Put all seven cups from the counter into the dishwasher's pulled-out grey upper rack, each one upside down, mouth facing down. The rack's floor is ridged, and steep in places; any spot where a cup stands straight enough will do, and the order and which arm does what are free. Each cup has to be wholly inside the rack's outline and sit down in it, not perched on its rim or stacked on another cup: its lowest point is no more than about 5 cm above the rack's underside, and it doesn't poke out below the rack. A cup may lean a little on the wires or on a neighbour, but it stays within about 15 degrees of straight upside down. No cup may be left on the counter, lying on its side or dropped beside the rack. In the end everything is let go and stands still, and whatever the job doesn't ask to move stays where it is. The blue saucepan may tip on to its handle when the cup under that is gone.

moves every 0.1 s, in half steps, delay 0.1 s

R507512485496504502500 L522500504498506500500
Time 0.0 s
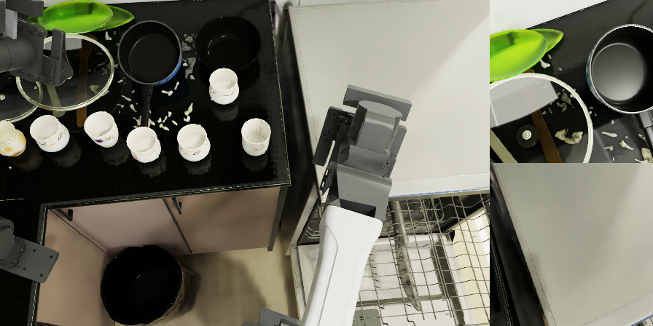C566 R550685336521562575596502472073 L408688385525568569594501466075

R513524471492508503500 L545502508498512500500
R521546448486514505500 L585508510494520503500
R525570425479518510500 L612524511488526505500
R525594405469522513500 L637534505486532505487
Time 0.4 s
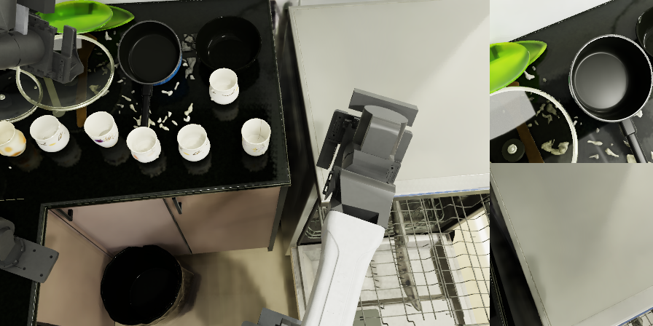C566 R552685334523562575595502469073 L415685386530567569592501460075

R523602399467524515500 L648538498486532505487
R514602394469524517500 L655542485487532507479
R510598391469526517500 L657544477489532507482
R502592395472524519500 L651552465489530507488
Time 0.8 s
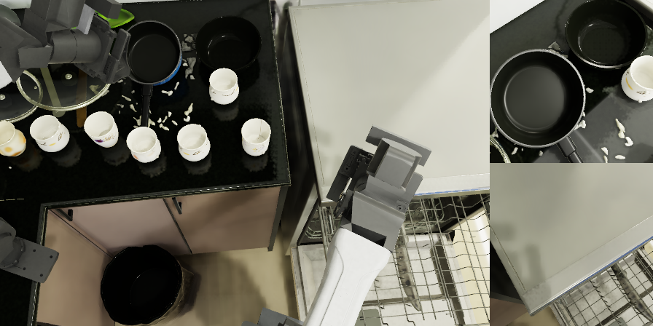C566 R557699317528574561589503455073 L443689384543571556579500438042

R497586402474524519500 L648556456489528509506
R492576416477520516500 L643562444489528509500
R487566427479516514500 L640566434491528511500
R487548451485510511500 L631572425491526511500
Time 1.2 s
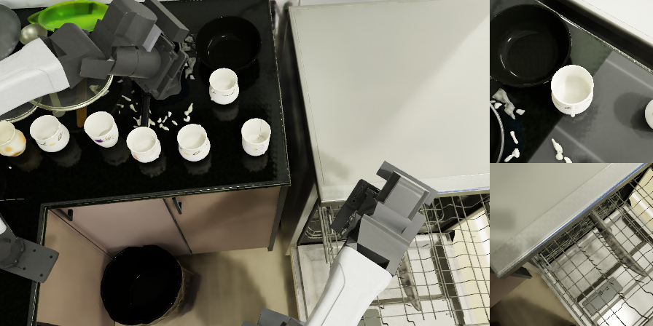C566 R559709303530582549583504444073 L469695376552574543564500424039

R489534467489506509500 L625574420491524511500
R490526479493504507500 L609574417491522513500
R488526479493502507500 L597572420493520513500
R488526481493502507500 L570564435495514511500
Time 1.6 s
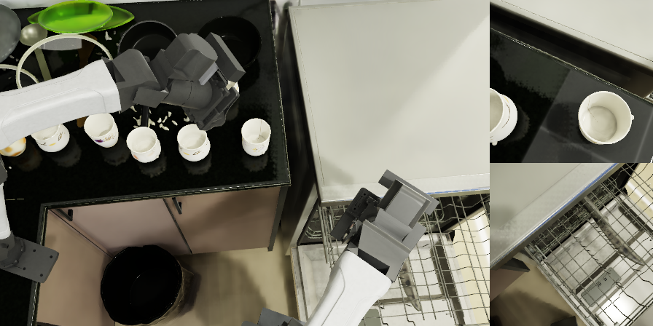C566 R558711300530583547581504442073 L491703362556576532550499413039

R488526481491502507500 L549558447495510511500
R491522485492502505500 L524546474495502511500
R495514490 L509536491497498508500
R497508494 L498532500497496508500
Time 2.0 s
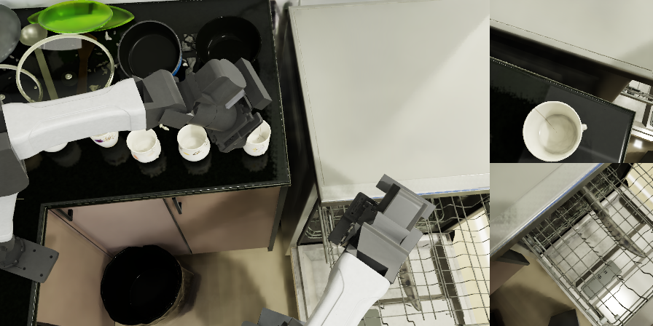C566 R557714298528585544581504441073 L499707354557577526543499410039

L496534500497496508500
L496532500497496508500
L496532500497496508500
L496530498497496508500
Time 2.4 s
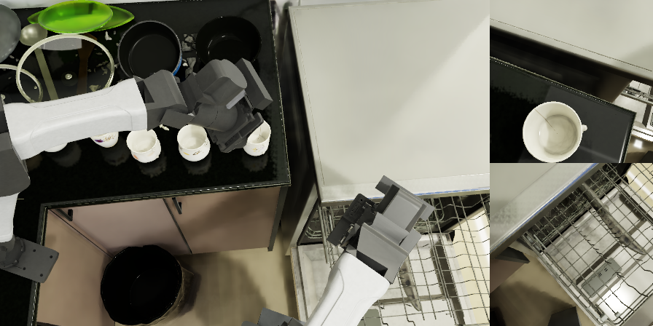C566 R557714298528586544581504441073 L499708354557578527543499410039

L496522498499498506500
L500510498
hold
hold
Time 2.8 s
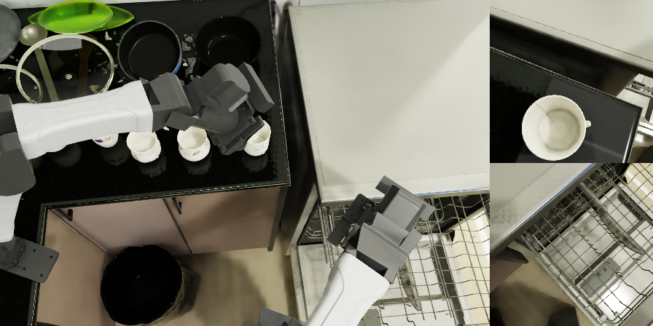C566 R557714298528586543580503441073 L499711354554580527545500411039

hold
hold
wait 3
L512504503500512500500
L525508506500526500500
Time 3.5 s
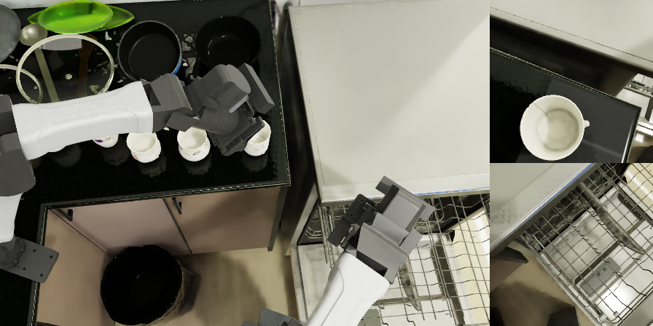C566 R557714297528586543580503441073 L499711354554580527545500410039

L543512510498546500500
L553516511498562500500
L555522513500564498500
L548528516500560496500
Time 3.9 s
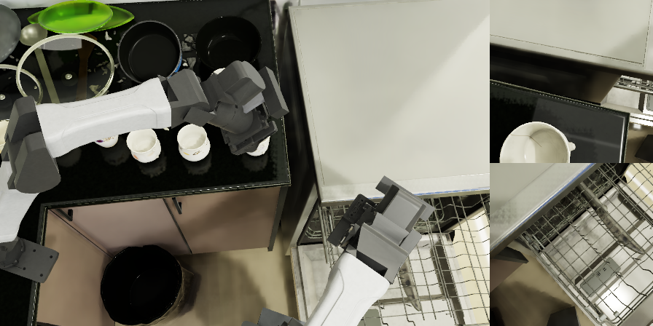C566 R557714297528586543580503441073 L506714354557581515526500404039

L529538511500544496500
L517544506500530496500
L507542505500518496500
L498548504498512498500
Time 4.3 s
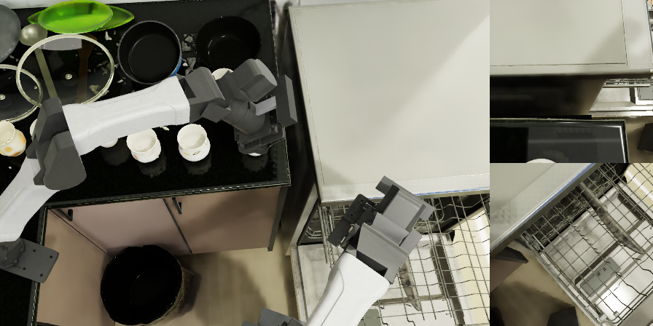C566 R557714297528586543580503441073 L512720356560580504507500400039

L488544503496508502500
L486530503496504502500
L489518507
L489514507
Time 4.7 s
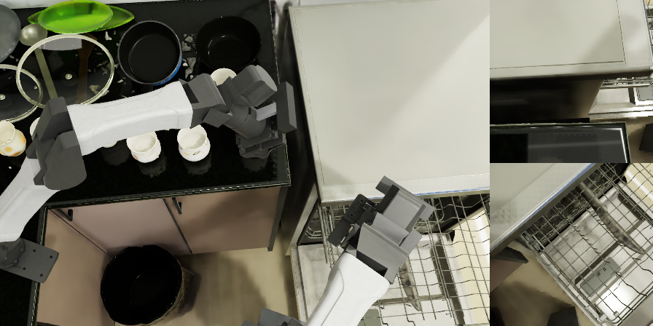C566 R557714297528586543580503441073 L512724355560580502504500400039

L489512507
L491510507
L490506505
L496498504
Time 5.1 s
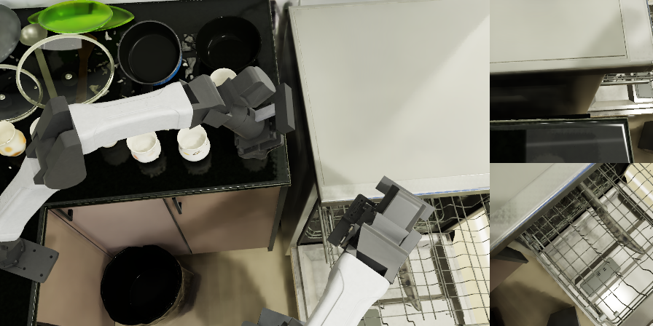C566 R557714297528586543580503441073 L511726356560580501504499400039

L498494500
L502492500
L502492500
L500492500
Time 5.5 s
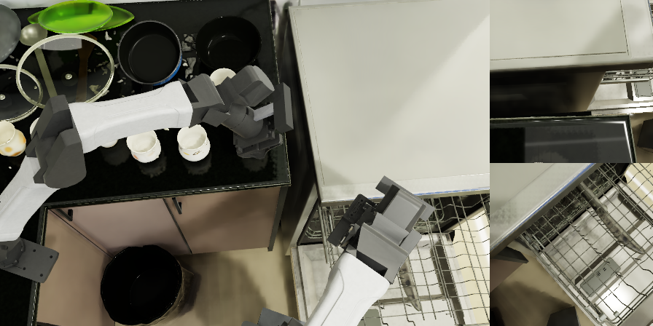C566 R557714297528586543580503441073 L511726356560580500503498400039

L500492500
L500492500
L502492500
L502492500
L500492500
L502492500500500500461
L500492500500500500461
L502490500500500500477
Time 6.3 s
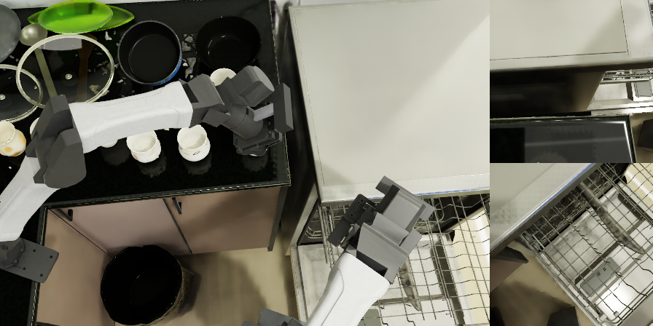C566 R557714297528586543580503441073 L511727356560580500503498400015

L502492500500500498494
L502492500500500498494
L502492500500500500494
R501480508508496499500 L500478496498500498494
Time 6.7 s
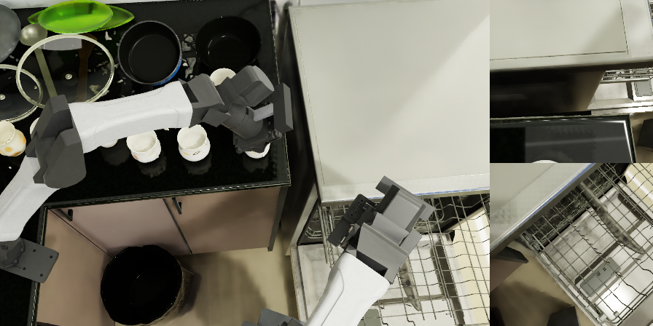C566 R557714297528586543580503441073 L511727356560580500503498400007

R501460514516492496500 L497464494496498496494
R495422535531482485500 L499444492493496493494
R491388557546472476500 L499422490491494489494
R476356583561462462500 L501402490488492483494
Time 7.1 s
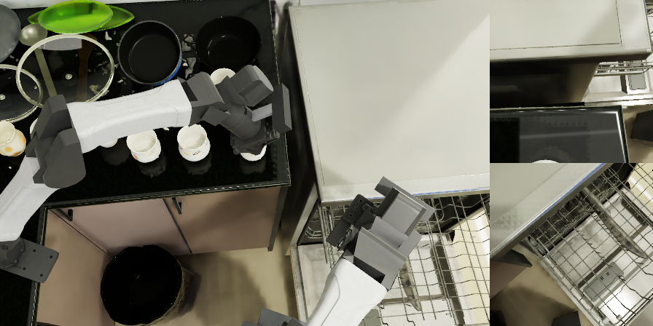C566 R556710298529582549582505443073 L508725354557582497503495400007

R455344601570452455500 L503388492488490481494
R427342599576450455500 L501382490484488479494
R412346589576452459500 L503384488482486478494
R398356568576456471500 L500376484473482474494
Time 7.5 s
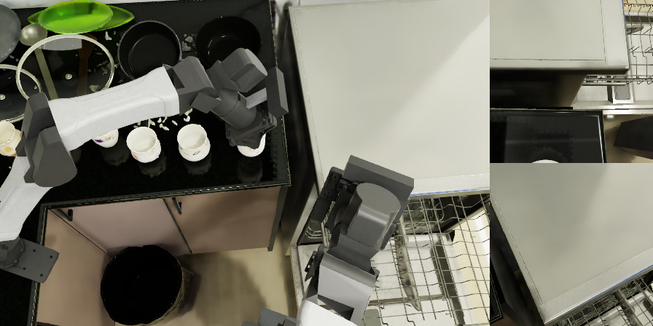C566 R548685316527546584595502468073 L508712352561579495507488401007

R394380550571462481500 L498366480465478473494
R388390531572464493500 L498346476455474466494
R387390517572464501500 L500330474448470463494
R389390493573464511500 L497320470440470460494
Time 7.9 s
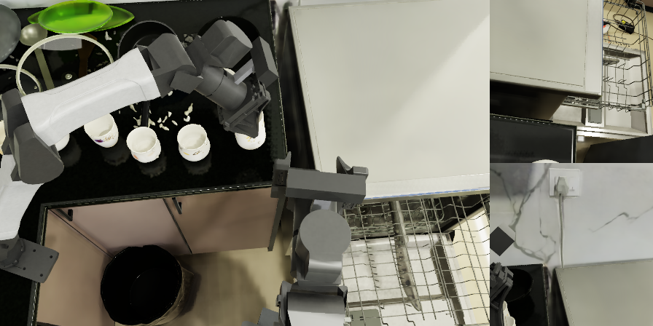C566 R527659327504497600600499496073 L507695350571570490516470406007

R391388478572462517500 L497316468436472458494
R402400463568460520500 L495318464430476458494
R409406456566460520500 L492322463426480461494
R427424453562464514500 L486324457422486465494
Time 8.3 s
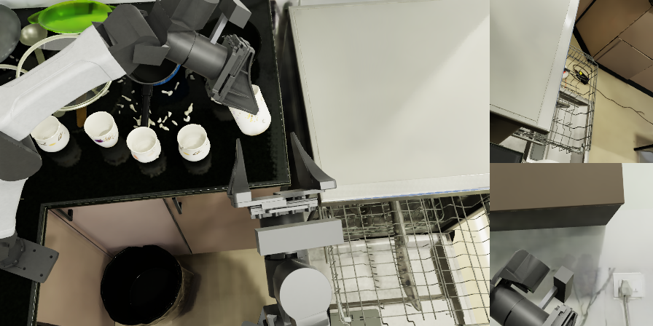C566 R507635322483449584597503522073 L507668347586549485521441422007

R438438456555468509500 L478326456421492467494
R451468475538478498500 L469328451419500472494
R454486486527482491500 L461330445419506476494
R467498495515490491500 L454338438420512482494
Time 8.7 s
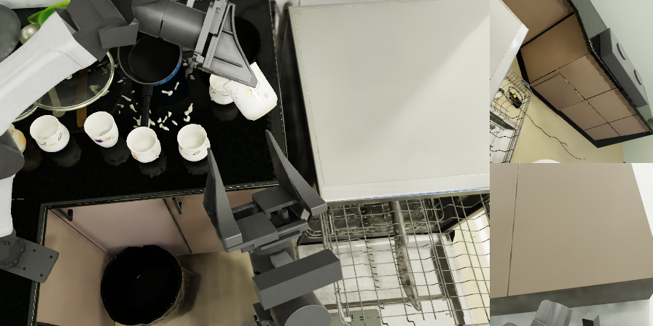C566 R499622313478422558593501538073 L506642343594525478511415449007

R476500498507494491500 L449346433420518486494
R484502500503496492500 L446358423423524493494
R490500499503498494500 L446374419424528499494
R490500499504498496500 L456400422432528506494
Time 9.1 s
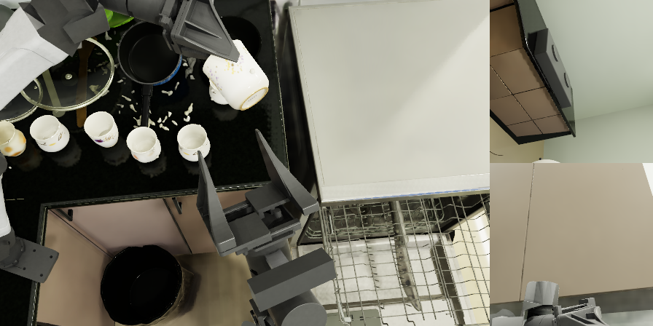C566 R496621312474420554591498541073 L499615334594503466495402479007

R492500501 L467422427439526512494
R494502503 L482448433451524513494
R494502503 L491464445461518512494
L497484466473512511494
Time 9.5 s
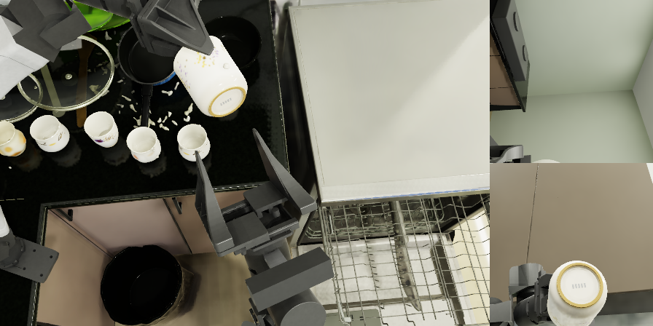C566 R496621312473420553591496541073 L493601323590493456494400504007

L502496484483506508494
L505504493488504505494
L506506495492502505494
L506506495494502505494
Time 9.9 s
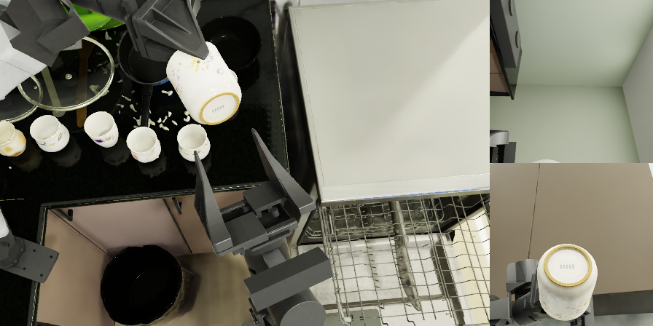C566 R495621312472420553591496541073 L492599321588492454496401511007

L503504494
L503504494
L504504496
hold
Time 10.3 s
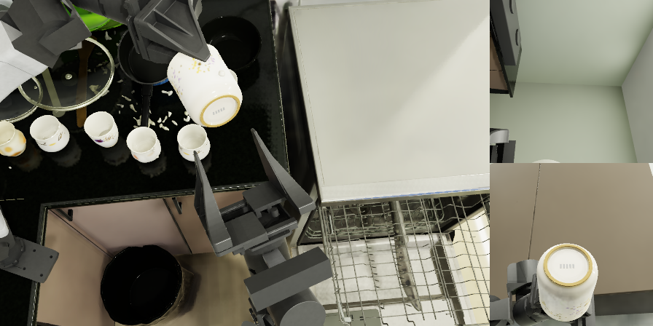C566 R495621312472420553591496541073 L492599320588492453498401513007

hold
hold
R499480506
R495462513
R494434517
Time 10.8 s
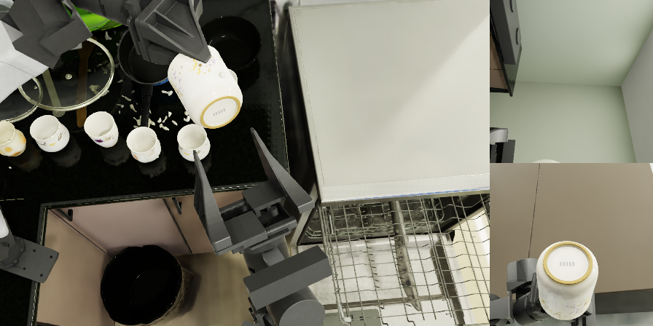C566 R495622314472421554591496541073 L493599320588492453498401513007

R495410513
R499404506506500501500
R498410504
R500420502
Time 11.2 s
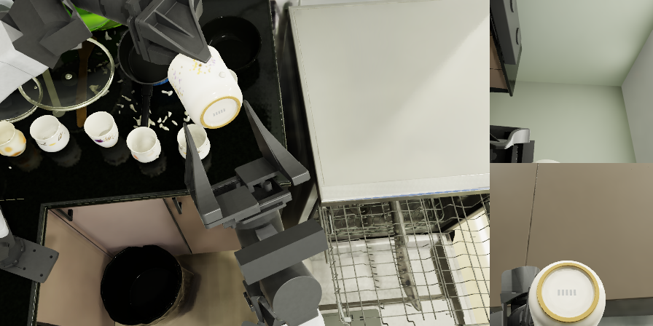C566 R493612318471422555591495541073 L493599320588492453498401513007

R500426502506500503500
R504446498
R505462493
R507474489
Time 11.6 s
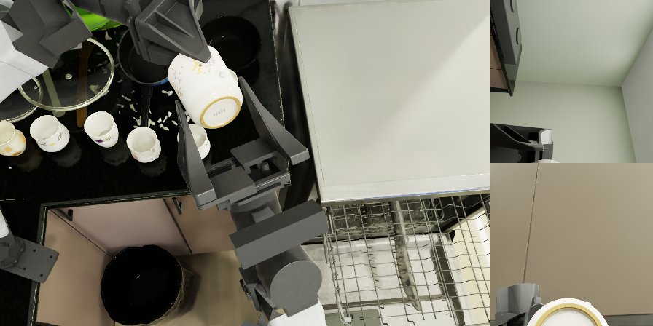C566 R492605320471421555591495541073 L493599320588492453498401514007

R507474487
R507474487
R507474489
R507476489504500502473
R505486491502500502473
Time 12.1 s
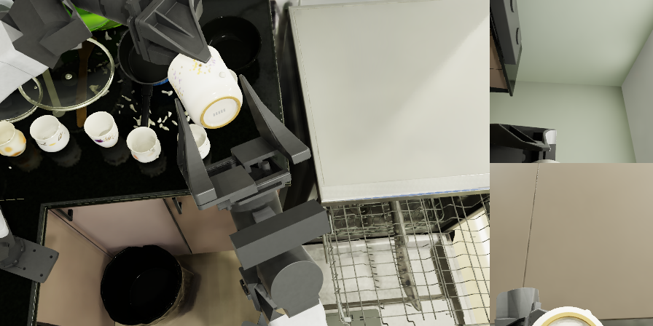C566 R492603319471421554591495542067 L493599320588492453498401514007

R506492495500502502486
R504494498500502502488
R504496500500502502488
R506496499500502502488
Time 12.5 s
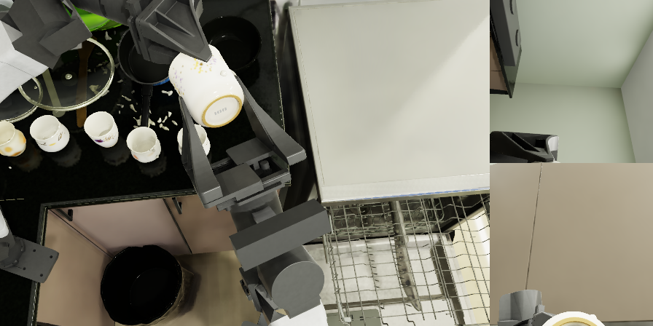C566 R491603319470421554590494542059 L493599321588492454498401514007

R506496499
R504496500
R504496502
R504496500
R506496499
R506496499
R504498500
R504498500
R504498500
R504498502
hold
R504498500
R502498498
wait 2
R504498502 L500500500500500500514
L500500500500500500514
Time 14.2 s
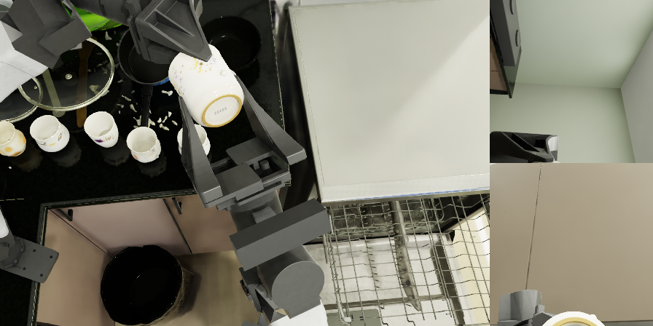C566 R491603319470421554590495542059 L493599321588492454498401514007

L500500500500500500513
R492504499
R486506497501494494490
R486506497501494494490
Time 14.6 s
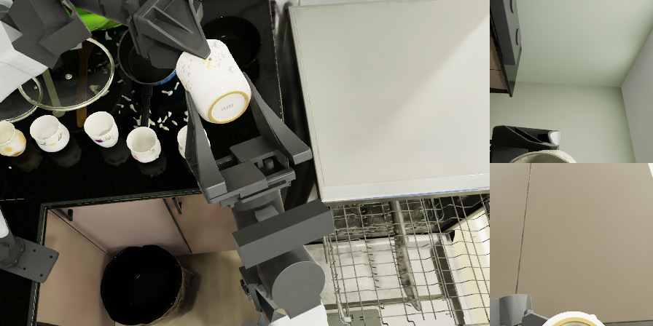C566 R493602320474421555592498540059 L493599320588492453498401514019

R486506497501494494490
R488506499501496494490 L494504519500500500507
R490508499 L486506538500500500507
R508512495 L489524557504494500509
R523518490497500494490 L497544577506486503506
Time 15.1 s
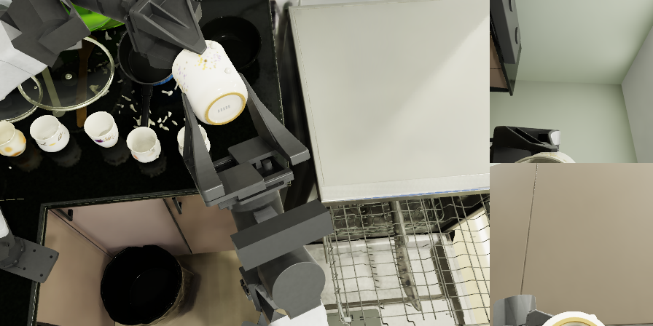C566 R492601319472420554591496541059 L492599321588492452497401513027

R552540499493506489490 L523580576513476509506
R567560510489506485490 L542602566523468510500
R580590539476510480490 L556624559536460515500
R582614558464510477490 L558632557546456516500
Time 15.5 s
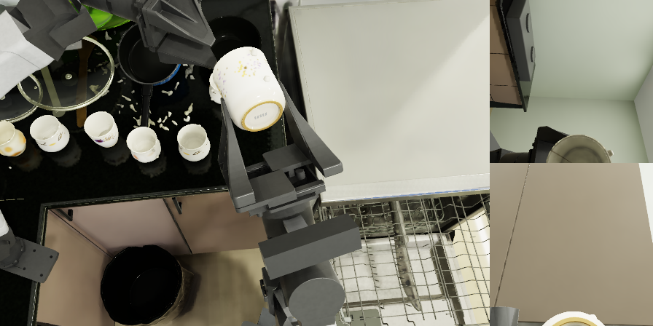C566 R505604319473422556595489530059 L494611332592500461503400507034

R589630570452512478490 L547638554556458519500
R595636573446514481490 L537640547560460522500
R603638569442516485490 L520646544565466528500
R610636560445520489490 L508650543566472534500
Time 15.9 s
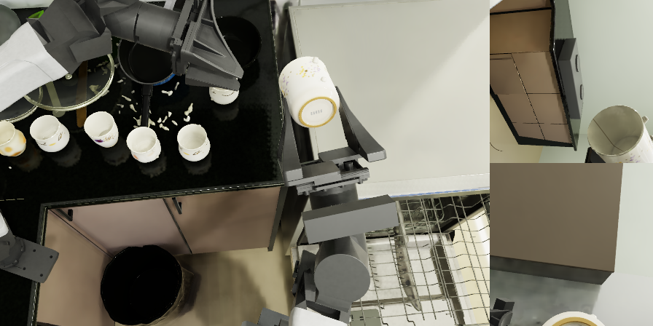C566 R524621329475440576597482518059 L502635337596520479517402487034

R617632543449520491490 L492652543568478540500
R624628532451522489490 L480654544568484544500
R626622516455522488490 L462652542571492547500
R625618508457520488490 L450648541571498551500
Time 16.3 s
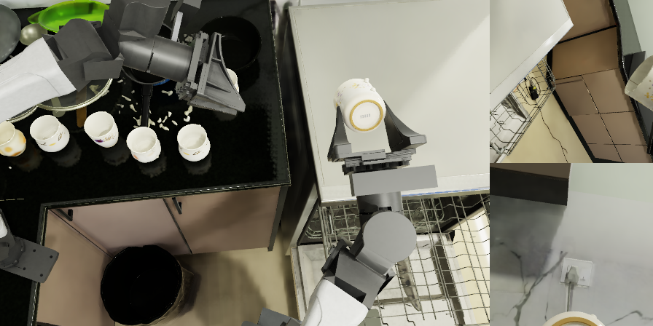C566 R547645338487467594598485509059 L500660340589545496540417462034

R626608494461518488490 L433642537570506556500
R625602488463516489490 L423634535570512558500
R622598478465514489490 L411624535566518560500
R618598473465510489490 L403614535564522560500
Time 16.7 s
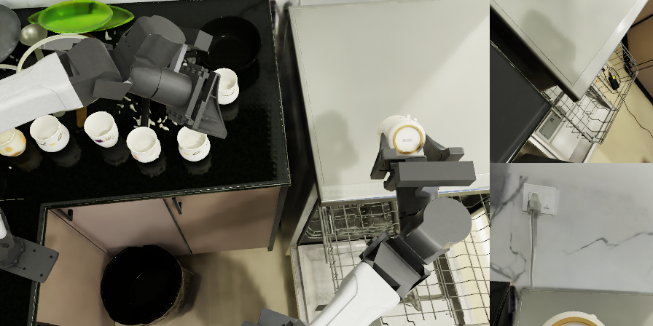C566 R570668337499493600599488500059 L490683342572569508557447438034

R613604465467506489490 L403596533558524557500
R611608461469504489490 L405582531553526555500
R604614456471500491490 L418560528545522546500
R598620454471498493490 L432546525536520539500
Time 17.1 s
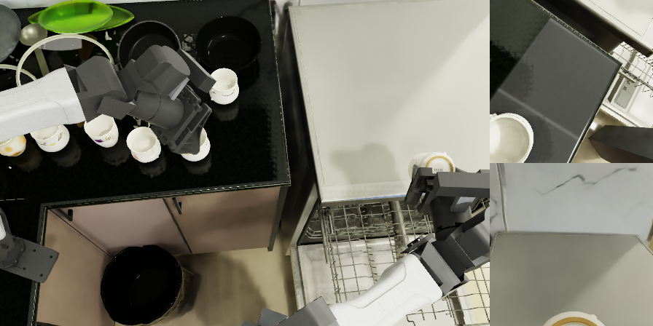C566 R589690330505515599600491496059 L476699344552584517557481420034

R590626453475494494490 L454526520525512526500
R582630454477492494490 L471514515515506515500
R570638455480490496490 L481506512511502509500
R562644458482488496490 L484506506507500505500
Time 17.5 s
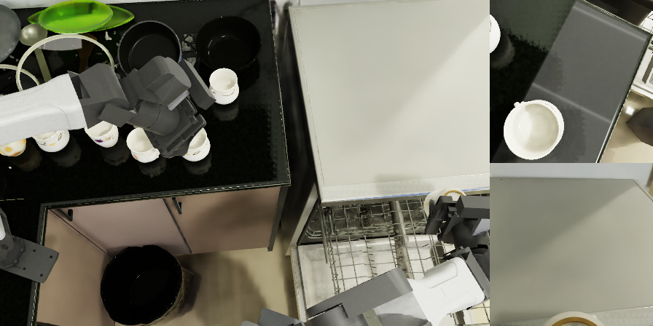C566 R603714322504531595600496497059 L470703347544587523552496415034

R549650463484486498490 L486506503505498506500
R537656468484484498490 L486506503504498504500
R522660478486484499490 L490506503
R513664485488484499490 L494504503
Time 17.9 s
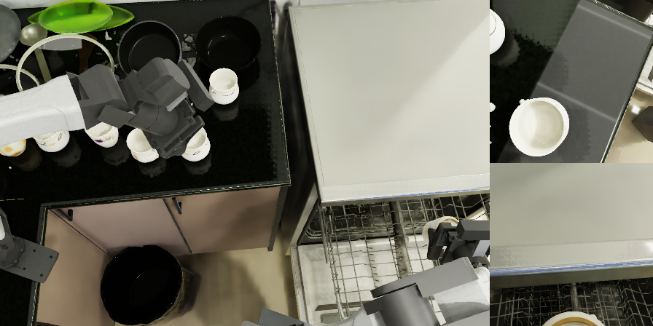C566 R609742315497541591600500503059 L468704347542587524552499414034

R497668494488486499490
R490668501488488497490
R477664512488492497490
R466662523486494499490
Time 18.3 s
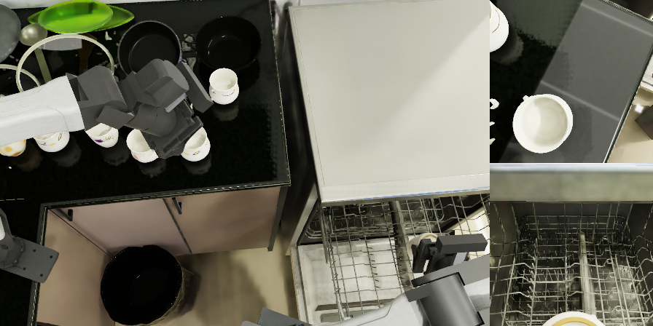C566 R609770314491545589600500510059 L468704347541588525552500415034

R451644539488496503490
R446628541489502507490
R451596535491506509490
R458574526491510513490
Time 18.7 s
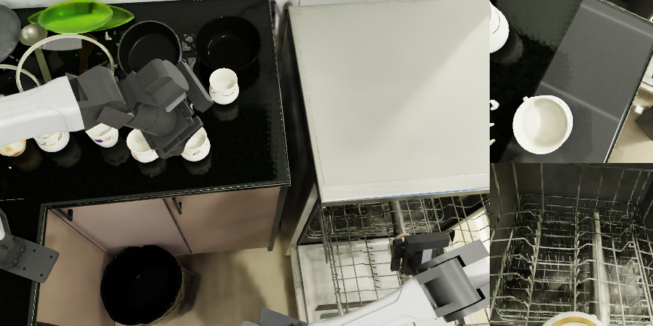C566 R605791320490548587599495514059 L468704347542587525552500415034

R473546513493510513490
R482528502493508511490
R490518497495506509490
R492514497495504507490
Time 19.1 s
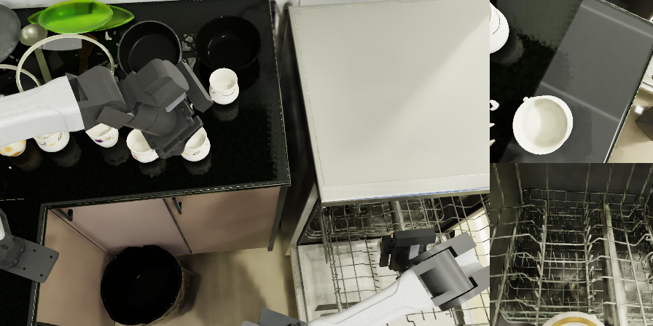C566 R600798324491549587599497512059 L468704347542587525552500415034

R492514497495504507490
R492514497495504507490
R490514497497502506490
R490510499
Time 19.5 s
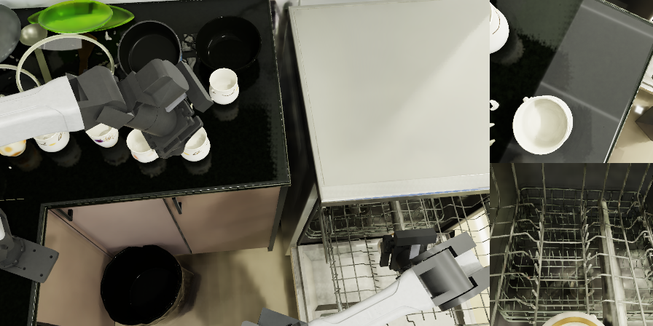C566 R601799324492550586599498511059 L468704347542587525552500415034

R492506501
hold
hold
hold
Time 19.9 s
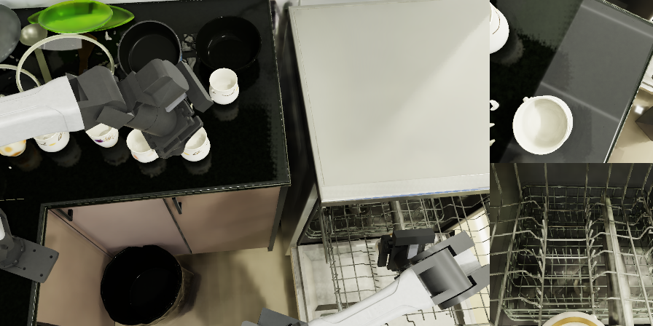C566 R600800324491550586599500510059 L468704347542587525552500415034

hold
R500504518 L513512507
R499508536 L524526518
R496514561 L541548528
R495516575 L552574539497498506500
R498520581500500500490 L550588541495498509500
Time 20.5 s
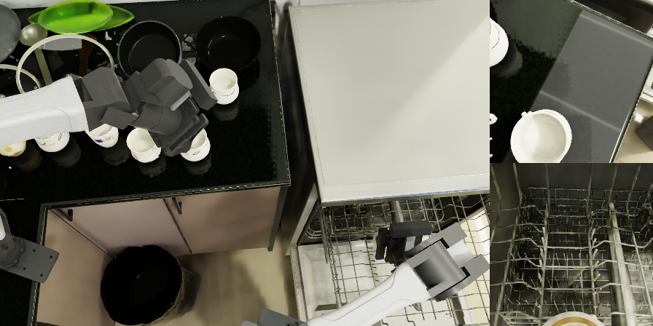C566 R599802330490550586599499512059 L472706349544586527552500415034

R500524580 L550582539497498506500
R501526576 L535568535
R503526572498506502490 L525562530
R502528562498506502490 L510558523
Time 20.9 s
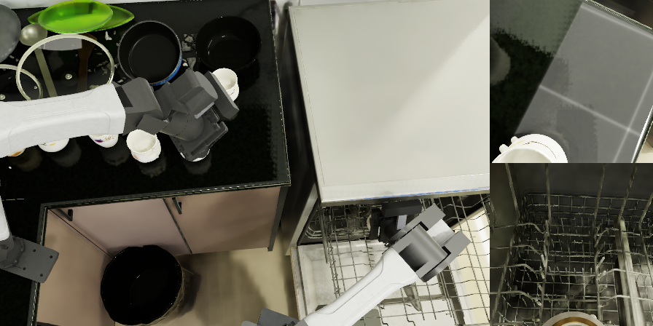C566 R598806343488550586599499514059 L478718352542587525552500415034

R503530554498506500490 L495568515497498506500
R503532536498506502490 L487566509495498511500
R502532522498506502490 L485556507495498511500
R503520508 L489542509495498509500
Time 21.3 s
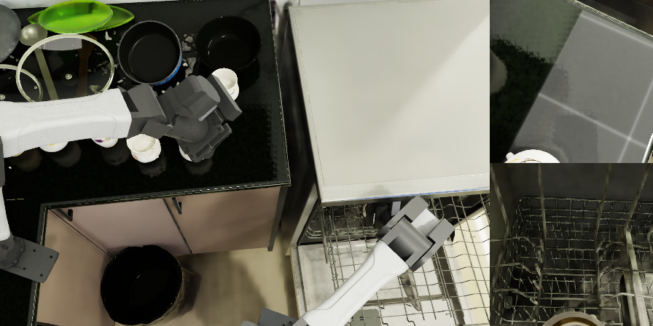C566 R597811354489550586599499514059 L481722354545585527552500415034

R504510502 L491534511497498508500
R506500501 L491532511497498508500
R506498501 L491532511497498508500
R504500502 L493528509497498506500
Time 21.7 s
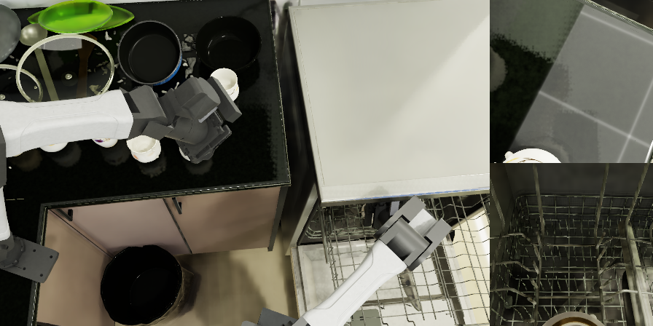C566 R597813354489551585599501512059 L480724354543586526552500415034

R504500502 L497516506
R504500502 L498504502
hold
hold
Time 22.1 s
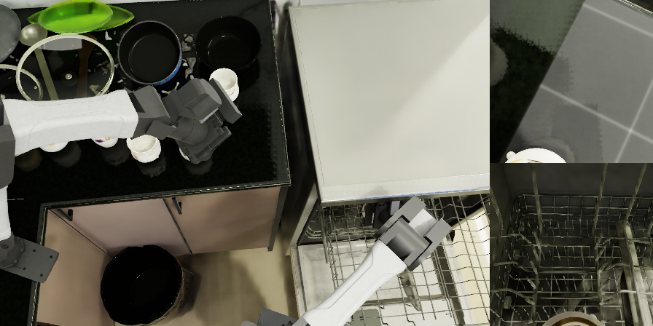C566 R598813354490551585599500511059 L479727355541587526553500415034

hold
R500500500500500498516 L502498500500500500466
R500500500500500498516 L502498500500500500466
R500500500500500500513 L502498500500500500481
L502498500500500500495
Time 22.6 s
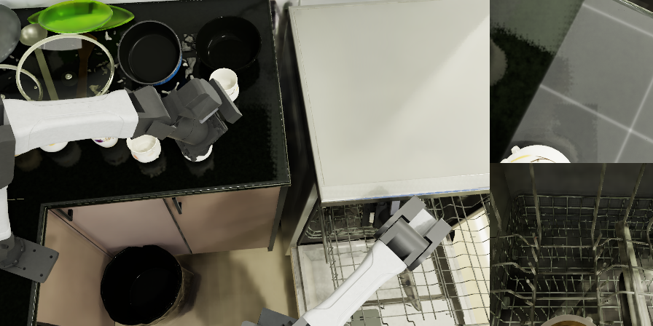C566 R598813355490551586599500511076 L479727355541587526553500415005

L502498502500500500495
L502498502500500500495
hold
R515472493504500496500 L502484500494498497495
R531444487505502493500 L504470498487496495495
R529434469505502493500 L507454493479494490495
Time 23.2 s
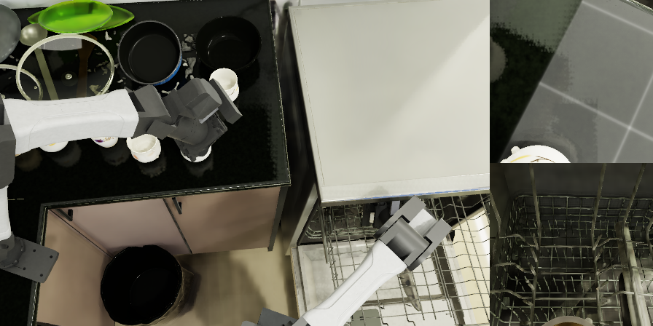C566 R597813354490551585599500511074 L478727355540589524553499415005

R534422459507500491500 L517438492474490482495
R538412436509498489500 L525430484465486475495
R534410418509498489500 L528426473455484472495
R528410391507494491500 L528422461445482469495
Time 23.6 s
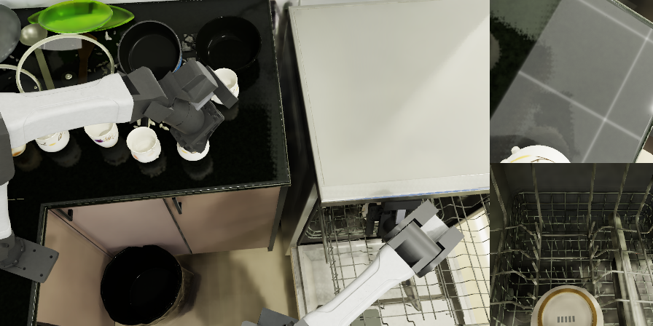C566 R599807344492552585600501509074 L478721353542590513557485419005

R522408373505490491500 L532418455436480466495
R515382382507486491500 L533416451430478464495
R513358402511480489500 L531414447426478465495
R503326447517476484500 L529410445423480467495
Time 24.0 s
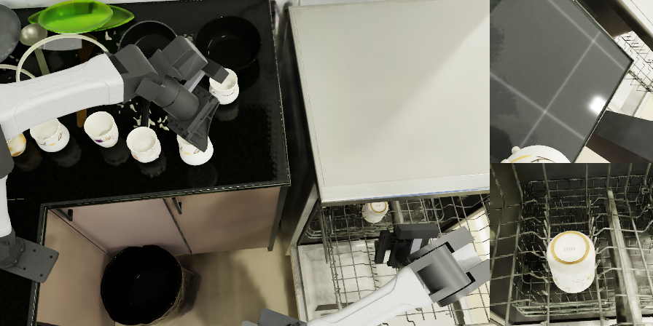C566 R598796322488554583599510508074 L481711349554584492561455435006

R496308480520474480500 L525406445421482469495
R476300500520476480500 L522398452419484470495
R459302508518480482500 L516394456417486472495
R433314510517482484500 L509394463417490474495
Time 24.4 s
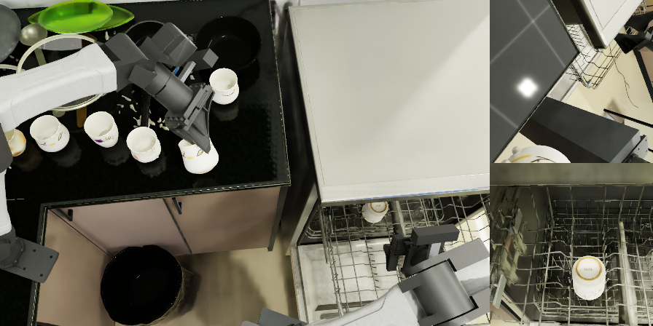C566 R595768316480551584598508518074 L484700343566569470560428465006

R411326515513480489500 L505394467419492476495
R385344515509480491500 L500404474426496479495
R373358512507480489500 L492416475430500485495
R356376504503480492500 L488434479441502490495
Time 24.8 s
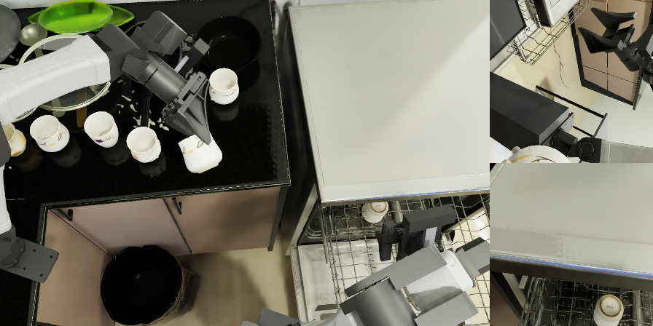C566 R583744318475549584596504526074 L486688341574550455553415493006

R345394497499482494500 L486450483451504493495
R336418486497484492500 L489468485465504495495
R331438478493486493500 L491482489476502498495
R327454472495488492500 L493490491484502500495
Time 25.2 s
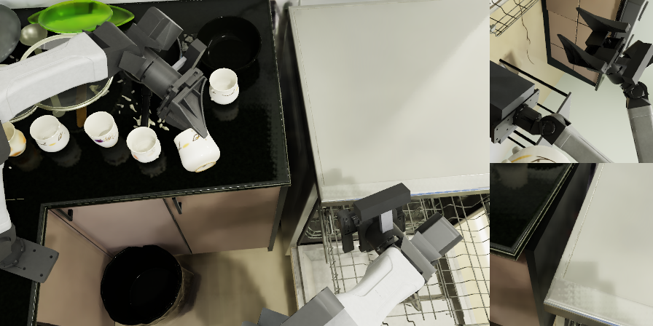C566 R553721320465549580591495542074 L485679340576535445548413512006

R328466470497492492500 L495494492488502501495
R333466476504498500500 L495496494490502499495
R342464487509506507500 L495496494492500501495
R359450499516516523500 L495498494494500501495
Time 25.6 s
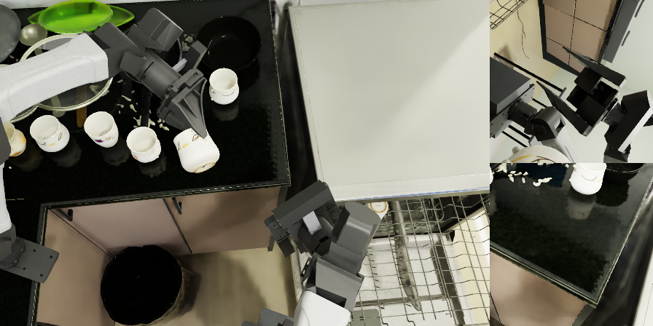C566 R521710318456546577581484556074 L484678339576533444548414515006

R374444506517522535500 L496496496
R400444508512528543500 L498494498
R418448508509528547500 L498492498
R448462507504528542500 L498494498
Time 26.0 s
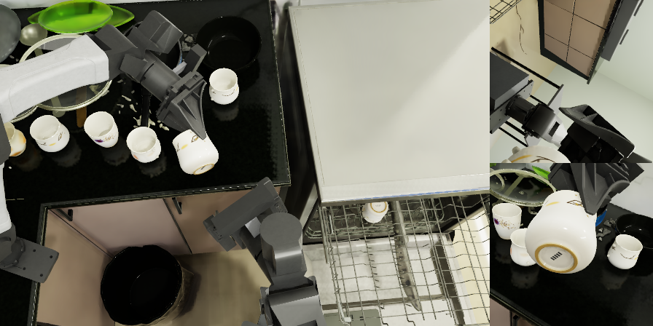C566 R494694320446525581580486558074 L484679339576532443549415518006

R465470507503524534500 L498494498
R490494505498520520500 L498494498
R504506504495514511500 L498492498
R512510503497510506500 L498492500
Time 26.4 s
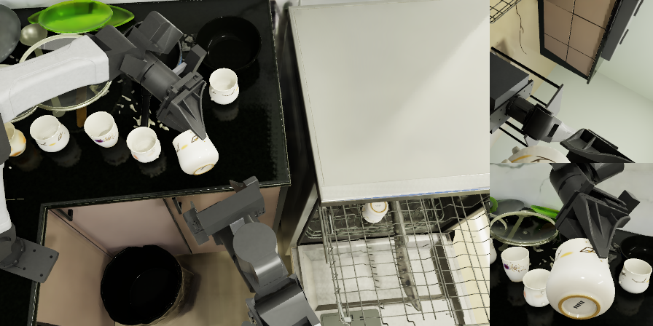C566 R486688321449514585586497552074 L484679339576532443549415518006

R508508501498506502500 L498492498
R508508499 L498492498
R508508499 L500494498
R506508497 L500494498
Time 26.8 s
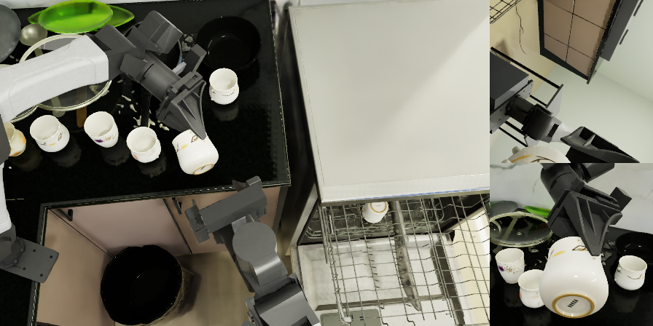C566 R487688321451514586587499549074 L484679339576532443549415518006

R504510498
R502512498
R502506498
hold
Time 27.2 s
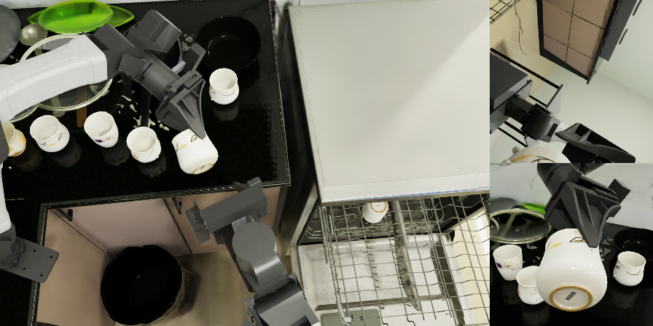C566 R487689321452515586587499549074 L484678339576531443548414517006

hold
hold
hold
hold
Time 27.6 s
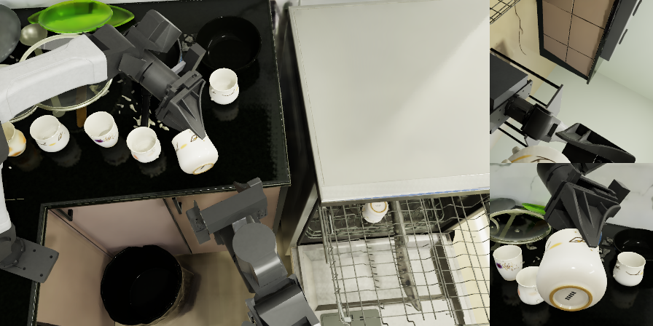C566 R487689321452515587587499549074 L484678339576531443548414517006

R493504515504500502500
R487508527506500503500
R483512534509500505500
R481526536504500502500
R488524523
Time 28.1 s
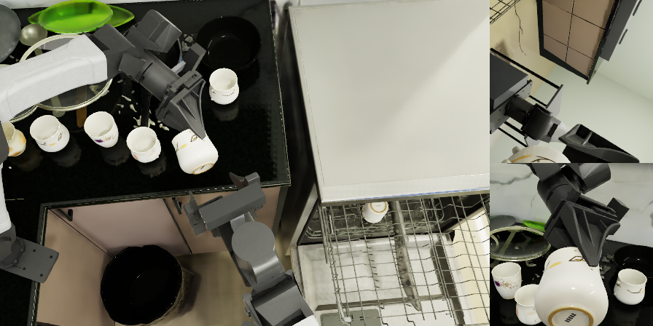C566 R485687326452506587587499548074 L484678339576531443548414517006

R495518511
R500510502
hold
hold
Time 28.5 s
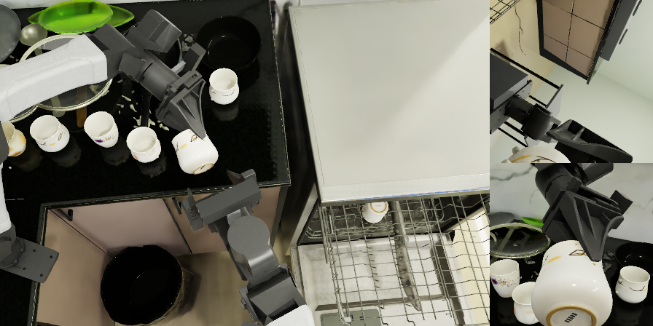C566 R484690328452507587587499548074 L484678339576532443548414517006

hold
R493498515
R487494529
R480488540
R477474548
R475452551506500503500
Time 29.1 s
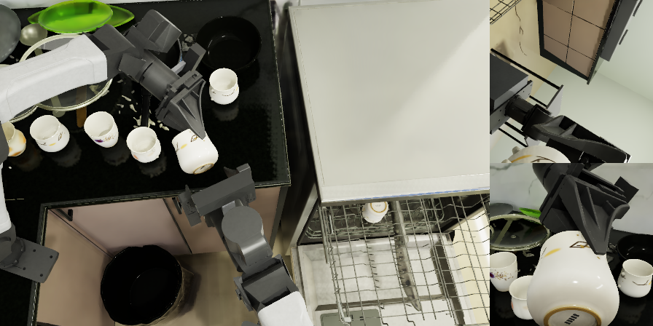C566 R482695332452512587587499548074 L484678339576532443549414517006

R477442550509500505500
R483452534509500505500
R490462519506500503500
R493466511506500503500
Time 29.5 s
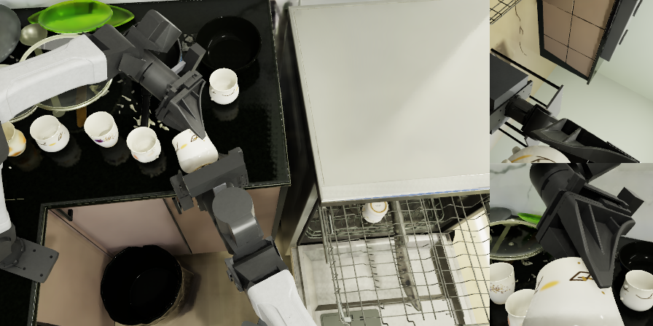C566 R479692337452511587587499548074 L484678339576532443549414517006

R493464511506500503500
R495466511506500503500
R495466513506500503500
R497472508504500504480
R496486504502498502480
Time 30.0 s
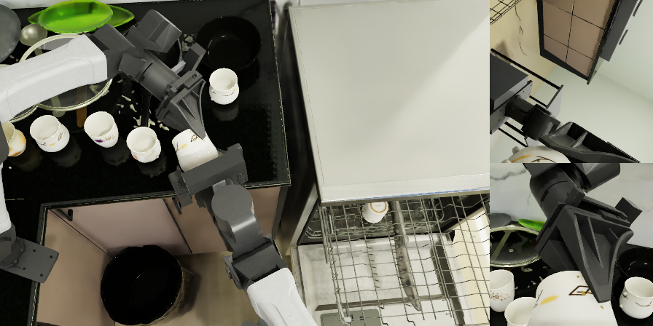C566 R479689338452509587588499548072 L484678339576532443548414517006

R496490502502498502486
R496492500502498502487
R496492500502498502487
R498492500
R498492502
R498492502
R498492500
R498494500
R498494500
R498494500
R498494500
R498496500
R500496500
R500496500
R500496500
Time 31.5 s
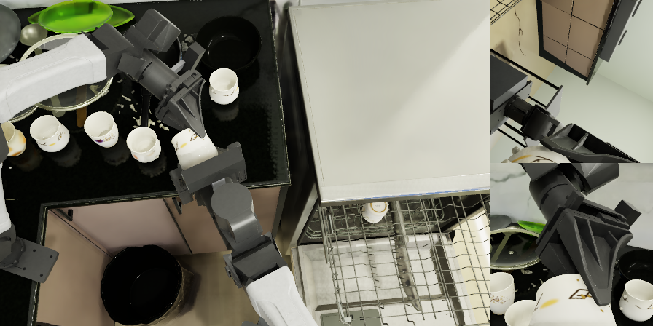C566 R479689339452509587588499548069 L484678339576531444548414518006

R498496500
R500496500
hold
L500502500500500500515
L500502500500500500515
L500502500500500500514
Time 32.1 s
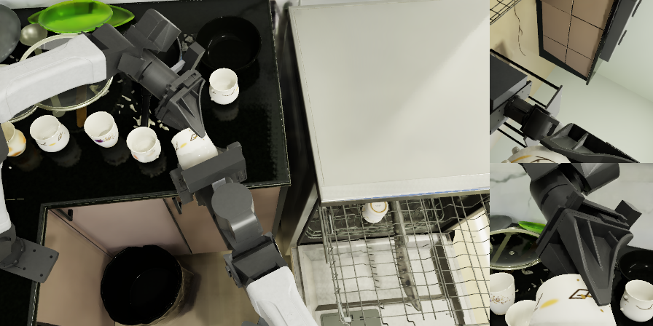C566 R478688339451507587587499549069 L484678339576531444548414518015

R504512498496502496490
R506514497496504496490 L500504502
R506512499496504496490 L500504502
R506510497 L500504502
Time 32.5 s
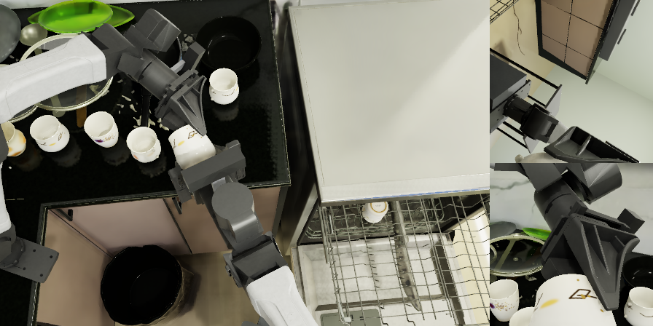C566 R478687339450506587587500550069 L484678339576531443548414518020

R504508500 L492502521500500502506
R504504500 L484498540500500502506
R515508485496506500490 L488504563516500498510
R527514471492508503490 L492520581530500497506
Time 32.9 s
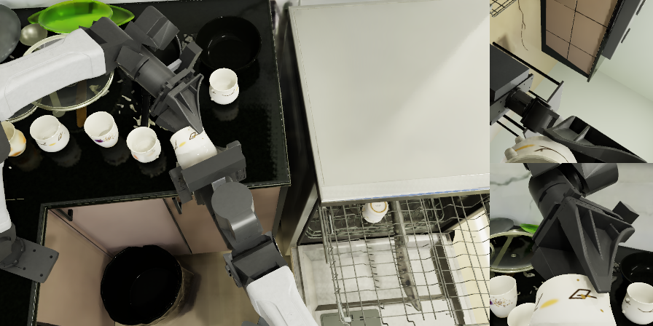C566 R479688339451508587587500549069 L481676340575533442551416519028

R556528456481520508490 L505548576552502501506
R577552446469530513490 L517566569571504507500
R611582447453548517490 L522576566582506514500
R634594451446560519490 L523580568586504520500
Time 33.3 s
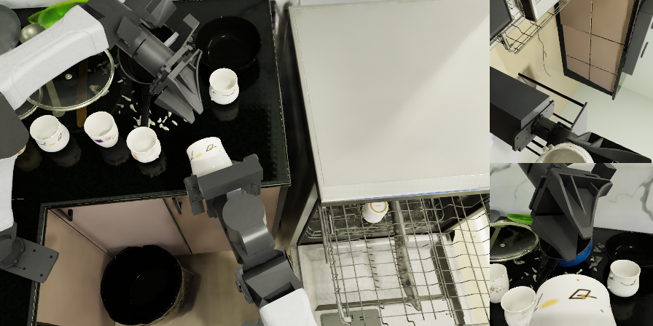C566 R485688332458514590591505542069 L481678350575543450551414502035

R649596458442570520490 L521586572589504524500
R649588462442574520490 L520586578589504528500
R645570466444574523490 L519582593591502527500
R642550472448574525490 L516578601593500529500
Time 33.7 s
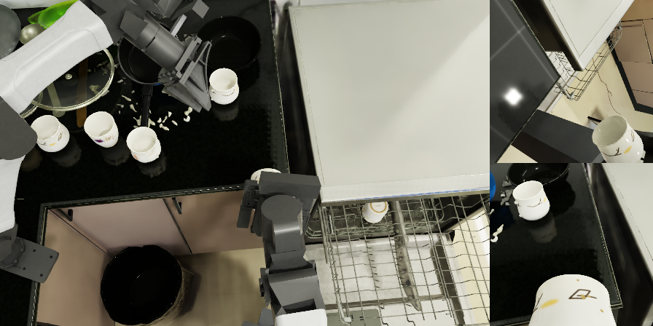C566 R516707322496549587598519494069 L484687360569568477557429459035

R636544475451572531490 L510576604591498531500
R630552472451568535490 L504572602590498534500
R626562470456566542490 L495578591582496534500
R624570468460566548490 L483580578576494535500
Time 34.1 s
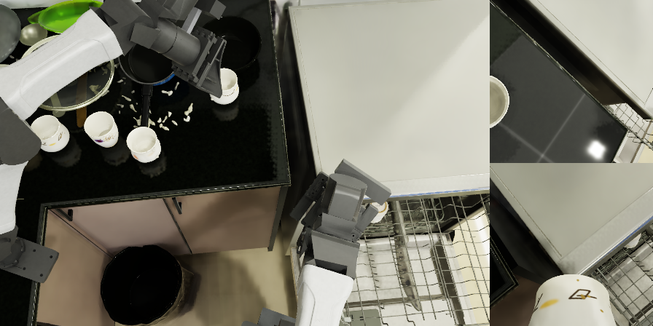C566 R543716315524574563580521444069 L488697374562577513562462431035

R618584469467564553490 L475562559563494530500
R614596469471564555490 L474538543552494523500
R598614471477560554490 L476510526536496515500
R586628472481558554490 L481496514521498510500
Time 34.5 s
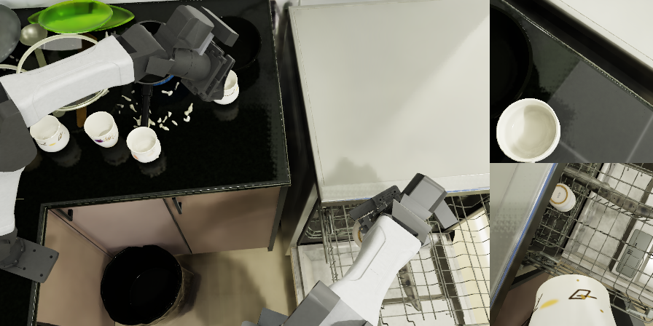C566 R566731308522591534545521413069 L487710383552577537565492425035

R564644478487552549490 L489490507511498505500
R551654485490550543490 L496490502506500501500
R519660492492544539490 L500490498
R498662496489542535490 L502490496
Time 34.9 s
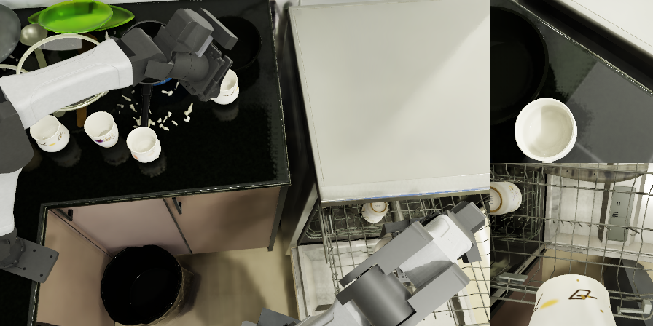C566 R580755303509598519513518403069 L485710385549576542566499425035

R474648500491534529490 L502492496
R464634505490530523490 L502496496
R460602506492524519490
R462582506493518515490
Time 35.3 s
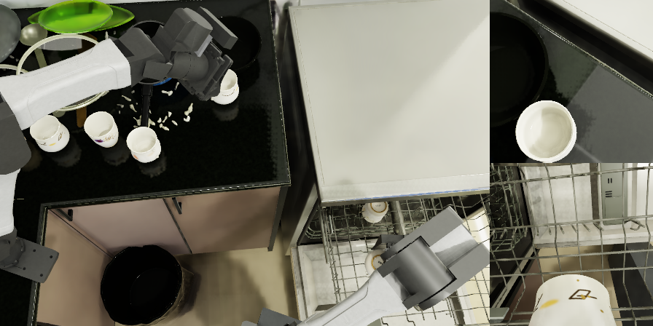C566 R580777302501599513497513401068 L485708385550576543566500425035

R466548503495512511490
R472528503497506508490
R476516498497504508490
R478516496497502508490
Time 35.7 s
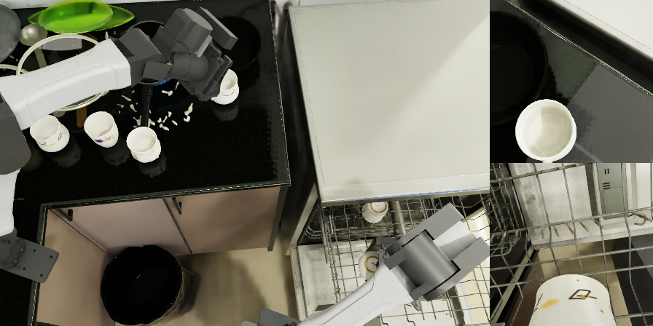C566 R578785304499599511488511401068 L485708384550576543566500425035

R475516494497500508490
R473516493497500508490
R475514492497500508490
R479508494499500506490
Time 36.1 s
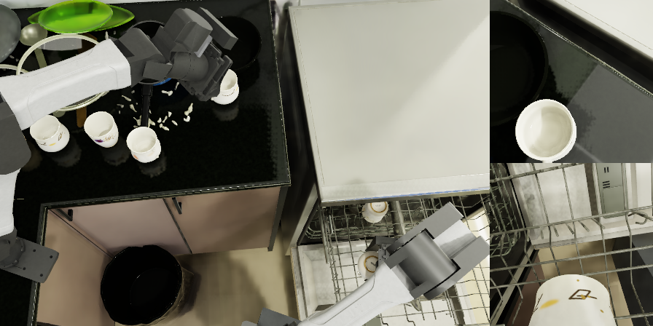C566 R577786304498599511488510401068 L485708384549576543566500425035

R485504495
R487502495
R488502497
R490502497
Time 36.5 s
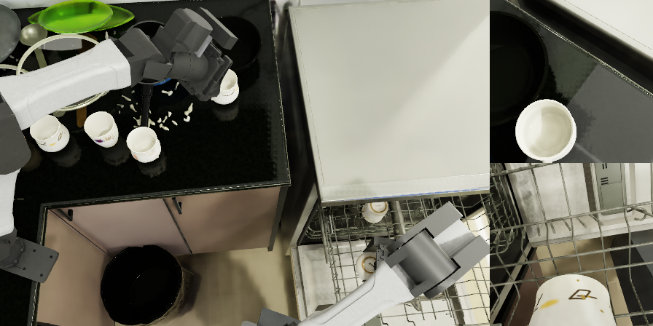C566 R576787303497599510488510401068 L485708384550576543566500425035

R494500499
hold
hold
hold
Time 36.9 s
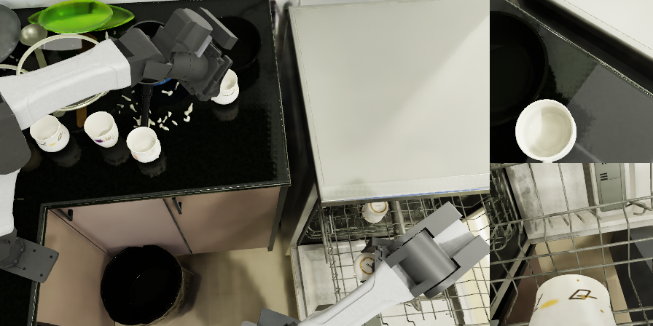C566 R575787303496599510488510401068 L485708384550576543566500425035

hold
R497516512 L515508513
R494534525 L528518523
R492556541 L550528541
R497566557 L563546552
R506566558504504496490 L559566551
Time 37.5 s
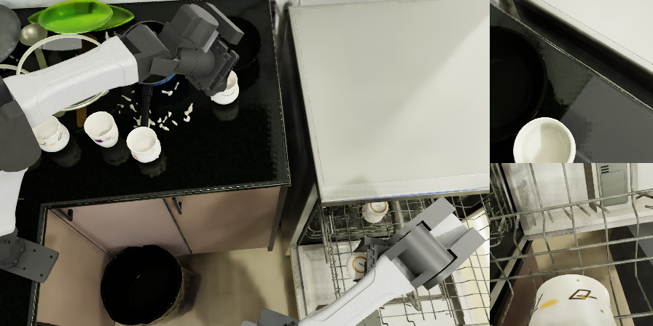C566 R571794305494599509489508401068 L490708388551574544566499425035

R507562554504506496490 L548574544
R505558536504506496490 L529574529
R504556524504504496490 L516570519
R506548516 L509562515
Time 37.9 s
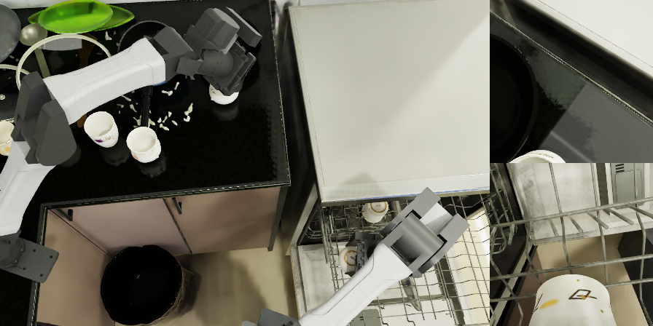C566 R569806311495599509488509401068 L497718394550575543566499425035

R509542513 L501568508
R513524515 L492568501493500509500
R513508515 L492558501493500509500
R513500515 L494546503495500507500
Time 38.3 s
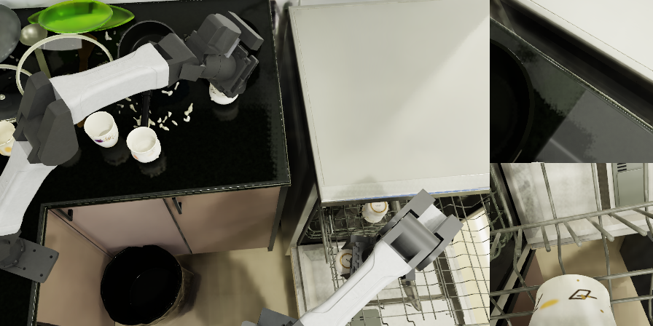C566 R568812311495599509487508401068 L499721395552573544566499425035

R515498515 L494544503495500507500
R515498515 L494544503495500507500
R515498515 L494544503495500507500
R513500513 L494540501495500507500
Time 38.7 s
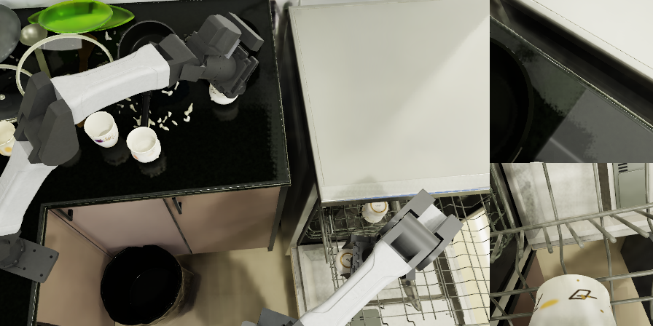C566 R569812312495599510487509401068 L499723395551574544566499425035

R507500507 L496526500
R504500504 L498510500
hold
L498496502
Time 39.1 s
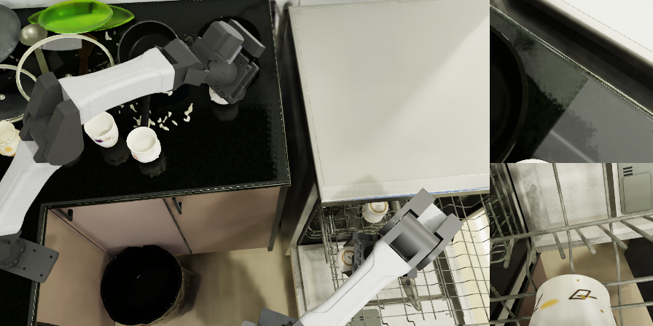C566 R570812313496599511487510401068 L498727394549576542566500424035

L498496502
L498496502
L498496502
L498496502
L500496502
L500496502
L500494502
L500494502
R500502498498500500514 L500494502502500498465
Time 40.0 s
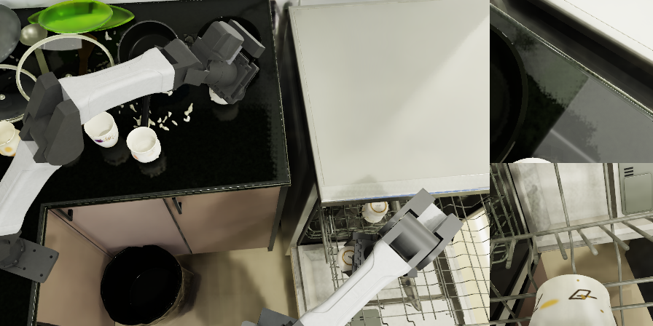C566 R570812313496599511487510401068 L498727394549576542566500424035

R500502498498500500507 L500494502502500498465
R500502498498500500506 L500494502502500498480
R498500496 L502496500502500498493
R496500496 L502496500502500498493
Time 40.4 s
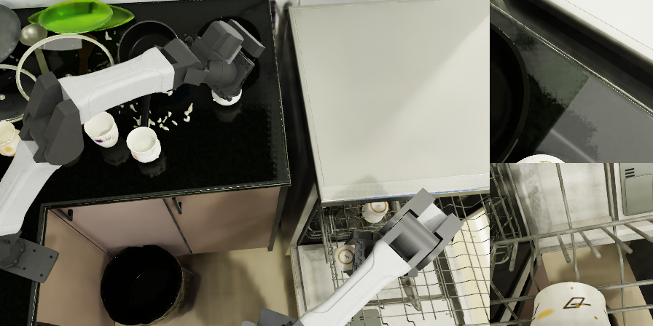C566 R571812314496599511487511401074 L498727395549576542566500425007

R498500496 L500496500500500500493
R512472503502502498500 L499482494494500497493
R527444511505502493500 L503468492487500493493
R529424511507502491500 L508450483479500488493
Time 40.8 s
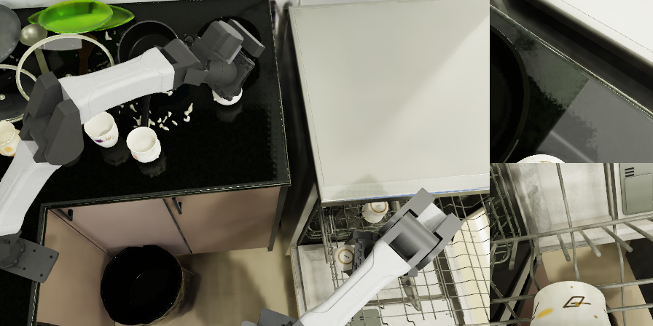C566 R570812314496599511487510401074 L498727394549577542565499424007

R533406511507502491500 L520432480474500478493
R536392495507502491500 L537420468465500467493
R536386472505500493500 L543426450454500464493
R535370444507494491500 L549432429442500459493
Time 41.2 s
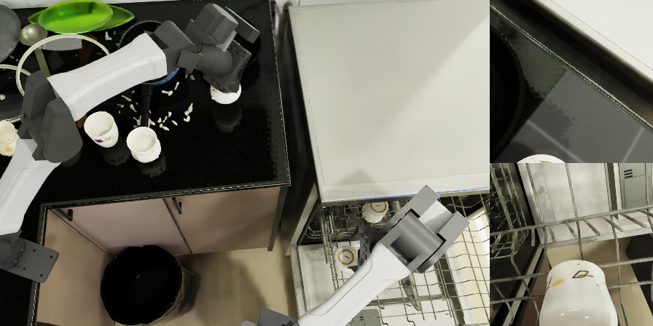C566 R572800314497599512487511402074 L498717390554578531565484426007

R538358430511486487500 L552436415434500458493
R527340441518470478500 L551434401424502459493
R518330456525456469500 L548424395420502459493
R491326487528442461500 L544412393418504460493
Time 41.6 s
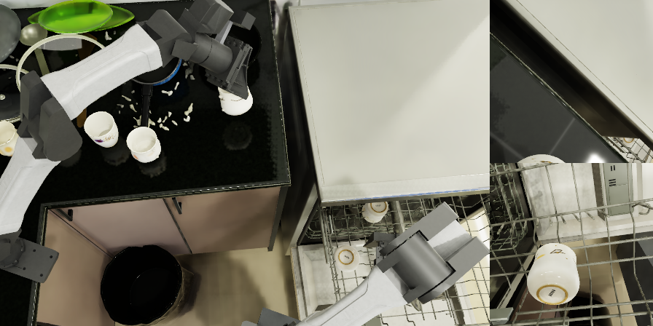C566 R576777304501599515492516402074 L504709378568573507560451436007

R469326509530432457500 L536406392416506464493
R442334528532426453500 L519402388415510468493
R420338542533422449500 L507392385413512472493
R398350544535420448500 L495376386413516476493
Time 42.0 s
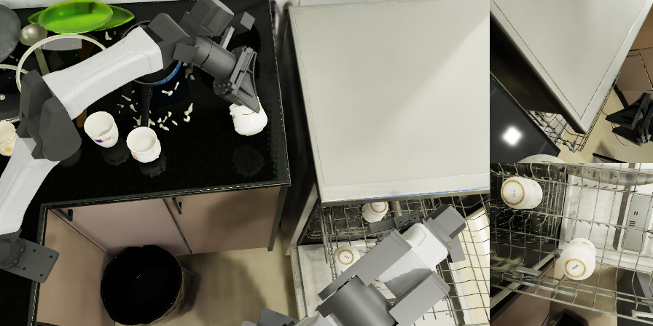C566 R571748306517593533528528408074 L510702365578559480550422462007

R386362543537422448500 L487364389418520478493
R373376536541422450500 L480368399426522481493
R364386527542422452500 L471378408432522486493
R359398516546422453500 L472398422445522491493
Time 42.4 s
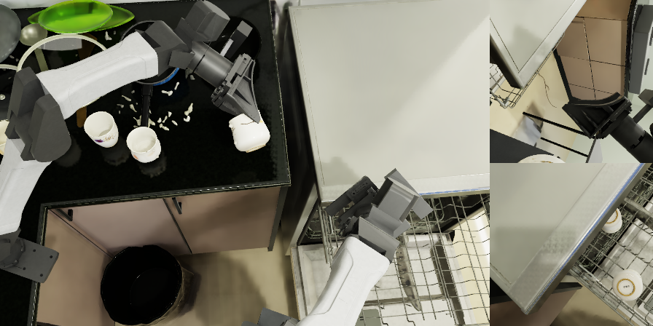C566 R552722317521575563572531438074 L509690353581540457540409492007

R358404510548424453500 L476412434453520494493
R362412503550426457500 L483430449469516495493
R370412504554430459500 L486440461482512496493
R388424505551438461500 L491446469489508495493
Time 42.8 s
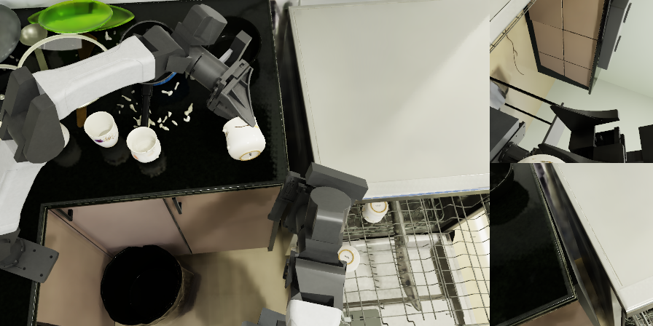C566 R525702322500548588596524487074 L506683347579529445539408508007

R402436503545446464500 L493450473495506494493
R430458505533462469500 L494452474495506494493
R452472505528472473500 L494454474497506494493
R482492502516488480500 L494460478497506494493
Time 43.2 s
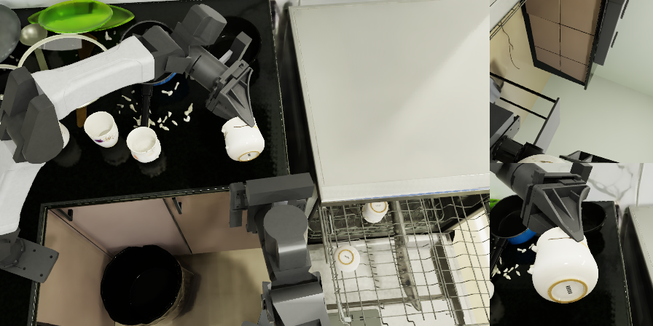C566 R507689324477526594597510521074 L506682347578527444540409511007

R500504498507496487500 L497474486
R510512497503500492500 L500492496
R508510497503500494500 L502504502
R508510495501500494500 L502506504
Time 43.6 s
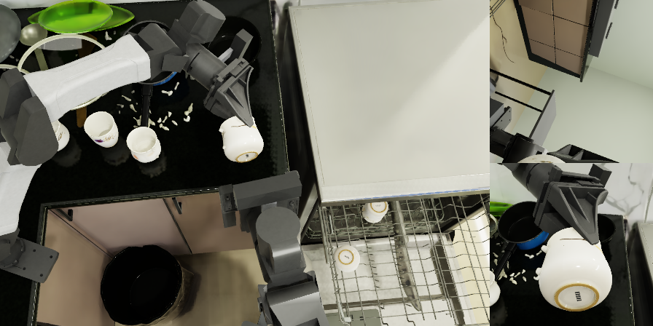C566 R503687325473522594596503527074 L505676343577524442537408511007

R508510495501500494500 L502506504
R508508497 L502506504
R506506497 L502506504
L502506504
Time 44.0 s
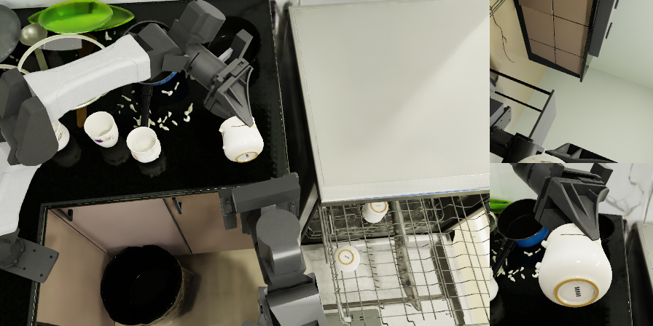C566 R504688324472522594596500528074 L505676343577524442537408511007

L502506504
L502506504
L502506502
L502506502
R499500514502502502500 L502506504
R497498528 L502506504
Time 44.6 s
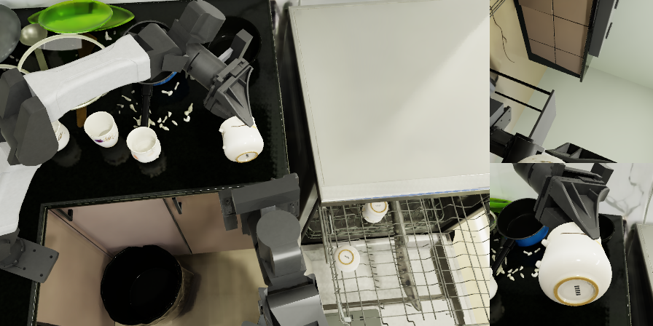C566 R504687324472521594596500528074 L505676343577524442537408511007

R496498539504502502500 L502504502
R496504543 L502504502
R499504528 L502504502
R499502512 L502504502
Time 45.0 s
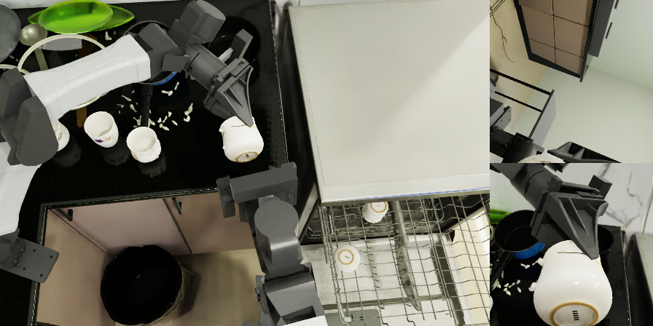C566 R503687330473519594596499528074 L505676343577524442537408511007

R499494506 L502504502
R498490504 L502504502
R498490504 L500504502
R498490504 L500504502
R496488518 L500504502
R491486533 L500504502
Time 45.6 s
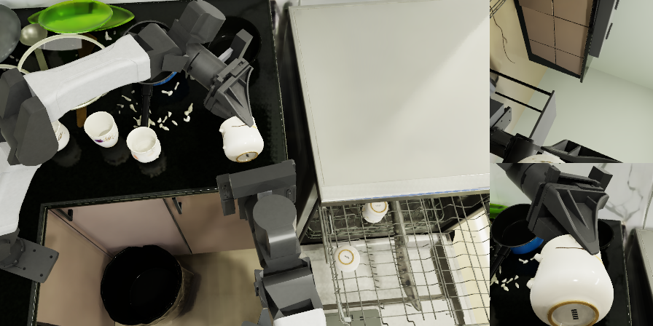C566 R503688331473520594596499527074 L505676343577525442537408511007

R488482545
R489476551
R489470551506500501500
R489466549506500503500
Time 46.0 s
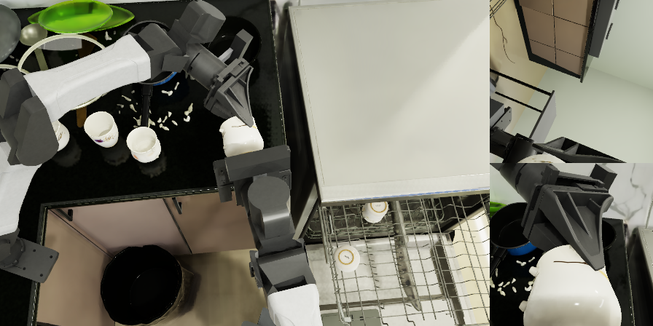C566 R502690338473522594596500527074 L505676343577525442537408511007

R493474531
R496478516
R497476508
R497476508506500501500
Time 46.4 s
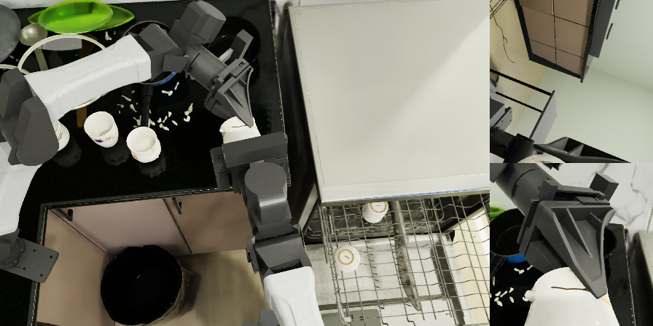C566 R501689342474521594596500527074 L505677344577525442537408511007

R497476508
R497478506
R496482504504500502481
R498490502502500502481
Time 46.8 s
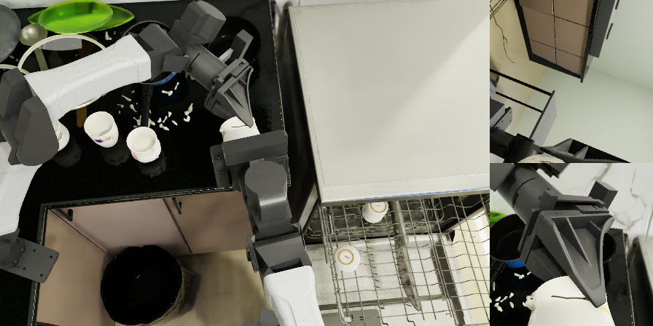C566 R501687343474520594596499527072 L505677344577525442537408510007

R498494502500500502485
R498494502502500502486
R498492502502500502486
R498494500
R498494500
R500494500
R500494502
R500494502
R500494500
R498494500
R498494500
R500494500
R500496502
R500496500
R500496500
R500496500
R500496500
R500496500 L500500500500500500514
R500496500 L500500500500500500513
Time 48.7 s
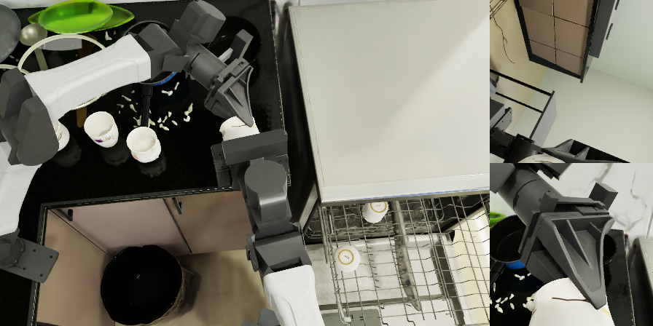C566 R501687343473520594596500527069 L505677344578525442537408511007

L500500500500500500512
R502508496
R502508498
R502508498
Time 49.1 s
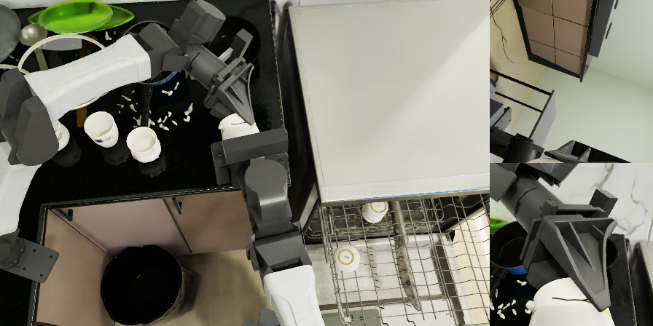C566 R500685344473517595596501527069 L505676344577524442537408511019

R502508498
R502508498 L496502520502500500507
R502508498 L492502541502498500507
R512512483494504499490 L485506550514496501510
R523518468492506501490 L475508557524494502506
R548530451486516505490 L469518535551492503507
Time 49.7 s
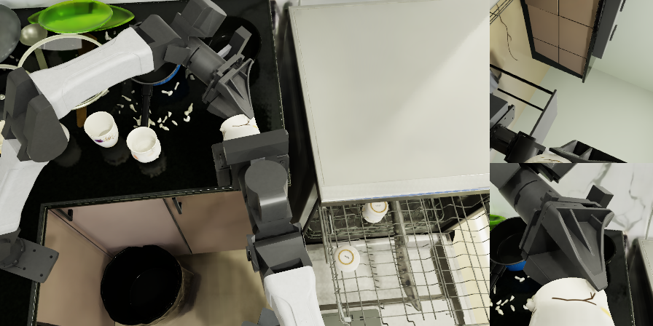C566 R501686342474520595596501526069 L503677347576528442542410512032

R571550443479524512490 L467530511573490505500
R598590434464538518490 L449540491588490514500
R610616431454546522490 L428528479594492519500
R616626433450552527490 L409522477600496521500
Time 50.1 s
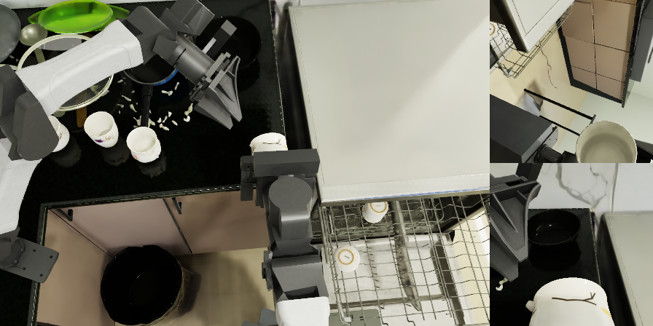C566 R516690333491529595600506508069 L497686349575549456549414489036

R616624435451556529490 L394532484601500527500
R614624435449558533490 L377548496598502533500
R614630433447558539490 L366558507596504537500
R610632427448560545490 L355560514592506541500
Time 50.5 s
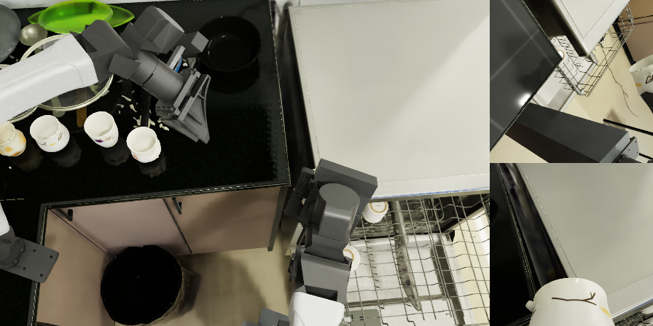C566 R538705323516550585595514473069 L483690344568570479558431456036

R603626426452560547490 L347552519588508542500
R595620425459560550490 L353542522580508541500
R593610427465562552490 L360534525574510539500
R585612426473562553490 L386526525559508532500
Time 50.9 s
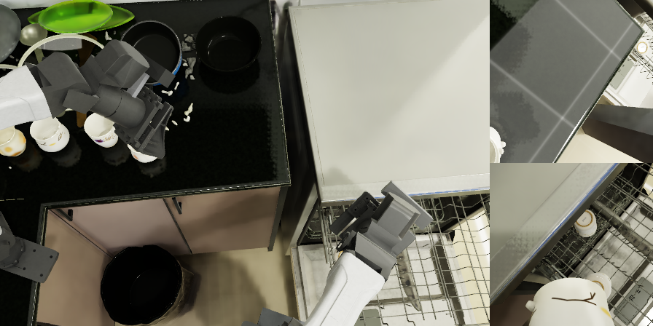C566 R562729306530580552569519430069 L457702343549586511566472430036

R575620426475562553490 L406520521549508527500
R558634430479560554490 L439508518534504517500
R546642437481560554490 L465502509521502510500
R525650451485558552490 L482496506513502505500
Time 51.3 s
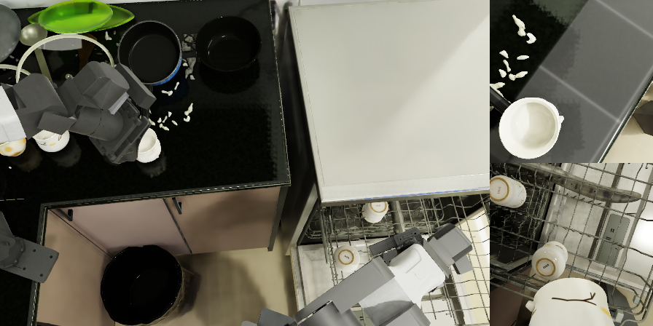C566 R576750292520594526533519408069 L444706345539588527565495424036

R509658465484558548490 L488496501508502501500
R487646487484550540490 L490496499506502501500
R474632502483546534490 L490496497
R471600513484536526490 L492496497
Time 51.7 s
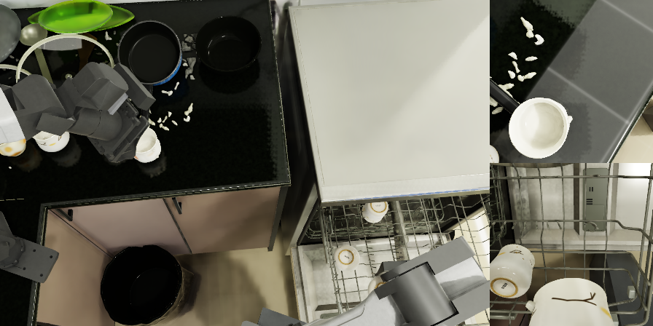C566 R579775286503599514503513401069 L443706346537588529564499423036

R472578519488530517490 L496498496
R473546517491518511490
R475526508495512509490
R476516498497508508490
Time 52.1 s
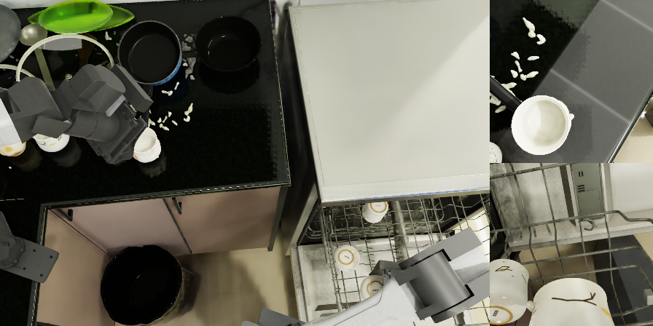C566 R578786289498600508489508401069 L442705346537588531564500423036

R475514494497504508490
R473514495497502508490
R475514494497502508490
R475512494497502508490
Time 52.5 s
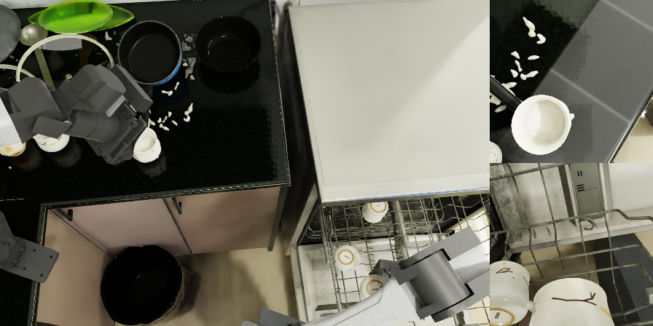C566 R578786289498600508487507401069 L442705346537588531564500423036

R482508498499500506490
R486504499
R490502499
R492500497
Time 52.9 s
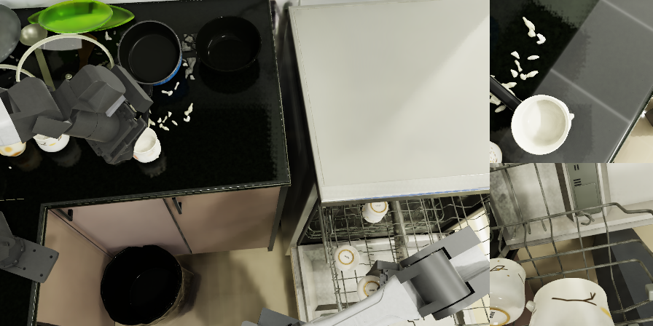C566 R576787289496600507486506401069 L442705346537588531564500423036

R492500497
R494500497
R494500497
R494500497
R496500496
R498500498
hold
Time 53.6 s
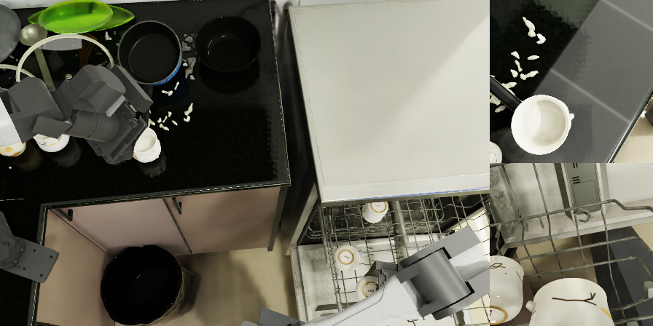C566 R575787288496600506486506401069 L442705346537588531564500423036

hold
R498520500 L509514511500508500500
R498538500 L520528520500516500500
R494560499 L529550529498528502500
R494570501 L531572535495536507500
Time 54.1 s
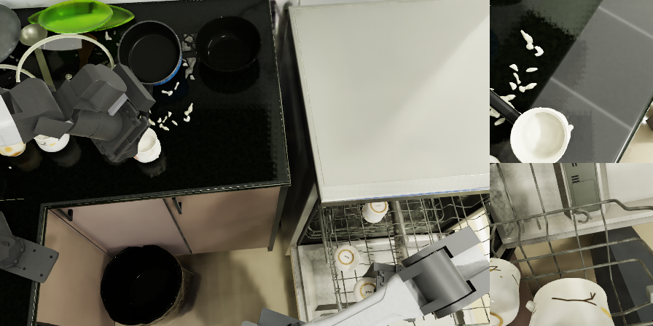C566 R574792288495600506486505401069 L446706348541585532560500420036

R500570504 L525586534493536509500
R505566508 L523586528493534507500
R509558513503500494490 L513580515494526505500
R507552513 L505574508494518505500
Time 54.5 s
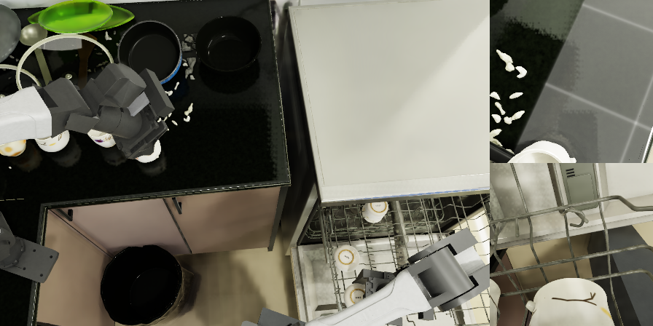C566 R571804286494600505487505401069 L451717354545586525547501412036

R505544512 L496566500492510505500
R505540510 L492560501492504505500
R505524510 L492544501494502505500
R505512508 L492530501494500505500
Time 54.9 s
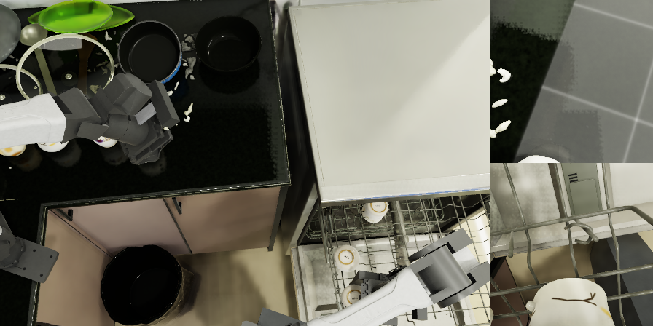C566 R571811287495600506487505401069 L451725354546586522542501409036

R507504509 L494520503494500505500
R505504508 L494518505494500505500
R507502509 L494518505494500503500
R505502508 L494518505494500503500
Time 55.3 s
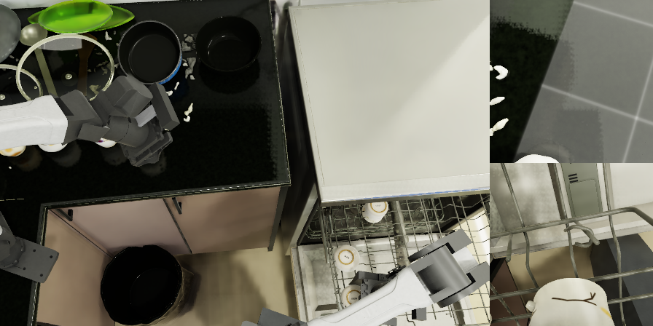C566 R571812287495600506487505401069 L451726354546586521542501409036

R507502507 L496512502
R507500505 L498508500
R505500506 L500502500
R505498506
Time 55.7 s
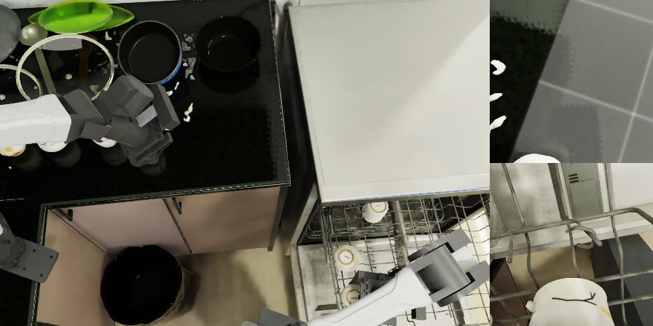C566 R571812287495600506487505401069 L450728354545587520542499409036

R504498504
R504498504
R504500502
R504500502
hold
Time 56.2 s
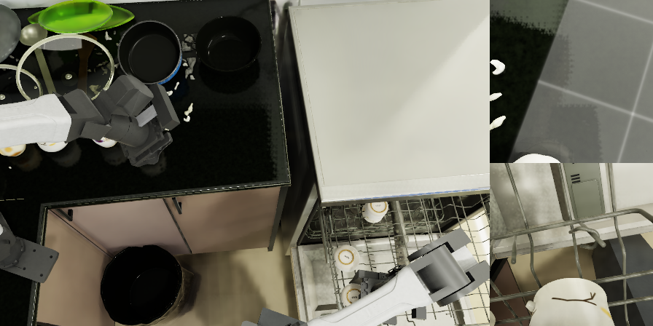C566 R571812288495600506487506401069 L450728354545587519541499409036

hold
hold
R502500500500500500514 L500500500500500500464
R502500500500500500506 L500500502500500500464
R500500500500500500505 L500500502500500500479
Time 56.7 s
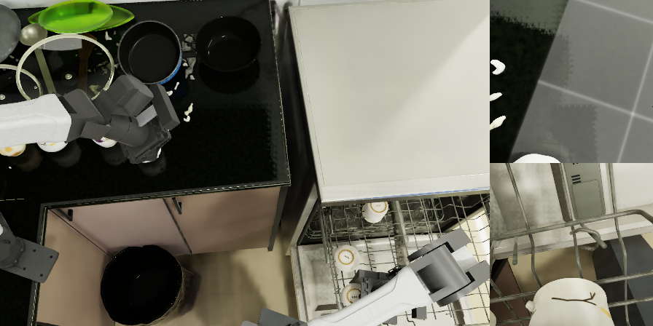C566 R571812288496600507487506401071 L450728354545587520542499409014

L500500500500500502494
L500500498500500500494
L500500500500500500494
R514474503502502496500 L504486496496498498494
R531450507503502492500 L505472491494498497494
R531428507503502492500 L511452487489496493494
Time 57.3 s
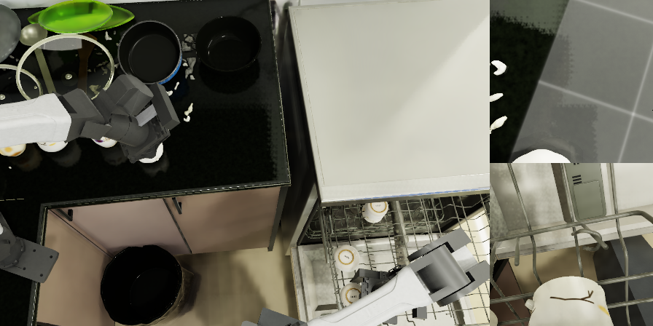C566 R572812288496600507487506401073 L450728354544588519541499409007

R533416509503502492500 L521434488487494487494
R529402505505498491500 L535412493486490477494
R522390500505496491500 L544396496485486471494
R524368498509492489500 L551380489481482466494
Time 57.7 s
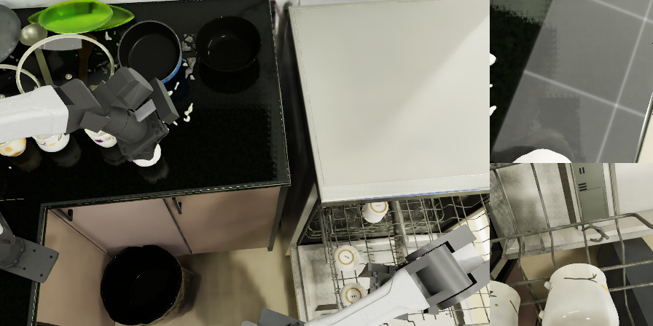C566 R575799290499600508487508401073 L451722351544589511544490411007

R530352497513486485500 L557368483476480462494
R531338507518478476500 L568348479470476455494
R524332516519470470500 L574336475463474449494
R505336536518458460500 L578326472457474446494
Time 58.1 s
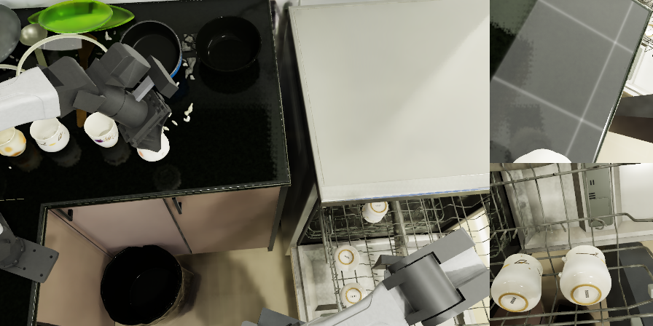C566 R579775291505599514494515401073 L459707349555583504550471418007

R489342551518450452500 L575326467451476446494
R463348572519440446500 L571326463445478449494
R449354575518440440500 L564330460439482452494
R435362575520442438500 L558336458436486456494
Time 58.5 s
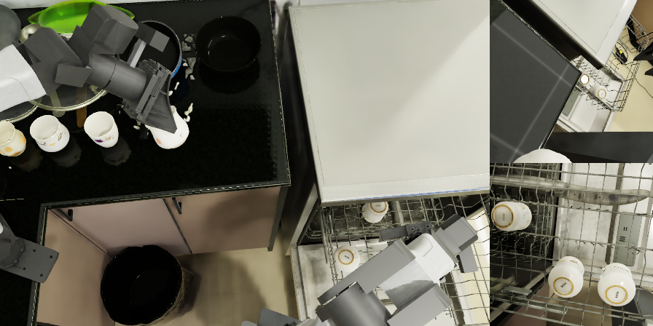C566 R578747303526591532525526407073 L471683346575566497548442434007

R427370573522446436500 L554340457432490458494
R418378568528452439500 L548334455430496462494
R411382561533454443500 L542328454428502463494
R402388548539458448500 L531322451429508467494
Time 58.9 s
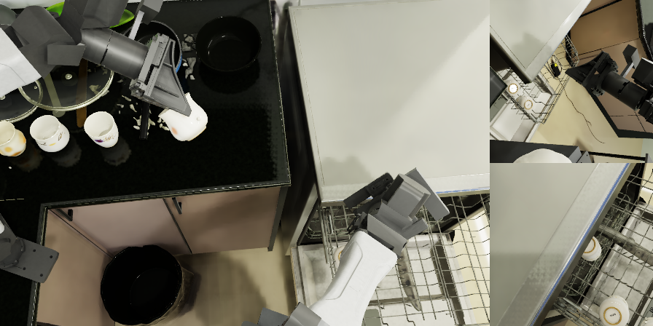C566 R565723321538570560563528427073 L481660342587547484537417459007

R396390542544460452500 L519324446425514471494
R390394529546462459500 L508328439425522477494
R387396521549464465500 L500334432426528483494
R388398505552464473500 L493354428433532490494
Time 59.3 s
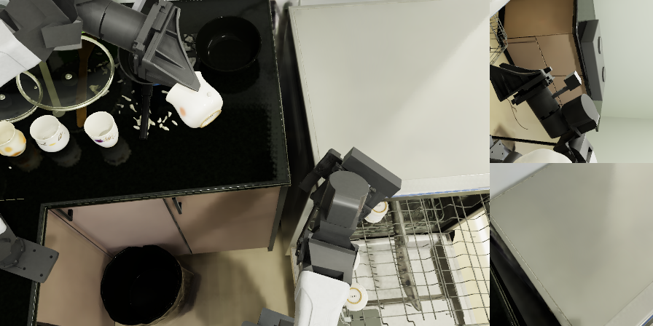C566 R544699332531537588586528458073 L486636337592524468521403487007

R387398495552464479500 L487372427439532496494
R388400483553464485500 L485398429450530501494
R387398475555462487500 L486418437460528504494
R394400462555462491500 L488444455472520505494
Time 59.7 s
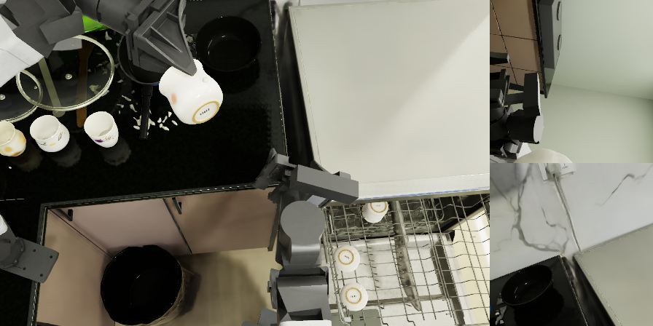C566 R520676334507499600596529494073 L486618330588509453516402511007

R399400453556462493500 L489462471484512504494
R406400447557464490500 L490472479492508501494
R412400444559464488500 L492476481496506498494
R429414451556472481500 L492476481
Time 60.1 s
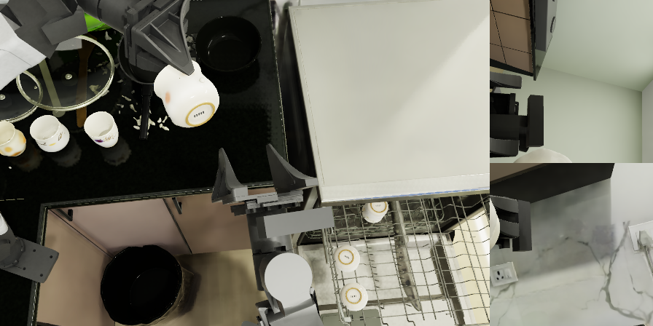C566 R500650325482459589592524530073 L486615328585507448519404519007

R436430460552476475500 L492478483
R447456475539484470500 L493480485
R453478488529490469500 L495486488
R469494495518494476500 L495492492
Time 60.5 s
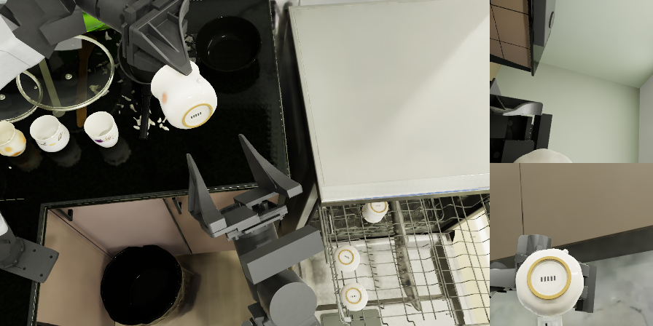C566 R490633318468436569588506547073 L485613326584506446520404520007

R484500496511498485500 L495494494
R494504497505500491500 L496494496
R498504498503502494500 L496496496
R498506500 L496494496
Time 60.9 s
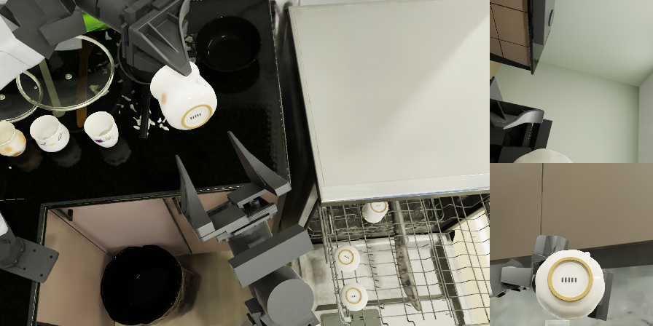C566 R487632317462434565587498549073 L485613326584506446519404520007

R500506500 L498496498
R500506500 L496496498
R500506500 L496496498
R500506500 L498496498
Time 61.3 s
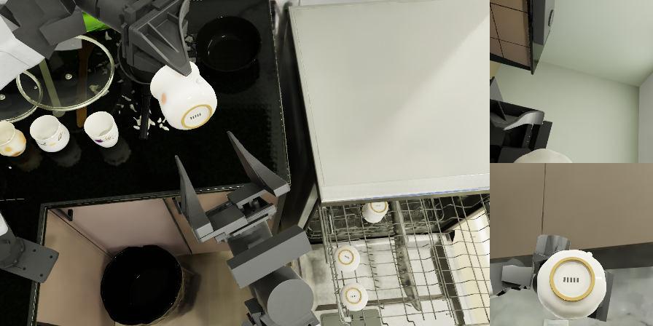C566 R487632317461435565587496549073 L485613326584506446519404520007

R500506500 L498496498
R500506500 L498496498
L498496498
L498496498
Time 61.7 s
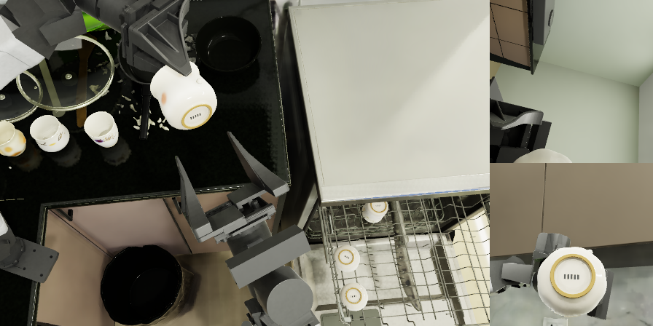C566 R487633317461435565587496548073 L485613326584506446519404520007

L498496498
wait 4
R497482508
R492466517
R487444527
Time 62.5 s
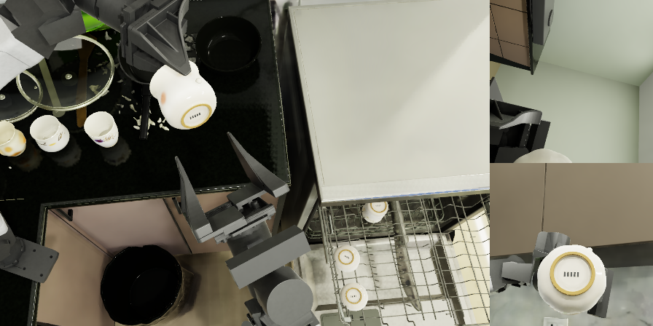C566 R487633318460435565587496548073 L485613326584506446519404519007

R487422529
R488416525
R488420523
R490430521
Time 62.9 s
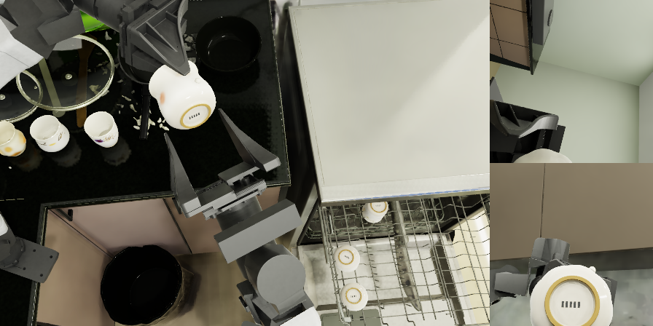C566 R484627323460436566587496549073 L485612326584505446519404519007

R490436519
R495452511
R500464504
R502476500
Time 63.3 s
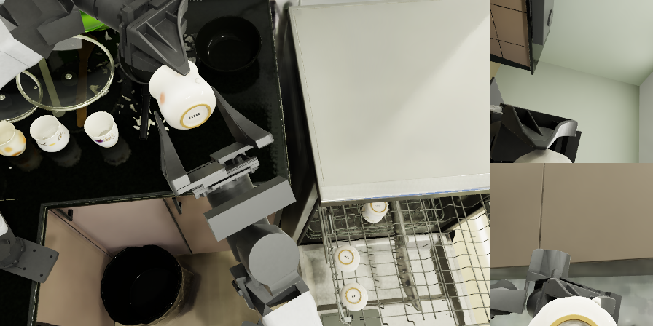C566 R482620327460437566587496549073 L485612326584505446519404519007

R504474498
R504474498
R504474498
R504478498502500502476
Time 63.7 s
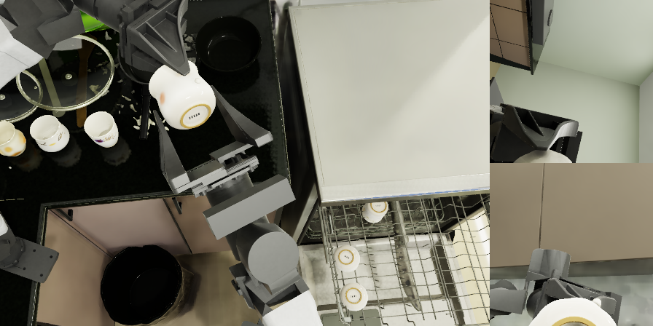C566 R482619327460436566587496549073 L485612326584505446519404519007

R502488502500500500476
R500494502498500500485
R500496502500500502486
R502496502500500502486 L502506502
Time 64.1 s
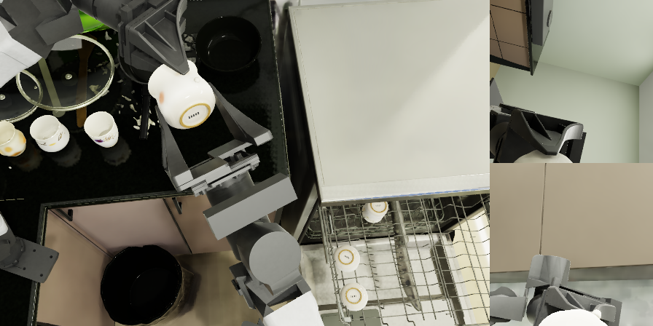C566 R482617326460436565587495549065 L485612326584505446518404519007

L502506502
L502506502
R500496498 L502506502
L502506502
L502506502
L502506502
L502506502
L502506502
L502506502
L502504500
L502504502
L502504502
L502504502
L502504500
L502504500500500500514
L502504500500500500514
L502504500500500502513
R502504500
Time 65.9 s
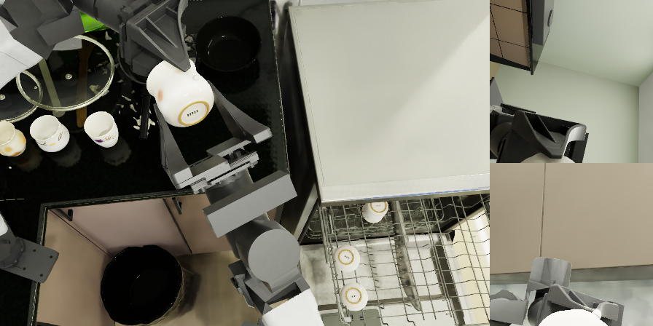C566 R482617327460436565587496550065 L485613326584506446519404520021

R502504500 L498496500
R502504498 L498496500
R502504498 L498496500
R502504498 L490498519502498498506
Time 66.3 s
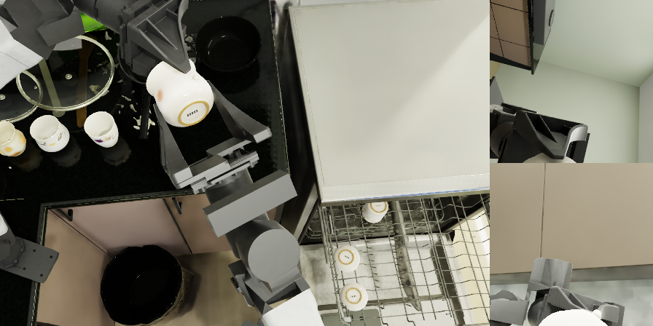C566 R481617327460436565587496550065 L485613325584506446520404520020

R502504500 L481500536502498498506
R515510493498504496490 L477516558506492499510
R531516487497504492490 L477530577512484501506
R562540498490510483490 L490564583524468504506
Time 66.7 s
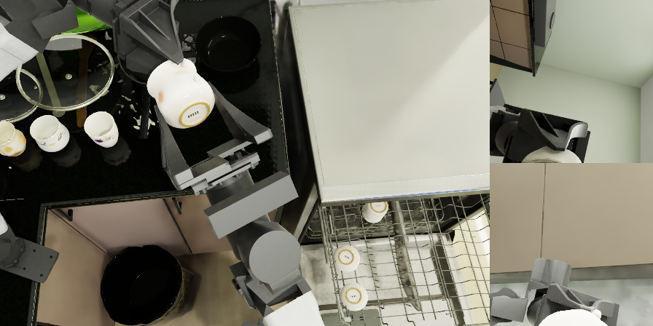C566 R483616326460436566587496549065 L482614330585507448520404519032

R580566512484514475490 L502590584539458504500
R592604533469518467490 L504622582549450513500
R595628547458516464490 L496634581558444521500
R603638550452516464490 L477636577565448526500
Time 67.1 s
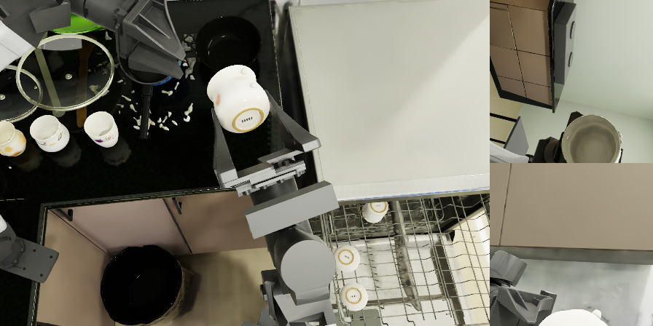C566 R502624328466447578594489534065 L482629340592519465523403508034

R607640548449516467490 L463636576567450532500
R612638538447516471490 L447638573568458538500
R620636535447516473490 L435642573564462544500
R627622522452516477490 L422640568561468548500
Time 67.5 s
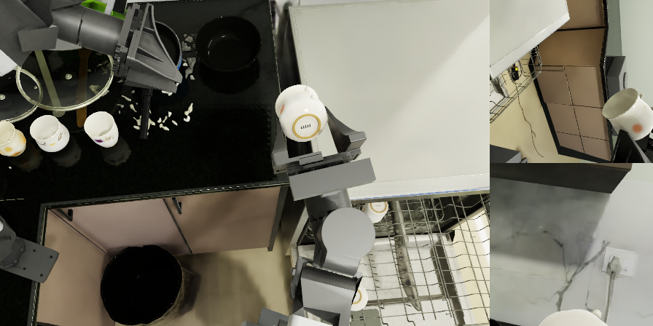C566 R522643335474473593596484523065 L478647346592538489537408487034

R630606510456514478490 L412638565559474553500
R630592496460512480490 L399632556555480555500
R633584487464510479490 L390628551552484557500
R633590479464508483490 L380622544548488560500
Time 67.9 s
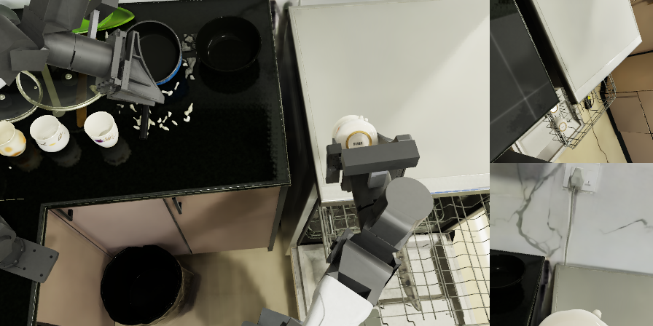C566 R550669336490510599598486511065 L464671352578562513562429466034

R634598473465506487490 L373616540546492562500
R631604463467504491490 L367608533542496564500
R629606458469502493490 L362602527541500566500
R620610452469498495490 L365590521536502565500
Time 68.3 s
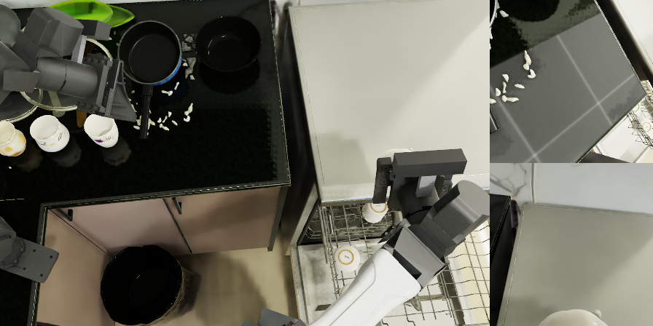C566 R574689330499532595599488505065 L446689355556578528579459454034

R616616451472494497490 L371580516530504561500
R606624450476492496490 L389562515525502552500
R600632448478490498490 L405548515520500544500
R583644448478488502490 L435530512513498529500
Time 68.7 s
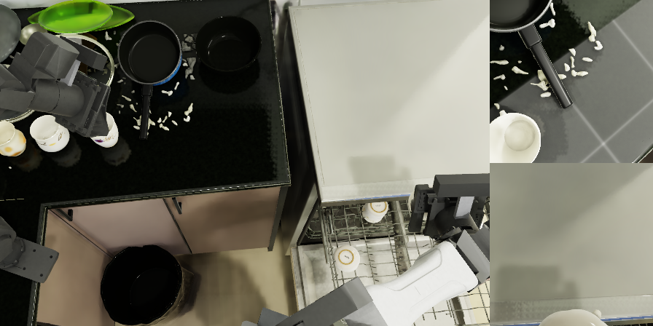C566 R593710320500549587600494503065 L429700355536586536583488446034

R574652451480488504490 L457520510508496517500
R556662456482488504490 L471514507505494510500
R544670460482488506490 L476514504503492508500
R529678471482488504490 L480512502501492506500
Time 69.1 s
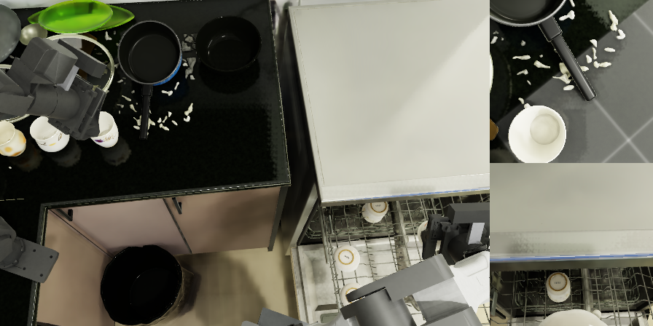C566 R603733312495558581600500506065 L425702356530587540583497444034

R520682478482488504490 L482512502500492504500
R497682492482490504490 L486510501500494502500
R482682504482494502490 L490506501
R465662517484498504490 L498502502
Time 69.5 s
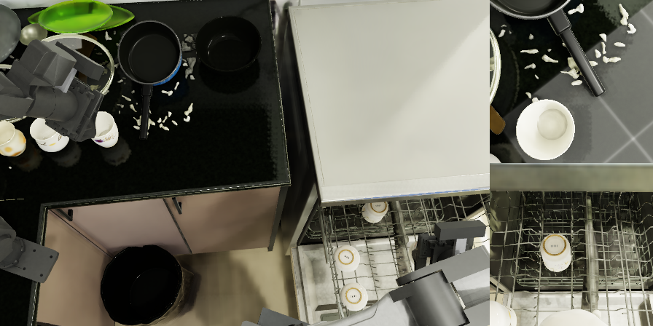C566 R608766309491565575599502511065 L422704356527588540584500445034

R443648530485498507490
R434618526487502511490
R431598517489506513490
R442566498491506515490
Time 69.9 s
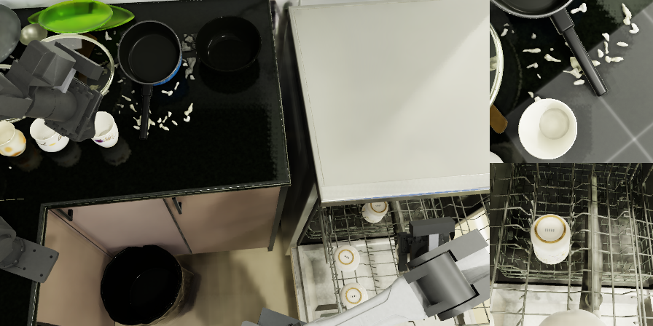C566 R606786316493569572599496514065 L422704357526587541584500446034

R451546489492506517490
R460532484493504515490
R464528485493502513490
R465528487493502513490
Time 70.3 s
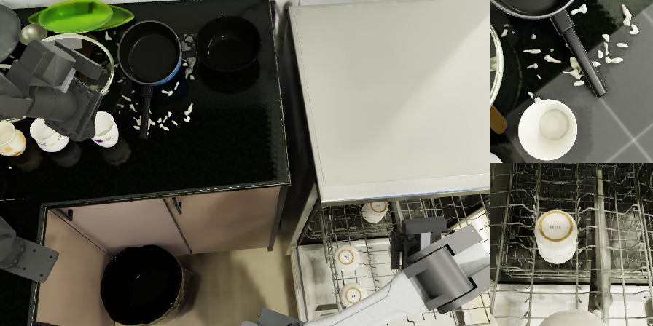C566 R604789316493569572599498512065 L422704357527587541584500446034

R465528487495502513490
R467524489495500511490
R473516493497500508490
R488506497
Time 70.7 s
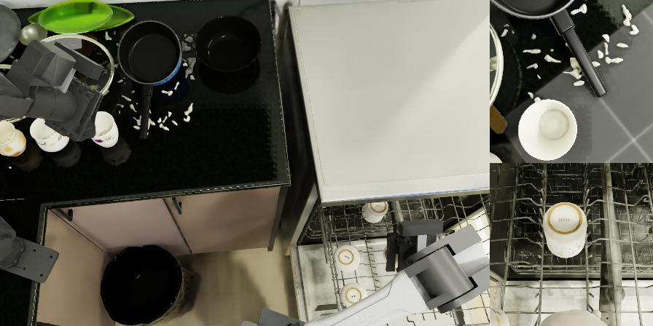C566 R601792315491571570599502511065 L422704357527587541584500446034

hold
hold
hold
R499518512 L509512511
R498536526 L518524522
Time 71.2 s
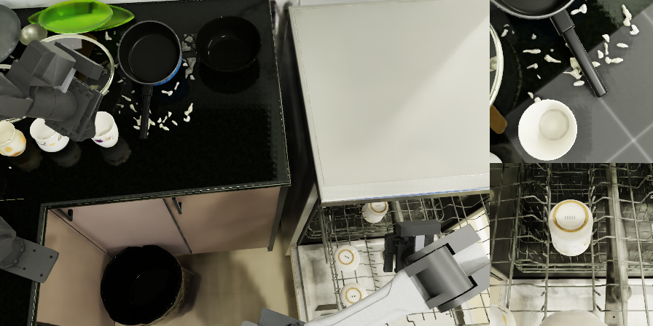C566 R600793315490571570599504511065 L423704357527587541584500446034

R500560546 L528542536
R510568561 L532562541494502505500
R519564573501502494490 L528574536493504507500
R521556576501504494490 L523576528493504507500
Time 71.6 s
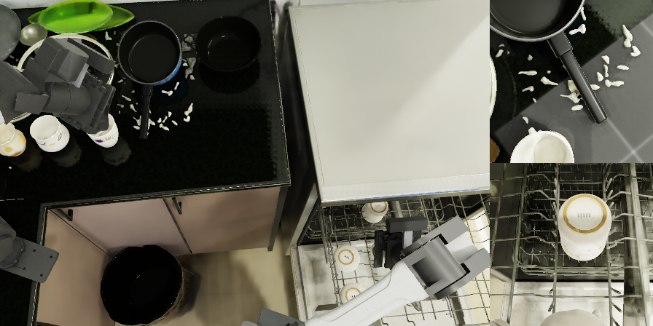C566 R596804321487571569599506512065 L428709364529585544585499447034

R519546575502504496490 L511572515493504507500
R519538573502506496490 L505570506495504507500
R521532556504506496490 L498562498495504507500
R522528542504506496490 L496558496495504507500
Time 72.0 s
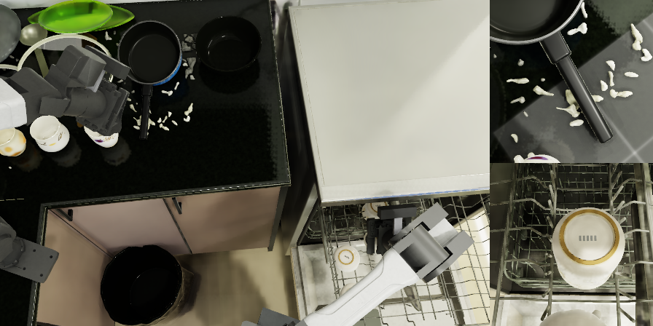C566 R596814332487572569599505513065 L431719367528586543585499447034

R523514526502504496490 L496540496494504505500
R524504516502504496490 L498526496494504505500
R519500512501502494490 L498516498496504504500
R515500509 L502514500496504504500
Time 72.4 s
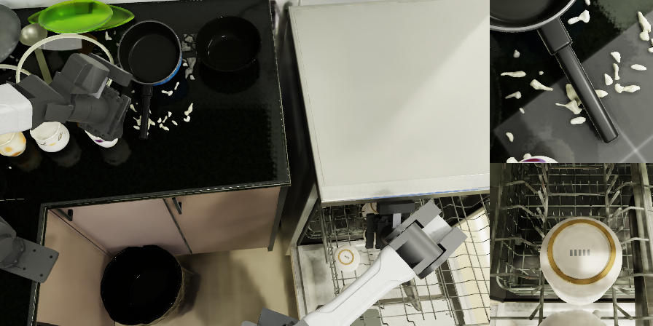C566 R597817335489571569599505511065 L430723367527586543585500447034

R513500509 L500514498496504504500
R513500507 L500514498496504504500
R513500507 L500508498
R511500505 L502504500
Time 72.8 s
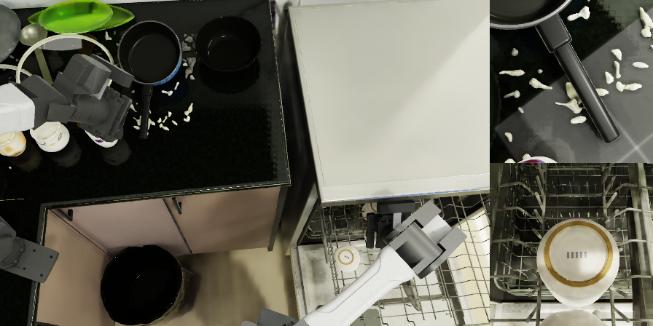C566 R597817335489571569599504511065 L430725367526587542584500446034

R506498503
R504500502
hold
hold
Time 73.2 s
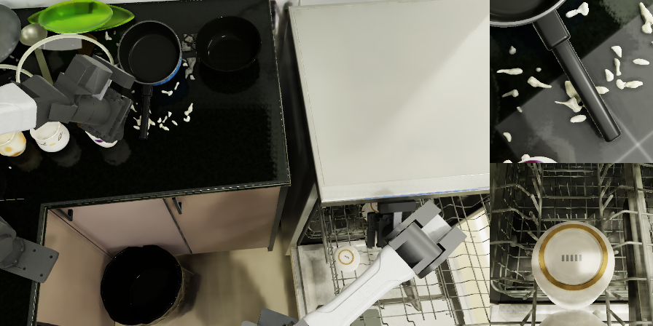C566 R598817336490571570599503511065 L430725367526588541584501446034

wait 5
R500500498500500500514 L502498502500500498466
R500500498500500500511 L502498502500500498466
R500500498500500500509 L502498502500500500481
hold
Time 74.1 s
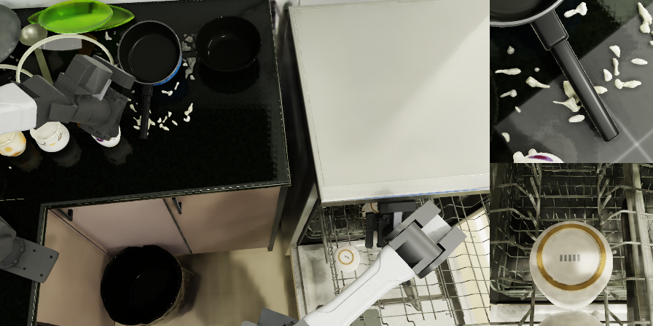C566 R599817336491571570599503511075 L430725366526588540584500445004

hold
hold
R516470496504500498500 L502482496497498494496
R531440493505502493500 L501468492493498491496
R528426481505500493500 L513444487488498479496
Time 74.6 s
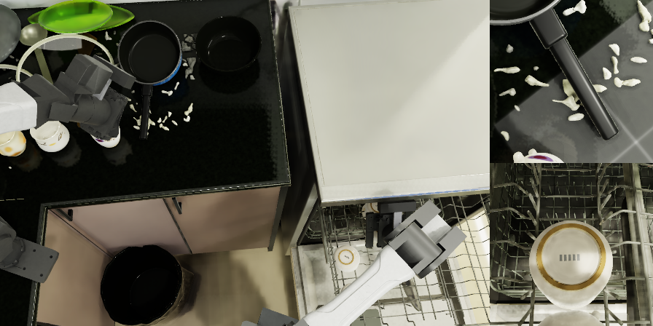C566 R598817335491571569599503510075 L430725366526589538584499445004

R531412469507500493500 L525424490489494469496
R534396455507500491500 L549400485486492455496
R524388439505498493500 L564386480483490447496
R515374424506494497500 L584372472476488438496
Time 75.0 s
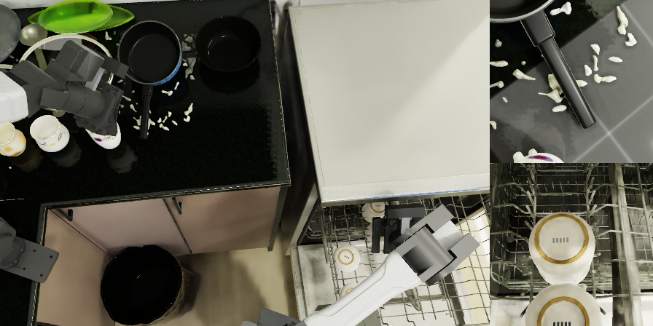C566 R600808328493572569600502508075 L433717363535589530584484448004

R514364420508492497500 L593364465469488433496
R517340442516490494500 L598356456463488429496
R519324466521488492500 L598352450459490430496
R508310501527488491500 L595348441454494434496
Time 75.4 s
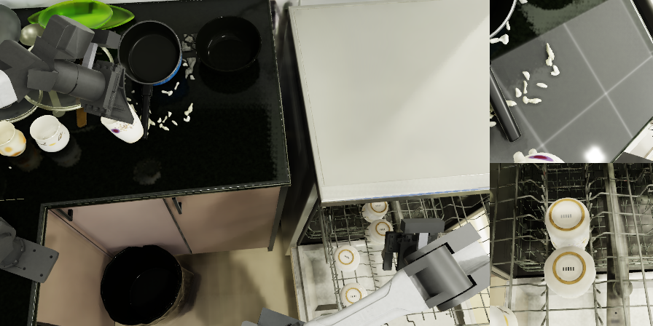C566 R600789314489572569599508507075 L447698360559578521577453457004

R498306522529490491500 L592344435450498436496
R477304534529492493500 L585342428444506439496
R463304538529494493500 L581346420440512443496
R442310542530496495500 L572346417435518450496
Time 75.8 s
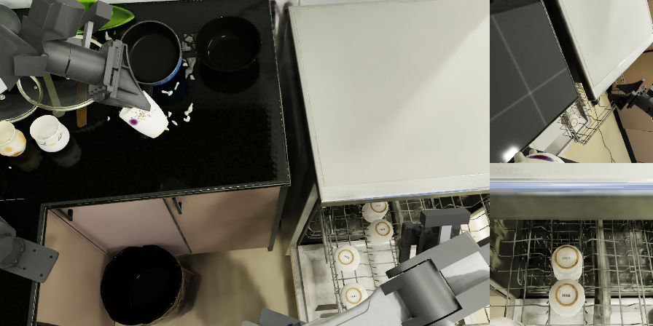C566 R602764315489565575599504511075 L459679355578561510561427471005

R422314548530494497500 L564348414431522454496
R396326546528494501500 L550348411430528460496
R383336541528494503500 L535350408429534467496
R367350535529492507500 L522364412433538474496
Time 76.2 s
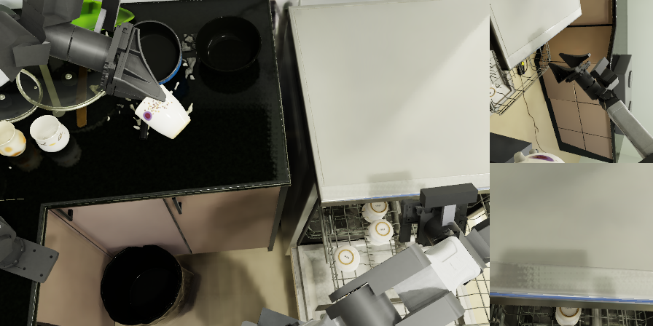C566 R594733323492554584599494514075 L471656345591540488539408490005

R356360530527490509500 L510378415436538482496
R343376523527488509500 L501404430447534489496
R337386518527486509500 L494422442455530494496
R330398508529484511500 L494450460470522499496
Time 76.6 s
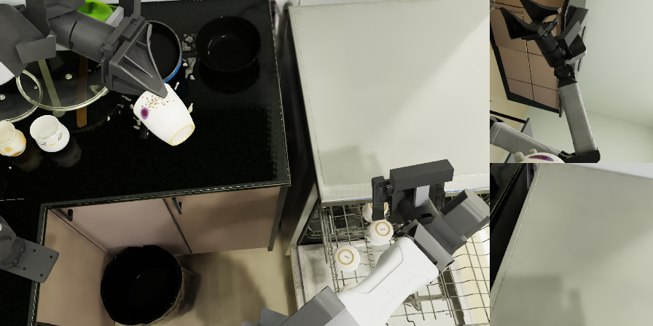C566 R571705331487539591597488519075 L475636333591519463526404513005

R329406502529484513500 L494470474480514502496
R326416492530482515500 L496482482490508501496
R330424486530480517500 L497488486494506501496
R333432476530480521500 L497488488494504501496
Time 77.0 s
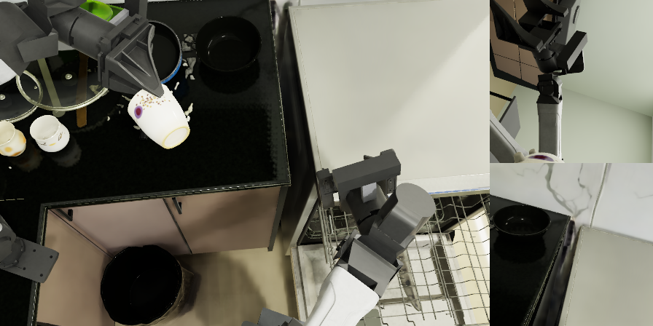C566 R546688334476522594594482528075 L474632331589516456526406520005

R336438469531478525500 L497490488496504498496
R342438463531478531500 L499492490
R352438460531476535500 L497494492
R363436455530478541500 L497498494
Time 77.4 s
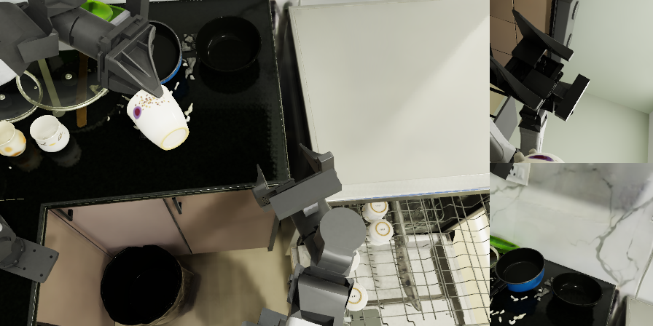C566 R512669330454494588587479544075 L474631330588515455527406522005

R371438454526480546500 L498498498
R392446460519486546500
R411452468512492543500
R442476483501500536500
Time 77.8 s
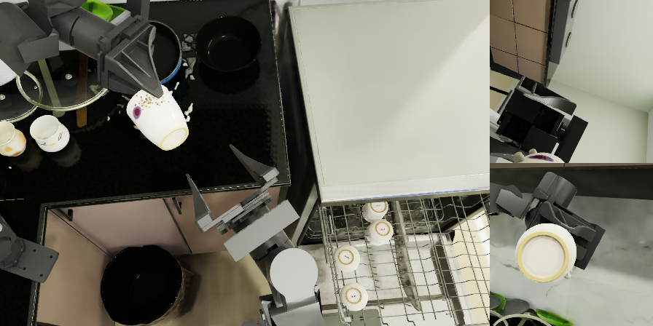C566 R485652320440464572580485558075 L474630330588514454527406522005

R459492496497504526500
R486512505491510515500
R503520508493510507500
R513520507494508505500
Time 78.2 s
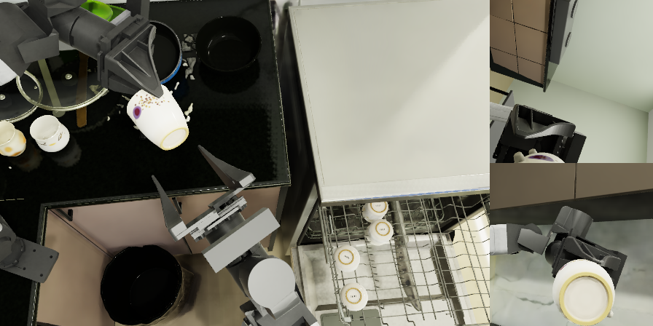C566 R476646318444455569580494560075 L474630330588514454526406522005

R508520503496504502500
R504522500
R502522500
R502516498
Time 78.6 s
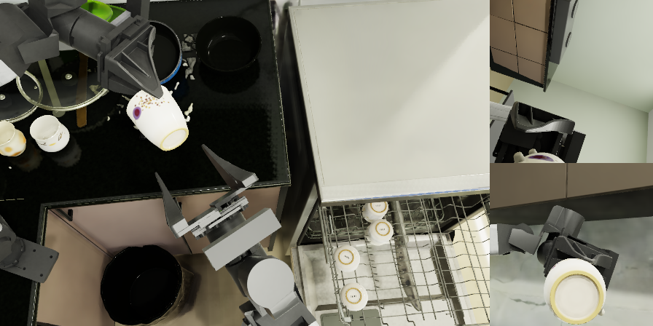C566 R477647319446454571581496558075 L474630330588514454527406522005

R502506496
R500502498
R500500498
hold
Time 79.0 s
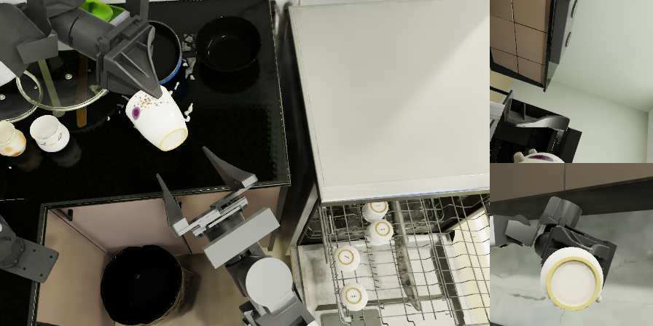C566 R477650319447456572581497558075 L474630330588514454526406522005

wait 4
R493486509
R488472517
R482450526
R477426532
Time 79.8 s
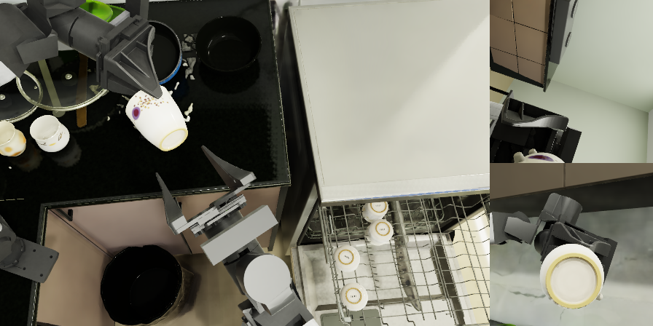C566 R477650320446457573581497558075 L474630330588514454526406522005

R479418532506500503500
R479422530506500503500
R481432528
R482438526
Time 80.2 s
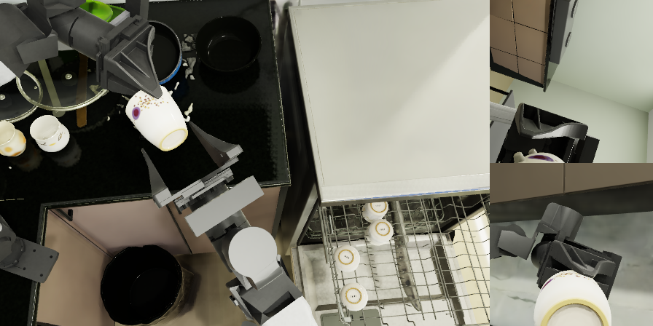C566 R472643327446458573581497558075 L474630330588514454526406522005

R489450513
R496460504
R498468500
R498470500
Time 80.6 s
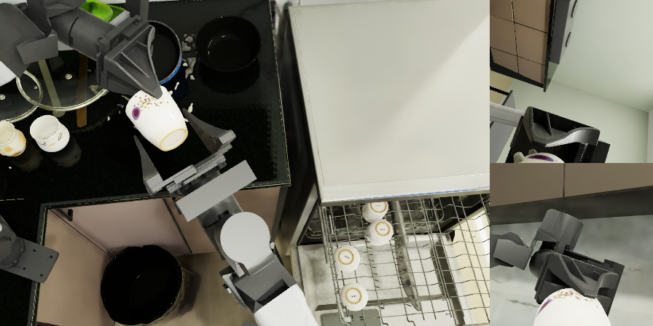C566 R470640329446458573581497558075 L474630330588514454526406522005

R498470500
R498470500
R500476500504500502469
R500486500502500500469
R498496500500500500483
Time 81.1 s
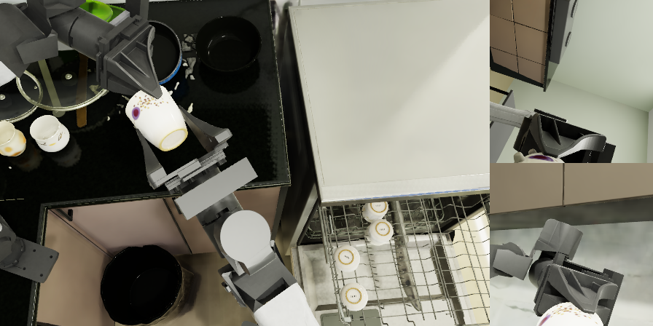C566 R470636330447456573581497558061 L474630330588514454526406522005

R498496500500500500484
R498496500500500500484
R500496500500500500484
hold
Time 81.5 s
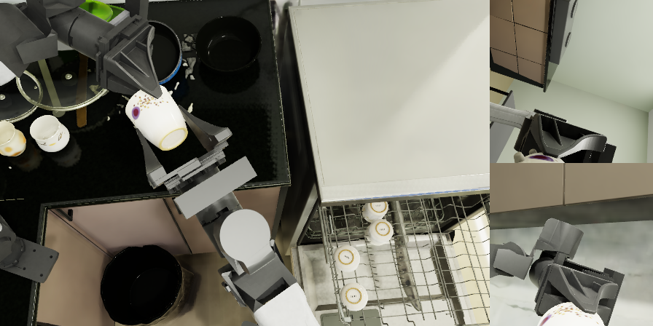C566 R470636330446457573581497558060 L474630330588514454526406522005

hold
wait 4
L500500498500500502516
L500502500500500502516
L502500500500500500514
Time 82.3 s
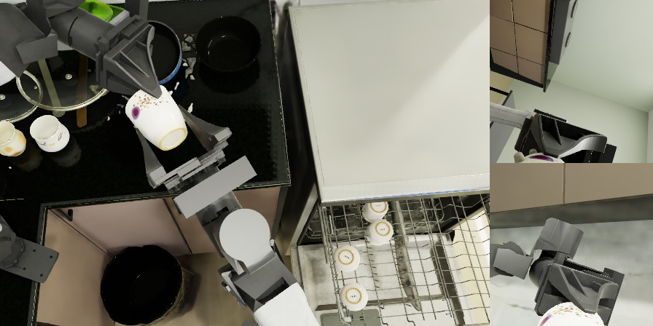C566 R470636330446457573581497558060 L474630330588514454526406522006

hold
hold
hold
hold
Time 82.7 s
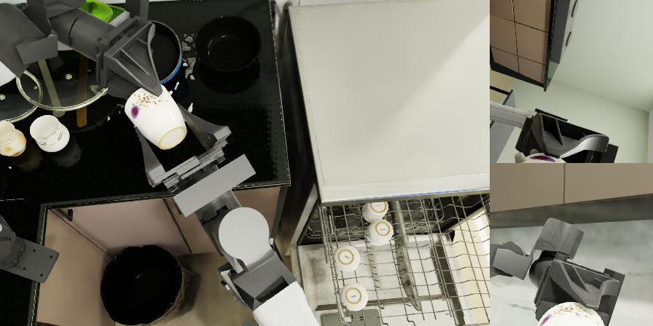C566 R470636330446457573581497558060 L474630329588514454527406522019

L490500519500500500507
L477502536500500500507
R513508493499502494490 L465516556508492503510
R525518490497504488490 L461530574518486502506
R546548500491508471490 L463562580535474509506
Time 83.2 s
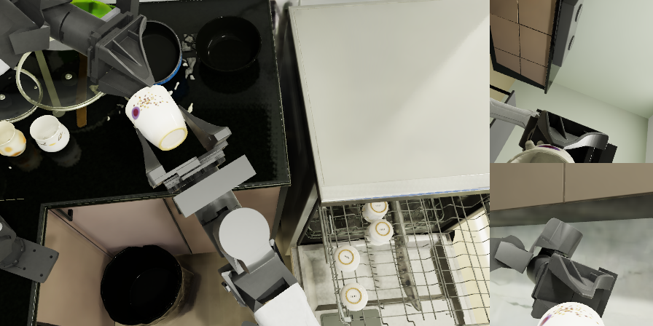C566 R471637329446459573581497558060 L470631334588517457530408524032

R562578516488514455490 L465588580551466513500
R575612533482516435490 L459612578563458524500
R580632541476516422490 L447630573566454534500
R591640531474510416490 L428634567566456542500
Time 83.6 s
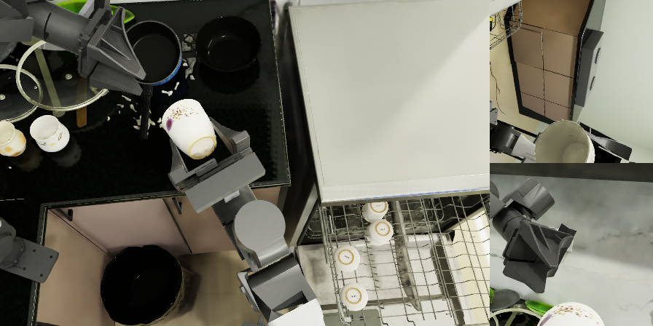C566 R482652332446483583584484551060 L464644344592532477535407510034

R597634523474506416490 L416636566565458548500
R603626506468498421490 L402636564562464556500
R606622492465490427490 L393636560556468561500
R608612472462484437490 L381632556550474564500
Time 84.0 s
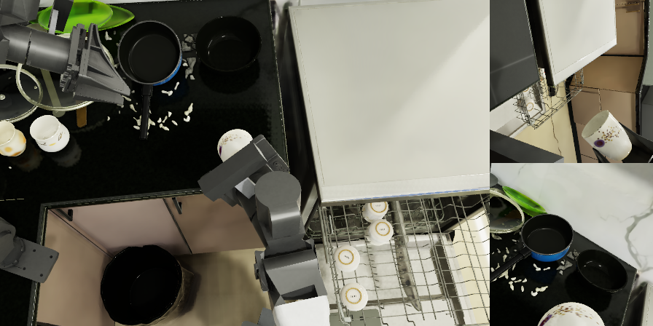C566 R498676334453522586578466552060 L454662350585552504552415493034

R602604458459478448490 L372628546546476566500
R597596439456474464490 L363618535543480570500
R593592427454472478490 L356612526537484573500
R593582419458474502490 L349602518533488573500
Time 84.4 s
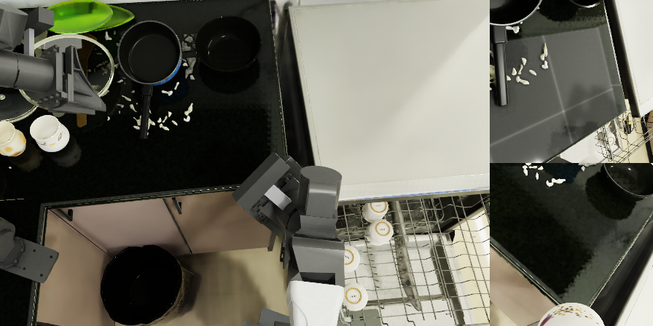C566 R521701321462564567567469567060 L434683356561573531579441482034

R591574419464478522490 L345598513527490576500
R603568440479492536490 L352586502521494572500
R615566463494504543490 L359576497517496571500
R629576488507514535490 L379560494512496559500
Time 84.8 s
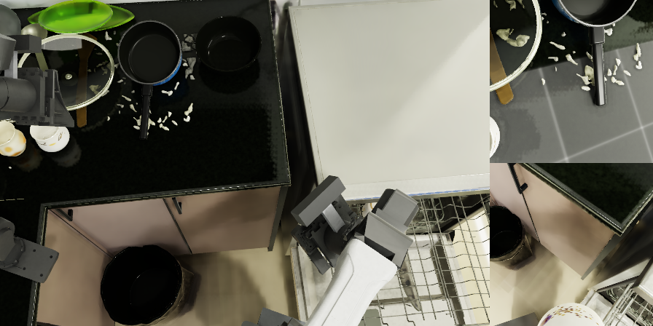C566 R539716303452575546572504569060 L413697356533584544594474480034

R634586497510520525490 L397546492507498552500
R629600502507524513490 L431530495503498534500
R623612500503528508490 L457520496500498522500
R610624492494530505490 L473516495497498512500
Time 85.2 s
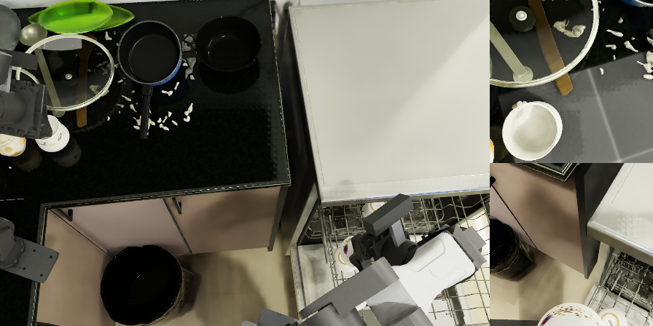C566 R563732302451569553581513558060 L401702356515586549598496479034

R599634485488532505490 L479514494497498508500
R588642479482534504490 L483514494497498506500
R582650474476536502490 L485514493494498505500
R570656471472540501490 L489510495
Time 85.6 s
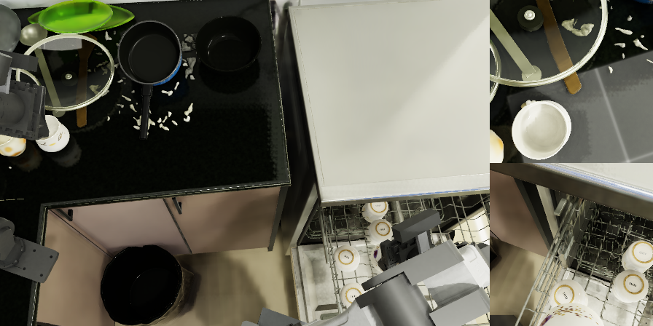C566 R584755303463572558589509545060 L399703356512586549598499479034

R563660470470544499490 L494506497
R547650469468544499490 L498504496
R535638471468544499490 L500504498
R517612472470538499490
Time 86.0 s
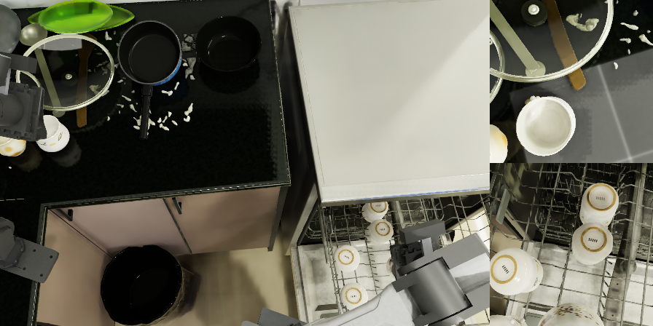C566 R599779302482581556596503527060 L398704355511587548598499479034

R506592477472532499490
R488560481480522504490
R484536481486514505490
R482522482491510507490
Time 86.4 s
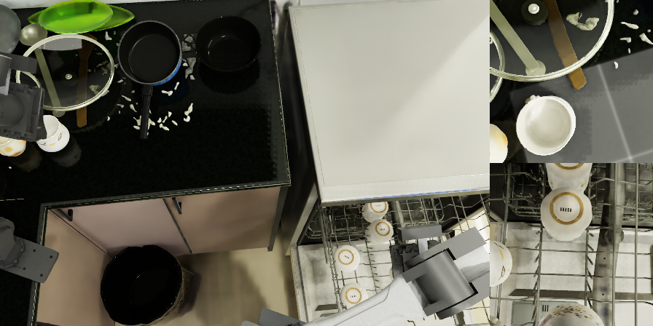C566 R603791301493587549599501513060 L398704355511587548598500479034

R485520485493506507490
R483520488495504507490
R483518488497502506490
R481518488497502506490
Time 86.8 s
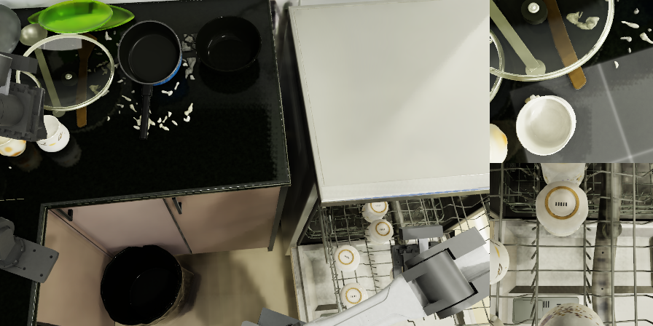C566 R603791300494588547599501510060 L398704355510587548598500479034

R485512491
R487508493
R491504495
R491504495
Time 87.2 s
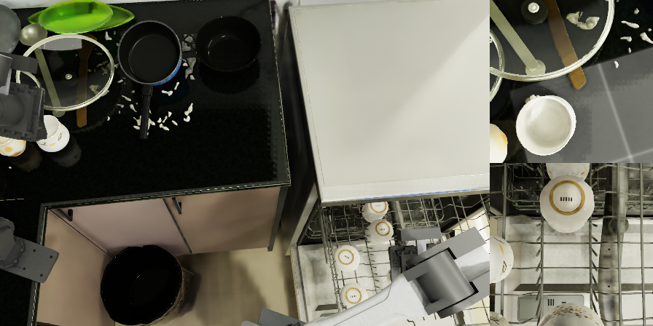C566 R602793299493588546599503510060 L398704355510587548598500479034

R491504495
R492504497
R494502497
hold
hold
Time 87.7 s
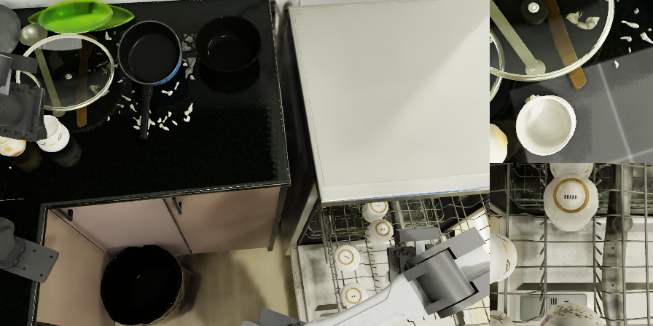C566 R601793298492588546599504510060 L398704355510587548598500479034

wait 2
R501516512 L503512514
R500534522 L507526529
R498558538 L511546549
R503568554 L513558557
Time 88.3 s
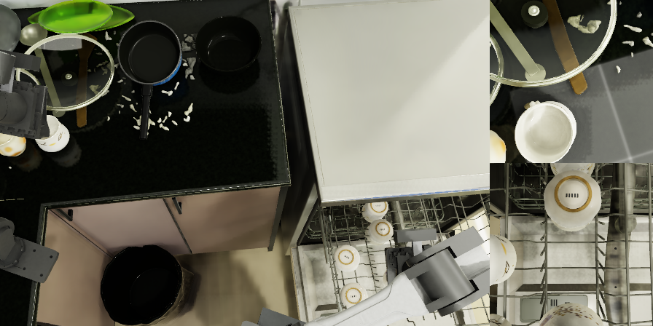C566 R600798299492588546599505510060 L398707359510587548598500480034

R513566569 L513564551
R517560573 L512566543
R517550571 L508562525
R514542567 L505560512
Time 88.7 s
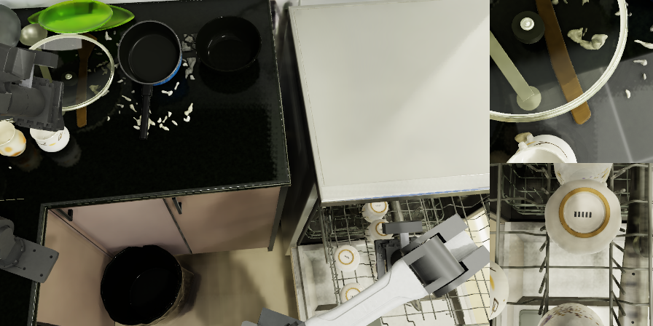C566 R598809307490589545599505511060 L400716367509587548598500481034

R515534553 L502552502
R516530541 L502546502
R517516527 L502528502
R516504519 L502514502
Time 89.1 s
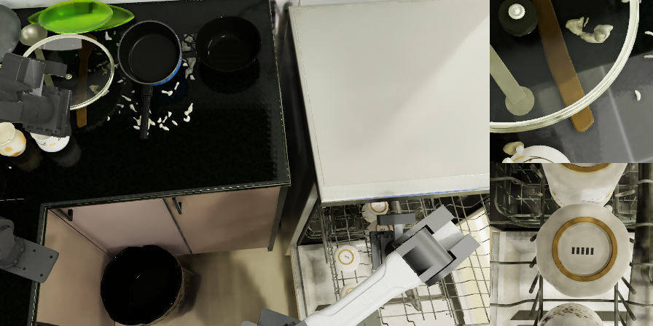C566 R598817315490589545599506511060 L400725368509588547598500481034

R511502513 L502504504
R511502511 L504500504
R511504511 L504502504
R511504511 L504502504
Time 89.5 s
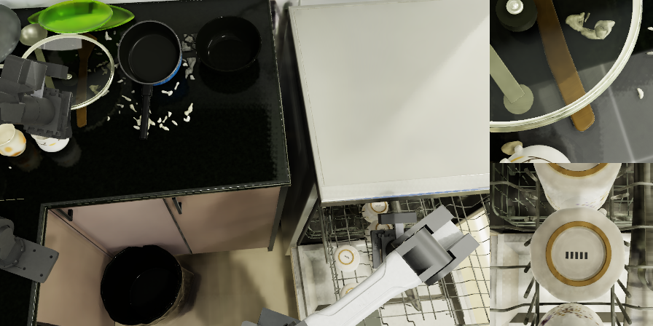C566 R599817315491588546599505509060 L400727368509588547598500481034

R509504509
R507504507
R506504503
R504504502
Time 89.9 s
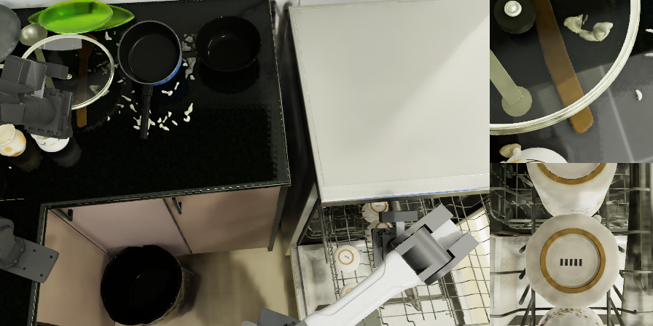C566 R600817317492588546599505509060 L400727368510588547598500480034

R504504502
R504504502
R502504500
R500504500
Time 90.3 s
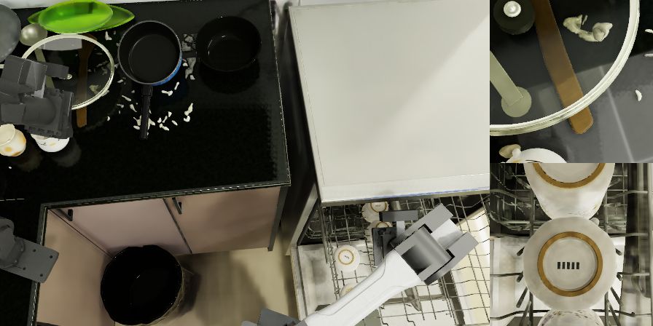C566 R600817317492588547599504509060 L400727368510587547598500480034

R500504498
R500504498
R500504498
R500504498
R500504498
R500504498500498500515 L500500500500500500466
R498504498500498500515 L500500500500500500466
R498504496498498500513 L500500500500500500481
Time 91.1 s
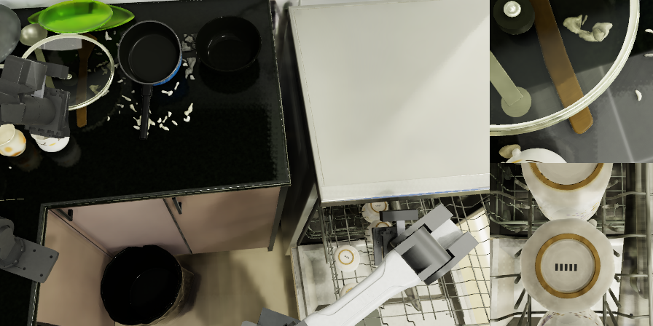C566 R600817317492588546600504509069 L400727368510588547598500480013

R498498498 L498498500502500500495
R502492502 L498498500502500500495
R502492504 L500498500500500500495
R502492502
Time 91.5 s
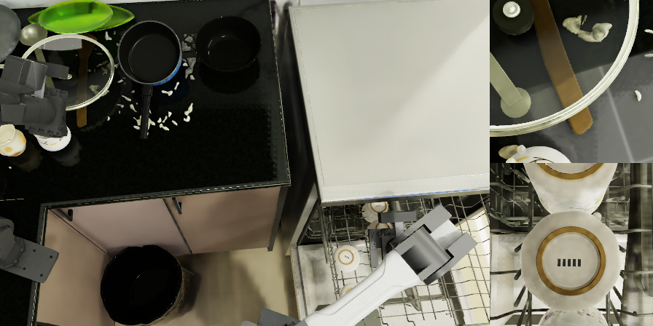C566 R600818316492589545599504509075 L401727369510587548598500480006

R518462504504502496500 L509488493498500496495
R537432505507502491500 L519476486495500492495
R536414495507502491500 L532460481491500487495
R533406489507502491500 L548444479490500479495
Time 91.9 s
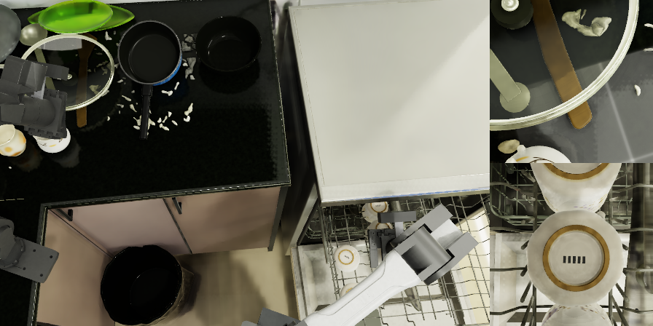C566 R600816316492589545599504510075 L401727366510589544598499479006

R527402463505502493500 L569422487491500467495
R514404440 L584406492494498458495
R507394427506500499500 L603390488489496449495
R507382429510498499500 L616384477482496441495
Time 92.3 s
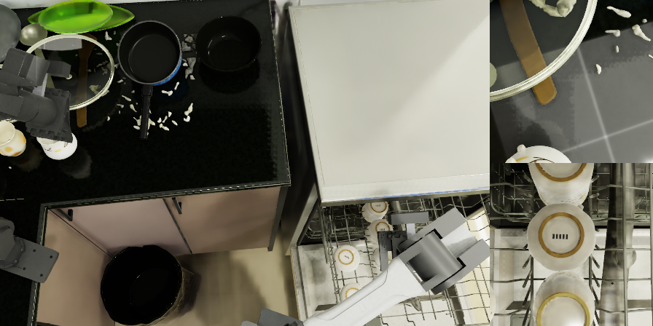C566 R602802309494589545600503509075 L408720360521592534597486480006

R503358464518494500500 L628374472475494432495
R500342500526492500500 L633370465469494429495
R488334539532490497500 L633364459461496427495
R476332563536490499500 L630362453455498426495
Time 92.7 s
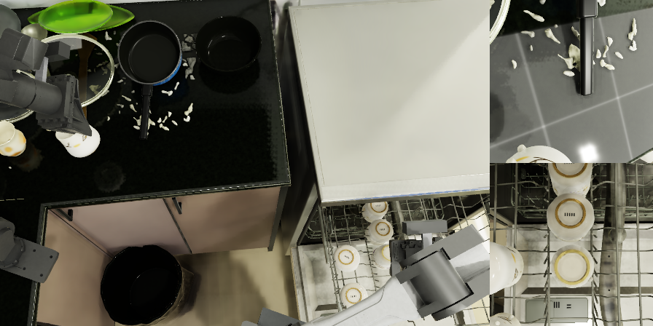C566 R601781302491587549599505510075 L426704356547585523588456485006

R455332571536492499500 L624358450449500429495
R437334576536492501500 L617352445445504429495
R417336574534494503500 L609342441441508431495
R406340569534496503500 L600336436437512434495
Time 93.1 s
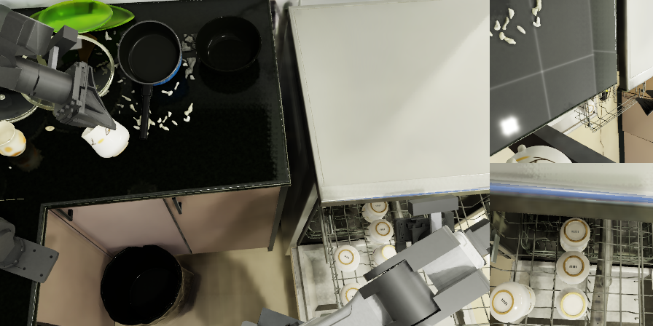C566 R596754313490578562599499517075 L443686349573569505569427499006

R389350561533494505500 L588334431436520440495
R377358554531494509500 L577334424432526444495
R363370543531492511500 L559348424435528454495
R355380536529490511500 L543360422438530464495
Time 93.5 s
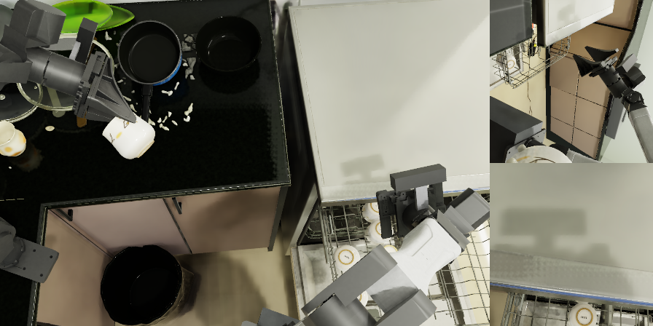C566 R581728324489567573597492523075 L458666341589542483545412516006

R344390525529488513500 L526386433447526475495
R339400517530486515500 L517406444456524484495
R332412504528484517500 L507434463467516493495
R329420496528482517500 L502452478480510496495
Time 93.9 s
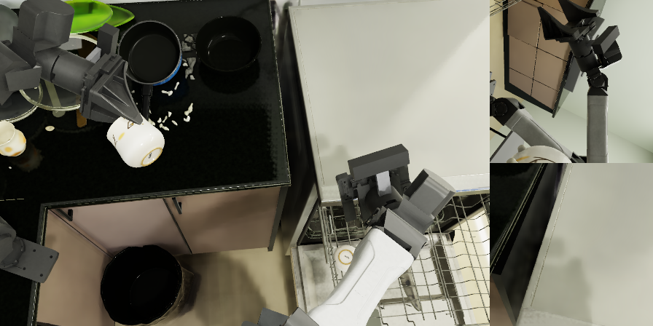C566 R557708330481554582594486531075 L463652332590524465536412530006

R326428488530480519500 L501462488490504497495
R330432482530478521500 L499468492496504496495
R333440472529478525500 L499470492498504496495
R338446467529478527500 L499470492499504494495
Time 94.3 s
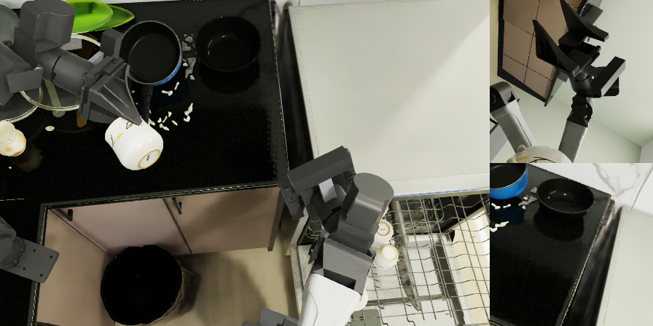C566 R527692330464535587588481544075 L463650331590522462536414535006

R344448461527478534500 L499474494
R349448458526478538500 L500482496
R359448457522480546500 L500490498
R367448458519484550500 L500494498
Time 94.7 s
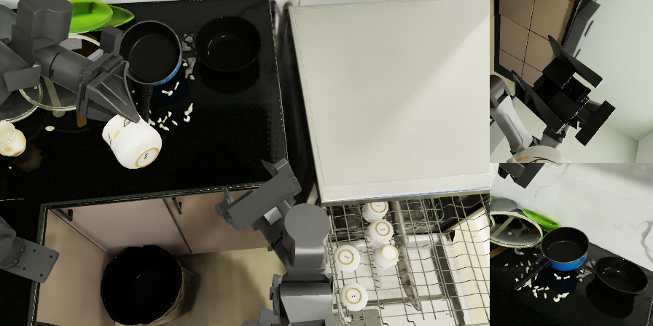C566 R500679325444512582579478557075 L463647330590520461535414536006

R390454462511490551500
R409460469505494548500
R440478482498500540500
R457492492493504533500
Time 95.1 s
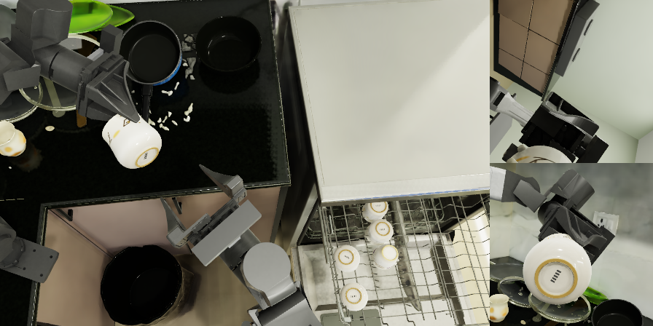C566 R475663316431481570572485568075 L463647330590520461535413536006

R480514502490506519500
R497522506489508509500
R505524508490506505500
R502520504492504505500
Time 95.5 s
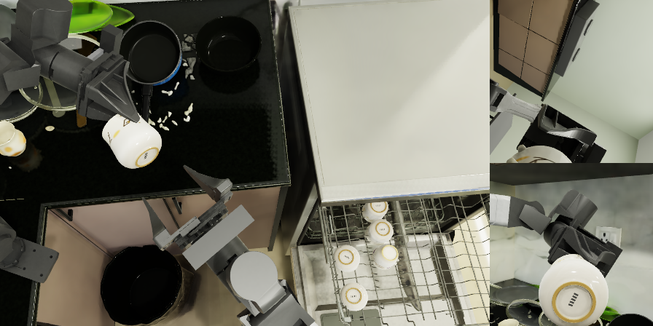C566 R469659315434473570574494567075 L463647330590520461535413536006

R500520502494502503500
R500520500494500503500
R500516500
R500508498
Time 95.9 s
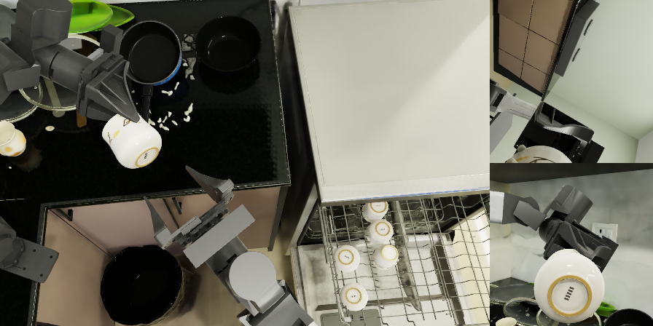C566 R470661315435474571575496566075 L463647330590520461535413536006

hold
hold
hold
hold
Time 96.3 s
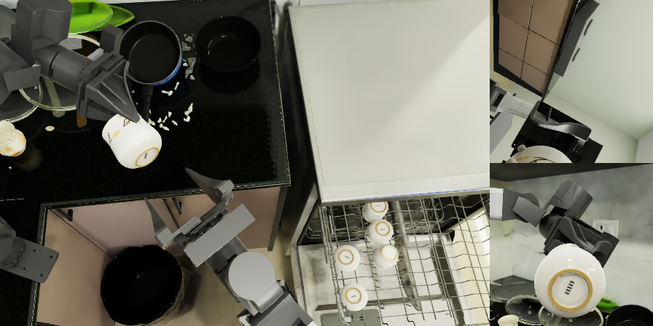C566 R470662315435474572575497567075 L463647330590520461535413536006

hold
R489496511502500502500
R480494522504500504500
R475496531504500504500
R471504533502500500500
R480506520
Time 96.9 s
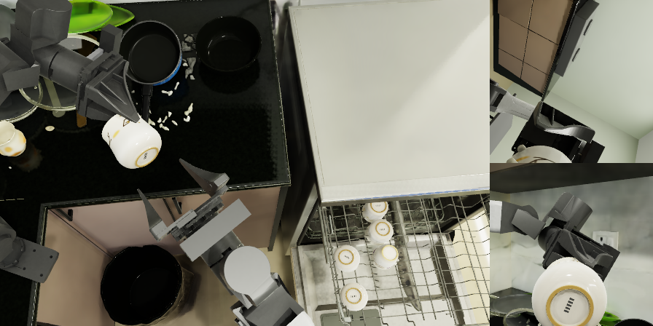C566 R467660319436469570575497567075 L463647330590520461535413535006

R489502509
R496496502
R498492500
R498492500
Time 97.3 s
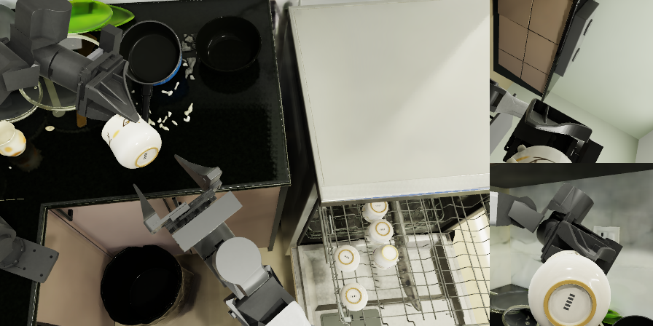C566 R465662321436471571575497567075 L463647330590520461535413535006

R498492500
R489484509
R482474520
R477456528
R473444533
R477438530507500505500
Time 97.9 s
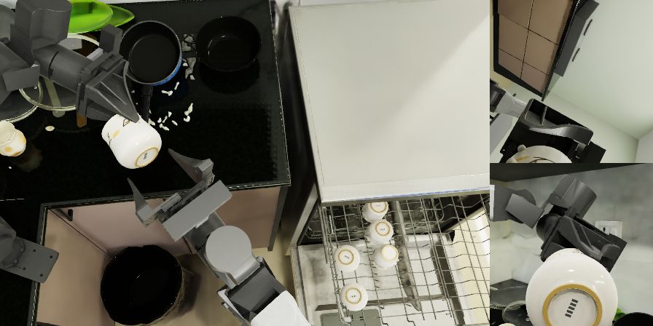C566 R462662324435474571574497567075 L463647330590520461535413535006

R479440528507500505500
R486456517504500504500
R493466509
R498472502
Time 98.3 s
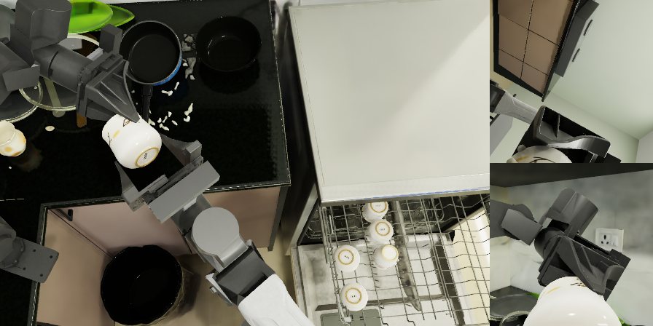C566 R458657328435472571574497567075 L463647330590520461535413535006

R500474502
R500476502
R500482500
R500492500502500500480
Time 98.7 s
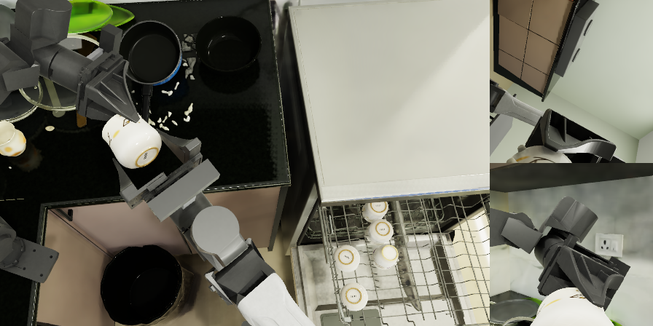C566 R458654328436470570574497567075 L463647330590520461535413535006

R500498502500500500480
R500498502500500500485
R500498500500500500486
R500498500500500500486
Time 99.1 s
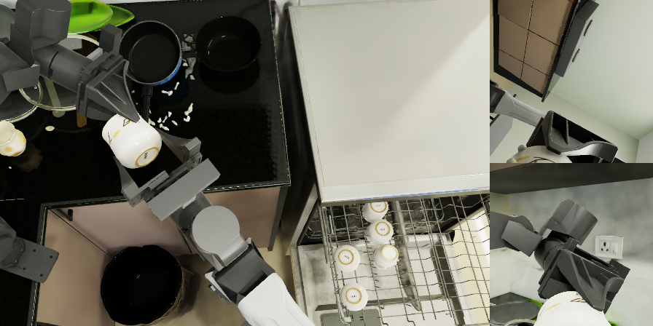C566 R458654328436470570574497567069 L463647330590520461535413535006

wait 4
L500500500498500500515
L500502500498500500515
L500502500498500502514
hold
R502496500 L502504502
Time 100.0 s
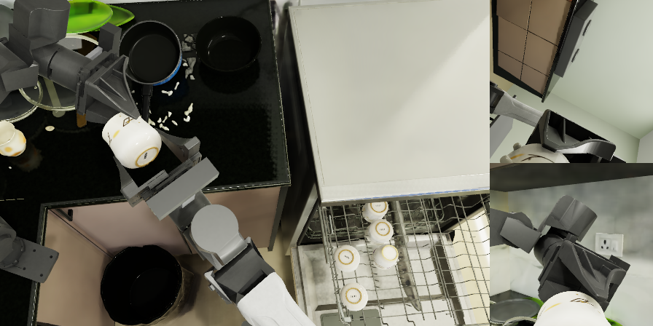C566 R458655329435471571574497567069 L463646330590520461534413535020

R502496500 L502504502
R500496500 L502504502
R500496498 L490506517498500502506
R500496500 L477506534500500500506
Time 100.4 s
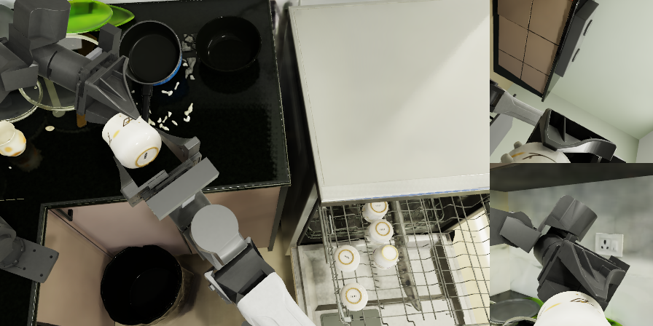C566 R458655329435471571574497567069 L462646329590520461535414536022

R519502492500502498490 L463518556510494501510
R537506486497504494490 L453532573520488504506
R575524485493510485490 L449560579539478510506
R604538490490514479490 L449582581558472517500
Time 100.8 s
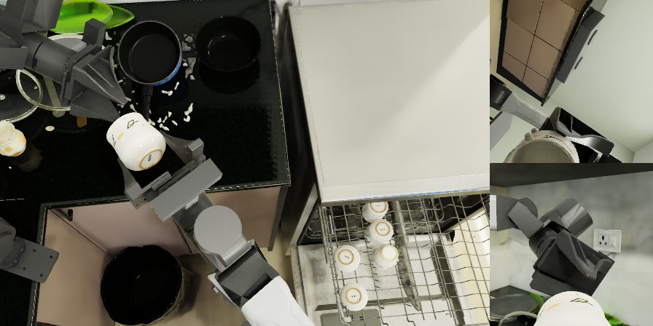C566 R460655328435473571575497566069 L457647335590524463539417540034

R628562498483520467490 L441604580565466530500
R637586503476522460490 L431618577566462542500
R641598507470524455490 L412628571565460552500
R641592507468524455490 L400634568560460559500
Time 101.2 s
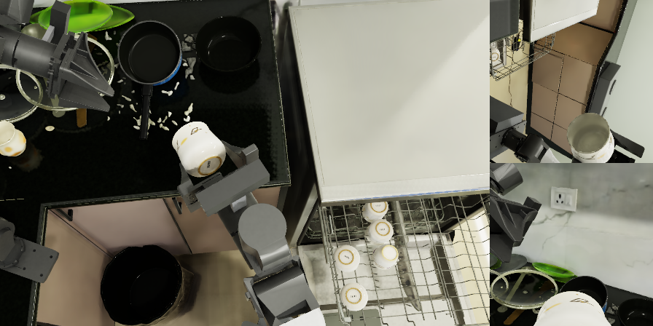C566 R486667329448497585585493552069 L447660347590543490544412520035

R643580502468522457490 L384636565552462565500
R645564502470522461490 L373634560547464570500
R647566500466520463490 L362626549541468574500
R648572498463518465490 L355620540537472575500
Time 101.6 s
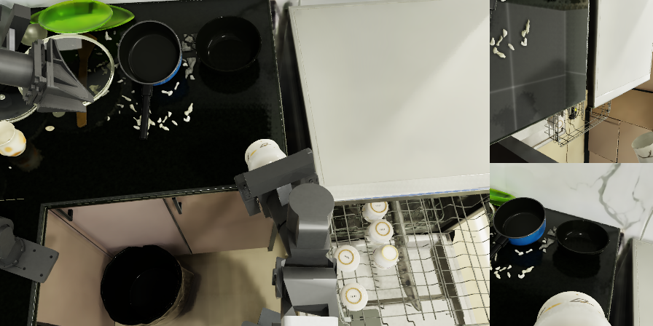C566 R511682330466524591592487537069 L434674355576562518562422508035

R652574490459516470490 L346612529532474577500
R653572483459514474490 L339606517524476580500
R652572475462510480490 L334596504518478581500
R652576469462508484490 L333588494512480581500
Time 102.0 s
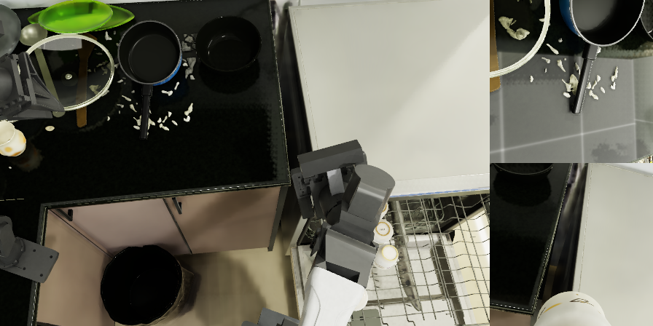C566 R543697327489554583596484523069 L411690360544579543586449506035

R647584460461504490490 L339578481505482578500
R642590454463502493490 L349568474499484574500
R635596445466500497490 L373556472496486563500
R627602438468500499490 L393546472493488553500
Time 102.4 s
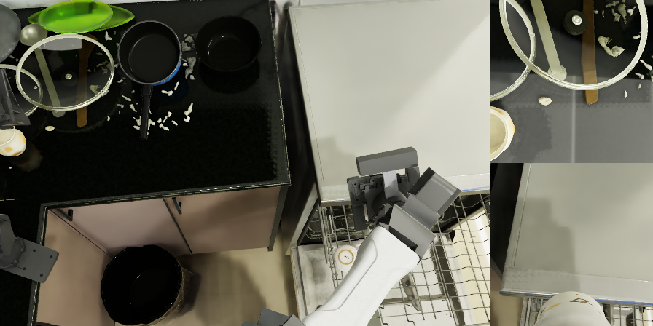C566 R570713319498572569598487516069 L389699359511585551597480511035

R616614431468498503490 L427536477493492535500
R608622427469498507490 L454530482492494523500
R597634422471498507490 L472526485491496513500
R589640419473498507490 L479526486491496509500
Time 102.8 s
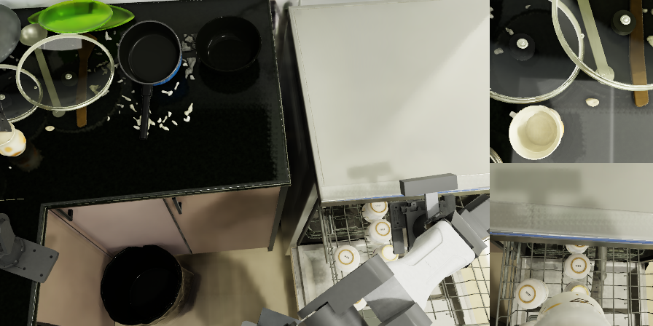C566 R590732308497583556599495513069 L380701357496586552599496514035

R571650421473496509490 L483526486493498507500
R557660422473496511490 L485526487492496505500
R534666434475496508490 L489518491494498505500
R517670442475498508490 L494508497
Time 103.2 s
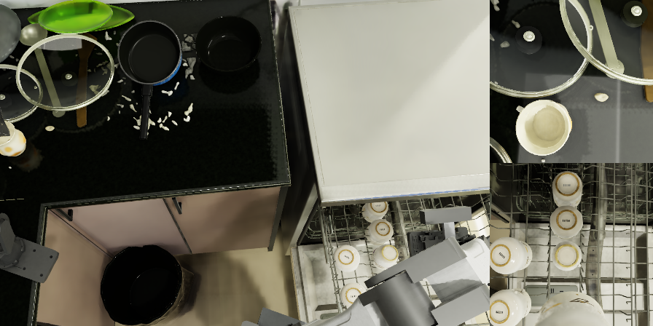C566 R603757296493589545599502511069 L379704356494587549599498515035

R494658460474500506490 L496504498
R481646474476502506490
R473612487480502504490
R468586497482502504490
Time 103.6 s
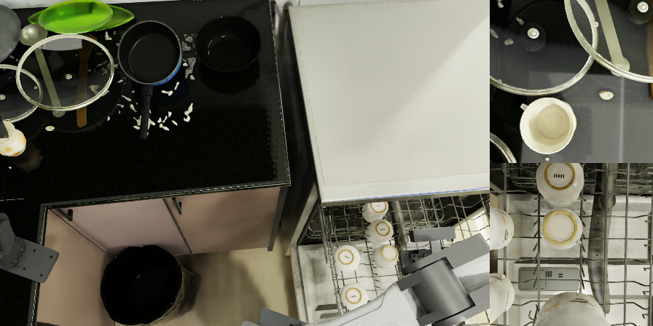C566 R605783291493593536599504510069 L378705355493587548599500515035

R470548501488502503490
R476526496490502505490
R481514490492504505490
R481514490494502505490
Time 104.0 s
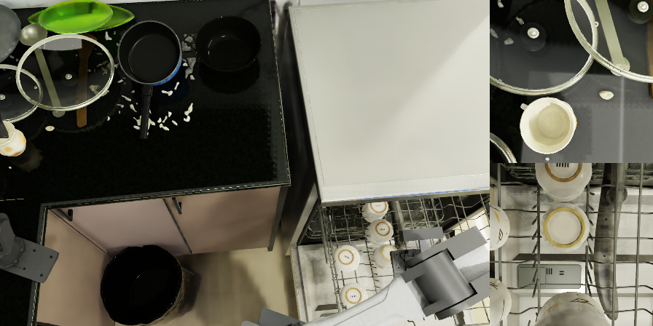C566 R604790292494594533599503510069 L378705355493587548599500515035

R479514490495502507490
R479514490495500507490
R479514490495500507490
R481510492496500504490
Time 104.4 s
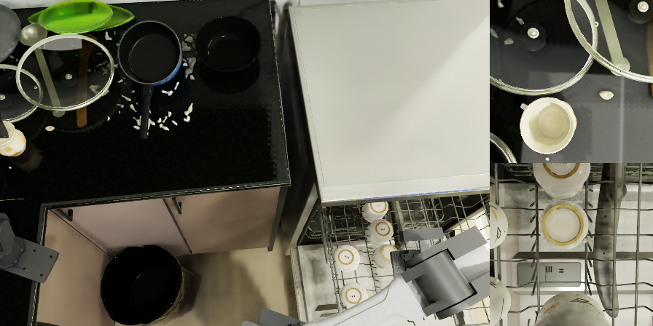C566 R604791292494595532600503509069 L378705355493587548599500515035

R485506495
R487504495
R487502495
R487502495
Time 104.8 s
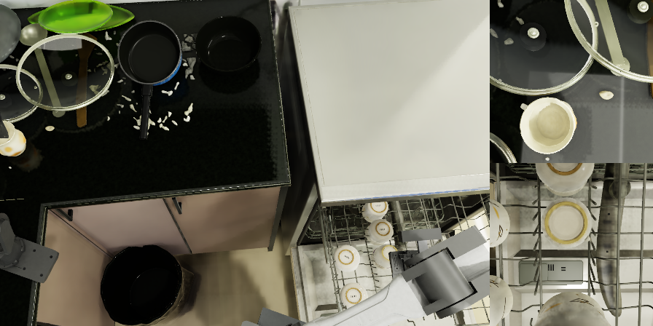C566 R603791291493595531600504509069 L378705355493587548599500515035

R492502497
hold
hold
hold
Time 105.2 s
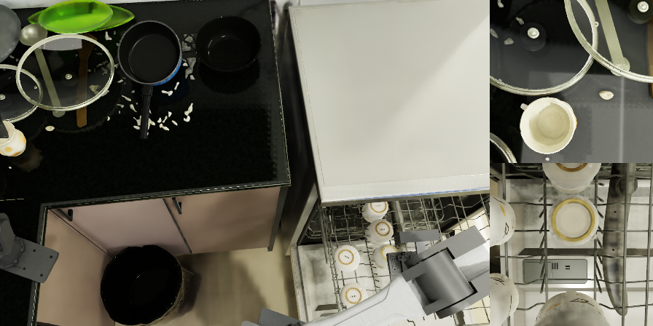C566 R602792291492595530599505509069 L378705355493587548599500515035

R500522504 L500512516
R501544508 L497524530
R502574516 L494542547
R506590524 L493556553492502499500
R517584535 L493562549492502499500
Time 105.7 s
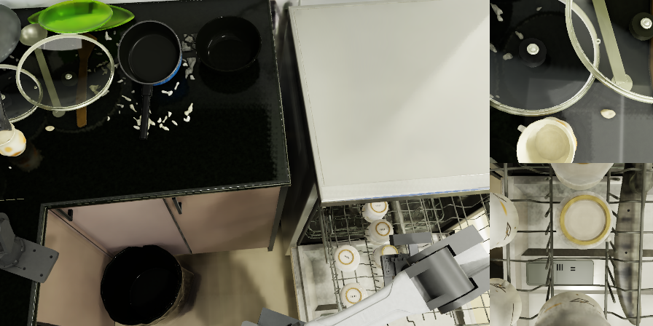C566 R599801291490595529599507509069 L377708362492586551599500516035

R522572540 L496566539494502499500
R524552538 L500564520494504499500
R524540536503502494490 L503564506494504499500
R522520524 L504558498494502499500
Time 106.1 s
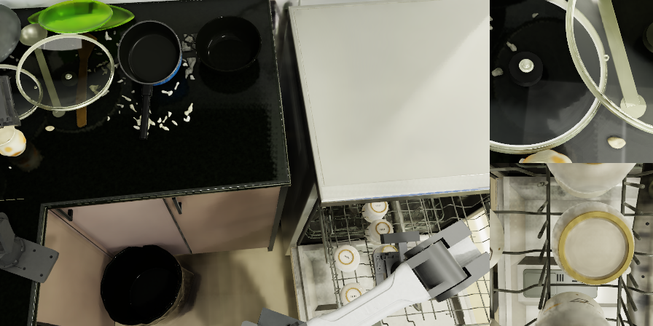C566 R598813296490595529599508510069 L375718369491586551599500517035

R522508516 L504552496494502499500
R523500512 L504534496494502499500
R523500512 L504518496494502499500
R523500510 L504508500
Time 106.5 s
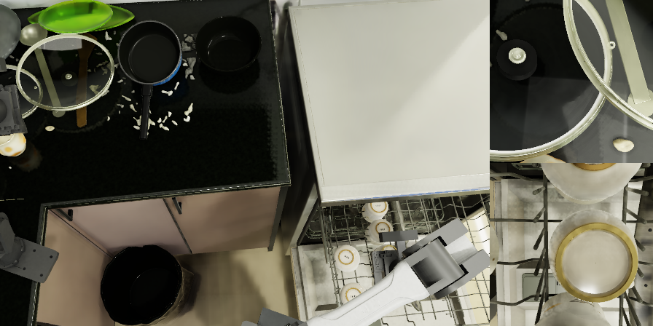C566 R599815297490595529599508510069 L375725369491587549599501516035

R521500510 L504506500
R517498508 L504504500
R511498505 L504504500
R504500502 L504504500
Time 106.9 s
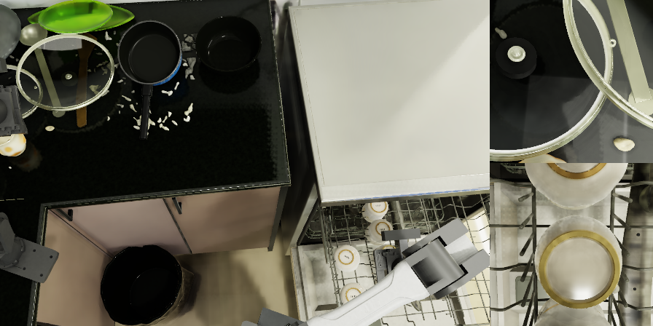C566 R601815298492595530599506509069 L375726369491587549599501516035

hold
hold
hold
hold
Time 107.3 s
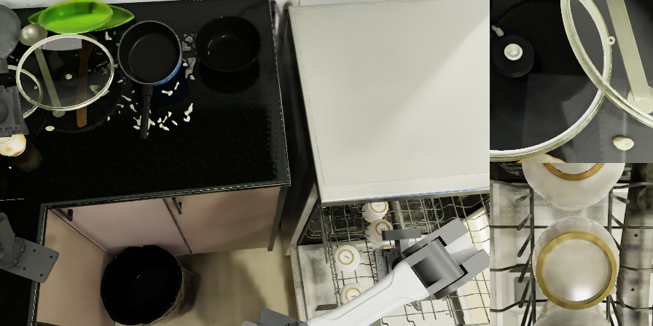C566 R601815298492595531599505509069 L376726369492587548599500516035

R502500500500500500514 L502498502500500500465
R502500500500500500506 L500498502500500500465
R500500498500500500505 L500498502502500500481
L500498502502500500495
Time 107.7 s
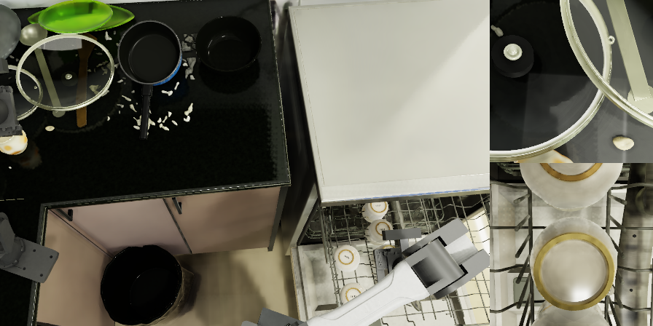C566 R602815298492595531599505509073 L376726369492588548599500516006

L502498502502500500495
L502498502502500500495
R514470501502500498500 L510488495498500496495
R530442503503502494500 L519478490495500492495
R528422501503500494500 L535466485493502485495
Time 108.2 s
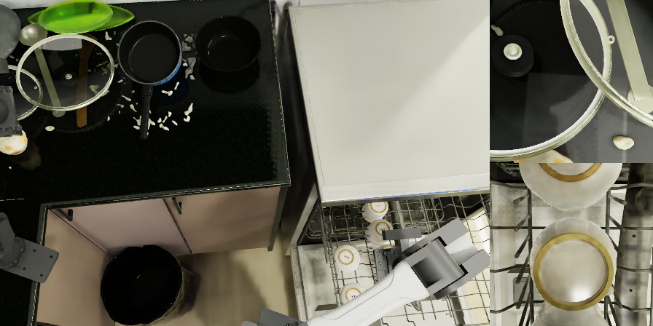C566 R601815298492595530599505509073 L376726368492588546599500516006

R528404501505500491500 L547454487496502480495
R525388492507500491500 L564442494497502472495
R516380480508498495500 L576432497501502466495
R504364476510494499500 L596426495498502456495
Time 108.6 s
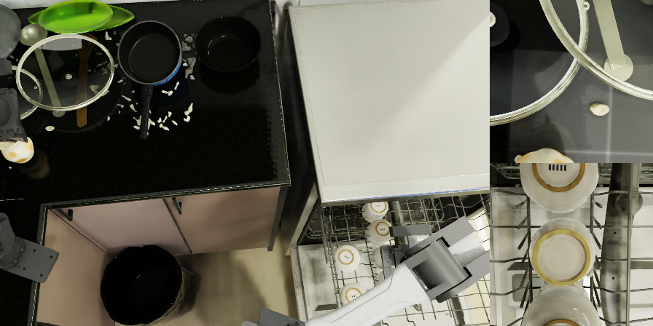C566 R603803297494595531600504508073 L382722362502593537599492514006

R498352480516490500500 L613424489493502448495
R487340507524486498500 L629422486488500441495
R479334532530484495500 L641420483484500435495
R458338560532482497500 L644422476475500432495
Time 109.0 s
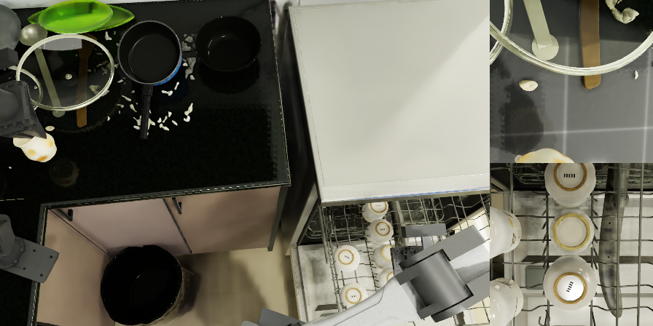C566 R602781294491593535599505510073 L399713359525592531595470513006

R441346578532484497500 L648422470469500431495
R420352590534482497500 L645416464463500431495
R402352592532484499500 L645410458457500432495
R387358581532488501500 L638404455453502432495
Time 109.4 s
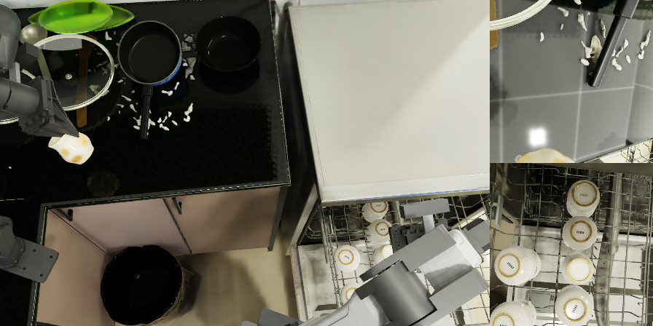C566 R596759303492589546598500518073 L418704355550584519583447516006

R379362576532488501500 L636400451449504433495
R363374561530488503500 L627394444442508437495
R352382552529488505500 L620390434436514440495
R341394539529486509500 L608390427433518446495
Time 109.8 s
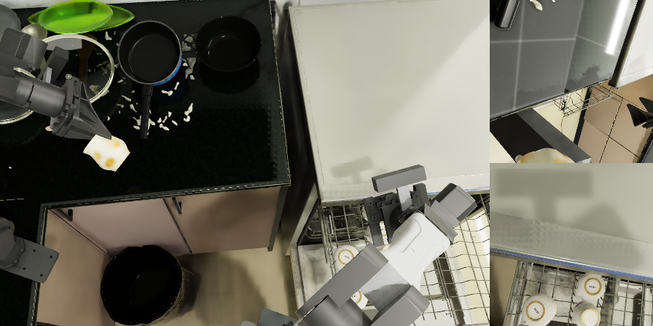C566 R580736317491581558596492527073 L439693348574567499564429528006

R334404530529484511500 L595392421429520455495
R329416514528482515500 L575404419432522464495
R323424503528482517500 L557418420433524474495
R320434489528480519500 L536444430441520488495
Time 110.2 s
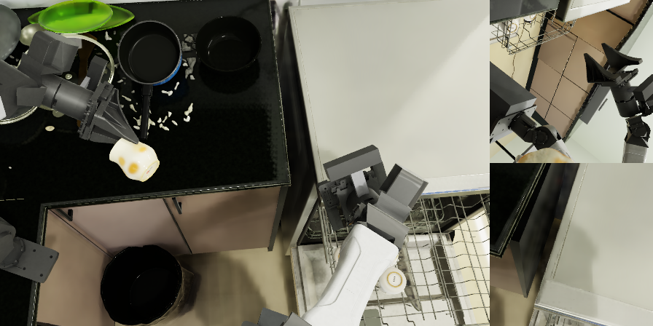C566 R555717325484570570592486536073 L456678337588542476548422539006

R319440479528478521500 L523462442445518497495
R322446471529476525500 L511480465460512502495
R328450464529476527500 L504490480472506503495
R333454456527476534500 L501498490482504504495
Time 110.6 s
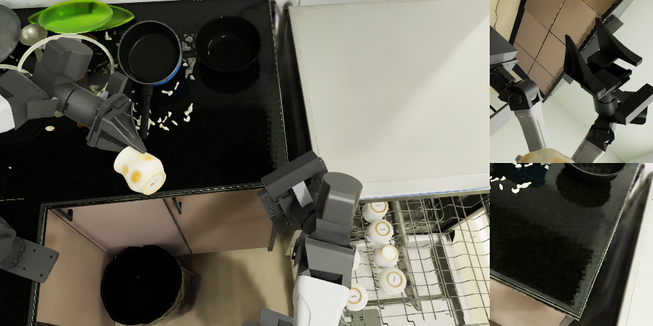C566 R520702325464551578585482550073 L461670328587527460547428552006

R339456451526476538500 L499500490488502503495
R349456450522480542500 L499500492490502503495
R357458451516482545500 L499502492492502503495
R379464457510488545500 L499502492494502501495
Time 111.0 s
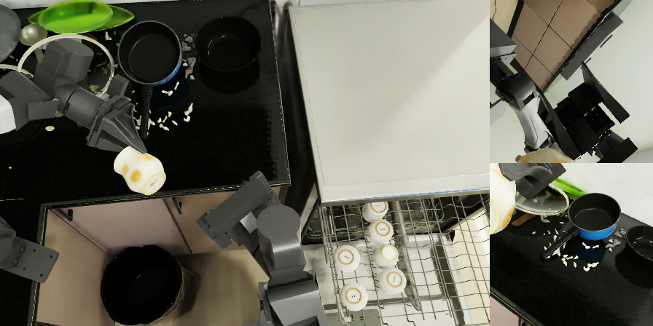C566 R489689318439524575574484565073 L461670328587526458547431555006

R400470463506492542500 L499502494
R431484472499500532500
R452492480497502526500
R481506492495506515500
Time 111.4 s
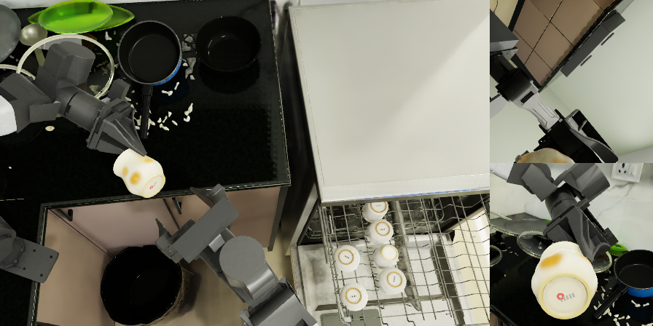C566 R469678312428501569569493572073 L461670327586526457548433556006

R496522498492506505500
R504526500492506501500
R502522498
R502520496
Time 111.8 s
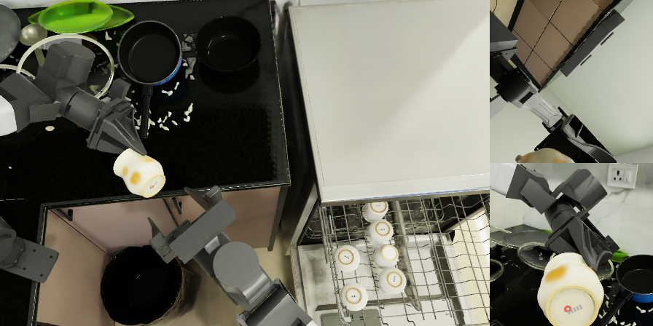C566 R468677312430499571571498570073 L461670327587526457548433556006

R501520494
R501516494
R500508496
R500504498
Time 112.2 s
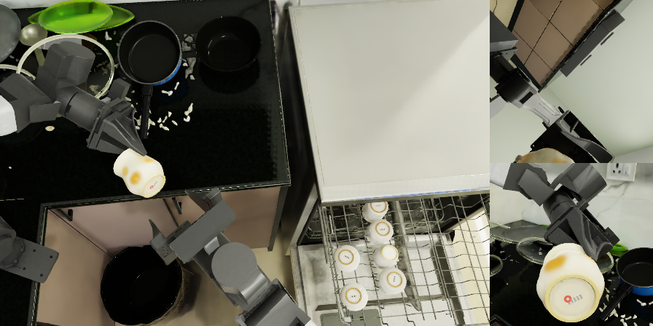C566 R468680312430501571571499570073 L461670327587526457548433556006

hold
hold
hold
hold
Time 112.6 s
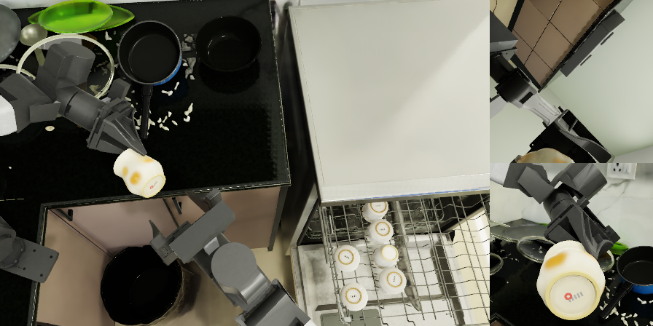C566 R468681312430501571571499570073 L461670327587526457548433556006

hold
R489494511500498498500
R478488524498498496500
R467476537498498496500
R460458544498500498500
R458440546
R460438546506500503500
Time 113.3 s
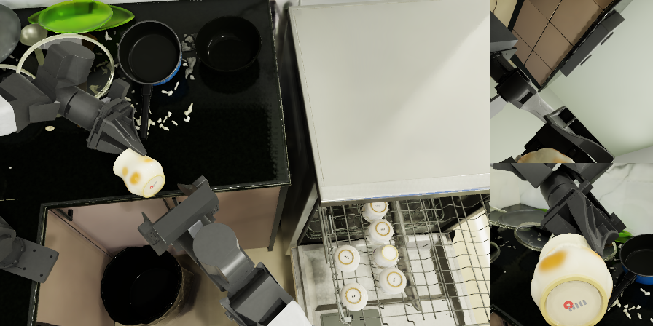C566 R463683317430509571571499570073 L461670327587526457548432556006

R464446540506498503500
R467452537506498503500
R476458526507500505500
R486460517507500505500
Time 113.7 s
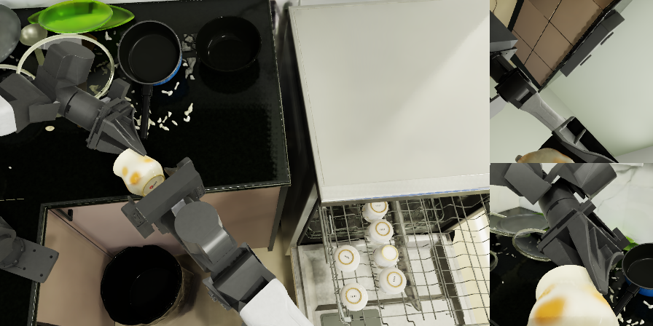C566 R458680323430509571571499570073 L461670327587526457548432556006

R491462511507498505500
R493462509507498505500
R493464509507498505500
R493464509507500505500
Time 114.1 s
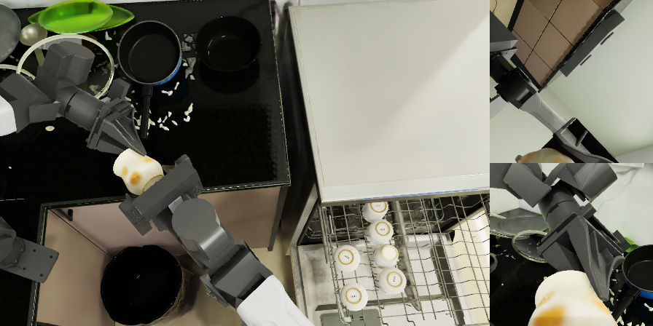C566 R457680323430509571571499570073 L461670327587526457548432556006

R495470509506500503475
R498484504504500502475
R498494502502500500484
R498494502500500500485
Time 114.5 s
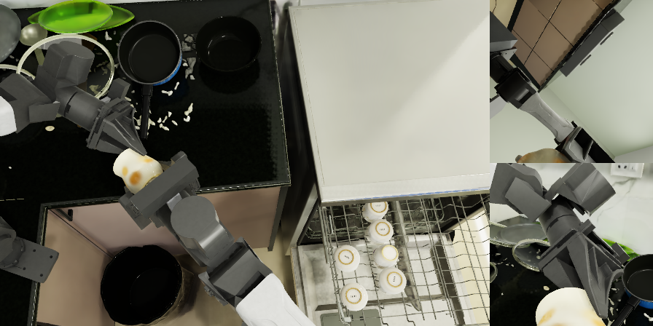C566 R457676324430506571571499570063 L461670327587526457548432556006

R498494502500500500485
R500494502502500500485
R500494502
R500496500
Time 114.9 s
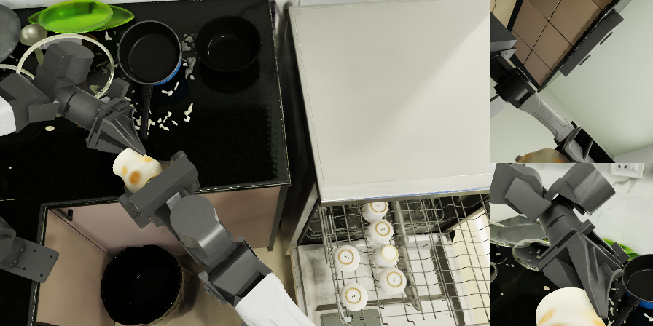C566 R457676324430506571571499570063 L461670328587525457548432556006

R498496500
R498496500
R500496502
R500496502
R500496502
hold
R500496500
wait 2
R500496502
R500496502
L500500500500500502515
L500500500500500502515
L500500500500500502514
R502504496 L501498508
R504504496 L501498508
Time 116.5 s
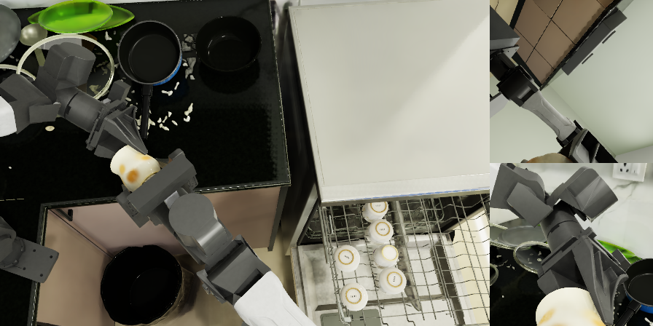C566 R456675325429505571571498571063 L461670326586526456549433556021

R504506498 L501498508
R504506498 L501498508
R504504498 L486502521502498500506
R504504498 L473506535502500500506
R521508488496502498490 L463516554516498496511
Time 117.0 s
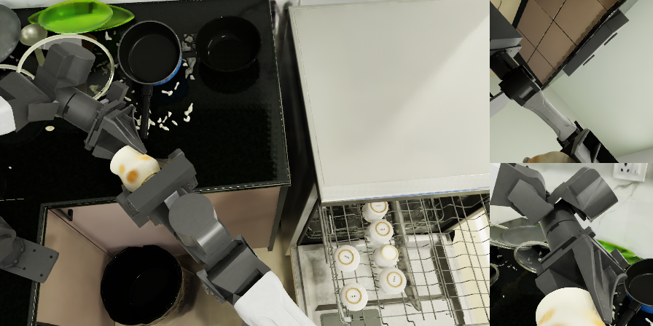C566 R456675324429505570570498571063 L459670327586528456550436558025

R536510476494504497490 L460524562531500493508
R569526469487510489490 L466536562558500494508
R594546473482516482490 L473548559578498499500
R623568484475524470490 L477554558585496506500
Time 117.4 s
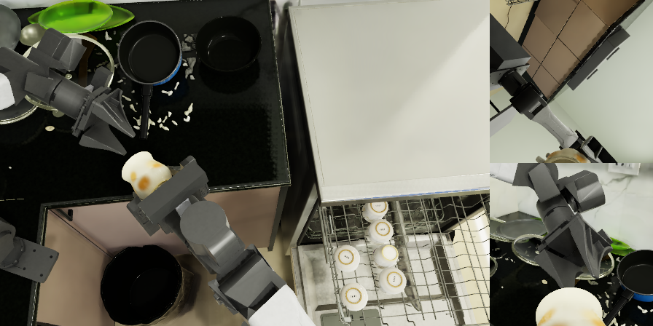C566 R463675320432511572573499569063 L453674336586534462550430551037

R640580493470528463490 L477558558580494514500
R651580504468532457490 L479544554570494515500
R652562510470530455490 L481530550561494512500
R652540516470528457490 L487514537543496508500
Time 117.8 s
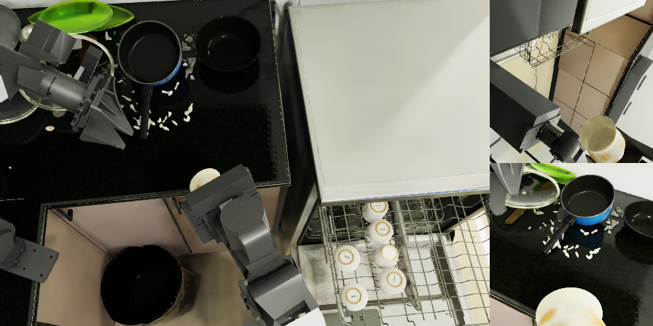C566 R491690319455540580585494552063 L450683342584550478555420524038

R655534521466524457490 L493504527526496503500
R657538521462520459490 L498498518514496501500
R658544517458516464490 L499494514510496499500
R660550511455512472490 L499492512508496497500
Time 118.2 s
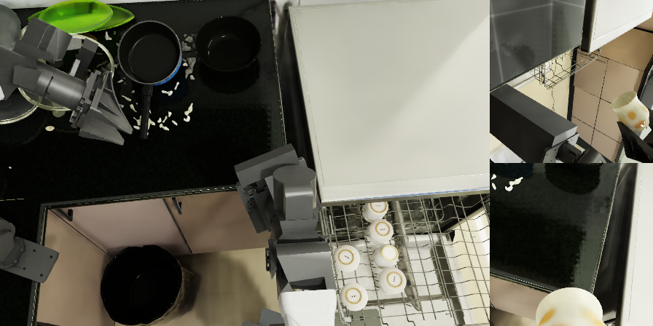C566 R521698321484565575592483534063 L449686344582555484557419515038

R659548505458510478490 L499490512506496497500
R657554499460508486490 L499492508
R654562489461506492490 L501494506
R651572478462504498490 L500494504
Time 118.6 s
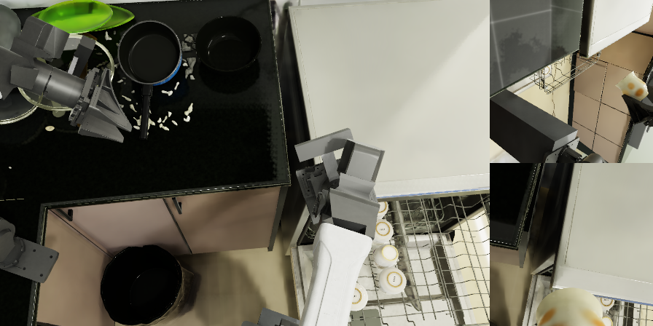C566 R550707320502582557595481525063 L449685345582555487557419513038

R646580470464502501490 L500496502
R637590459468502505490
R630598453471502509490
R621606446475502510490
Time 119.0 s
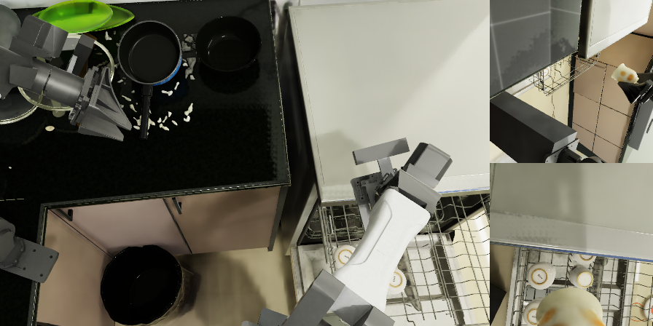C566 R575721314505592539597486520063 L449685346583555488556418512038

R615614443479502512490
R600624432481502514490
R587632427481502514490
R569644423483502514490
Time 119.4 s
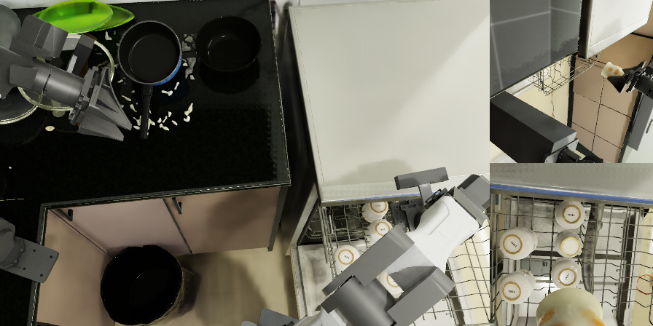C566 R595740303502596528599494516063 L449685346583555488556418513038

R555650422483502514490
R533656421483502514490
R517660422483504512490
R495648430483504510490
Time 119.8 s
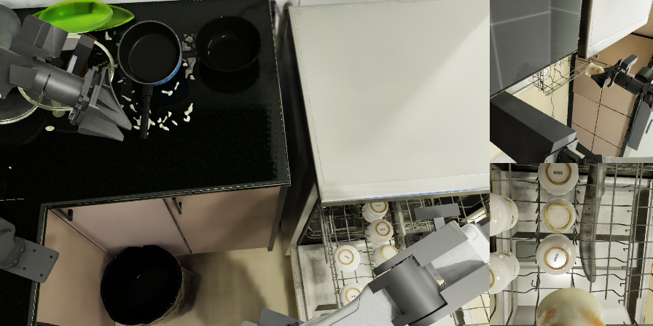C566 R606764291499598522599499512063 L449685346583555488556418513038

R474640436481504512490
R457614446483504512490
R447596451485504511490
R450564459487502513490
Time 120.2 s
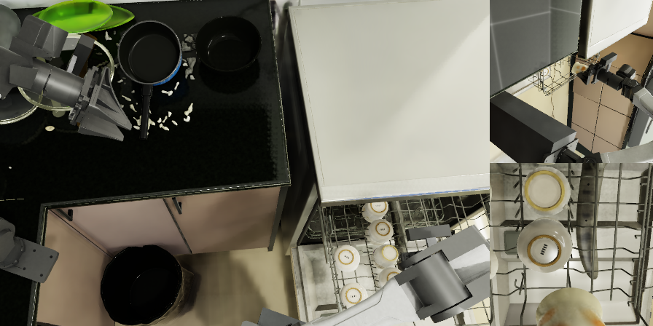C566 R608783285500599517599498510063 L449685346583555488556418513038

R459540468489502513490
R465526473491502511490
R465524475493502511490
R466524477493502511490
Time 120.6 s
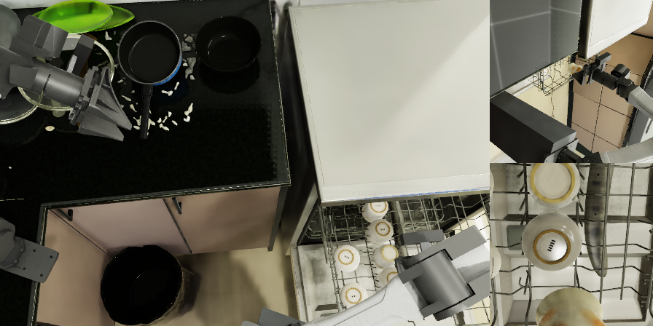C566 R607786284499599515600499510063 L449685346583555488556418513038

R466524477493502511490
R468522479493502511490
R476516484497502506490
R487506491
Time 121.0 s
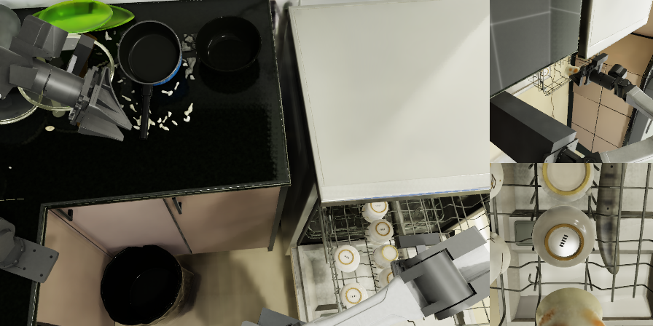C566 R603789281496599513600503509063 L449685346583555488556418513038

R496500496
R504498502
R504498504
R504498504
R504498504
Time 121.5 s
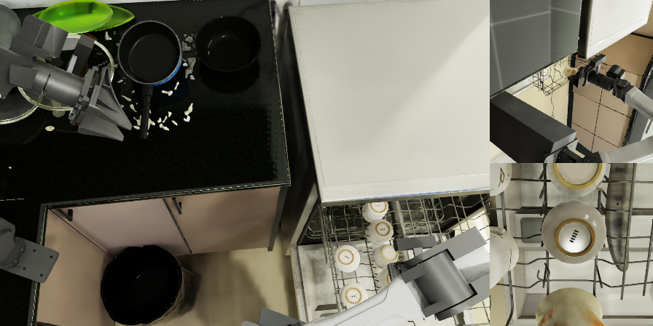C566 R602789280495599512600504509063 L449685346583555488556418513038

R504498502
R502498502
R502498502
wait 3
R504516496
R505536489
R503562486
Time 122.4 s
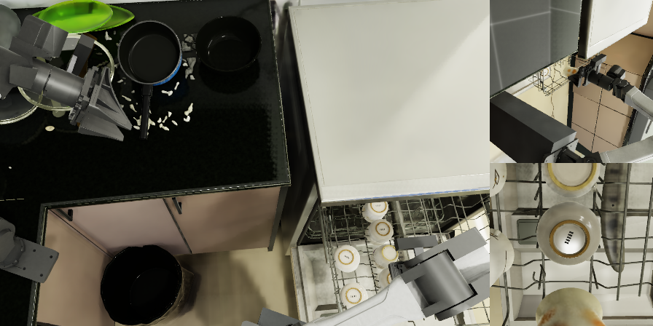C566 R603790280497599513600502509063 L449685346583555488556418513038

R496582484
R501586494
R508582501
R515572505
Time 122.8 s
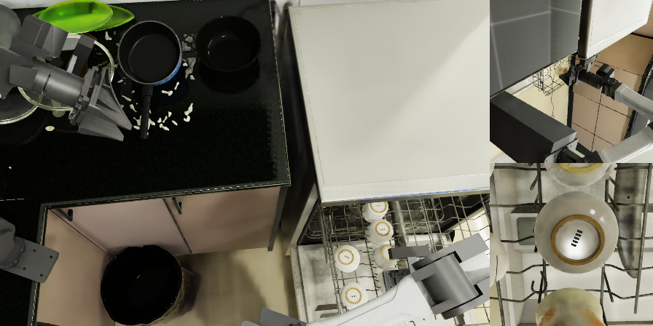C566 R602803278495599512600504507063 L449685346583555488556418513038

R513566505
R510558503
R508550503
R508532503
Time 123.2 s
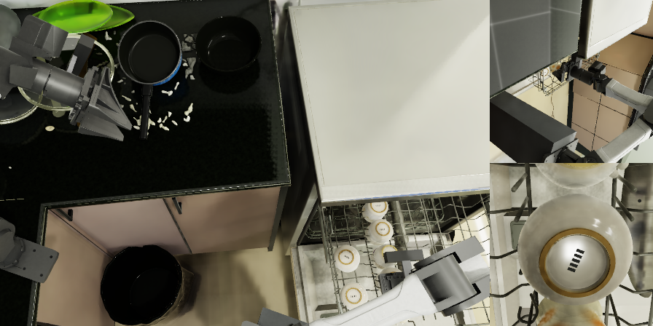C566 R602813278495599512600504507063 L449685346583555488556418513038

R510516503
R511506505
R513506505
R510506503
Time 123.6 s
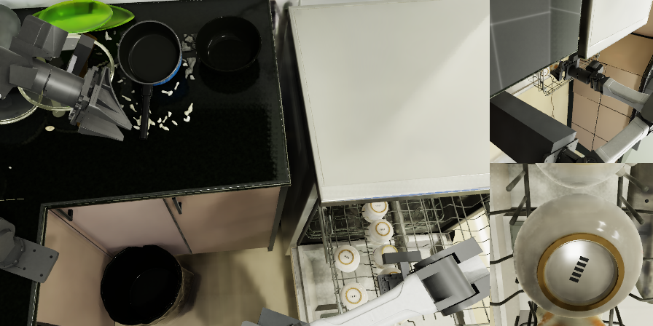C566 R602816278495599512600504507063 L449685346583555488556418513038

R510506503
R504504502
R500504502
hold
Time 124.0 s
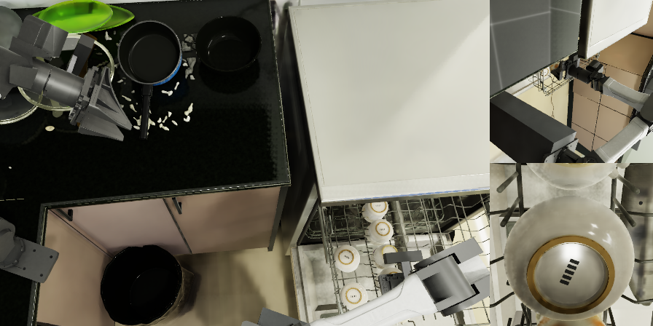C566 R603816278496599512600503508063 L449685346583555488556418513038

hold
hold
R500502502500500502514
R500502500500500502512
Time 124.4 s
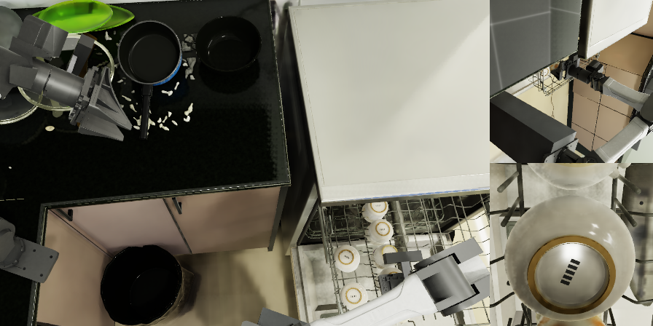C566 R603816278496599512600503508064 L449685346583555488556418513038

R500502500500500500510
R494500499
R492500497
R494500497
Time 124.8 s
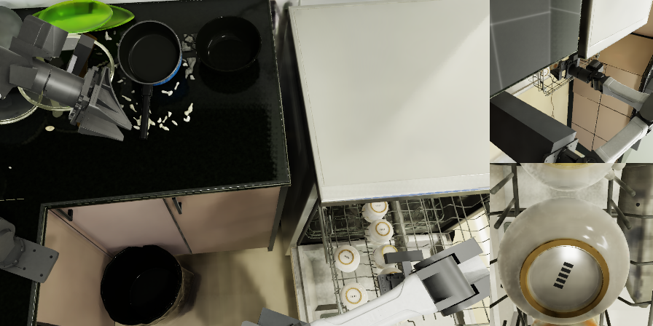C566 R604817278496599512600503509074 L449685346583555488556418513038

R494500499
R494500499
R508470501502502498500
R524442504503504494500
R529418505503504492500
R541398510505504487500
R540376514505504487500
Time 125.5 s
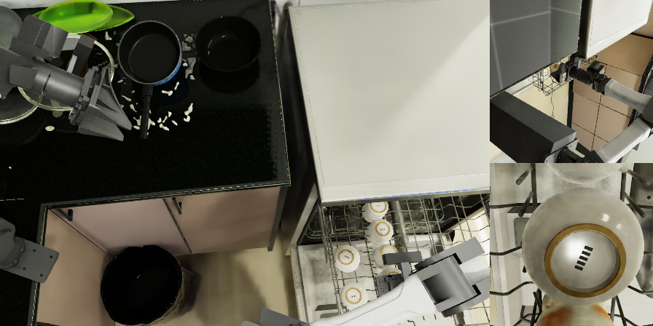C566 R602812277494599512600505508074 L449685346583555488556418513038

R527364513505506489500
R512346521507516491500
R503332528511526491500
R486322540517544488500
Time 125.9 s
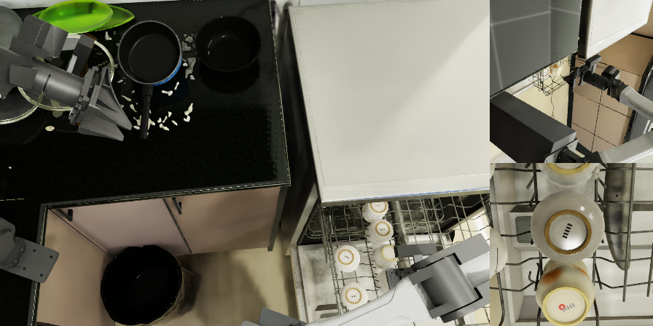C566 R603792277496599512600504505074 L449685346583555488556418513038

R471320551521556488500
R444326562527570491500
R428336563531578493500
R421352558534580497500
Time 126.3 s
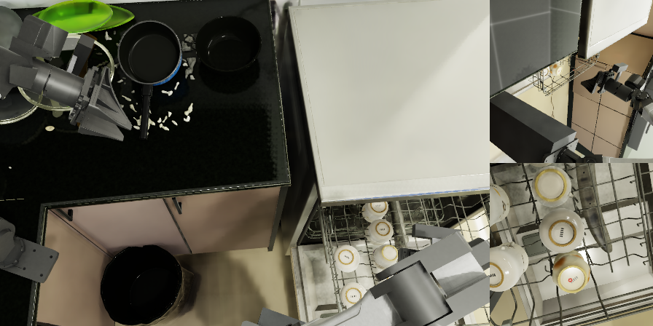C566 R598764283506598520598499479074 L449685346583555488556418513038

R423364554534578497500
R438392544530568499500
R447416535524558500500
R466452521516538502500
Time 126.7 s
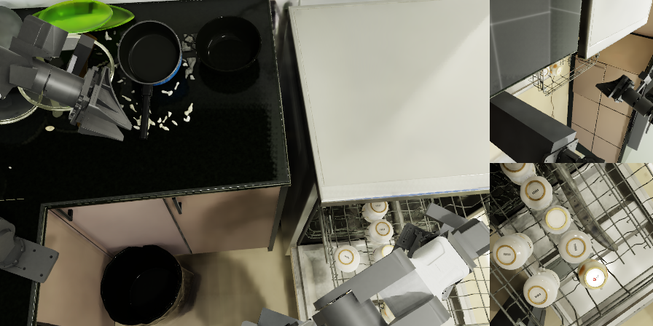C566 R588744290518594530585500447074 L449685346583555488556418513038

R475476512510524503500
R485488507506512501500
R486488505504506502500
R489486507
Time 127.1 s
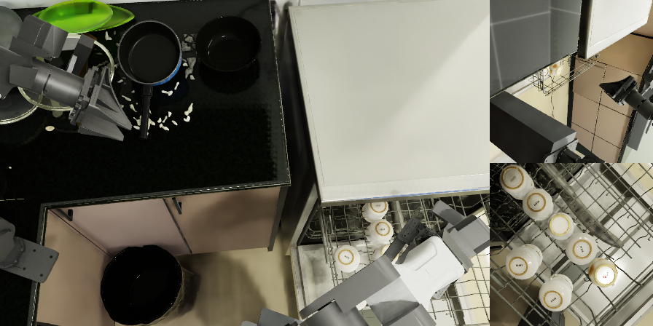C566 R586741291521593531578504437074 L449685346583555488556418513038

R491486507
R495488507
R494492505
R494498501
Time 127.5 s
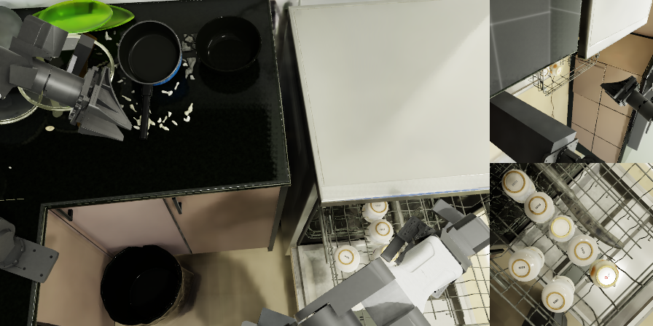C566 R585739292522592532577504436074 L449685346583555488556418513038

R496500500
hold
hold
hold
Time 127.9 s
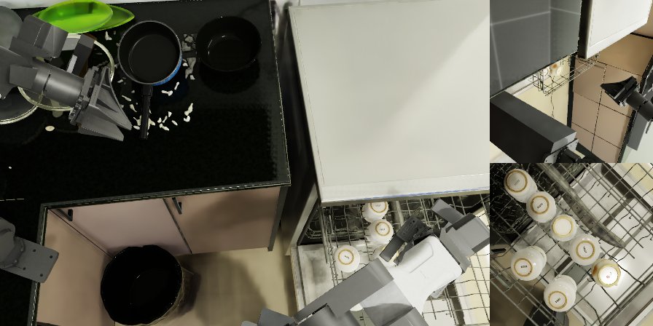C566 R584739292521592532577505436074 L449685346583555488556418513038

hold
hold
hold
hold
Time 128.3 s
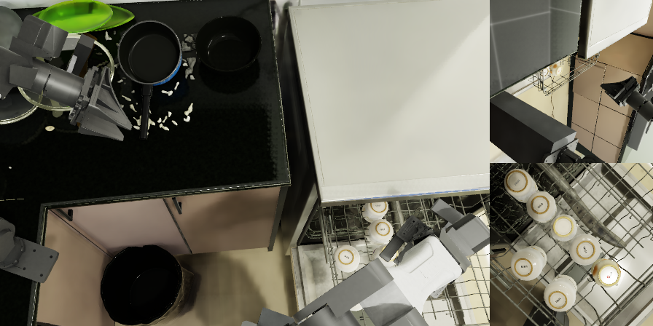C566 R584739292521592532577505436074 L449685346583555488556418513038

hold
hold
hold
hold
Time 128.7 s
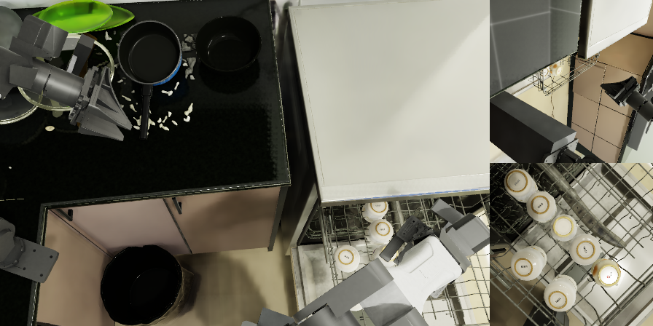C566 R584739292521592532577505436074 L449685346583555488556418513038

hold
hold
hold
hold
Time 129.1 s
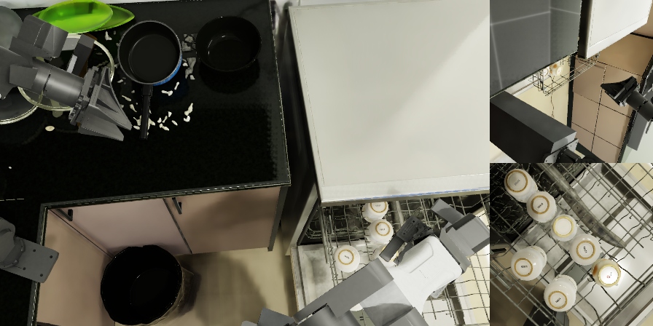C566 R584739292521592532577505436074 L449685346583555488556418513038

done
